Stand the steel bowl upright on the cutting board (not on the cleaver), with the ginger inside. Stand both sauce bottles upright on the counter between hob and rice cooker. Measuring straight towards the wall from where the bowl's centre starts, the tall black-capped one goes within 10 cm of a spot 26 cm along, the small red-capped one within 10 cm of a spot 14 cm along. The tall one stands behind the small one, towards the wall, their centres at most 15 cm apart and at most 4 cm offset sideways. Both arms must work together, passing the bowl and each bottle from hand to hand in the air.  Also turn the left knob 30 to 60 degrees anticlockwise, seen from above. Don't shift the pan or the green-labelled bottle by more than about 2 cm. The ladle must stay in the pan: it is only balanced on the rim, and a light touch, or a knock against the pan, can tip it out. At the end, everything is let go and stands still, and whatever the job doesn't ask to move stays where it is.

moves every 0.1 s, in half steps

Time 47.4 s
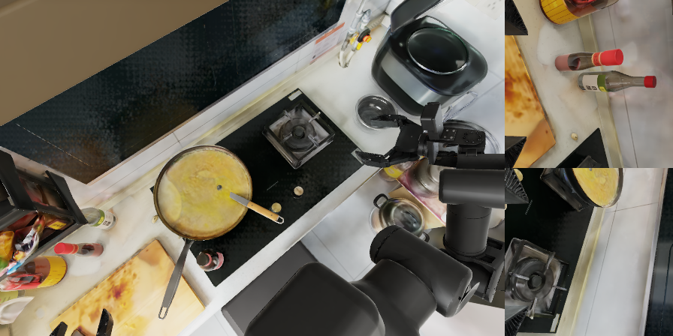C570 R575661332430558542550498587108e630669242 L387699218479559578596499528108e474680135

R502502504e500500500
R507506516498502503500e502498504
R513512533496506507500e505496508
R518518551495510509500e507492511
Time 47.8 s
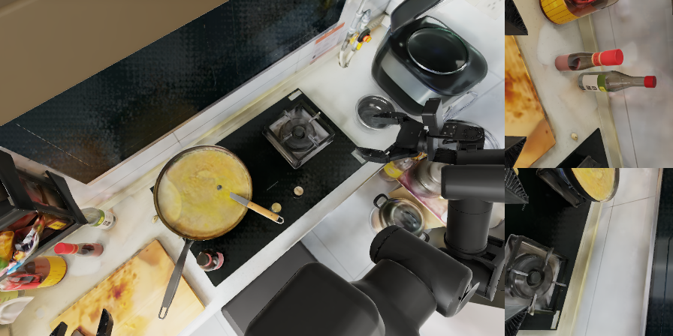C570 R576662336429556543552500586108e630669243 L387699218479559578596499528108e474680135

R526526565494514510500e510490515
R535534574492518514500e509490517
R543544584490522517500e509488520
R550552591489526519500e512486523
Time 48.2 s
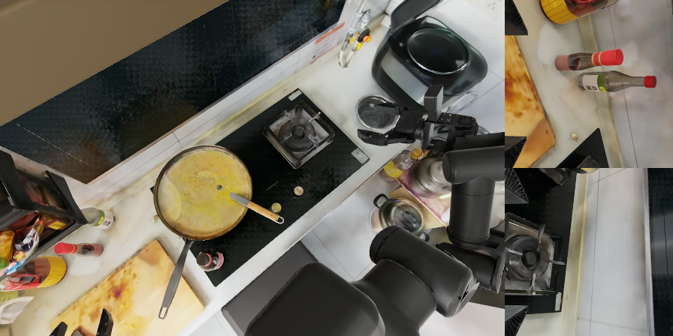C570 R584669354430551551564511576108e632667247 L387699218479559578596499528108e474680135

R562560595487530518500e512484526
R573568595485534517500e513482529
R584576593482540517500e513480529
R597586587479546515500e511480528
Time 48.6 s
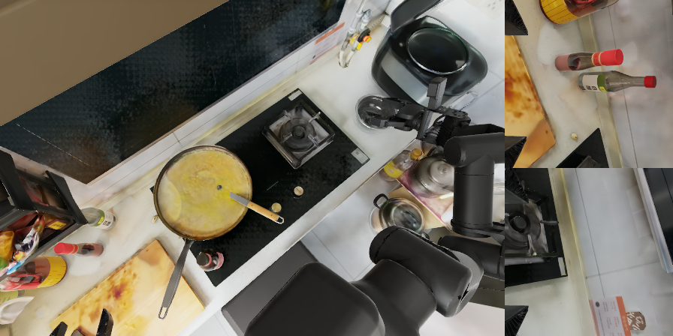C570 R600682373440548564579526555108e634664252 L387699218479559578596499528108e474680135

R608594577478548513500e510482530
R618598564478550510500e510482527
R625600547477550507500e509482524
R628598532478550505500e507482523
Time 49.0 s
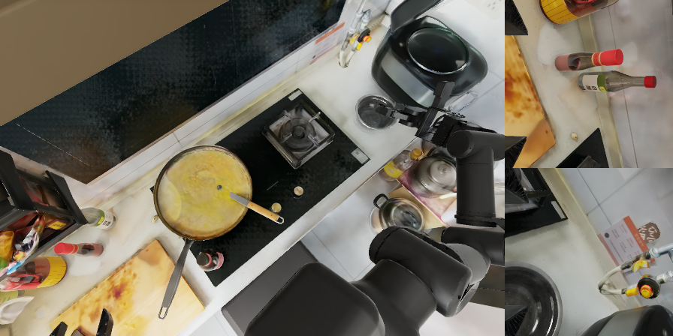C570 R624701386461555574591538519108e636660258 L387699218479559578596499528108e474680135

R628594516478548505500e505484522
R621586500477544503500e507484520
R607572492479540499500e506486517
R587558487484532500500e503490514
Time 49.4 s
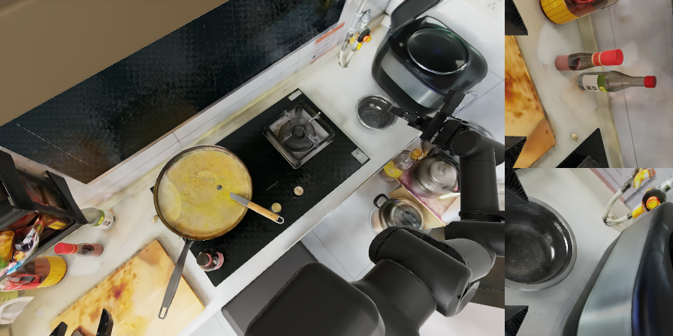C570 R647716387483565574590540485108e637657261 L387699218479559578596499528108e474680135

R565544485488522500500e503492511
R541528490491514499500e500494507
R516512496496506500500e500498504
hold
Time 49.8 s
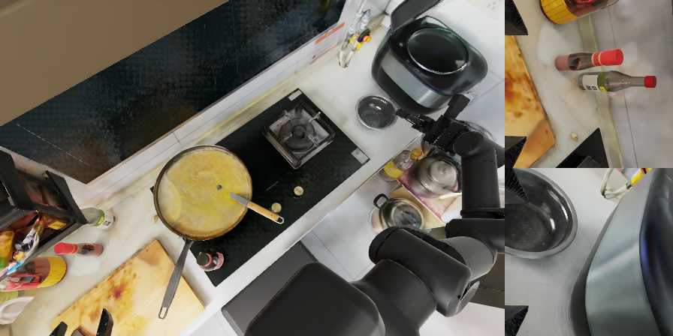C570 R654721385490568572589539476108e637657263 L387699218479559578596499528108e474680135

hold
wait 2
R492520514e492506514
R478554536e477514542
R474560543e473514549
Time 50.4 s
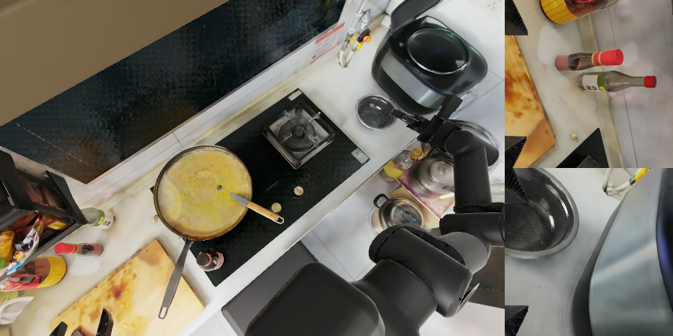C570 R652728389490569572589539475108e635658266 L387699218479559578596499528108e474680135

R481534524e484508527
R494506510
R501498503
hold
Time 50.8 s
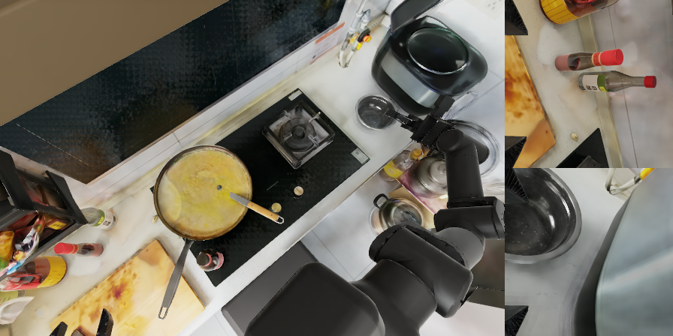C570 R651730391490569572589539475108e633658270 L387699218479559578596499528108e474680135

hold
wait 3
R502498501500500500460
R500500500500500500460
R500500500500500500460
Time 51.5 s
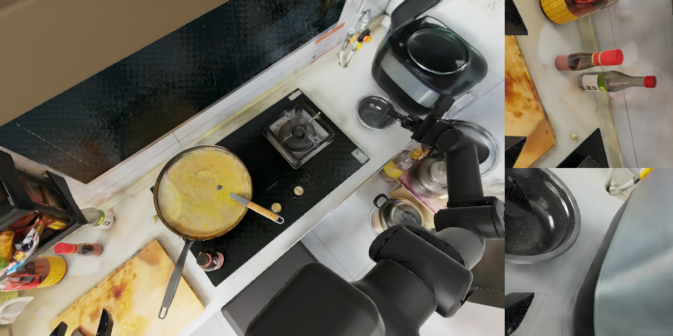C570 R651730391490568572589539476080e633658270 L387699218479559578596499528108e474680135

R500500500500500500460
R500500500500500500460
R500500500500500500460
R500500500500500500460
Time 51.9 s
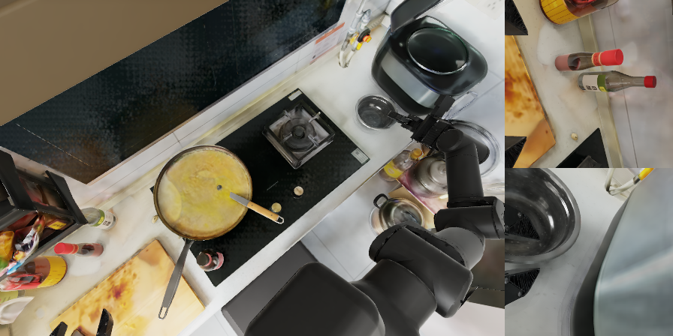C570 R651730391490568572589539476029e633658270 L387699218479559578596499528108e474680135

R500500500500500500465
R500500500500500500478
R500500500500500500488
R500500500500500500488
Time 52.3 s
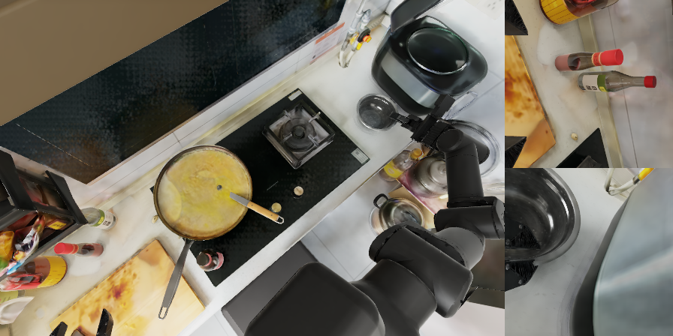C570 R651730391490568572589539476013e633659270 L387699218479559578596499528108e474680135

R500502500500500500488
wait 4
R493494503e498502499
R477478512499504502490e498504499
R451452524e496506500
R427422536504502505490e493506503
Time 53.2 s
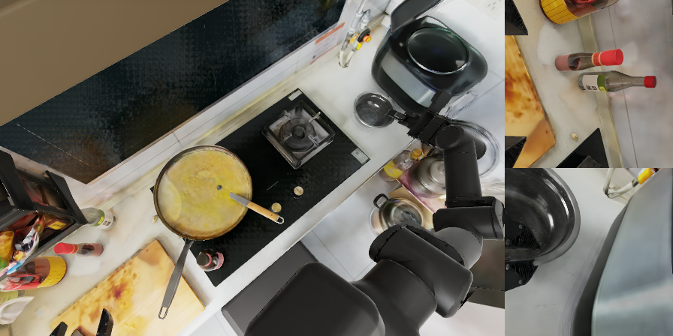C570 R645725393491570571588539473013e633659270 L387699218479559578596499528108e474680135

R416402536506500506490e492506505
R413396525e492508505
R419394514503496499490e491508507
R429402506504496498490e492506505
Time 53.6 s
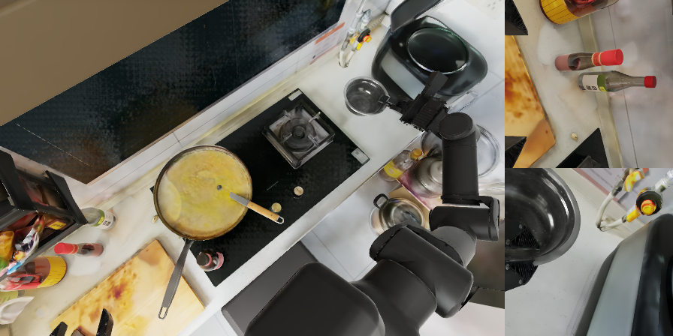C570 R631710396491570571588539473013e631660271 L387699218479559578596499528108e474680135

R445418502505496499490e493506503
R466448498e496504502
R486474501e499502502
R496488502
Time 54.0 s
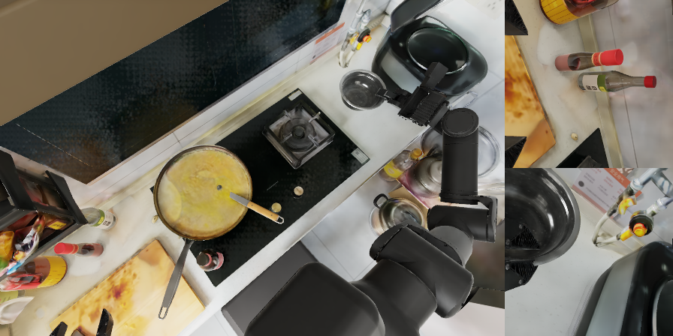C570 R624699396490569572589539475013e631661271 L387699218479559578596499528108e474680135

R497494501
R497494501
R499492502
R499492502
R499494502
R499496502
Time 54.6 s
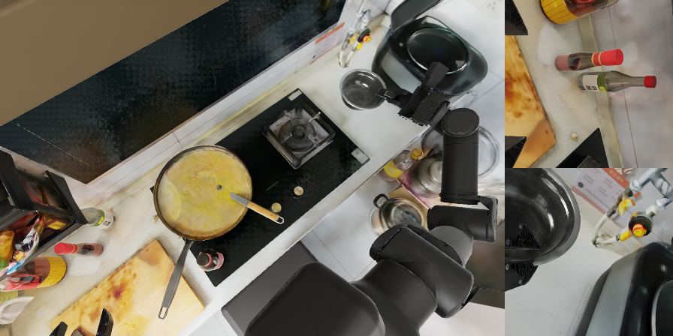C570 R624699396490568572589539475013e630661271 L387699218479559578596499528108e474680135

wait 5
R488500500500498500490e499500502
R455500501500492500490e494504506
R406502502501482498490e484512511
R357500501501474498490e475518518
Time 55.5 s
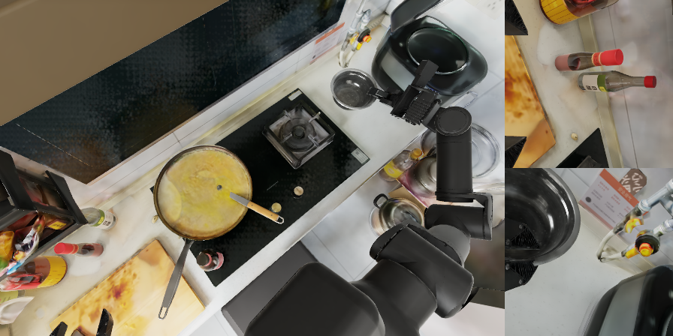C570 R611698397485568572590539483013e628663273 L387699218479559578596499528108e474680135

R316496492501466498490e467522524
R277486478504458500490e458526526
R248474461507454500490e452528529
R229460438512448500490e445526533
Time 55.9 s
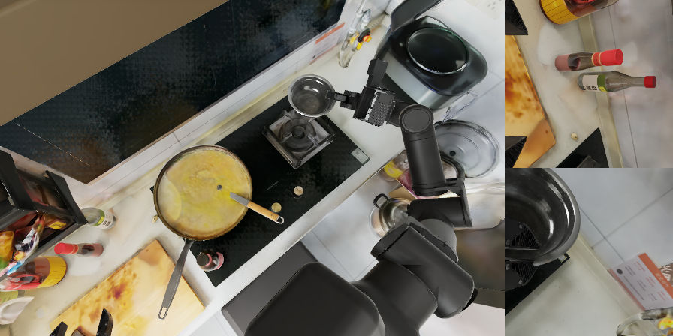C570 R567694391466566567592538510013e620667278 L387699218479559578596499528108e474680135

R217442412516442500490e441524537
R220430383518440501490e436520541
R231418354521438501490e430516542
R252410330523438500490e430512542
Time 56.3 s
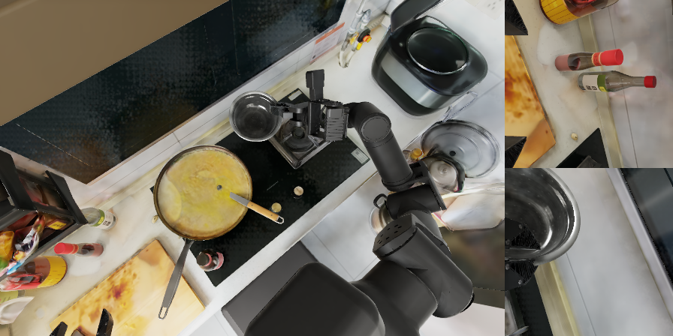C570 R514680367440558555579533551013e608671286 L387699218479559578596499528108e474680135

R279406309527440502490e431506540
R314408297528440503490e433502537
R349418293527444505490e435498534
R385426300527448505490e442494530
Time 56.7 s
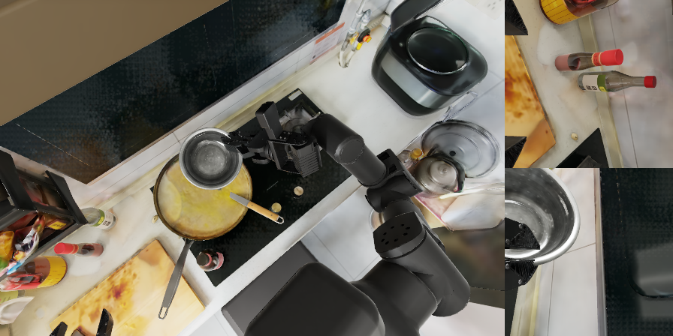C570 R480663327421548538552521583013e596671293 L387699218479559578596499528108e474680135

R415438311526452504490e446492528
R443450335524460503490e452490525
R462462365520468502490e461492518
R479476399514476504490e472494511
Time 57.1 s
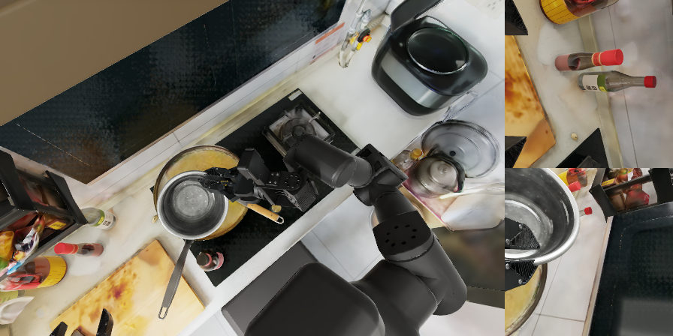C570 R469654297412542523529508595013e588669298 L387699218479559578596499528108e474680135

R489486440508486502490e485498505
R495496474504494500490e493498503
R497498493
hold
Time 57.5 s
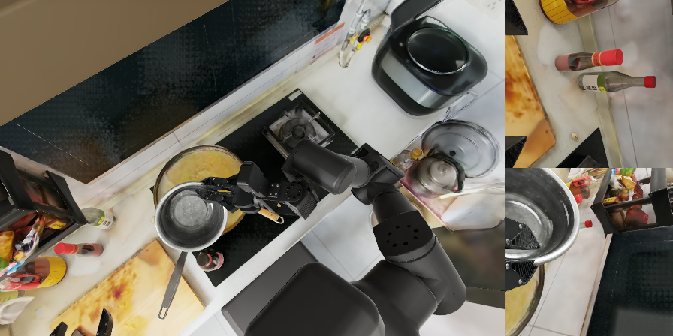C570 R468652292411540520524505597013e586669298 L387699218479559578596499528108e474680135

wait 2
L499496502e498498499
L498488508502502504500e496496495
L497474517504504509500e490490489
L497462524504506512500e484486484
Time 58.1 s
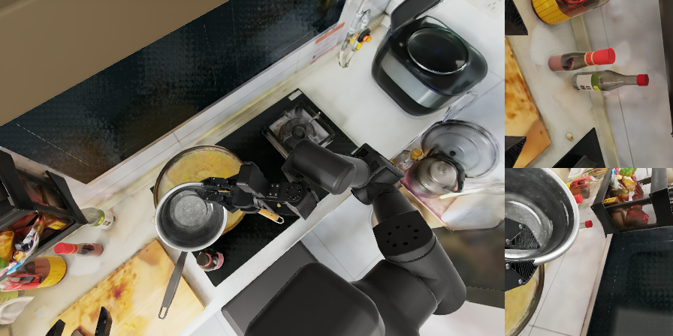C570 R468652292411540520524505597013e586669298 L387696220478557579596500527108e473679135

L499450532506508513500e476480481
L501442540508508514500e471476478
L506434548510510515500e469470474
L515426556511512516500e465466472
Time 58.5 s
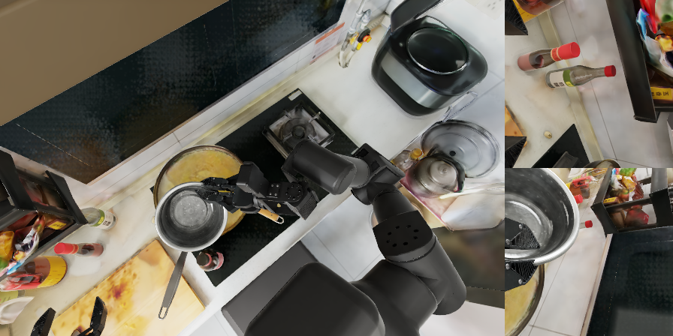C570 R468652292411540520524505597013e586669298 L388683230478548585597509521108e467674130

L525422559511512516500e463462473
L538420565513512513500e462458475
L548418568514514511500e459456475
L558422567514514508500e457452479
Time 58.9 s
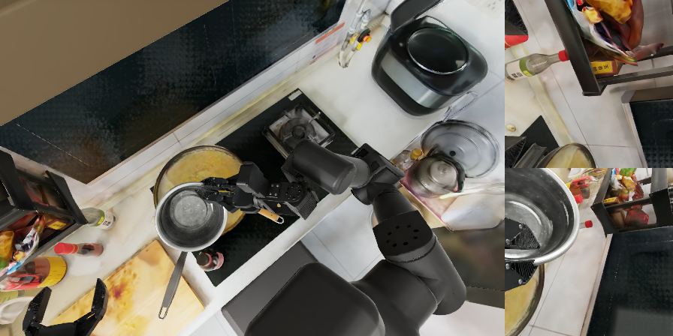C570 R468652292411540520524505597013e586669298 L396666243481537591598515514108e459666125

L568426566514514504500e456448480
L577432562513514498500e454446484
L580442557509512496500e456446488
L585450553509510493500e456446492
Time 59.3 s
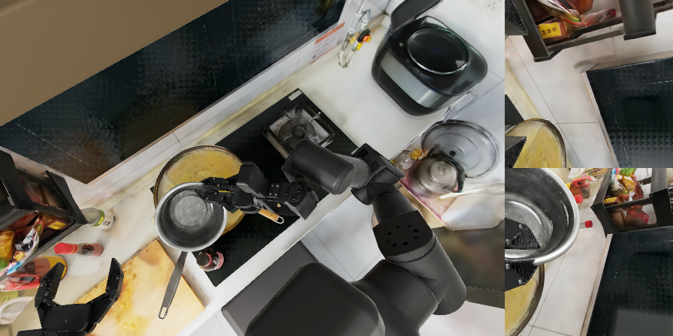C570 R468652292411540520524505597013e586669298 L411652256489528595599512507108e450655122

L588458548506510490500e459448494
L586470540504510486500e459448499
L581478532499508486500e462450501
L578490526498504485500e465454504
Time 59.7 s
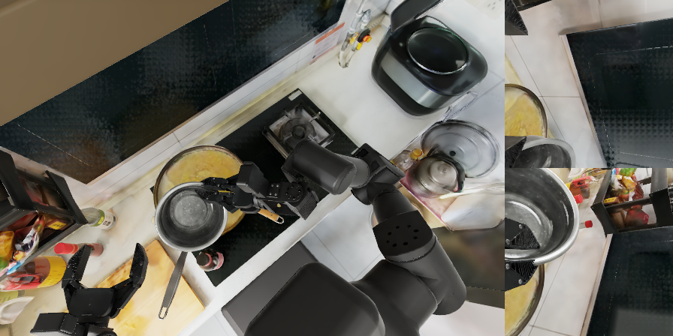C570 R468652292411540520524505597013e586669298 L427646264497527596600502503108e442645122

L574494521495504485500e468458506
L569504513493504484500e473460507
L558504509492502486500e477466507
L548510506491502488500e480472509
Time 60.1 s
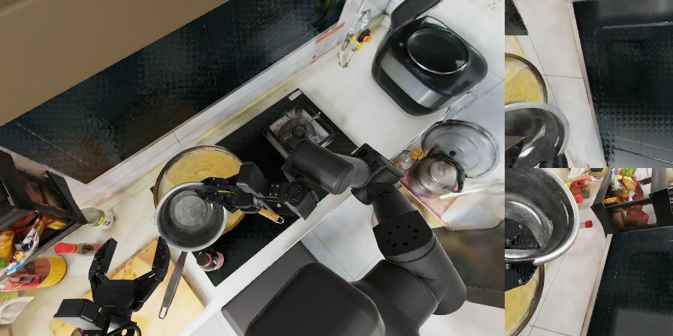C570 R468652292411540520524505597013e586669298 L440646266501531595600490502108e437638123

L537508504493502491500e484476507
L528508500495500492500e490482505
L519506500e493490503
L509502501e496496502
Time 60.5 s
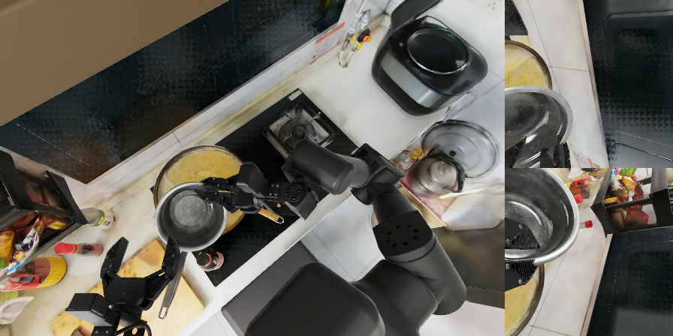C570 R468652292411540520524505597013e586669298 L444647267503534594599486502108e435635124

hold
hold
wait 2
L503510511499500502460
L505518519500498504460
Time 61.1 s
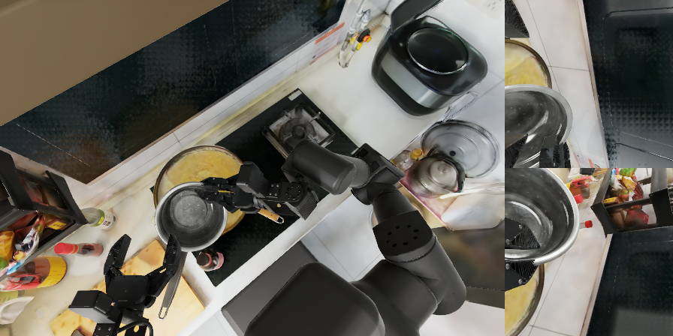C570 R468652292411540520524505597013e586669298 L445648268503534594599487502105e434634125

L505522519500498504460
L506520513499500502464
L504516512499500502480
L501512510499500502489
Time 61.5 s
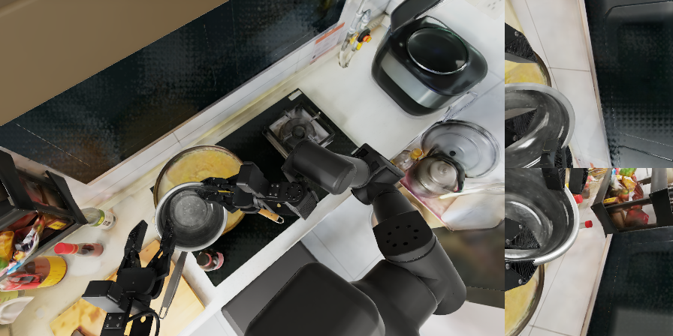C570 R468652292411540520524505597013e586669298 L446651271501534594599489503055e430630128

L502512508
L499510509501498503500
L499510509
L503512507
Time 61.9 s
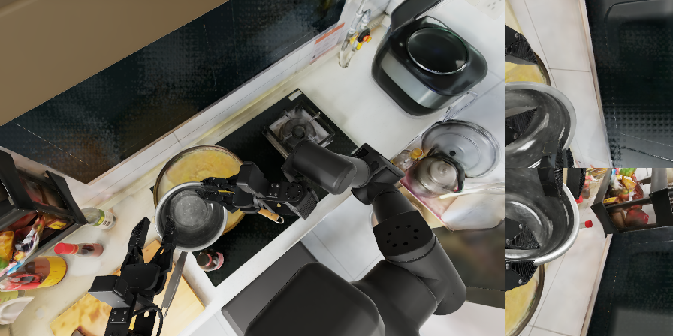C570 R468652292411540520524505597013e586669298 L446653273500533594599491504053e428627130

L500510504
L499506502499500502460
L497502501499500502460
L498500499499500502460
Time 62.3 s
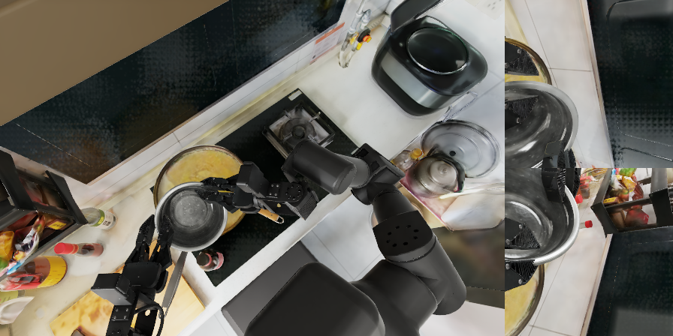C570 R468652292411540520524505597013e586669298 L446654273500534594600491503021e427626131

L498500499500500500473
L495500501500498500484
L495500501500498500484
L496500500500498500485
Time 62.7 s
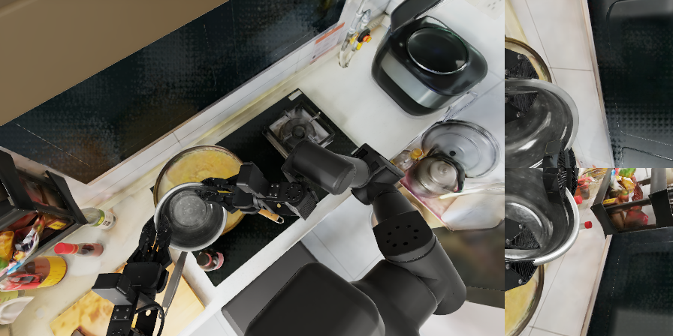C570 R468652292411540520524505597013e586669298 L447654273500534594600491503016e427626131

hold
hold
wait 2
R501500503500500500525
R501500503500500500525
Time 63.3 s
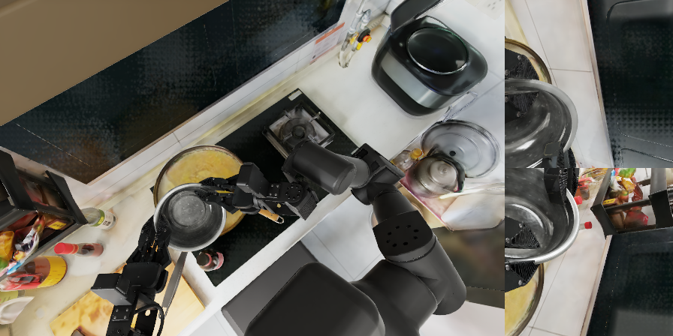C570 R468652292411540520524505597022e586669298 L446654273499534594599491504015e427626131

R501502503500500500522
R500502500498500499508 L506498501
L506498501
L504500500
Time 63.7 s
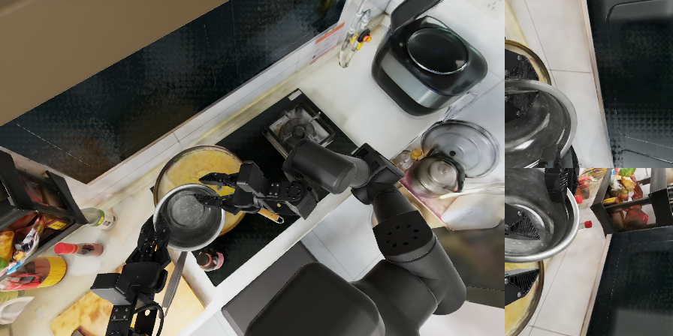C570 R468652292411540520524506597036e586669299 L446653274499534594599491504014e427626131

hold
hold
R508492498500500500540
R516482496500500500540
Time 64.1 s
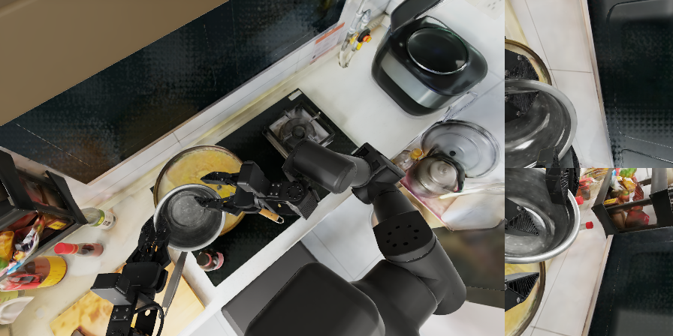C570 R469652291411541519524506597054e587668299 L446654273499534594599491504014e427626131

R520474498502500501540
R520474498502500501528
R520474498502502501517
R520474498501502503509
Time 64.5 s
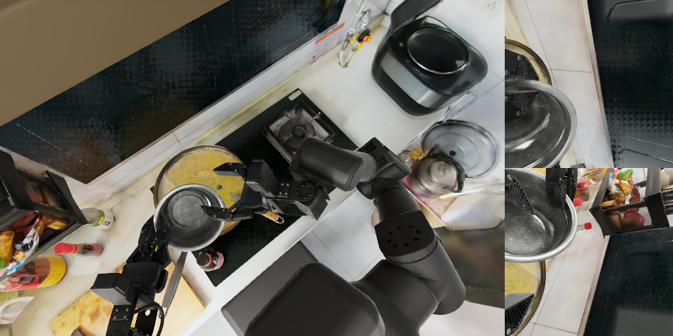C570 R473647291411541520524506597090e589665301 L446654274499534594599491504014e427626131

R518474497
R512484500
R503492502
hold
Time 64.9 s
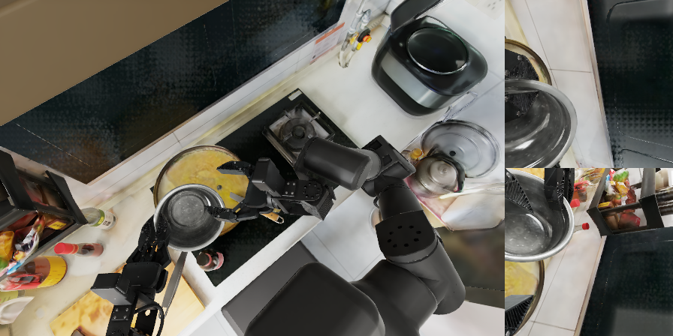C570 R475645290411540520524506597092e590663302 L446654274499534594599491504014e428627130

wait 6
L477510496498494496490e507508492
L412544480494474483490e525530473
L329596444489446463490e556554450
L275656386482424449490e586566430
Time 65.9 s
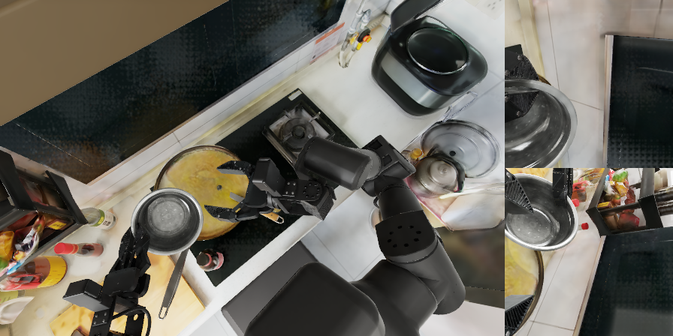C570 R475645290411540520524506597092e590663302 L424666266483540590592475529014e434633124

L354612412487450467490e560540454
L367638369484446465490e573534453
L352688292479426453490e603534441
L390652329481444465490e578522456
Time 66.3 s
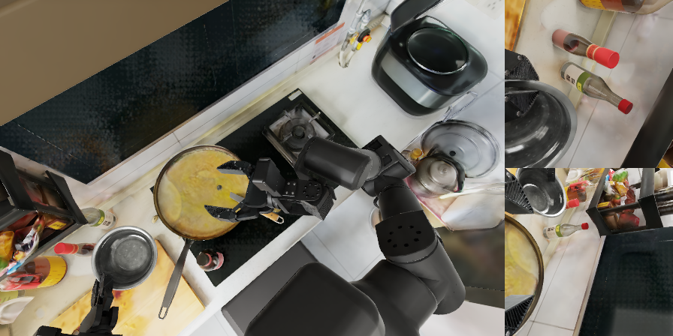C570 R475645290411540520524506597092e590663302 L394697235461558571561459567014e451641114

L439632326483452471490e573508464
L451628305484448469490e580504464
L464620315483454474490e571502471
L491546422493482491490e531498488
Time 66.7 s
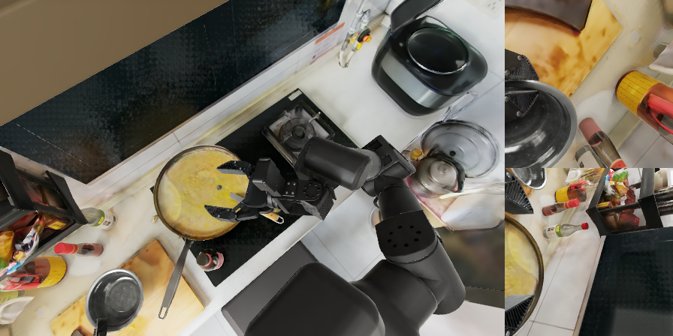C570 R475645290411540520524506597092e590663302 L387719204454572553532458585014e463642108

L498506485
hold
hold
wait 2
L498516499e496504502
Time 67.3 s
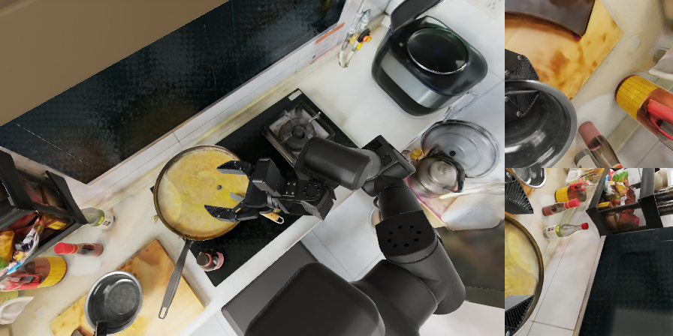C570 R475645290411540520524506597092e590663302 L386720203454572552531458585014e464642108

L498542499499498502490e493514508
L500550500496500502490e489516510
L503530502e494510506
L498506503
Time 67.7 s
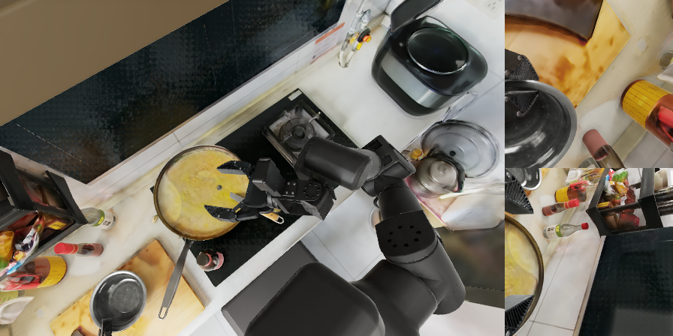C570 R475645290411540520525506597092e590663302 L386726203453572551531460586014e463644109

hold
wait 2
L500502500500500500525
L501502498500500500525
L501502498500500500522
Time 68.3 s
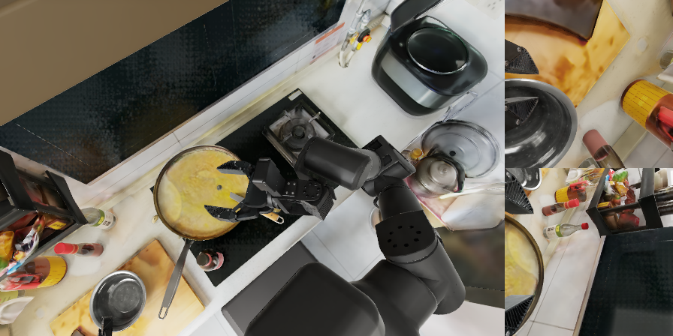C570 R475645290411540520525506597092e590663302 L386726203453572551532460586033e463644109

L500500500500500500509
hold
hold
hold
hold
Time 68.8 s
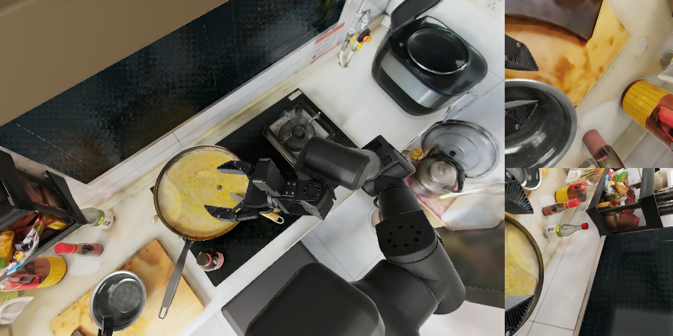C570 R475645290411540520524506597092e590663302 L386726203453572551532460586038e463643109

L500464500500500500516
L500428500500500500516
L497406501502500501512
L498408499502500501504
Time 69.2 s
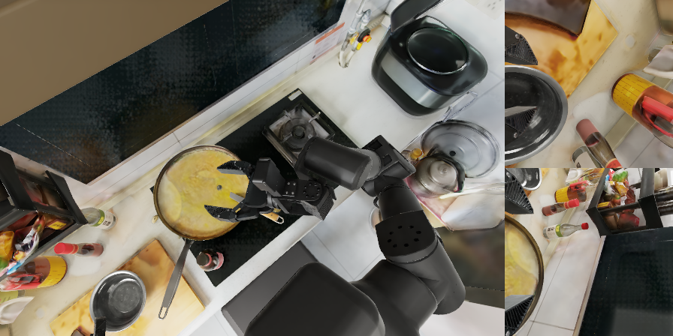C570 R475645290411540520524506597092e590663302 L387713203453572551531459586052e465640107

L497444498
L496480500
hold
hold
L504498512501504503500e496504502
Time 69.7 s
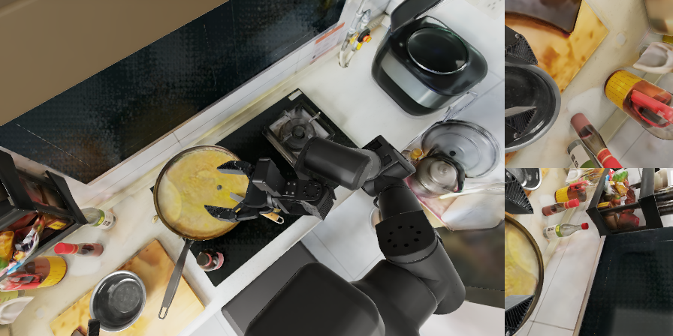C570 R475645290411540520525506597092e590663302 L386708203453571552532459586052e465639106

L510494546502516508500e488518509
L519486589507532516500e474534520
L527476621509546524500e463544531
L535472633507554527500e456548539
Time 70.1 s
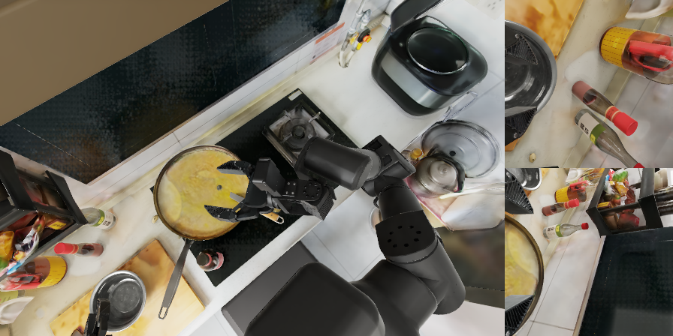C570 R475645290411540520525506597092e590663302 L390706221459564565557463573052e460645110

L539470633504556528500e450548545
L536470619503552530500e449540546
L530474597500544528500e456530541
L522482572498534522500e463520534
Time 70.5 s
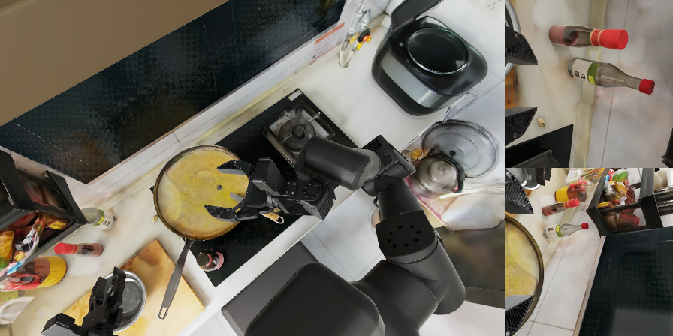C570 R475645290411540520525506597092e590663302 L397701242471557577584477548052e452652118

L513484545498522515500e477512523
L505494519499508506500e489504510
L501496505
hold
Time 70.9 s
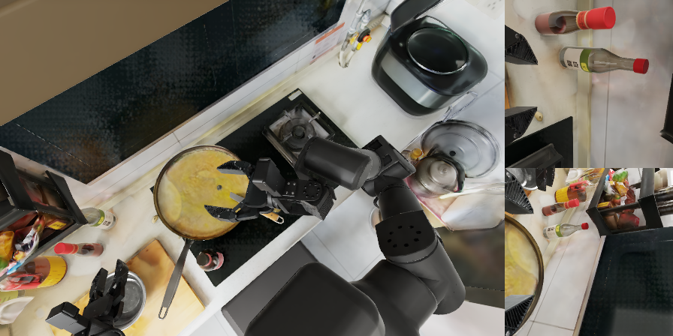C570 R475645290411540520524506597092e590663302 L398700246474556578588481543052e449654121

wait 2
L501500503e499502502
L502508508502504501500e499510506
L504518516499510502500e497520517
L507532523497514501500e496530526
L510538534499518502500e493538535
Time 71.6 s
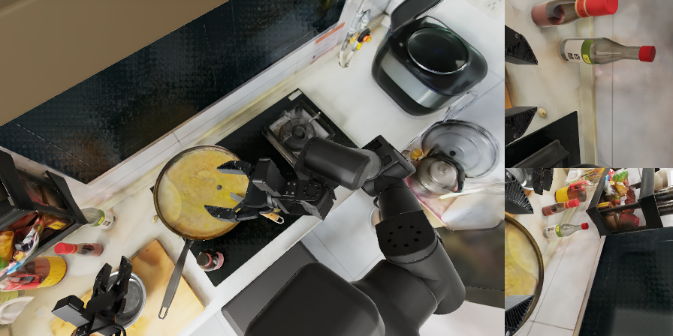C570 R475645290411540520524506597092e590663302 L399704248478556580591483537052e449657123

L515548542497520501500e490542543
L521554550493524500500e486546555
L528554559492528502500e481546566
L532554563490530501500e479544574
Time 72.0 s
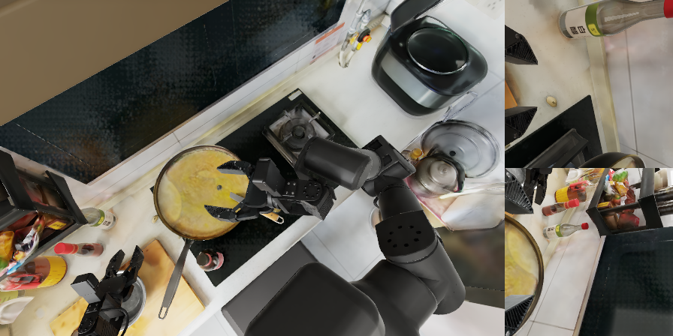C570 R475645290411540520525506597092e590663302 L404716258494561579597486519052e446666136

L535554566487532502500e474538582
L536548568485534502500e470530589
L534542567481534505500e468522595
L526534565480532507500e467514597
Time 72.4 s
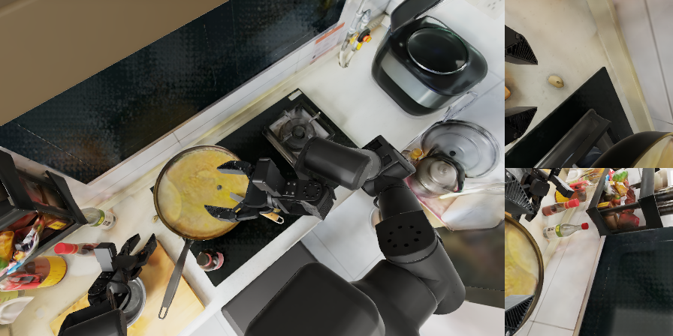C570 R475645290411540520525506597092e590663302 L411727270510571570599489497052e440672153

L520522561480530509500e468504595
L510512553479528511500e469496591
L503504546478524513500e472488586
L495496539480520514500e474484578
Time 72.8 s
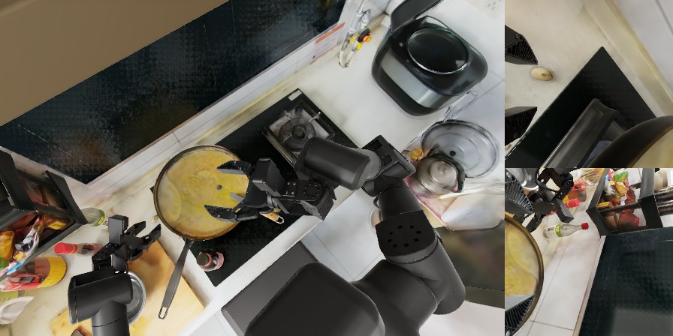C570 R475645290411540520525506597092e590663302 L413730279516582555598495480052e434671170

L492490533483516513500e479482567
L487486525487510511500e481482554
L489486519490506508500e487484541
L491492511494504506500e492490525
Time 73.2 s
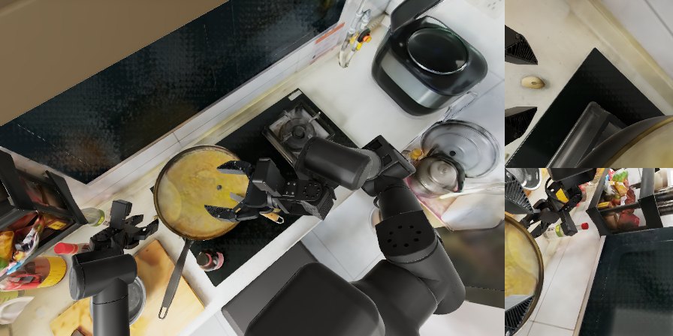C570 R475645290411540520525506597092e590663302 L411728283513587547596500473052e431668179

L499498506e497496512
hold
hold
hold
hold
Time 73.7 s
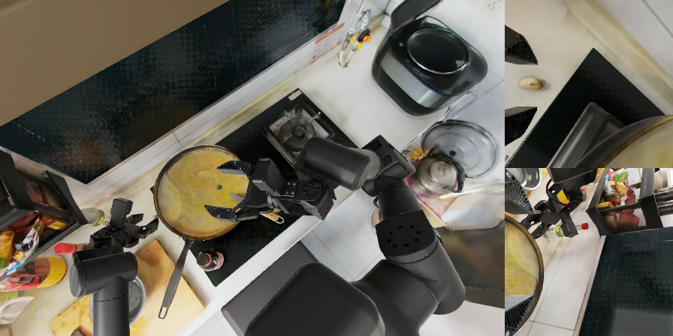C570 R475645290411540520525506597092e590663302 L410728284513588546596500473052e431668180

L500518504499500502488
L500532507497500501488
L505536508498500499490
L500528507
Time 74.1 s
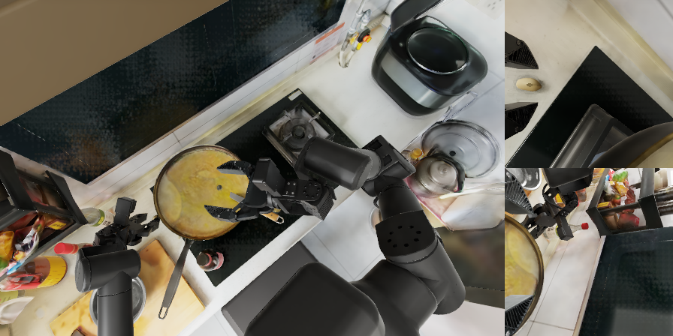C570 R475645290411540520525506597092e590663302 L411733285513588546596500473042e432669182

L500524504
L501520503
L503516502
L501514503
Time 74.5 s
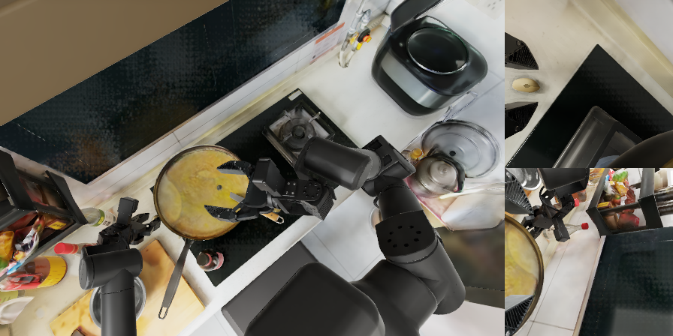C570 R475645290411540520525506597092e590663302 L411736286513588546596500473041e433670183

L501514503
L502512501
L502512501
L502510501
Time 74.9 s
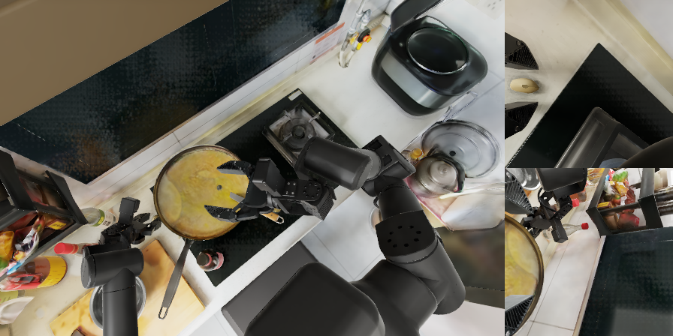C570 R475645290411540520525506597092e590663302 L411738286513588546596500473041e434670183

L502506501
hold
hold
hold
L500502500500502500460
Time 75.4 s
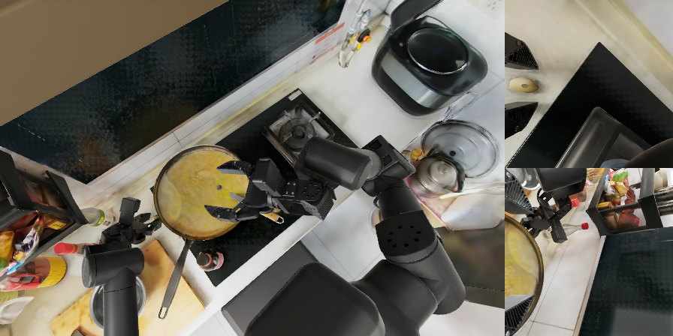C570 R475645290411540520525506597092e590663302 L411739286513588546596500473036e434671184

L500502500500502500460
L498500499500500500469
L498498499500500500482
L498498499500500500482
L498498499500500500482
L499468471
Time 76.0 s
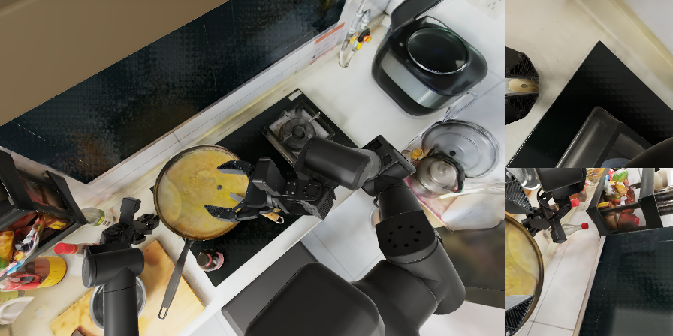C570 R475645290411540520525506597092e590663302 L411738285513588545596500472018e434670182

L496436444
L493422430
L497422431
L500424430
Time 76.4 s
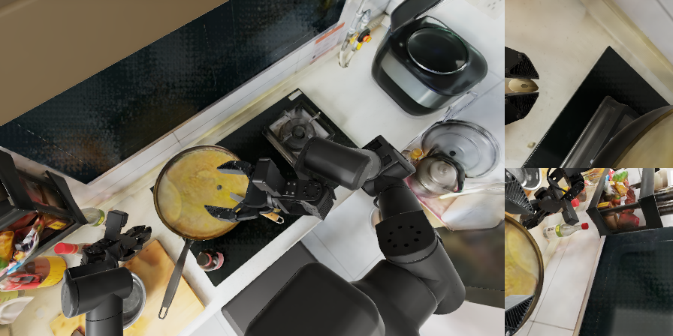C570 R475645290411540520525506597092e590663302 L410723272513588545596500472018e429665169

L498422429
L498424429
L496424430
L497424431
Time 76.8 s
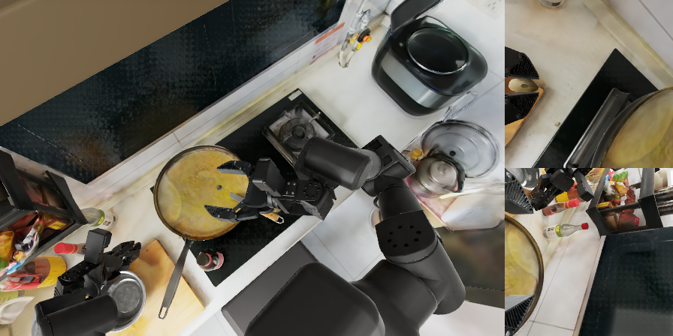C570 R475645290411540520525506597092e590663302 L410707258514588545596500472018e427658157

L496422430
L498454457
L498486485
L504504498
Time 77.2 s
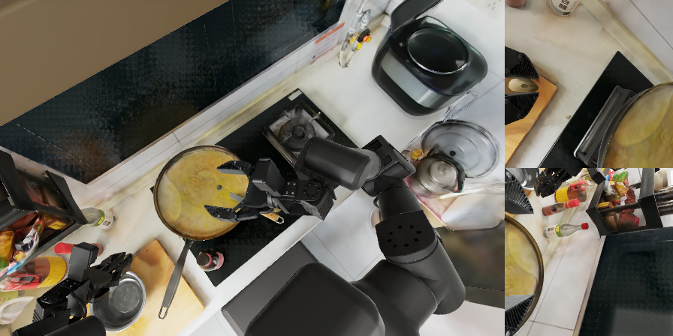C570 R475645290411540520525506597092e590663302 L409699251513588546596500472018e426653150

hold
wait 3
L492512481496498500490e503500490
L468536432485490502490e511498469
L441556376473484507490e521492445
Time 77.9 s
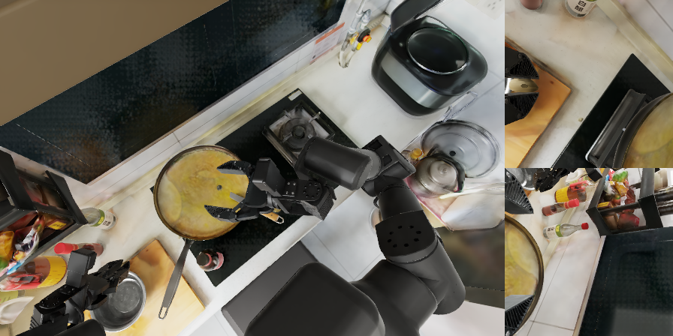C570 R475645290411540520525506597092e590663302 L405703242510591540597500476018e427653146

L439562342463482508490e525484436
L449552348464484506490e522480443
L470532395476488504490e515484463
L487514452489494503490e507492481
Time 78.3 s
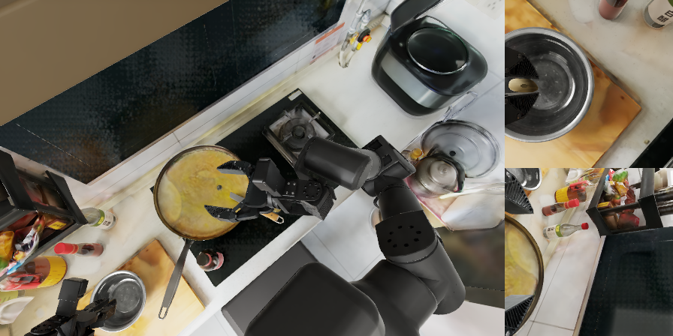C570 R475645290411540520525506597092e590663302 L396712218503598522599500486018e431650137

L497504486
hold
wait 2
L495540504e509522505
L497618512e529560518
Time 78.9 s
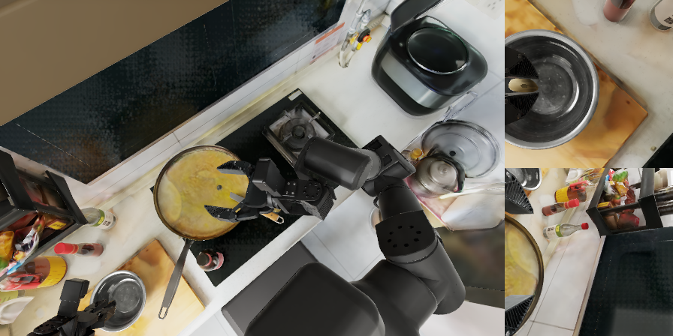C570 R475645290411540520525506597092e590663302 L394718218501598521599502486018e432652137

L512646514e535572523
L517586506e521540515
L504520505
L495498504
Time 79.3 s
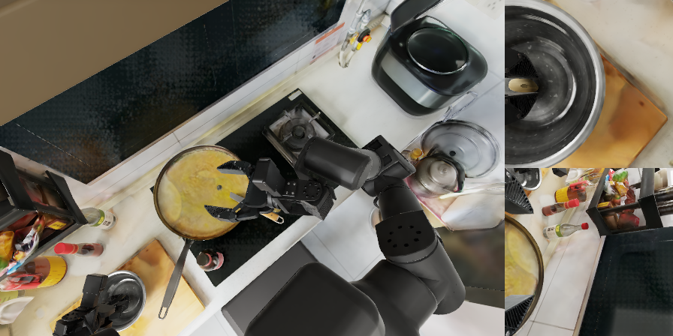C570 R475645290411540520525506597092e590663302 L396732219503598521599500486018e436660140

hold
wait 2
L502500501500500500518
L502500501500500500518
L500500500500500500516
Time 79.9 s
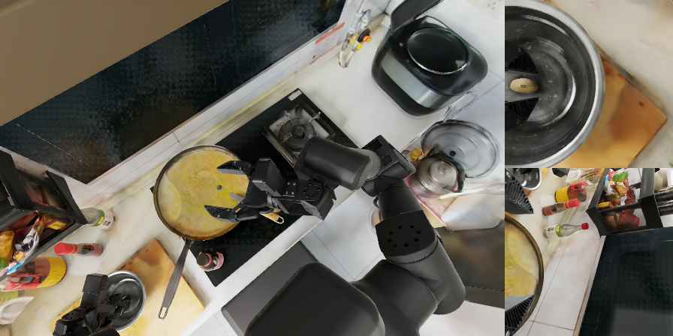C570 R475645290411540520525506597092e590663302 L396732219503598521599500486031e436660140

L500500500500500500507
hold
hold
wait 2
L500454496
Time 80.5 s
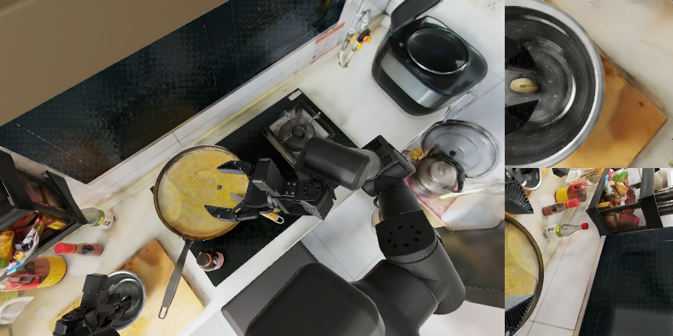C570 R475645290411540520524506597092e590663302 L396731219503598520599499486035e435659140

L499410490
L489384491501502503540
L495388490502502501540
L497434493502500501538
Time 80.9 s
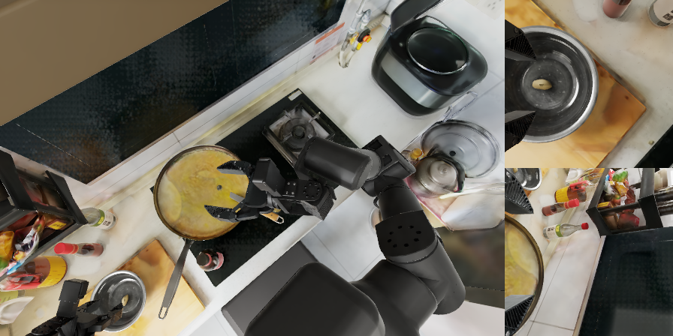C570 R475645290411540520524506597092e590663302 L396711217503598521599500486067e431650137

L498478496499500502519
L502502497498500499509
hold
hold
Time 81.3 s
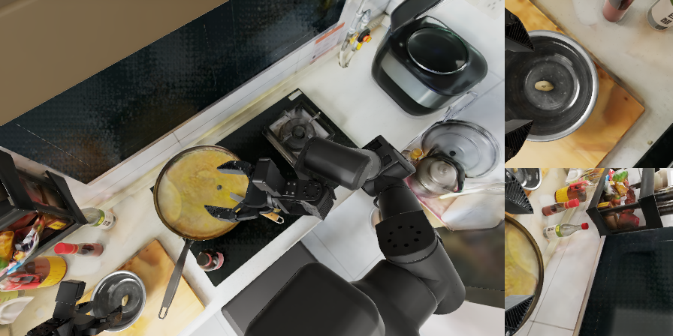C570 R475645290411540520524506597092e590663302 L396710217503598521599500486081e431649136

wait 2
L504502500501502498500e501502498
L515504507504508498500e509506493
L526510511508514495500e516512489
L540514515511522490500e523518481
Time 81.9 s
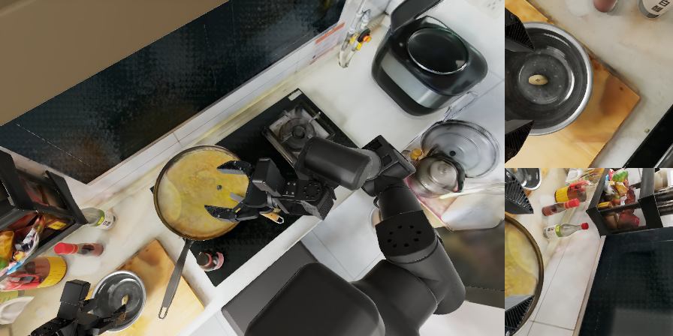C570 R475645290411540520524506597092e590663302 L399711219507597524597498478081e433650134

L548514513514526488500e532520475
L554510507518528490500e540520468
L557506499520528491500e547516461
L556502492520528491500e551512458
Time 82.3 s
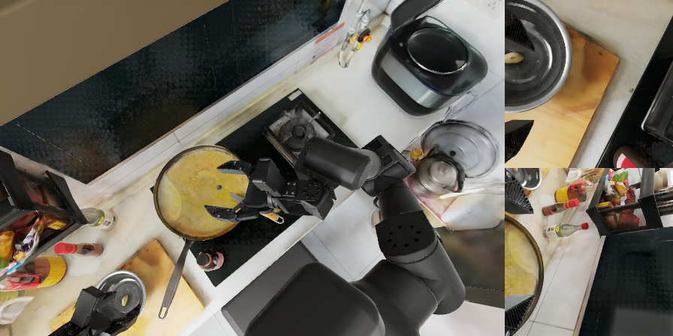C570 R475645290411540520524506597092e590663302 L410712221521592534590496457081e441653128

L552496483520528493500e555506456
L549488476521526496500e557500452
L543484467520522498500e556494454
L536482463517520499500e554488458
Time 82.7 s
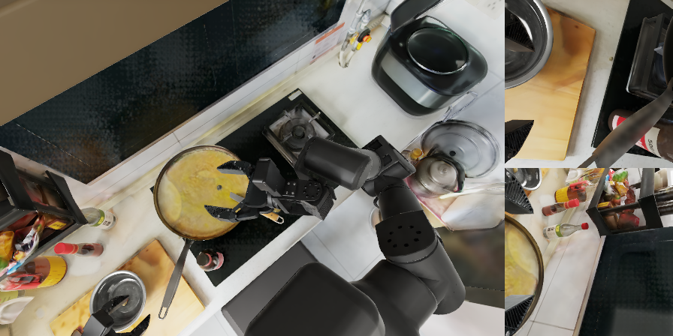C570 R475645290411540520524506597092e590663302 L420709216530585542580501440081e451653120

L530482462513516501500e549486462
L523484465511512504500e540484468
L519486472508510502500e532486475
L511492481504506500500e518490485
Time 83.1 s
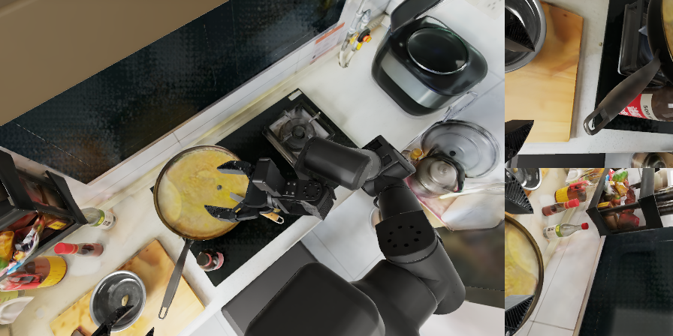C570 R475645290411540520524506597092e590663302 L425706211533583546574507433081e458651114

L502496492e508496495
hold
hold
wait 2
L508510502504498498500e510506499
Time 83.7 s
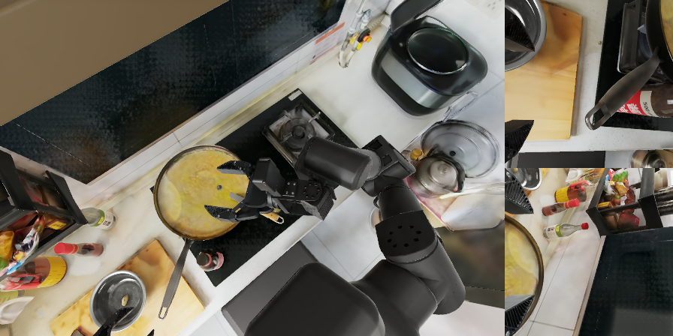C570 R475645290411540520524506597092e590663302 L425706210533582546574508433081e460651114

L529534510513494489500e532522498
L561562523526488476500e561542499
L591576538538482467500e587558506
L615572557549476462500e607564516
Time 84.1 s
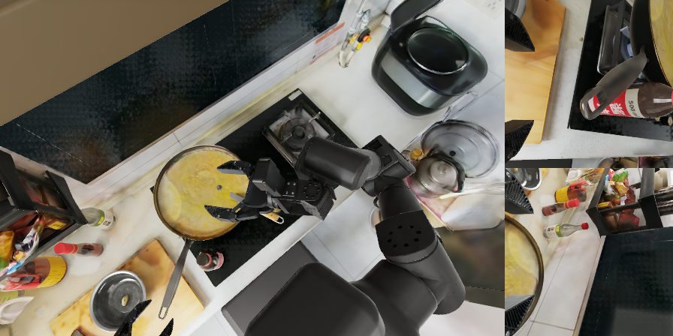C570 R475645290411540520524506597092e590663302 L438717216539564567582510443081e473659115

L627556572554470458500e615562527
L625534582554466458500e614556536
L610512580548468463500e602544540
L585496568538472472500e581532537
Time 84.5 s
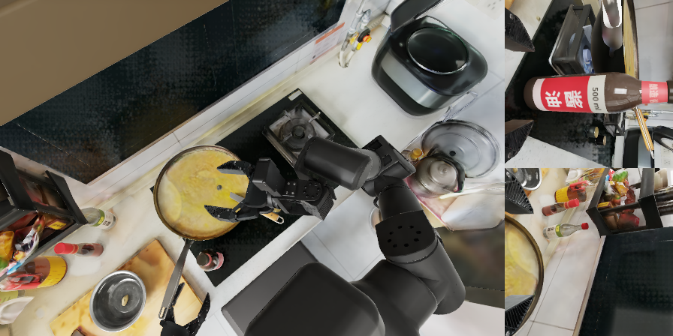C570 R475645290411540520524506597092e590663302 L458722230534529590593504464081e492669120

L551494543525482482500e550518525
L523498516510494492500e519508511
L504498505
hold
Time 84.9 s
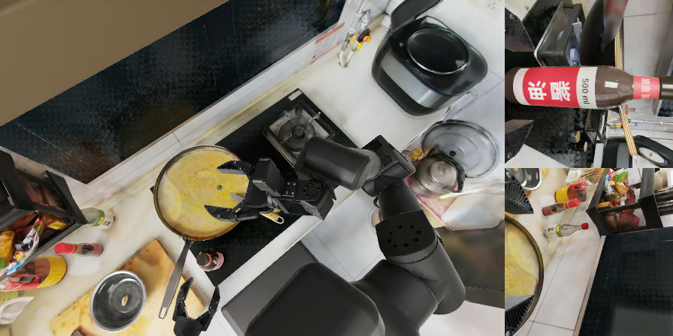C570 R475645290411540520524506597092e590663302 L465721235528517594596500471081e499671123

hold
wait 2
L509506528
L515510549
L518508555
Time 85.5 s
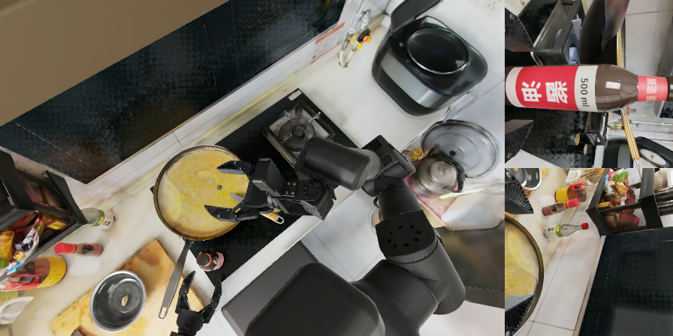C570 R475645290411540520524506597092e590663302 L466723241528517594596500471081e498673125

L511504532e472504500
L510504527e466500494
L514508523
L515506525
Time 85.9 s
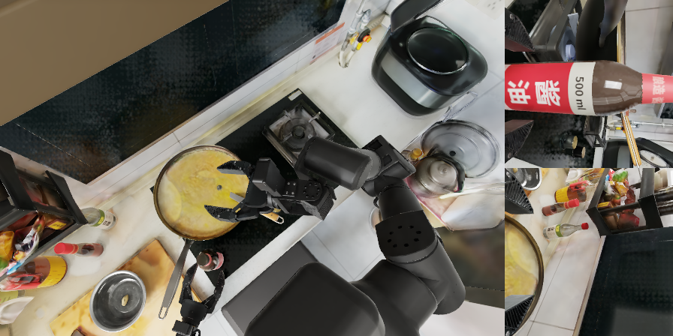C570 R475645290411540520524506597092e590663302 L468723246528516595596500471081e494674126

L508506521
L508504519e483504501
L505504515e479500499
L507504511
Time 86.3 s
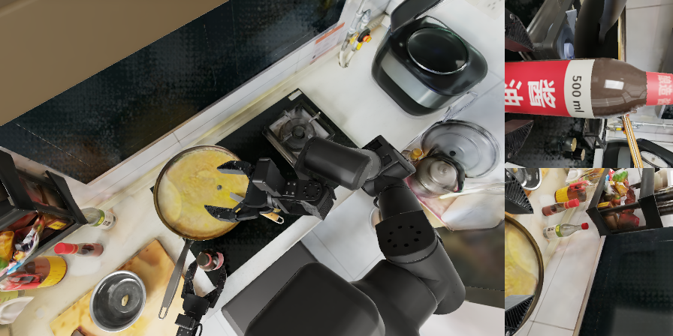C570 R475645290411540520524506597092e590663302 L469724250528516595596500472081e492675127

L505504510
L505504510
L505504510
L504502509
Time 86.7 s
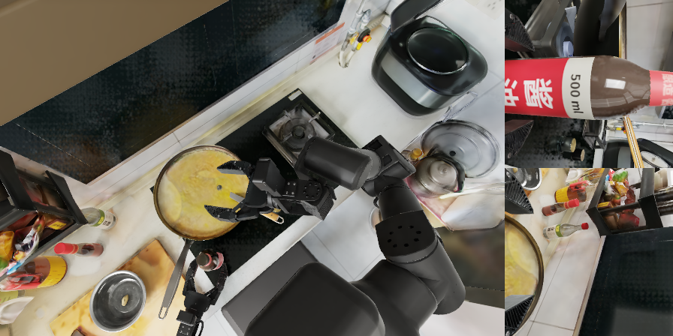C570 R475645290411540520524506597092e590663302 L470725252528516594596500471081e492676128

L502502504e488498497
Le489498496
hold
hold
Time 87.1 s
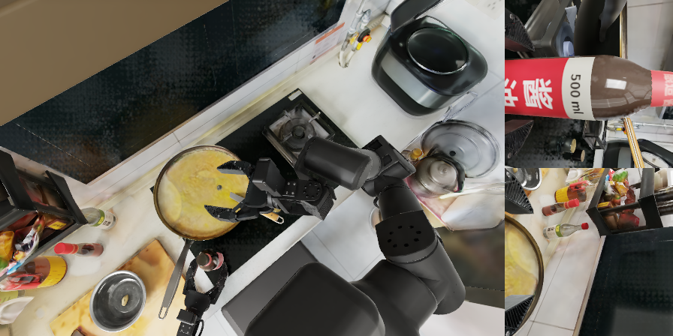C570 R475645290411540520524506597092e590663302 L470725252528517595596500471081e491676128

hold
L502500501500500500465
L502500501500500500465
L500500500500500500472
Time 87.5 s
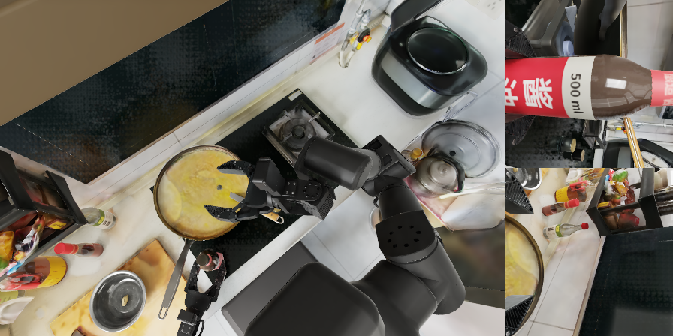C570 R475645290411540520524506597092e590663302 L470725252528516594596500471063e491676127

L500500500500500500485
L500500500500500500485
L500500500500500500485
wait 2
L505460484
L511420467
L514388462
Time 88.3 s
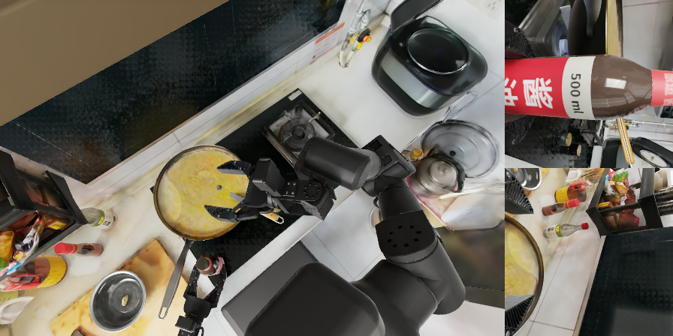C570 R475645290411540520524506597092e590663302 L471717248528518594596499471062e492670121

L514386462
L515388460
L515388460
L495400501
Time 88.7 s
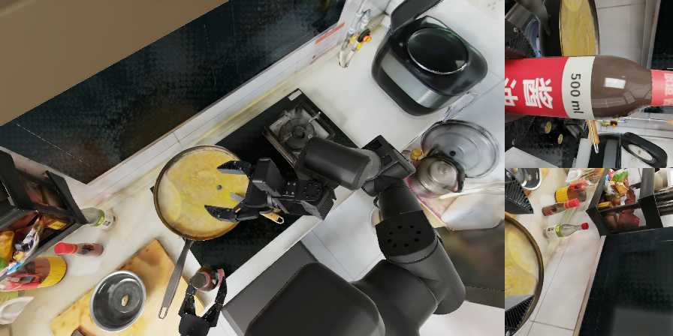C570 R475645290411540520524506597092e590663302 L474697241528518594596498472062e494657111

L474412540
L463410562
L464406564507502504490
L466406564507502504490
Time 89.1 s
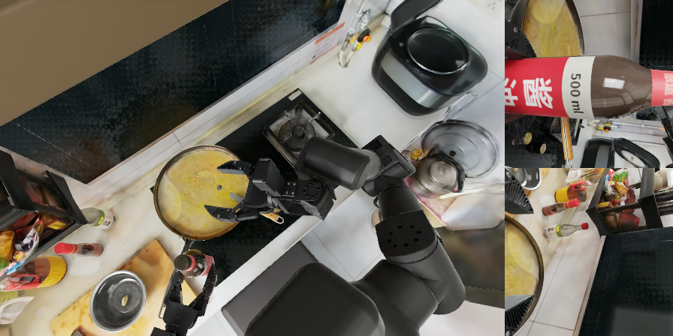C570 R475645290411540520524506597092e590663302 L467684251528519594596497472062e485661114

L466406564507502504490
L466406564507502504490
L464406564506502506490
L479434539506502506490
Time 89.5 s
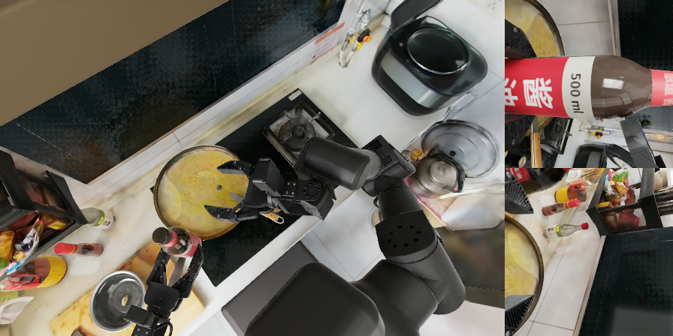C570 R475645290411540520524506597092e590663302 L460670262528519594596498472062e471669122

L493460515507502504490
L503486502
L503486502
L503486502
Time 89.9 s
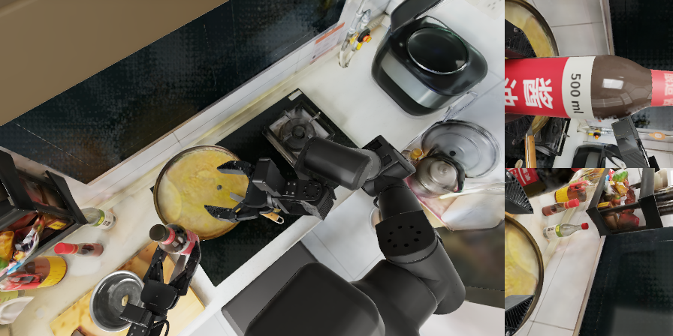C570 R475645290411540520524506597092e590663302 L459668263528518594596499471062e469669124

L503486502
L502488501
L502492501
L500496500
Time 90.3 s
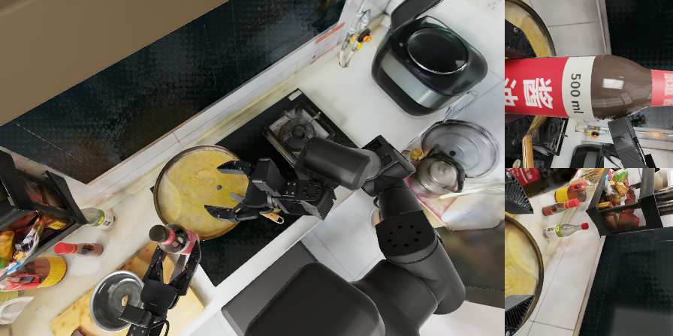C570 R475645290411540520524506597092e590663302 L460667263529517594596499471062e469670124

hold
hold
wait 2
R503500507e509498501
R512504526496504502500e532498494
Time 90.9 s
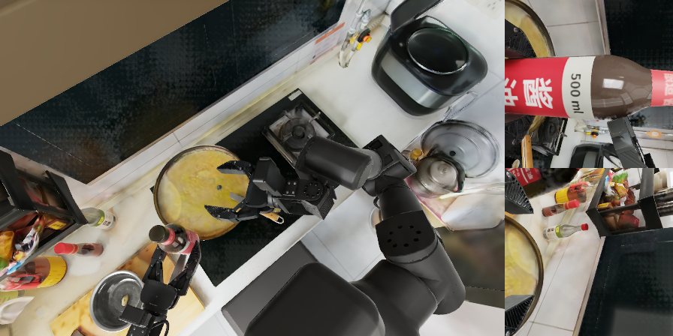C570 R475645291410540520524507597092e592663302 L460667263529517594596500471062e469670124

R526510553493508503500e562498482
R541514571495510504500e585494472
R551514582499510502500e598484465
R559516577503508499500e599472464
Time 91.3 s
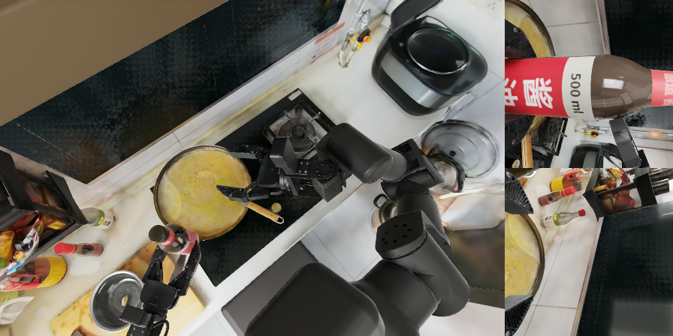C570 R483646304410537523528509596092e607661297 L460667263529517594596500471062e469670124

R559512568507504497500e593464465
R553512551508500495500e579460470
R542508535508498495500e558464477
R526506518506498494500e536476487
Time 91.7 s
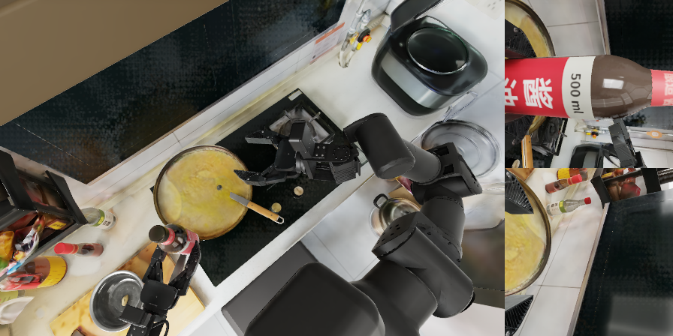C570 R491647313411538524527505596092e621654292 L459667263529517594596500471062e469670124

R511504509e515488495
R503502502
hold
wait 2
L499502506e499506506
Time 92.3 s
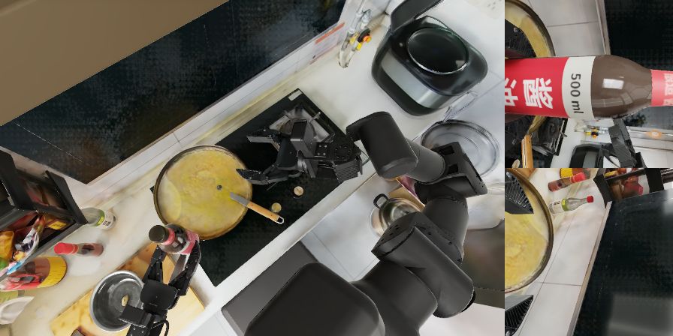C570 R493648313411539524527503596092e622653292 L459667264529517594596499471062e469671125

L493510524501496498490e500522523
L490520548501494494490e502542548
L495526574502494489490e500560574
L508522598502496489490e495566602
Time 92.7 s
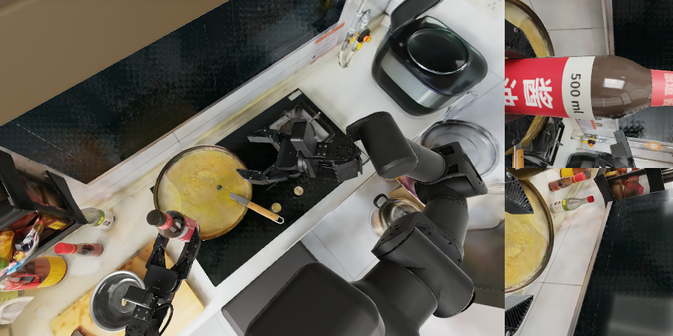C570 R493648314411539524527503596092e622653292 L458672274525515596597495475062e469678135

L533516620501500491490e489566624
L560504634501508494490e484556640
L584492639500514500490e480542649
L601482635500518507490e479526651
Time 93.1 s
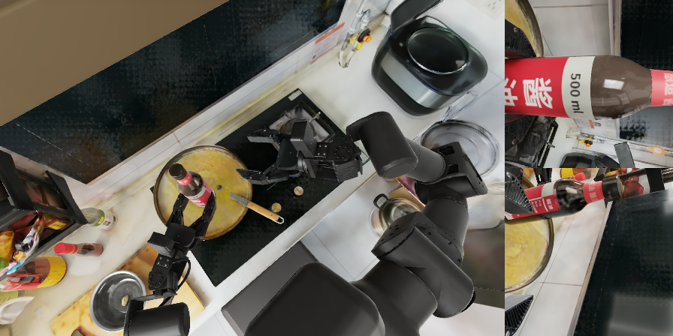C570 R493648314411539524527503596092e622653292 L469675300530516594595492471062e467688161

L610472620500518512490e481510640
L603472597501518514490e483498621
L582476570501514514490e487492592
L551484543501508510490e491492558
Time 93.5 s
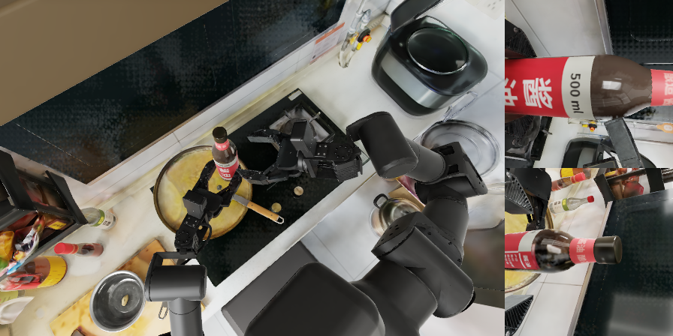C570 R493648314411539524527503596092e622653292 L487671317538519590592499461063e464689182

L522490518501504505490e494496525
L503496507
hold
hold
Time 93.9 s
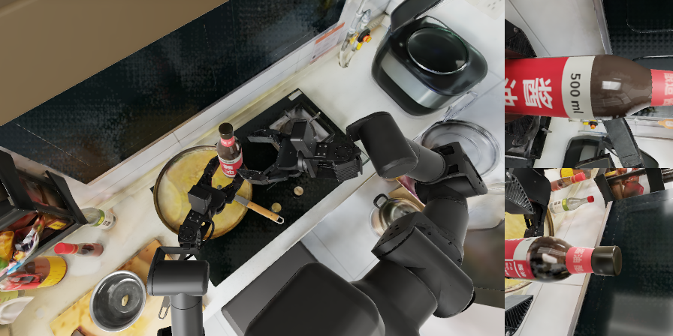C570 R493648314411539524527503596092e622653292 L489671318539520590592500460063e464689185

L499496502
L499496502
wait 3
R493502503e496502502
R478506505e487498513
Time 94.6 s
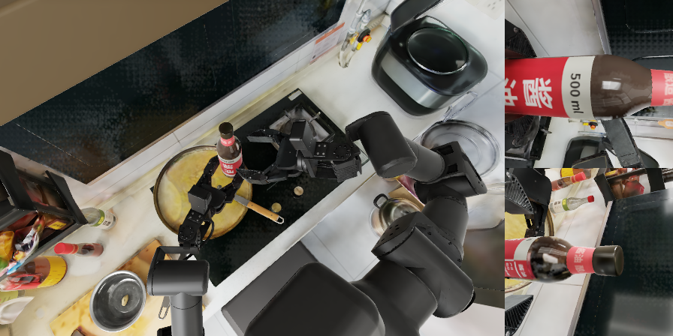C570 R492648314411539524527503596092e622653293 L488670319539520590592501461063e464689185

R460512509499500502500e480492525
R453516512e477486531
R458522512e478484529
R472516509499500497500e482488522
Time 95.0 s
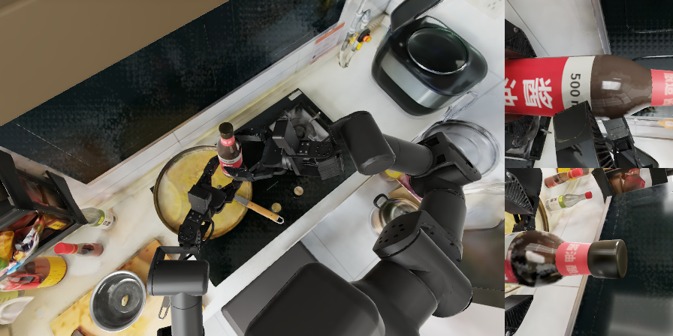C570 R484652317411539524528503596092e618651297 L488670319539520590592501461063e464689185

R487508502e490494513
R496498500
hold
hold
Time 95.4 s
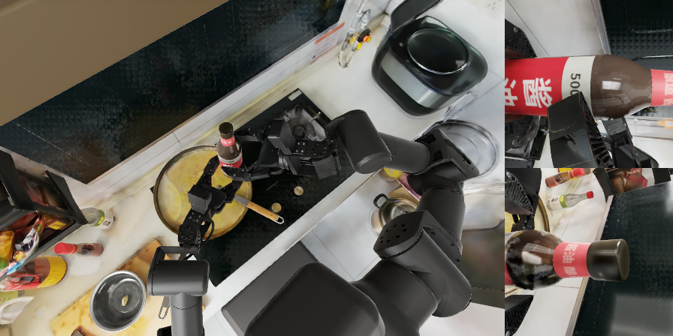C570 R483652317411540524527503596092e617650298 L488670319539520590592501461063e464689185

hold
R500500500500500500460
R500500500500500500460
R500500500500500500461
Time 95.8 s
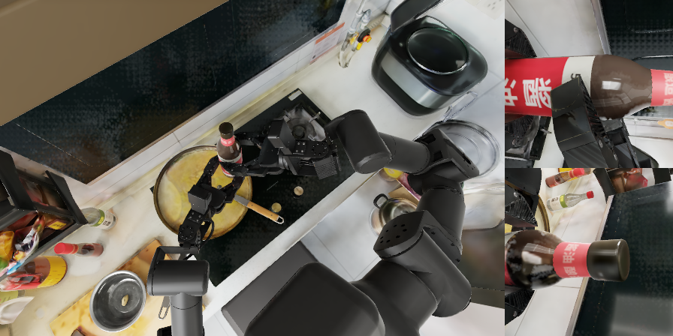C570 R483652317411540524527503596065e617650298 L488670319539520590592501461063e464689185

R500500500500500500480
R500500500500500500484
R500500500500500500485
R500500500500500500485
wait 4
L500500500500500500524
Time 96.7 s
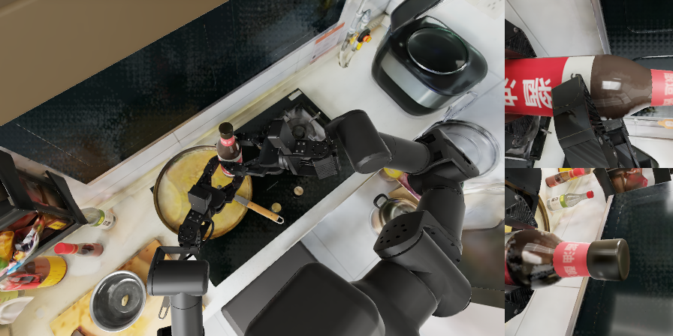C570 R483652317411540524527503596063e617650298 L488670319539519590592501461064e463689185

L500500500500500500524
L500504500497500501520
R498488503 L497520498493498500508
R498488503 L497514498
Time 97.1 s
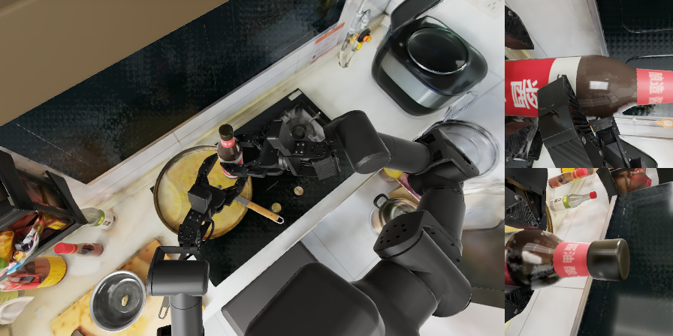C570 R483654316412541523527504596063e617650298 L489669319538519590592501461085e463688185

R498490503 L498508499
R499492502 L498506499
R499496502 L500506500
L487470471
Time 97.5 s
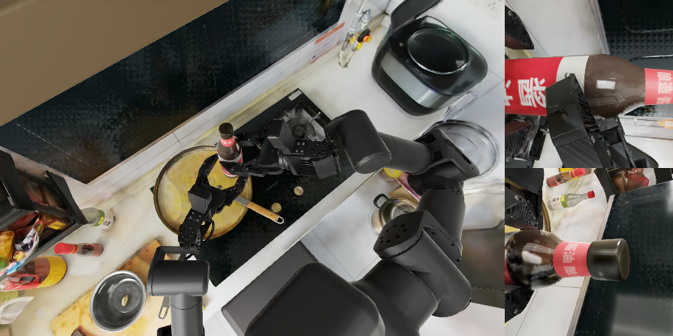C570 R483653317412540524527503596063e617650298 L489669319538520590592501461085e464689185

L476434443
L478440459
L489476487e487496495
Le490498494
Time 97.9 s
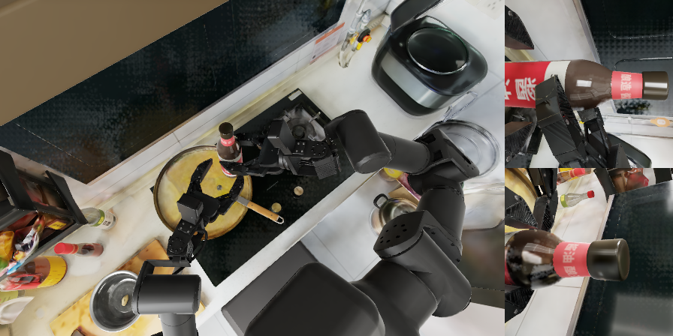C570 R483653317412540524528503596063e617650298 L486661311538520590592500461085e461688184

hold
hold
hold
R510502546499514502490e504508493
R553514665500548504490e513524475
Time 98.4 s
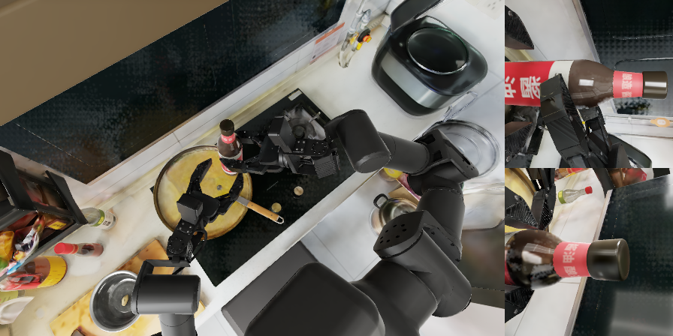C570 R483652319412539526530504595063e617650298 L486661311538520590592501461085e461688184

R641548802499592502490e525538450
R619546718498568499490e520526463
R689580714495576492490e526526453
R791612731494596487490e536530433
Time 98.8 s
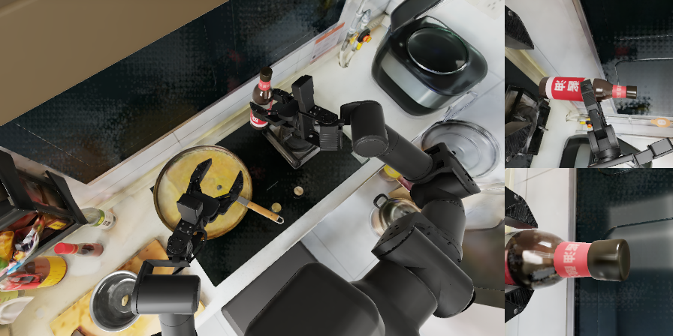C570 R517663374444539573580503560063e621657289 L486661311538520590592501461085e460688184

R750592685498580485490e530518450
R719582597495558485490e527510455
R674564556496544488490e522508464
R638542546498534487490e513502478
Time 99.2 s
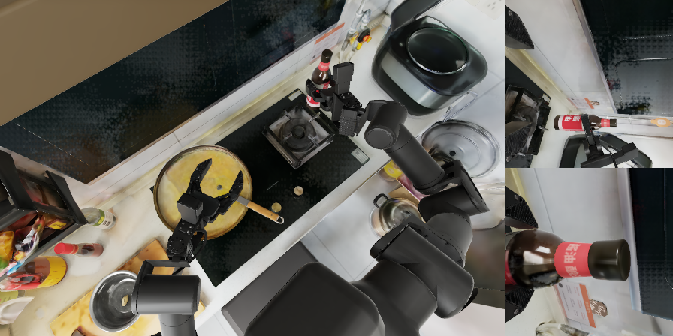C570 R561678397484545588598494521063e626660280 L486661311538520590592501461085e460688184

R523508504
R497498498
hold
hold
R505498508500502500490e499500502
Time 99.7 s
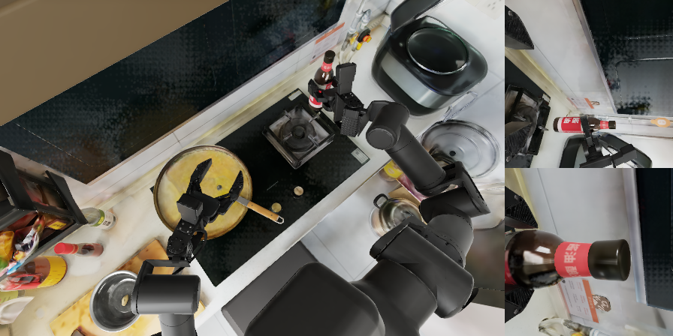C570 R562679397484545588598494520063e626660280 L486661311538520590592501461085e460688184

R517504526501506503490e491504507
R534512553501512505490e483508513
R547522573502516508490e474512520
R556530585502518508490e467514524
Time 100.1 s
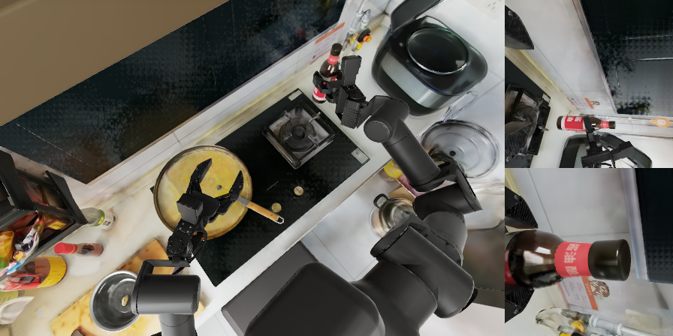C570 R570682408490543590599498512063e623662283 L486661311538520590592501461085e460688184

R564536592502520508490e461514530
R565542593502518508490e455512536
R561546588501518505490e452508537
R558548579501516503490e449504539
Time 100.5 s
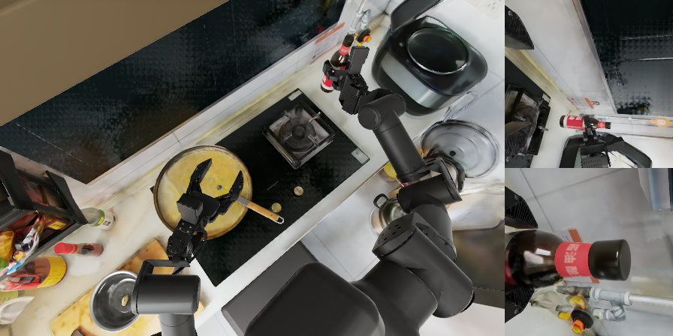C570 R584690426500541591600502499063e614664289 L486661311538520590592501461085e460688184

R547548570502512501490e450502537
R538544560500510500490e452498537
R529540548498506499490e456494534
R520530537499504497490e465492528
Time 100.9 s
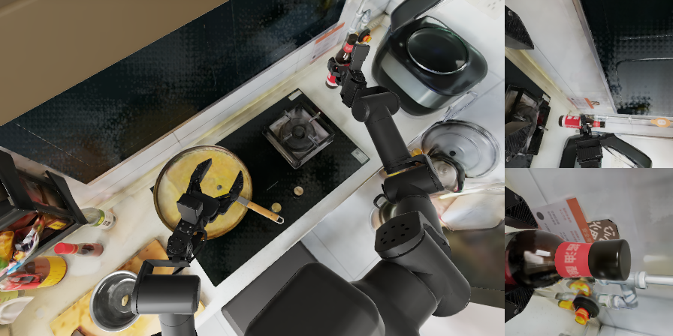C570 R592699437506541591600501493063e606663296 L486661311538520590592501461085e460688184

R512520526e473492521
R502512515e483494513
R498504508e491498507
R495500504
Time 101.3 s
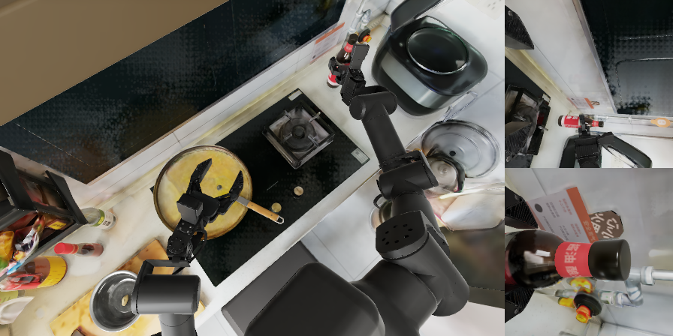C570 R594702440507541591600501492063e603663298 L486661311538520590592501461085e460688184

R495498501
R496498500
R497498501
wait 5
R500514500e493504500
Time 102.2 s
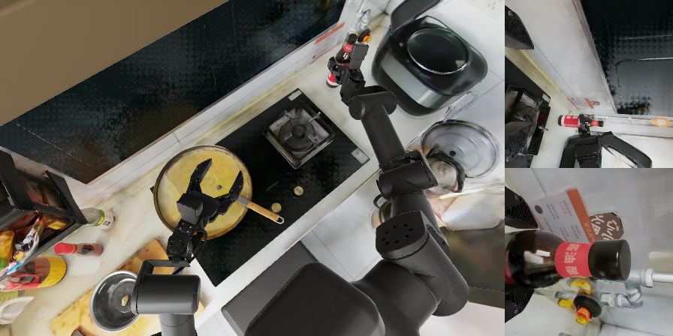C570 R593702440507541591600500492063e602663298 L486661311538520590592501461085e460688184

R499542497e484508500
R497556493e481510500
R497540493e488506500
R498510499
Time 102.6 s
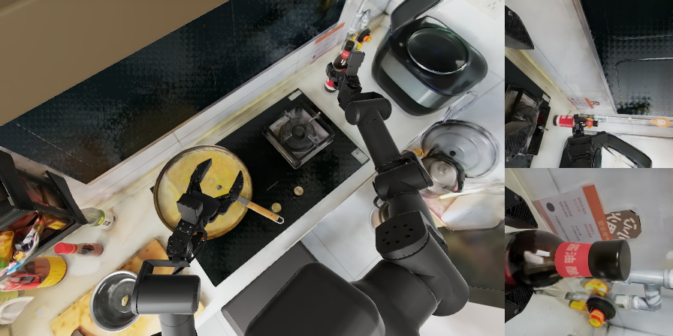C570 R593709439507541591600500492063e600664298 L486661311538520590592501461085e460688184

hold
hold
hold
R500502500498502499526
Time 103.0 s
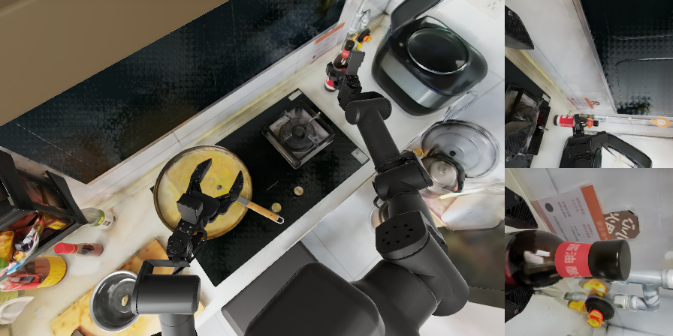C570 R593708440507541591600500492064e600664298 L486661311538520590592501461085e460688184

R500502500498502499526
R499506497497500501522
R502520492496500500508
R502518492
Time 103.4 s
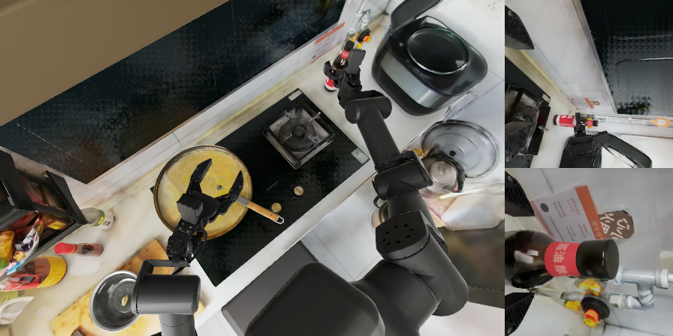C570 R593707440508540591600501491088e600664298 L486661311538520590592501461085e460688184

R499512495
R499510495
R498506499
hold
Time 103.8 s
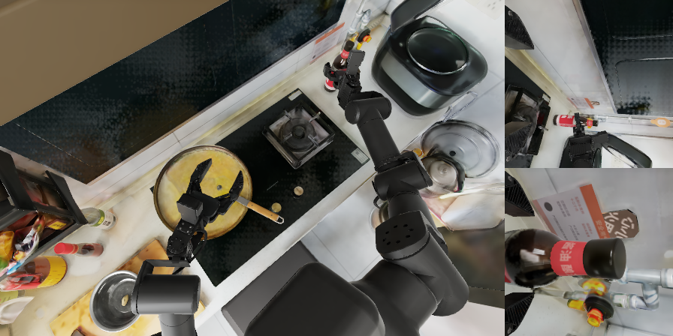C570 R593708440508541591600500491088e600664298 L486661311538520590592501461085e460688184

hold
hold
hold
R499496497e504502498
R499492490501502503500e511506490
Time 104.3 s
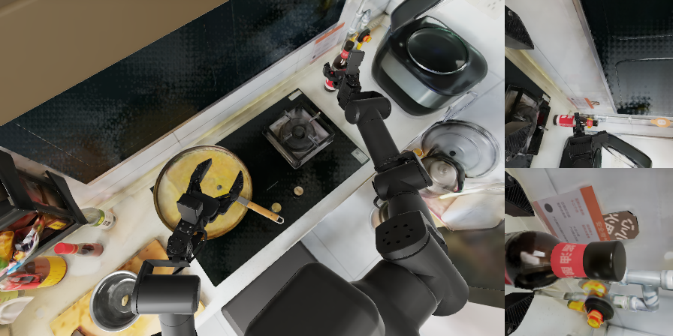C570 R593708439508541591600501491088e601664297 L486661311538520590592501461085e460688184

R502486480499504506500e520510482
R502480469499504506500e528514473
R504466458500504507500e536516463
R503460448500504507500e542516458
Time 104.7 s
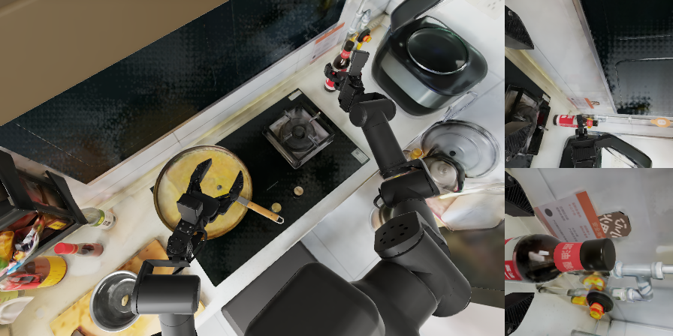C570 R592703432508542590599506488088e606667292 L486661311538520590592501461085e460688184

R504452439500504504500e547512453
R502444431e549508450
R500436426e550504448
R500434423500498496500e550500448
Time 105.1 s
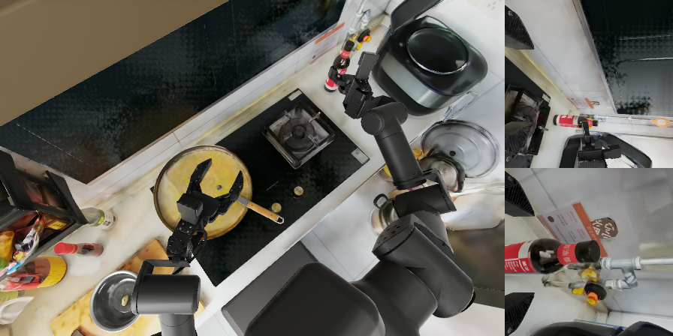C570 R592691419509543590599507487088e615668283 L486661311538520590592501461085e460688184

R496436421501494494500e546496451
R496440425502494492500e541494455
R497450435501496491500e534492462
R495462450501496491500e525492473
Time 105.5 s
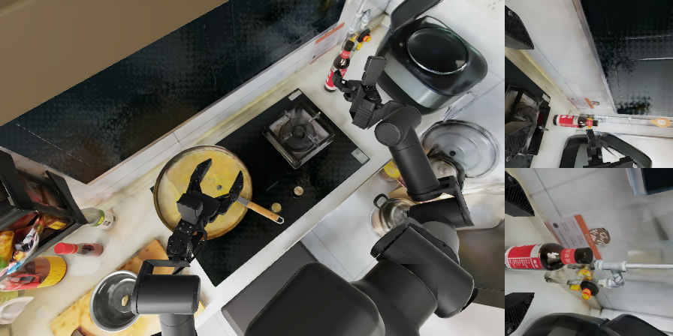C570 R590681406508542590599503490088e622668276 L486661311538520590592501461085e460688184

R498476468501498494500e518494483
R501490487e508498491
R502498497
hold
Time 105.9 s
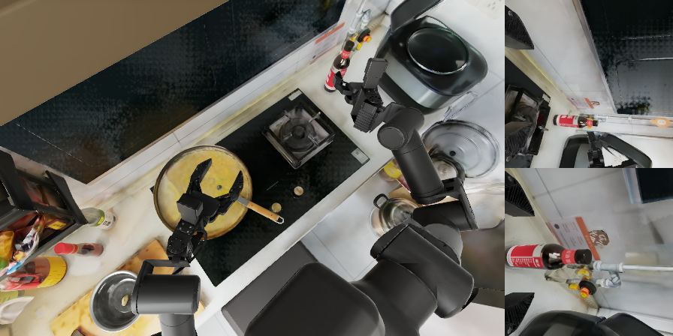C570 R590678402508542590600500491088e624667274 L486661311538520590592501461085e460688184

hold
hold
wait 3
L487502502501498498500e501502494
L452510502500488496500e508504484
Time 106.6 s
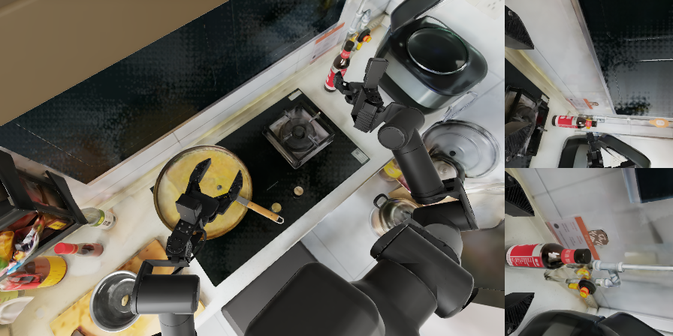C570 R590678402508542591600500491088e624667274 L484661312537519591593500462085e461688183

L403526495498476492500e515508467
L356540483497464489500e520510451
L315558466496454488500e525510438
L287576439493448489500e532508428
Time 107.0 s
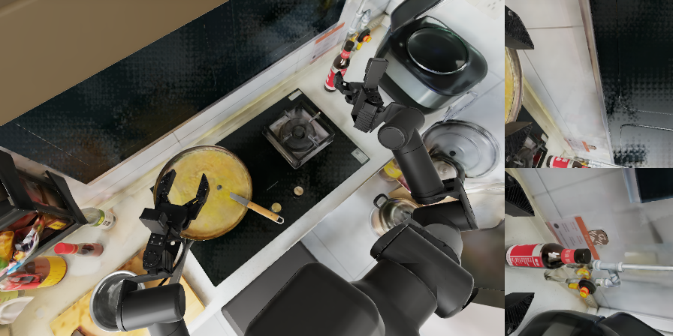C570 R590678402508542591600500491088e624667274 L453669307514519597599493487085e465689173

L269592408490444489500e536504421
L262600371488440493500e537500415
L269602338486438496500e539494412
L290596313484442500500e540488414
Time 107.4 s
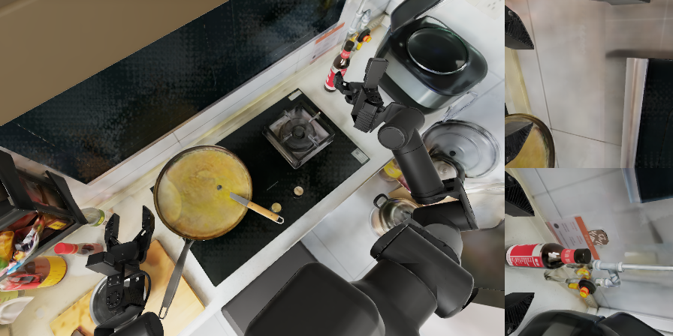C570 R590678402508542591600500491088e624667274 L407687281475526593595490529085e472689157

L315584303483446501500e537484419
L345566304484452504500e532480428
L381548326485462505500e527480439
L416532361487472506500e522484455
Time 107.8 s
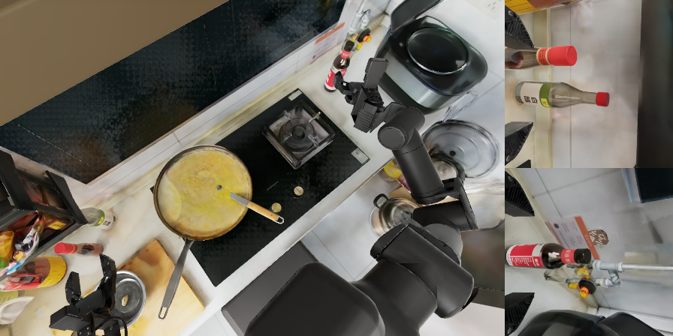C570 R590678402508542591600500491088e624667274 L381698249449533580584496555085e477686145

L452516413492482505500e514490473
L480508463496492502500e507496488
L496504491
hold
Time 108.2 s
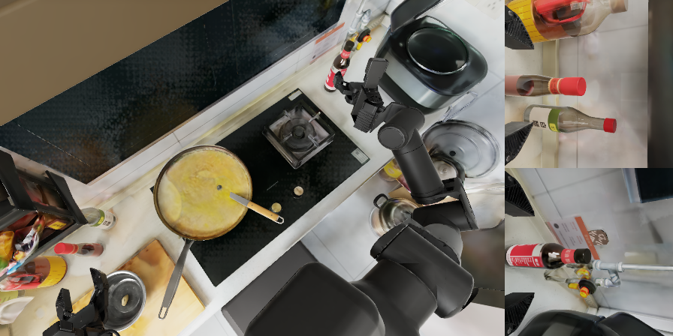C570 R590678402508542591600500491088e624667274 L374700238442534574579500561085e479685142

hold
hold
L483512520500500500475
L467522543500500500475
L466518549502500501480
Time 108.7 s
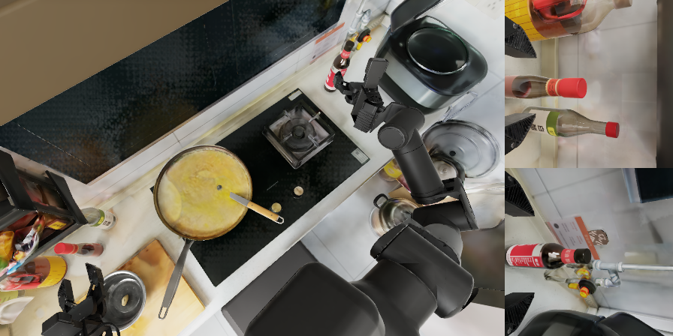C570 R590678402508542591600500491088e624667274 L370702243442534574579500561065e475686145

L465516551502502501493
L465520551e454502530
L468518549
L481510531
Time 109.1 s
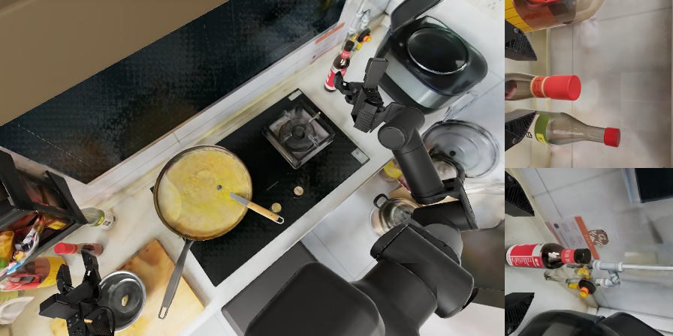C570 R590678402508542591600500491088e624667274 L364706252443534575579500561061e467686152

L486508524502500501500
L483508525
L485510526
L488506521
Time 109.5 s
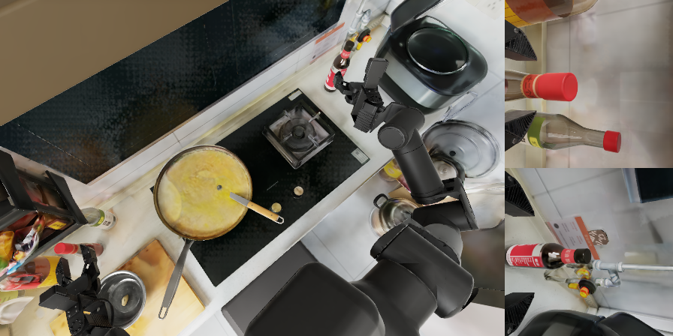C570 R590678402508542591600500491088e624667274 L361708256443533575579500561061e464687156

L488506516
L490506513
L493504512
L494502510
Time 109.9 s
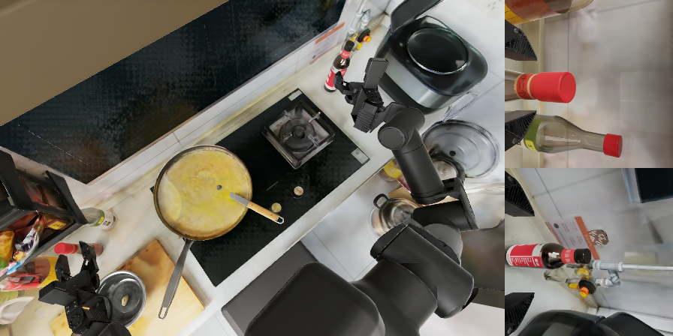C570 R590678402508542591600500491088e624667274 L359709258442533575579500561061e463687158

L494502510
L495502509
L495502509
L497502505
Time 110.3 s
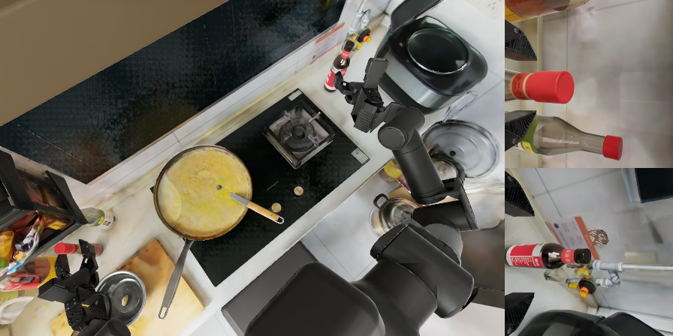C570 R590678402508542591600500491088e624667274 L358709260442533575579500561061e462687159

Le494496494
Le495496492
hold
L502502501
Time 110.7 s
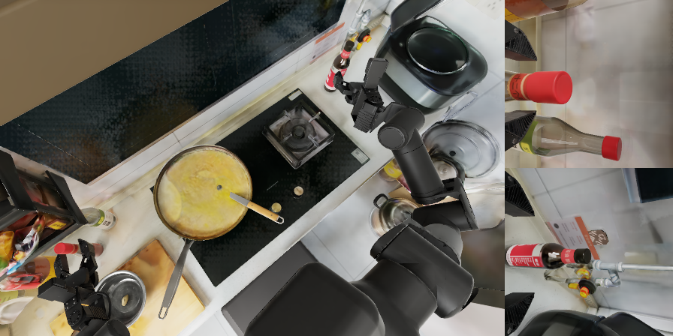C570 R590678402508542591600500491088e624667274 L358709260442533575579500561061e461686159

L502502501
hold
L502502501502500501460
L500500500502500501460
L503502499501500498463
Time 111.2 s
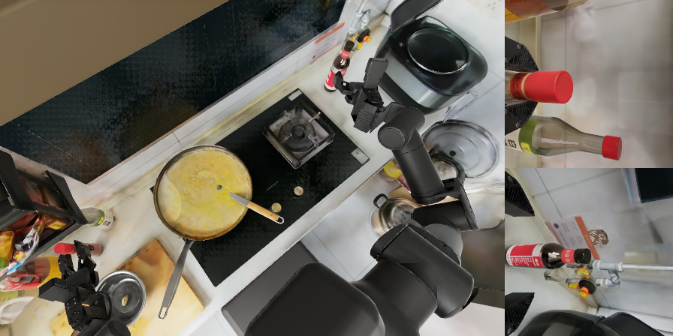C570 R590678402508542591600500491088e624667274 L358709260442532575579500561033e461686158

L502500501500500500481
L500500500500500500484
L500500500500500500484
L500500500500500500484
L521476496
L542450492
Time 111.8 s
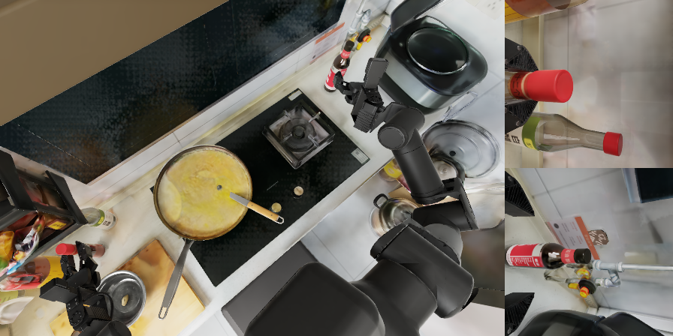C570 R590678402508542591600500491088e624667274 L361708259443534575579500561032e462686157

L552428494
L549422492
L560412489
L570400484
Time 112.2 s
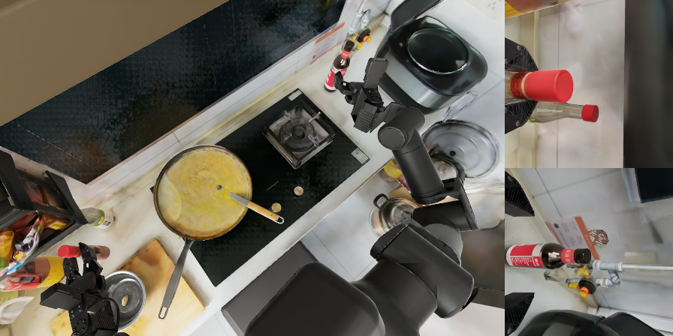C570 R590678402508542591600500491088e624667274 L373694257443534575579499561032e468687153

L575392484
L574394482
L574392482
L574390482e498506520
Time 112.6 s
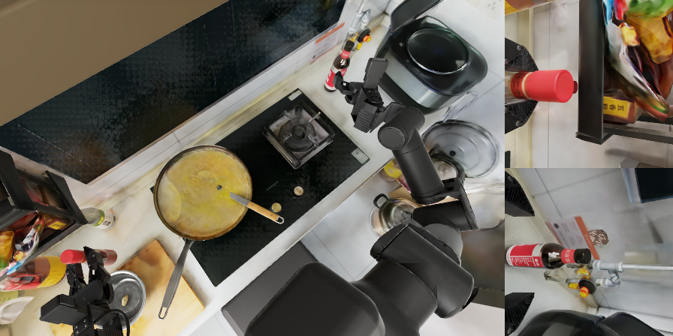C570 R590678402508542591600500491088e624667274 L387678254443535575579499561032e471688153

L540426491e490502513
L507462497503498507490
L497492498
L500492500
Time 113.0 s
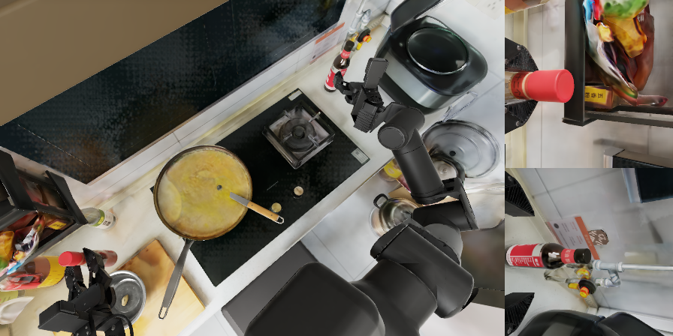C570 R590678402508542591600500491088e624667274 L392670252442533575579500561032e471688154

L500492500
L499492502
L499494502
L500496500
hold
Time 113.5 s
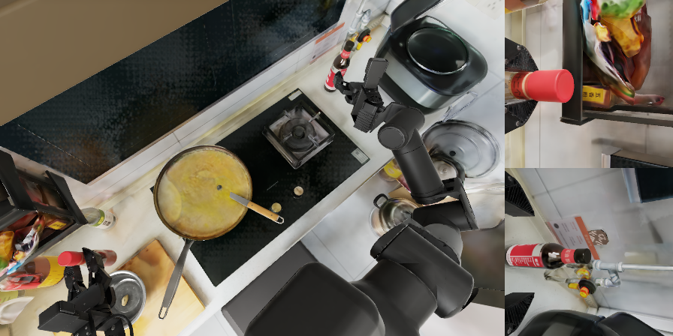C570 R590678402508542591600500491088e624667273 L392669253442532575579500561032e471688154

hold
hold
R483496497503494499500e504498498
R439490489505480499500e508496495
R376484470509460496500e514490492
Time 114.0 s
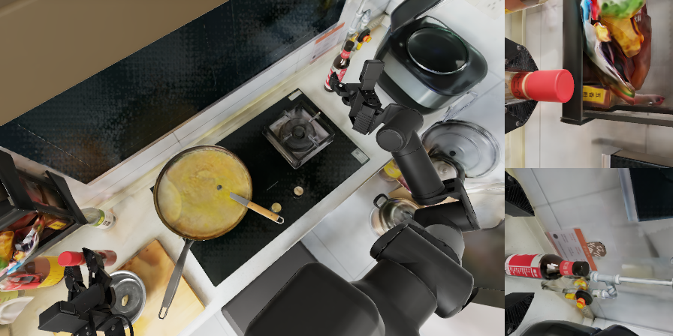C570 R582676401499539592600500501088e625666273 L392669253442532575579500561032e471688154

R318482442513440494500e520486491
R275488400511426493500e523482488
R254500347508416495500e526478488
R249506296505408499500e527476486
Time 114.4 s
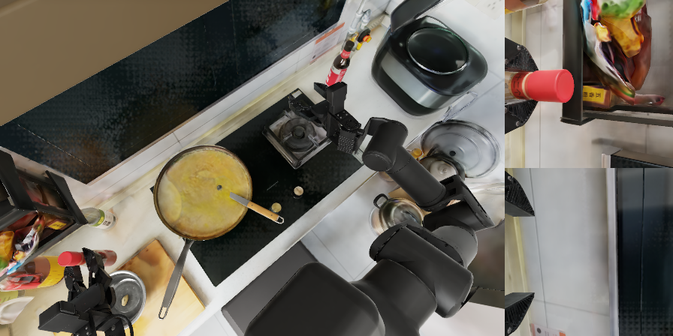C570 R536673377452532582585495552088e630663271 L392669253442532575579500561032e471688154

R267514250502404501500e528474484
R373512339498444499500e517484491
R399508330496448500500e515484495
R386498278495432504500e517480491
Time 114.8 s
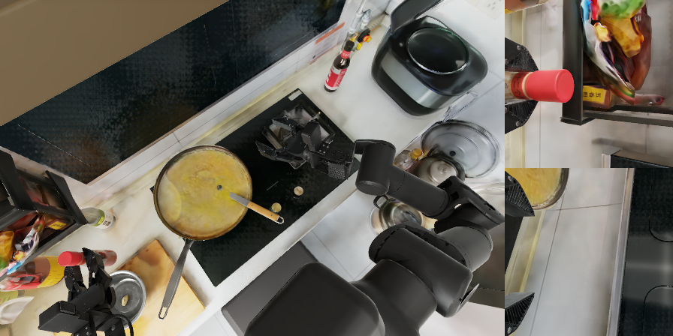C570 R506674338419531549550496586088e633659269 L392669253442532575579500561032e471688154

R393494244491426507500e518480490
R438494300492446505500e514484492
R469492376495468504500e509488496
R489498449497488501500e503494499
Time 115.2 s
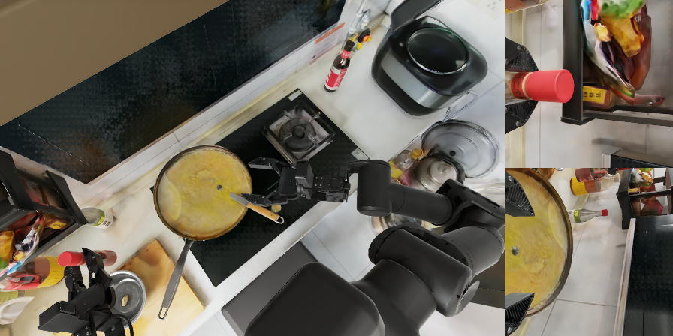C570 R494673304406530519520500598088e636656267 L392669253442532575579500561032e471688154

R497500486
hold
hold
hold
L506496513501504498490e493500508
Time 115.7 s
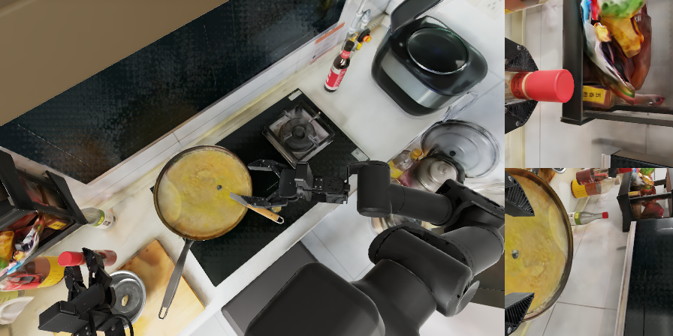C570 R494673303406530518519500598088e636656267 L392669253442532575579500561032e470688155

L528486547505514499490e481500519
L557470592510528499490e469500533
L593456628513542498490e455498548
L625444650514552499490e443494559
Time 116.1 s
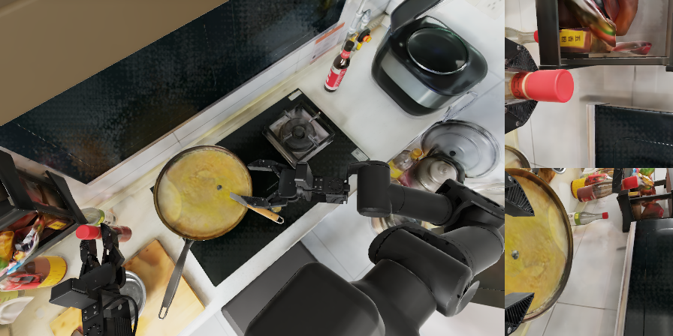C570 R494673303406530518519500598088e636656268 L406663272461527588591495542032e464688162

L656436657514560499490e436488567
L681436646511564502490e432480571
L696442627509568505490e431472573
L705456602503568507490e432464571
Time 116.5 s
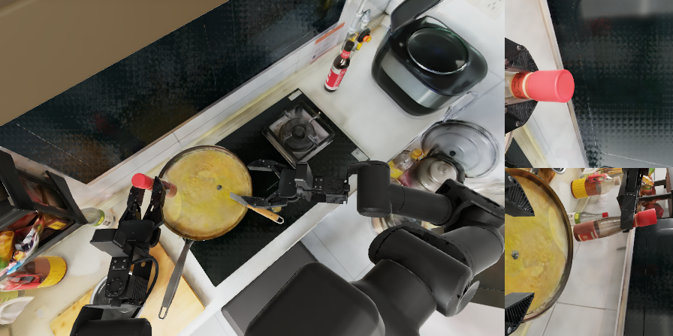C570 R494673303406530518519500598088e636656268 L443651300504520598600495497032e451683175

L699478573498564508490e435458569
L684492547494558510490e440454562
L659510526489550510490e446452554
L632520509489544510490e454454545
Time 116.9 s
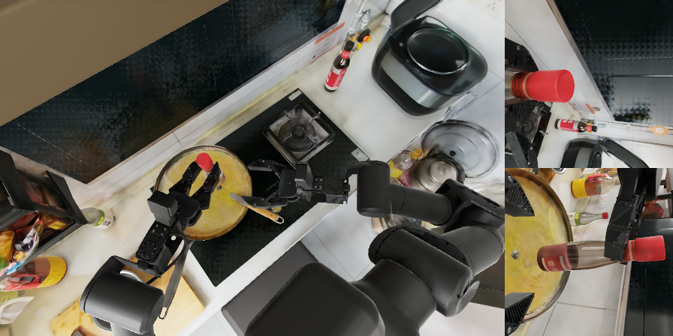C570 R494673303406530518519500598088e636656268 L479651308540526588591499459032e440675187

L598526500489534510490e463460534
L568526496490524508490e473468526
L537516497494514506490e484480516
L513508498496506502490e493492508
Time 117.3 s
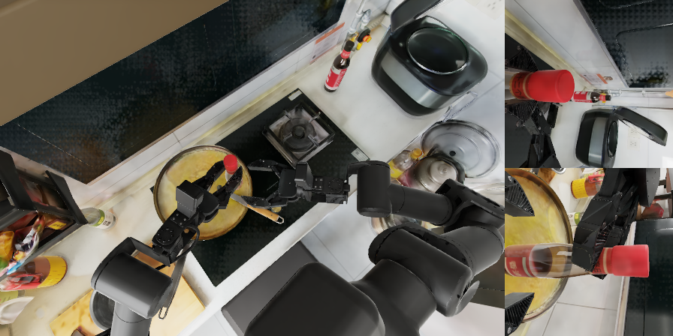C570 R494673303406530518519500598088e636656268 L491655307551533579584501446032e435670191

hold
hold
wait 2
R488502504e491506511
R463510511e469518540
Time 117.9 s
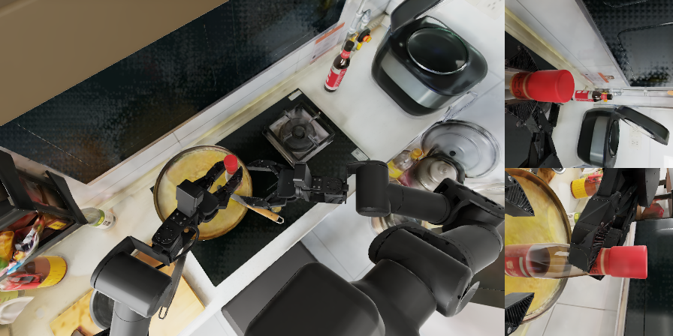C570 R492673303407530518520501598088e634657269 L491655307551534579584501445032e435669191

R444516515e451524562
R451512512e457516556
R475504506e478508529
R492500505
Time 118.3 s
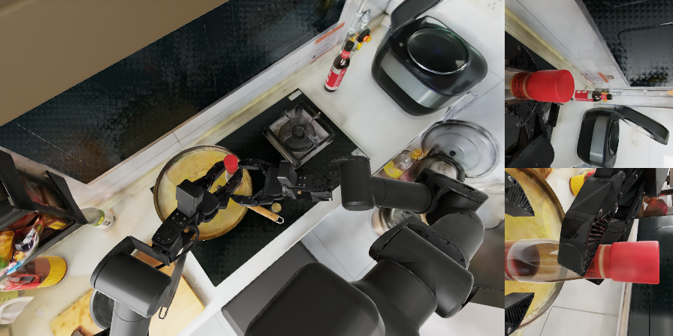C570 R485675305406530518519500598088e628660277 L491655307551534579584501445032e435669192

hold
hold
hold
hold
R500500500498500499460
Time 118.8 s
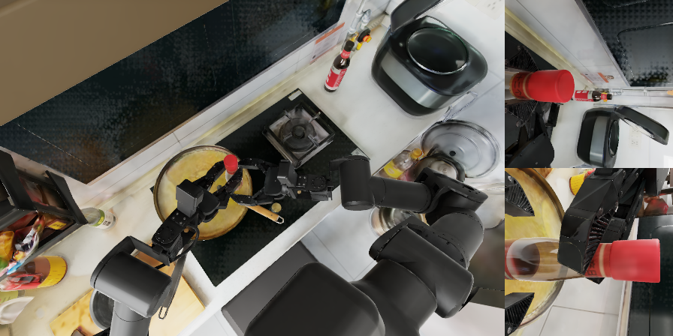C570 R485675305407531518519501598085e628660278 L491655307551534579584501445032e435669192

R500500500498500499460
R499498502500500500460
R501498503500500500469
R502500501500500500481
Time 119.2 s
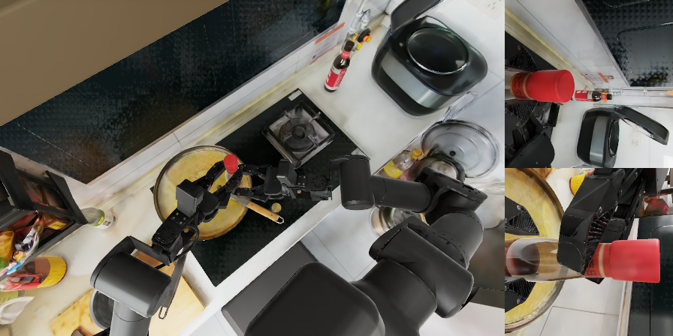C570 R484675305407531518519501598047e628660278 L491655307551534579584501445032e435669192

R500500500500500500485
R500500500500500500485
R500500500500500500485
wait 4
L500500500500500500523
L500500500500500500523
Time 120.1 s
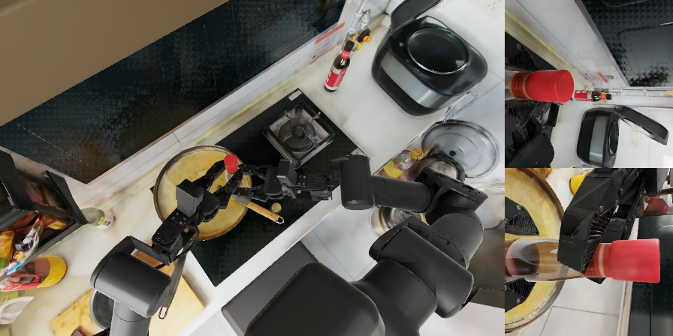C570 R485675305407531518519501598046e628660278 L491655307551533579584501445034e435669192

L500500500500500500519
L500500500500500500508
hold
hold
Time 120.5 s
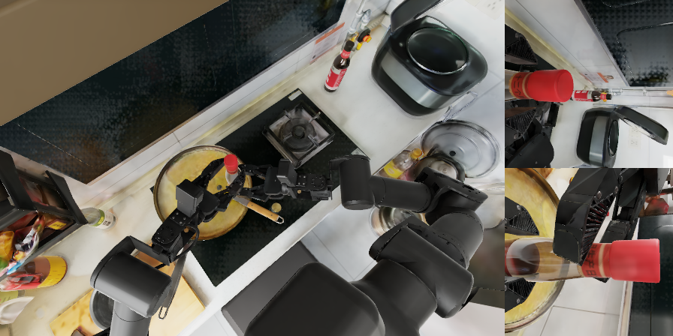C570 R485675305407531518519501598046e628660278 L491655307551533579584501445054e435669192

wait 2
L490482485
L481462470
L470450465
L470450465
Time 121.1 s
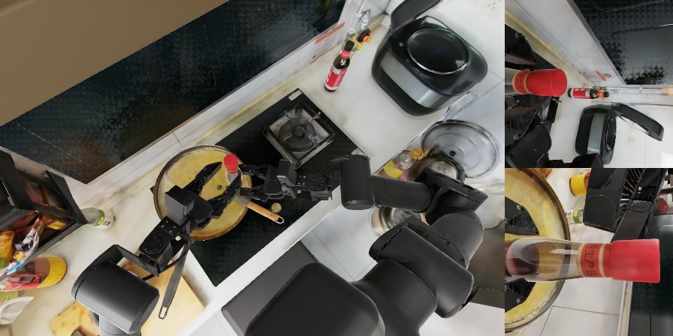C570 R485675305407531518519501598046e628660278 L489649302552533578583500445054e433668191

L479470480
L489488496e486488492
Le489490491
L497504501
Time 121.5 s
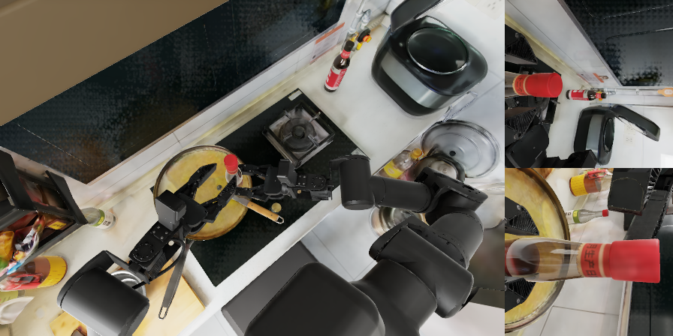C570 R485675305407531518519501598046e628660278 L486645300552533579584501445054e431665190

hold
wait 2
R502500515503502499490e499500502
R508500556504510500490e496504500
R519500616508522502490e492510498
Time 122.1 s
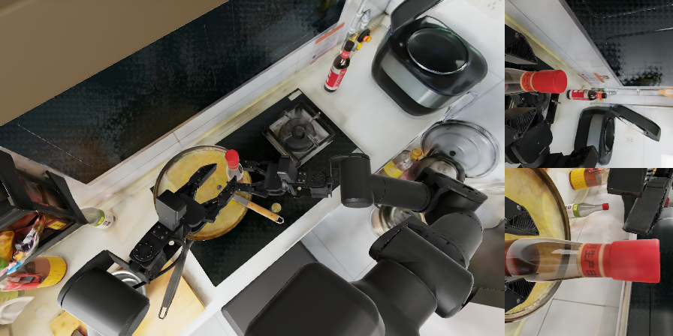C570 R485676309407531520521500598046e628660278 L486645300552533579584501445054e431665190

R537498676512534503490e489518496
R563496718512542503490e484522495
R597492747514550504490e481524493
R634492763513556505490e479526492
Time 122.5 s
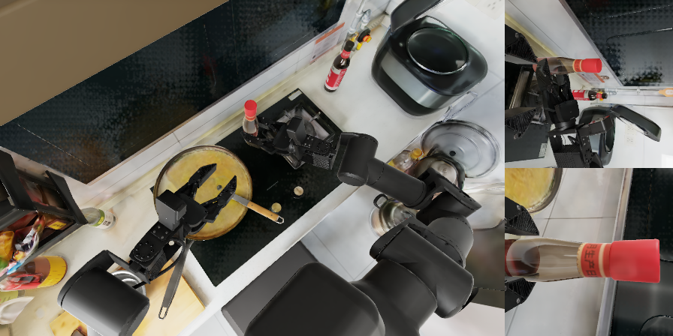C570 R500675355418525552551492585046e625665276 L486645300551533579584501445054e431665190

R673500760509560505490e476528493
R710512745507564504490e473530491
R737524715504564505490e473530491
R754546679497562505490e471528490
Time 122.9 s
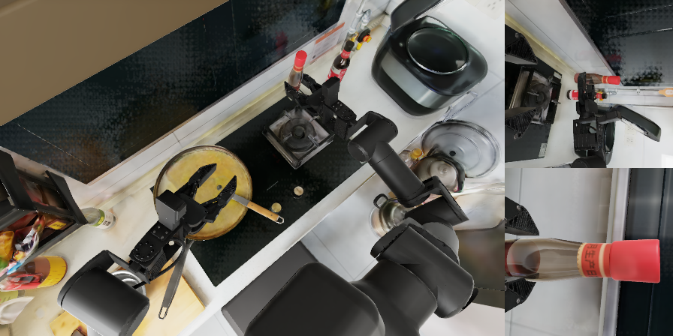C570 R542680401447521582583490556046e620671274 L486645300551533579584501445054e431665190

R760566638492558505490e472526492
R748580596490554505490e472524492
R724592558489548507490e474522493
R691596528488540509490e475520494
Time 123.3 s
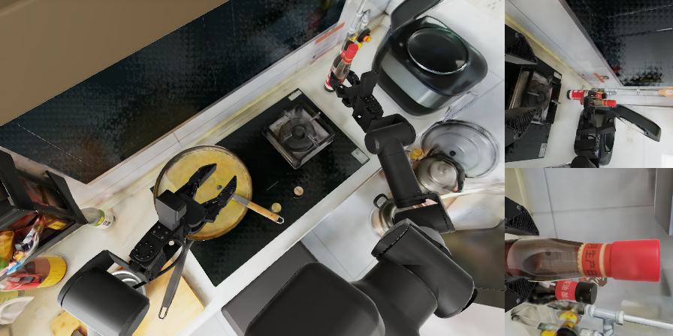C570 R589697418478526594597496524046e615675272 L486645300551533579584501445054e431665190

R654590508487532506490e479516497
R610568499490524505490e485512498
R562538498495514504490e491506499
R524514498499506502490e496502500
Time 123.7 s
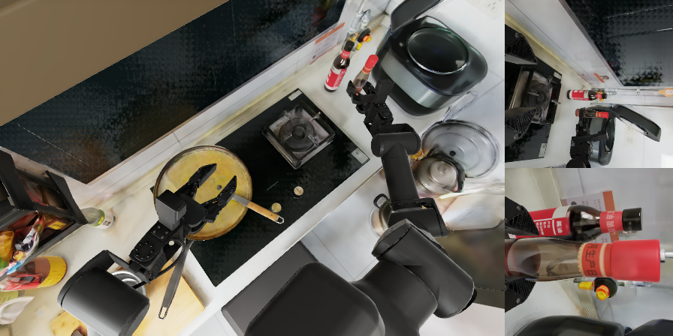C570 R608709418491531594599499510046e612677271 L486645300551533579584501445054e431665190

R506500501
R503496502
R503496502
R503496502
R503496502
R501496503
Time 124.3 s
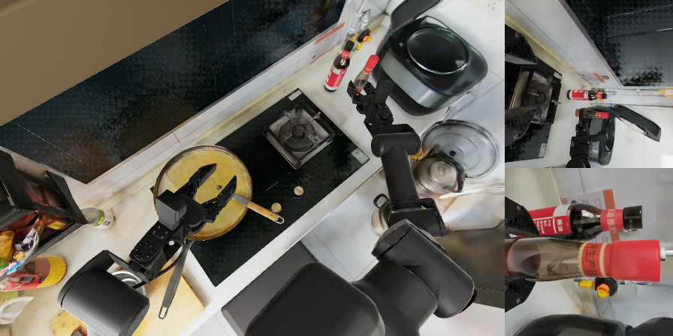C570 R609709418491531595600500509046e612677271 L486645300551533579584501445054e431665190

R501498503
hold
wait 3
R502512501e496500502
R507542504499502502490e485504510
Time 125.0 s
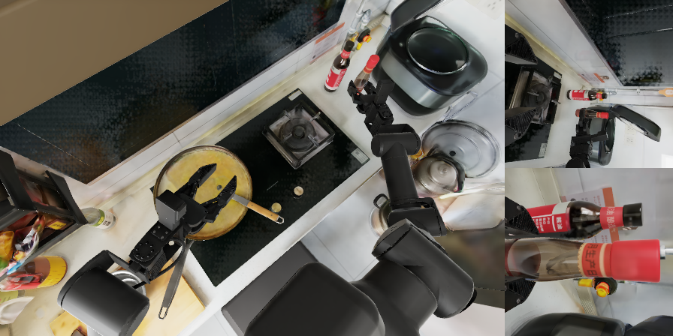C570 R610710419492531595600499509046e611678272 L486645300551533579584501445054e431665190

R505578503e474508517
R497600498e464510521
R489598491497498501490e465508519
R485568491e476506513
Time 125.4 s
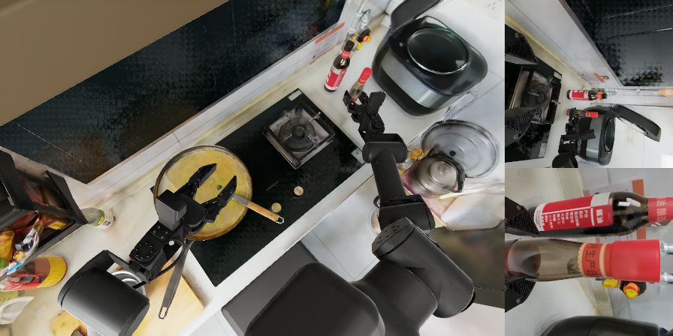C570 R610727418492531595600500509046e606679275 L486645300551533579584501445054e431665190

R489530496e489502507
R493506500
R496500500
hold
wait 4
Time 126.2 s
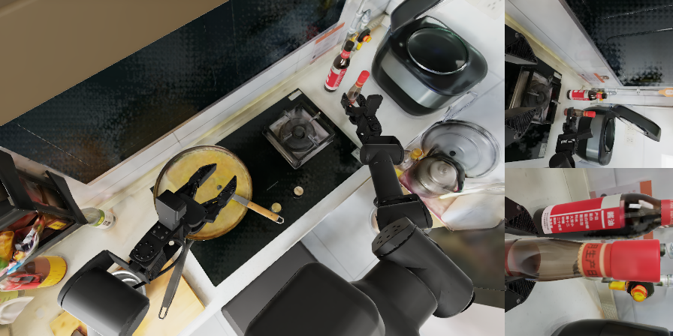C570 R609729418492532595600500509046e605679276 L486645300551533579584501445054e431665190

R498500499500500500527
R498500499500500500527
R500502500500500500522
R502508497500500500508
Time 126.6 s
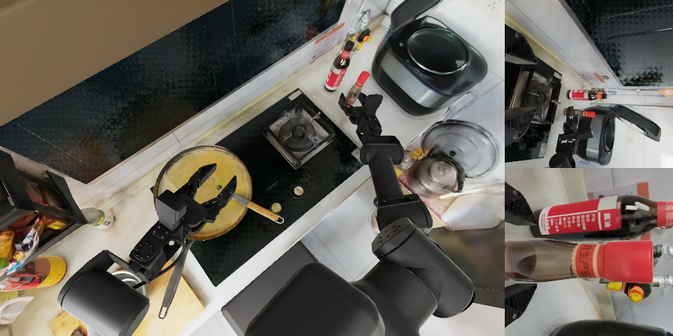C570 R609728418491531595600500509071e605679276 L486645300551533579584501445054e431665190

R501508498
R498504499
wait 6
R502500497e502500497
R503496488e508504484
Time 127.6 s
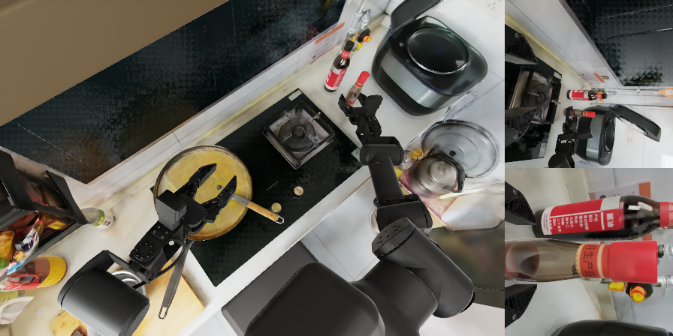C570 R609729417491531595600500510071e605679275 L486645300551533579584501445054e431665190

R504490477501502503500e514508469
R510484464500502504500e519512453
R513476452500502504500e525512438
R517466440e532508428
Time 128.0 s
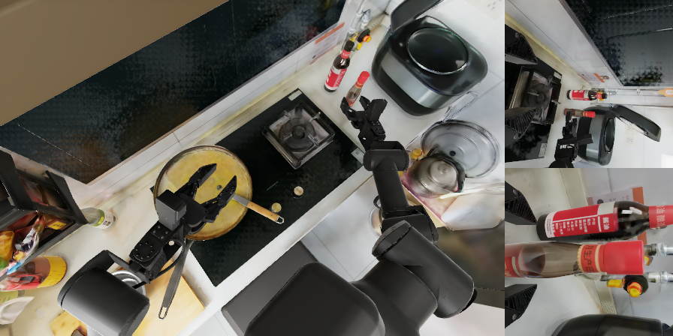C570 R609725410491531595600503509071e609681266 L486645300551533579584501445054e431665190

R518460431501502503500e535504418
R519452425e535498414
R519446422e535492414
R516440423499500497500e534486416
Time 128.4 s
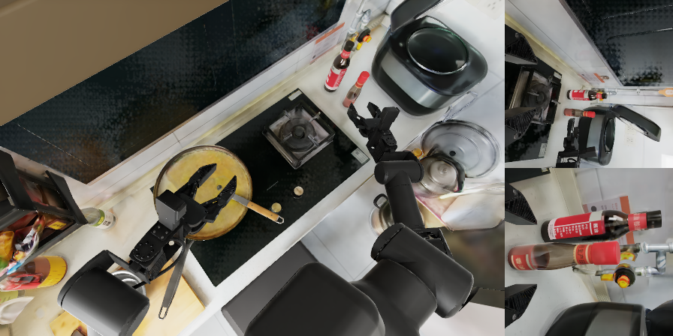C570 R612715396491531595600504508071e615681250 L486645300551533579584501445054e431665190

R512440426500500496500e531482421
R508440432501498494500e529478429
R504452439499498495500e524478440
R503462453e518482455
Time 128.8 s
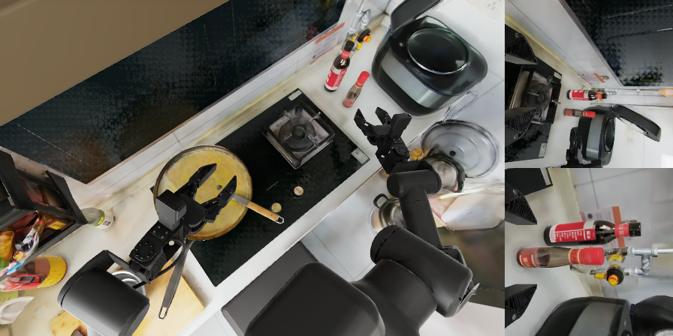C570 R612705383491531595600501509071e620678237 L486645300551533579584501445054e431665190

R500474472500500496500e510488471
R502488489e504494489
R502496497
R504498498
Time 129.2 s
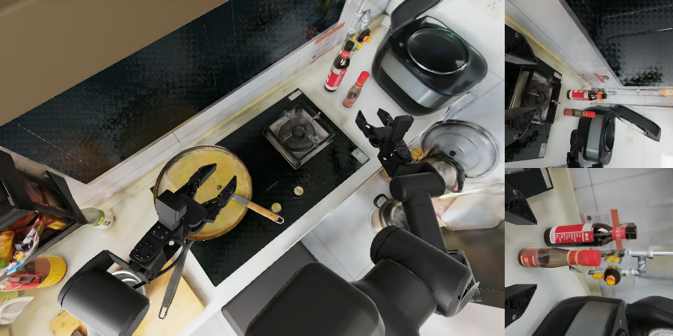C570 R612703381491531595600500509071e621676234 L486645300551533579584501445054e431665190

hold
hold
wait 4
R474496501499490497500e508494502
R403492491498464487500e528478508
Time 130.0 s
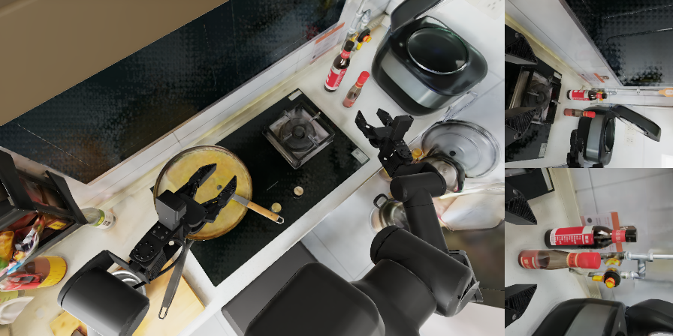C570 R611703380490531594599499511071e622676234 L486645300551533579584501445054e431665190

R308496462497430475500e553456516
R236522404490402466500e572434524
R211560324482386461500e576420532
R327550368485428475500e546448521
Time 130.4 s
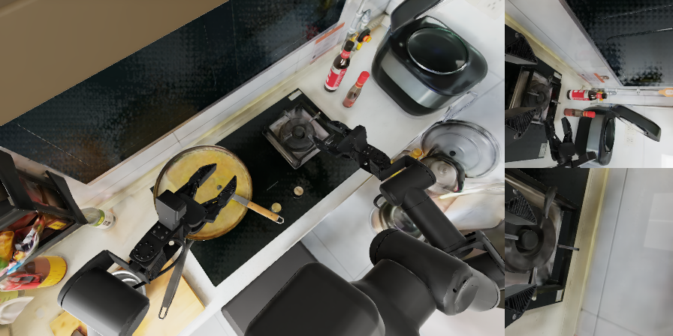C570 R561707359442545568568481571071e635663239 L486645300551533579584501445054e431665190

R353566321478428478500e541446525
R344586236470404473500e549428539
R391562297475432483500e532448528
R440550305476444486500e524456526
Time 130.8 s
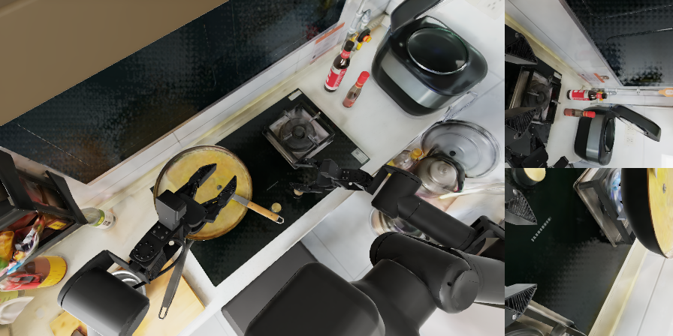C570 R537719320426563525522488597071e642653244 L486645300551533579584501445054e431665190

R454544286473438486500e524454531
R469532315476450490500e517462526
R494514421490480494500e506484513
R499504478497494498500
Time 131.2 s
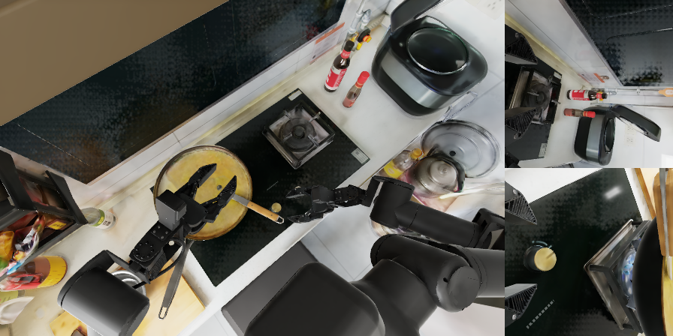C570 R532724294427569498497499600071e645647248 L486645300551533579584501445054e431665190

R499502495
hold
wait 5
R487510502e495512509
R462534505499502502500e481534528
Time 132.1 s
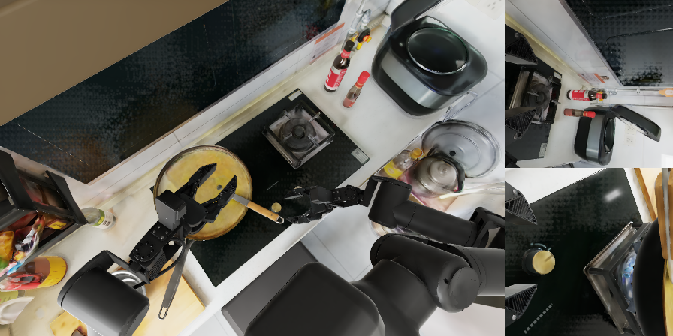C570 R530726293427568497496500600071e644649250 L486645300551533579584501445054e431665190

R444552508e470550545
R451544503e473540542
R475520503e485520521
R492504502
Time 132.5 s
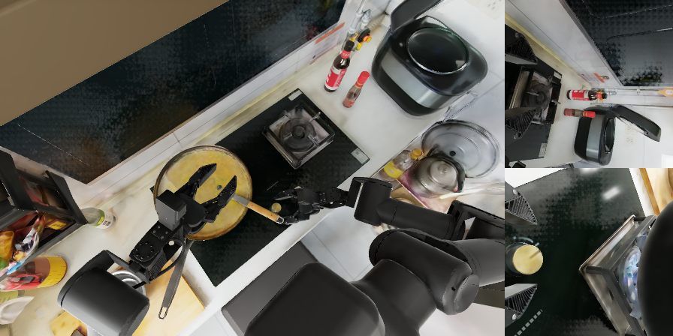C570 R523733294427568497496500600071e640655256 L486645300551533579584501445054e431665190

hold
hold
hold
R500500500502500501493
R500500500502500501493
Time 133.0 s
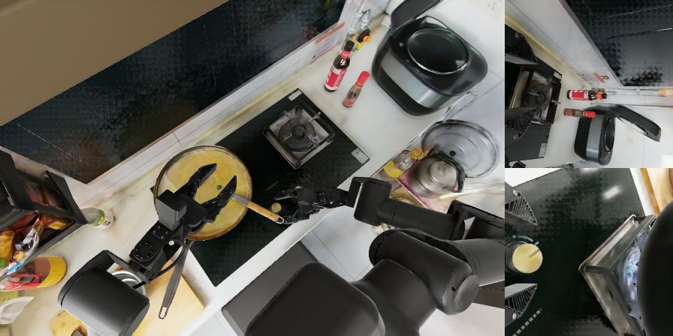C570 R523733294427568497496500600069e640655256 L486645300551533579584501445054e431665190

R501502498500502500486
R503502499500502500486
R501500498500500500486
R500498500500500500486
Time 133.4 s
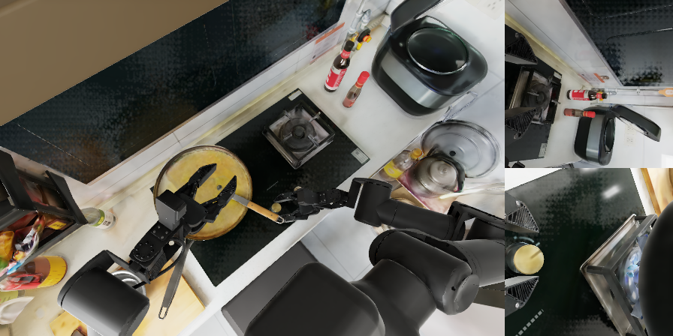C570 R523733294427568498497500600052e640655255 L486645300551533579584501445054e431665190

R499498502500500500486
R499498502500500500486
R499500502500500500486
R500500500500500500486
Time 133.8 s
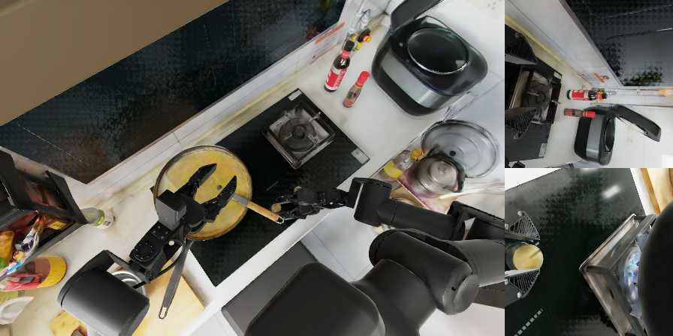C570 R523733294427568498497500600036e640655256 L486645300551533579584501445054e431665190

R500500500500500500490
R500500500500500500491
R500500500500500500493
R500500500500500500493
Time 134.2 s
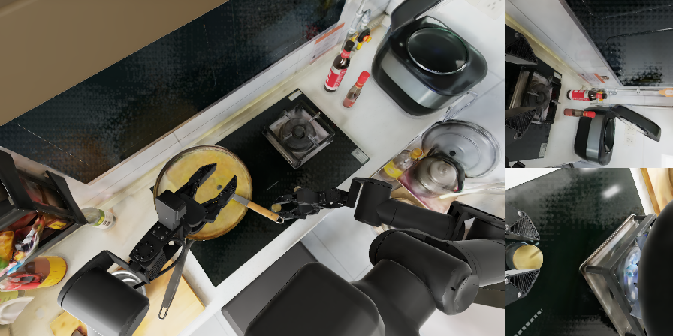C570 R523733294427568498497500600036e640655256 L486645300551533579584501445054e431665190

R500500500500484500490
R501500498500470500490
R501500498500464500490
R501500498500462500490
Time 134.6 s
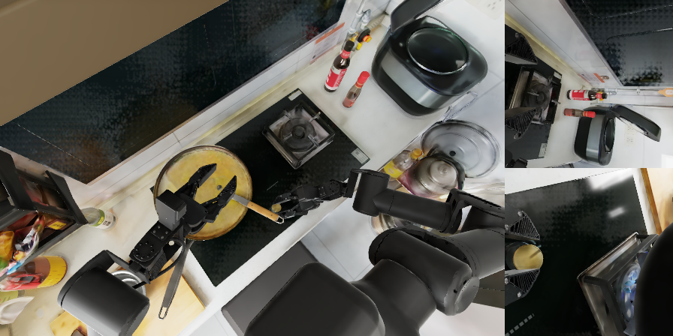C570 R523733294428568484478500597036e638654264 L486645300551533579584501445054e431665190

R501500498501462498490
R501500498501462498490
R501500498500462500490
R501500498500462500490
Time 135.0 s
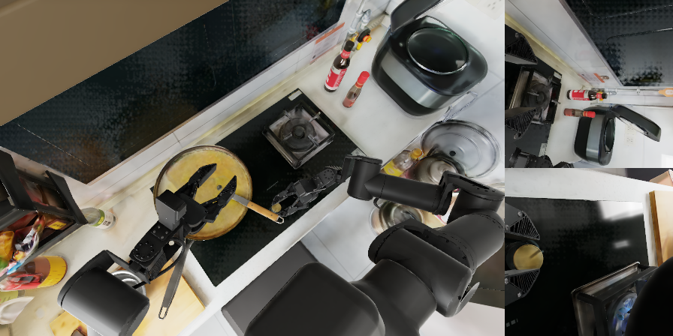C570 R523733293435568466453500588036e634653275 L486645300551533579584501445054e431665190

R501500498500462500490
R502500497500462500490
R502500497500462500490
R502500497500462500490
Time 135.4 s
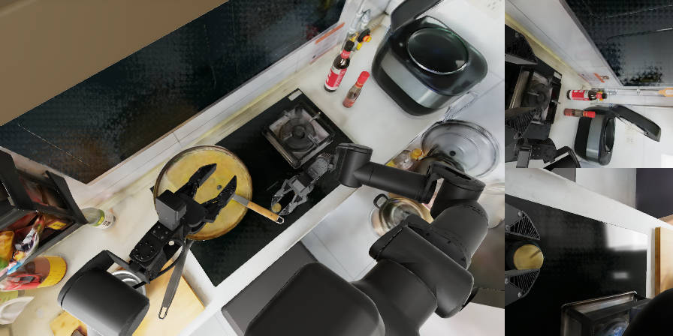C570 R523733293446568451432499573036e628656282 L486645300551533579584501445054e431665190

R501500498498478499490
R501500498498492499490
hold
hold
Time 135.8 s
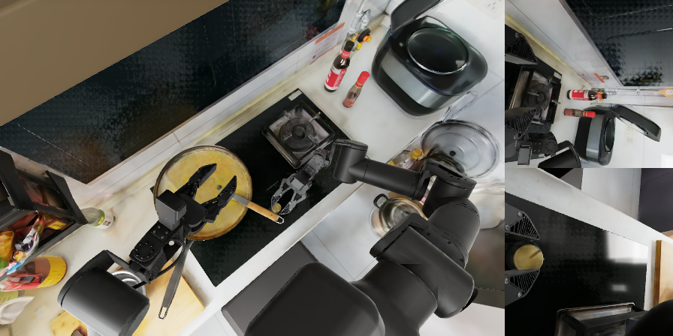C570 R524733293449568447427500569036e625658284 L486645300551533579584501445054e431665190

hold
R501500498500500500529
R501500498500500500529
R501500498500500500524
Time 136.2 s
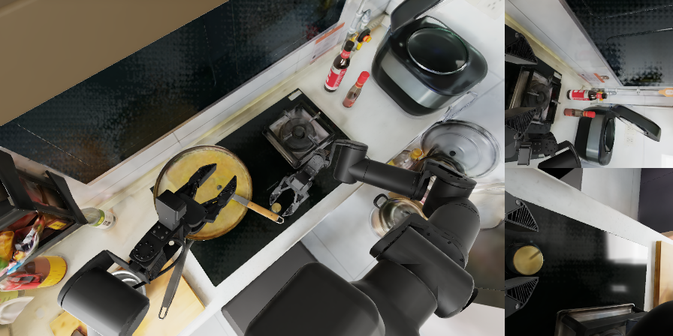C570 R524733293450568447427500569059e625658284 L486645300551533579584501445054e431665190

R500500500500500500509
hold
hold
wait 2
R504490505
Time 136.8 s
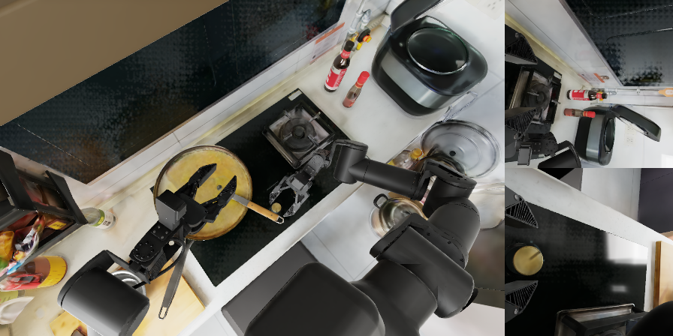C570 R524733293450568446427500568064e625658284 L486645300551533579584501445054e431665190

R510482511
R513476517
R514478515
R515478514
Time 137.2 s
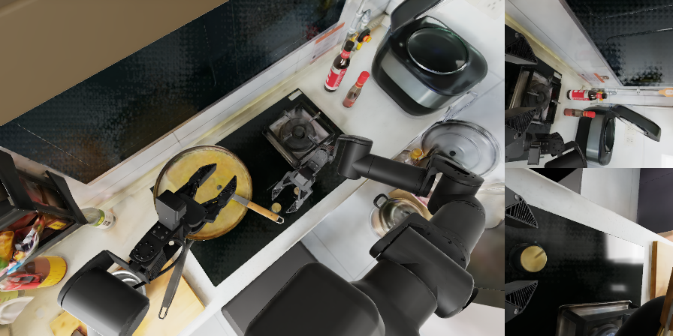C570 R526728296449568447427500569064e627654285 L486645300551533579584501445054e431665190

R515478514
R515476514
R513476513
R509488508
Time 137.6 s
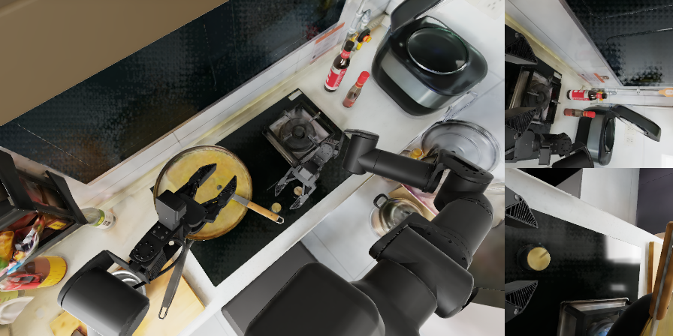C570 R529724298449568447427500569064e629651286 L486645300551533579584501445054e431665190

R503498502
hold
hold
hold
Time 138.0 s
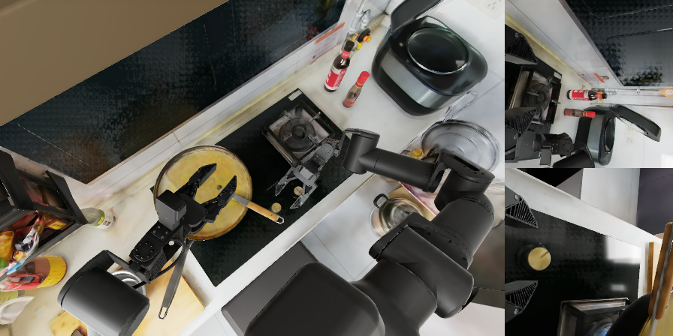C570 R529723298450568447427500568064e629650286 L486645300551533579584501445054e431665190

hold
hold
hold
hold
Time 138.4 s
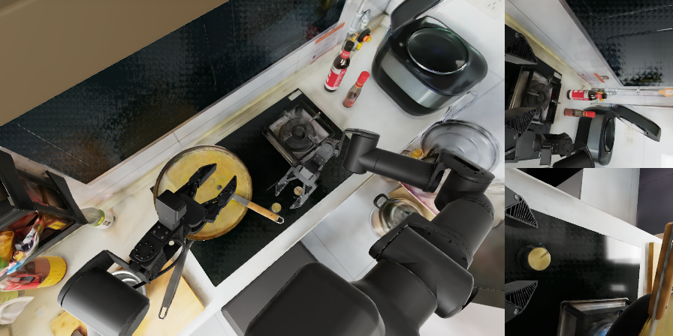C570 R529723298450568447427500568064e629650286 L486645300551533579584501445054e431665190

hold
hold
hold
hold
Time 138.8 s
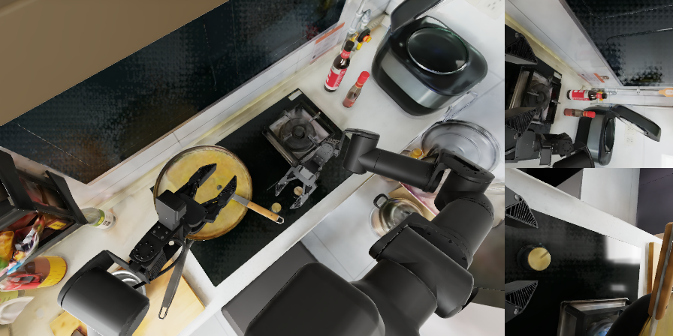C570 R529724298450568447427500568064e629650286 L486645300551533579584501445054e431665190

done
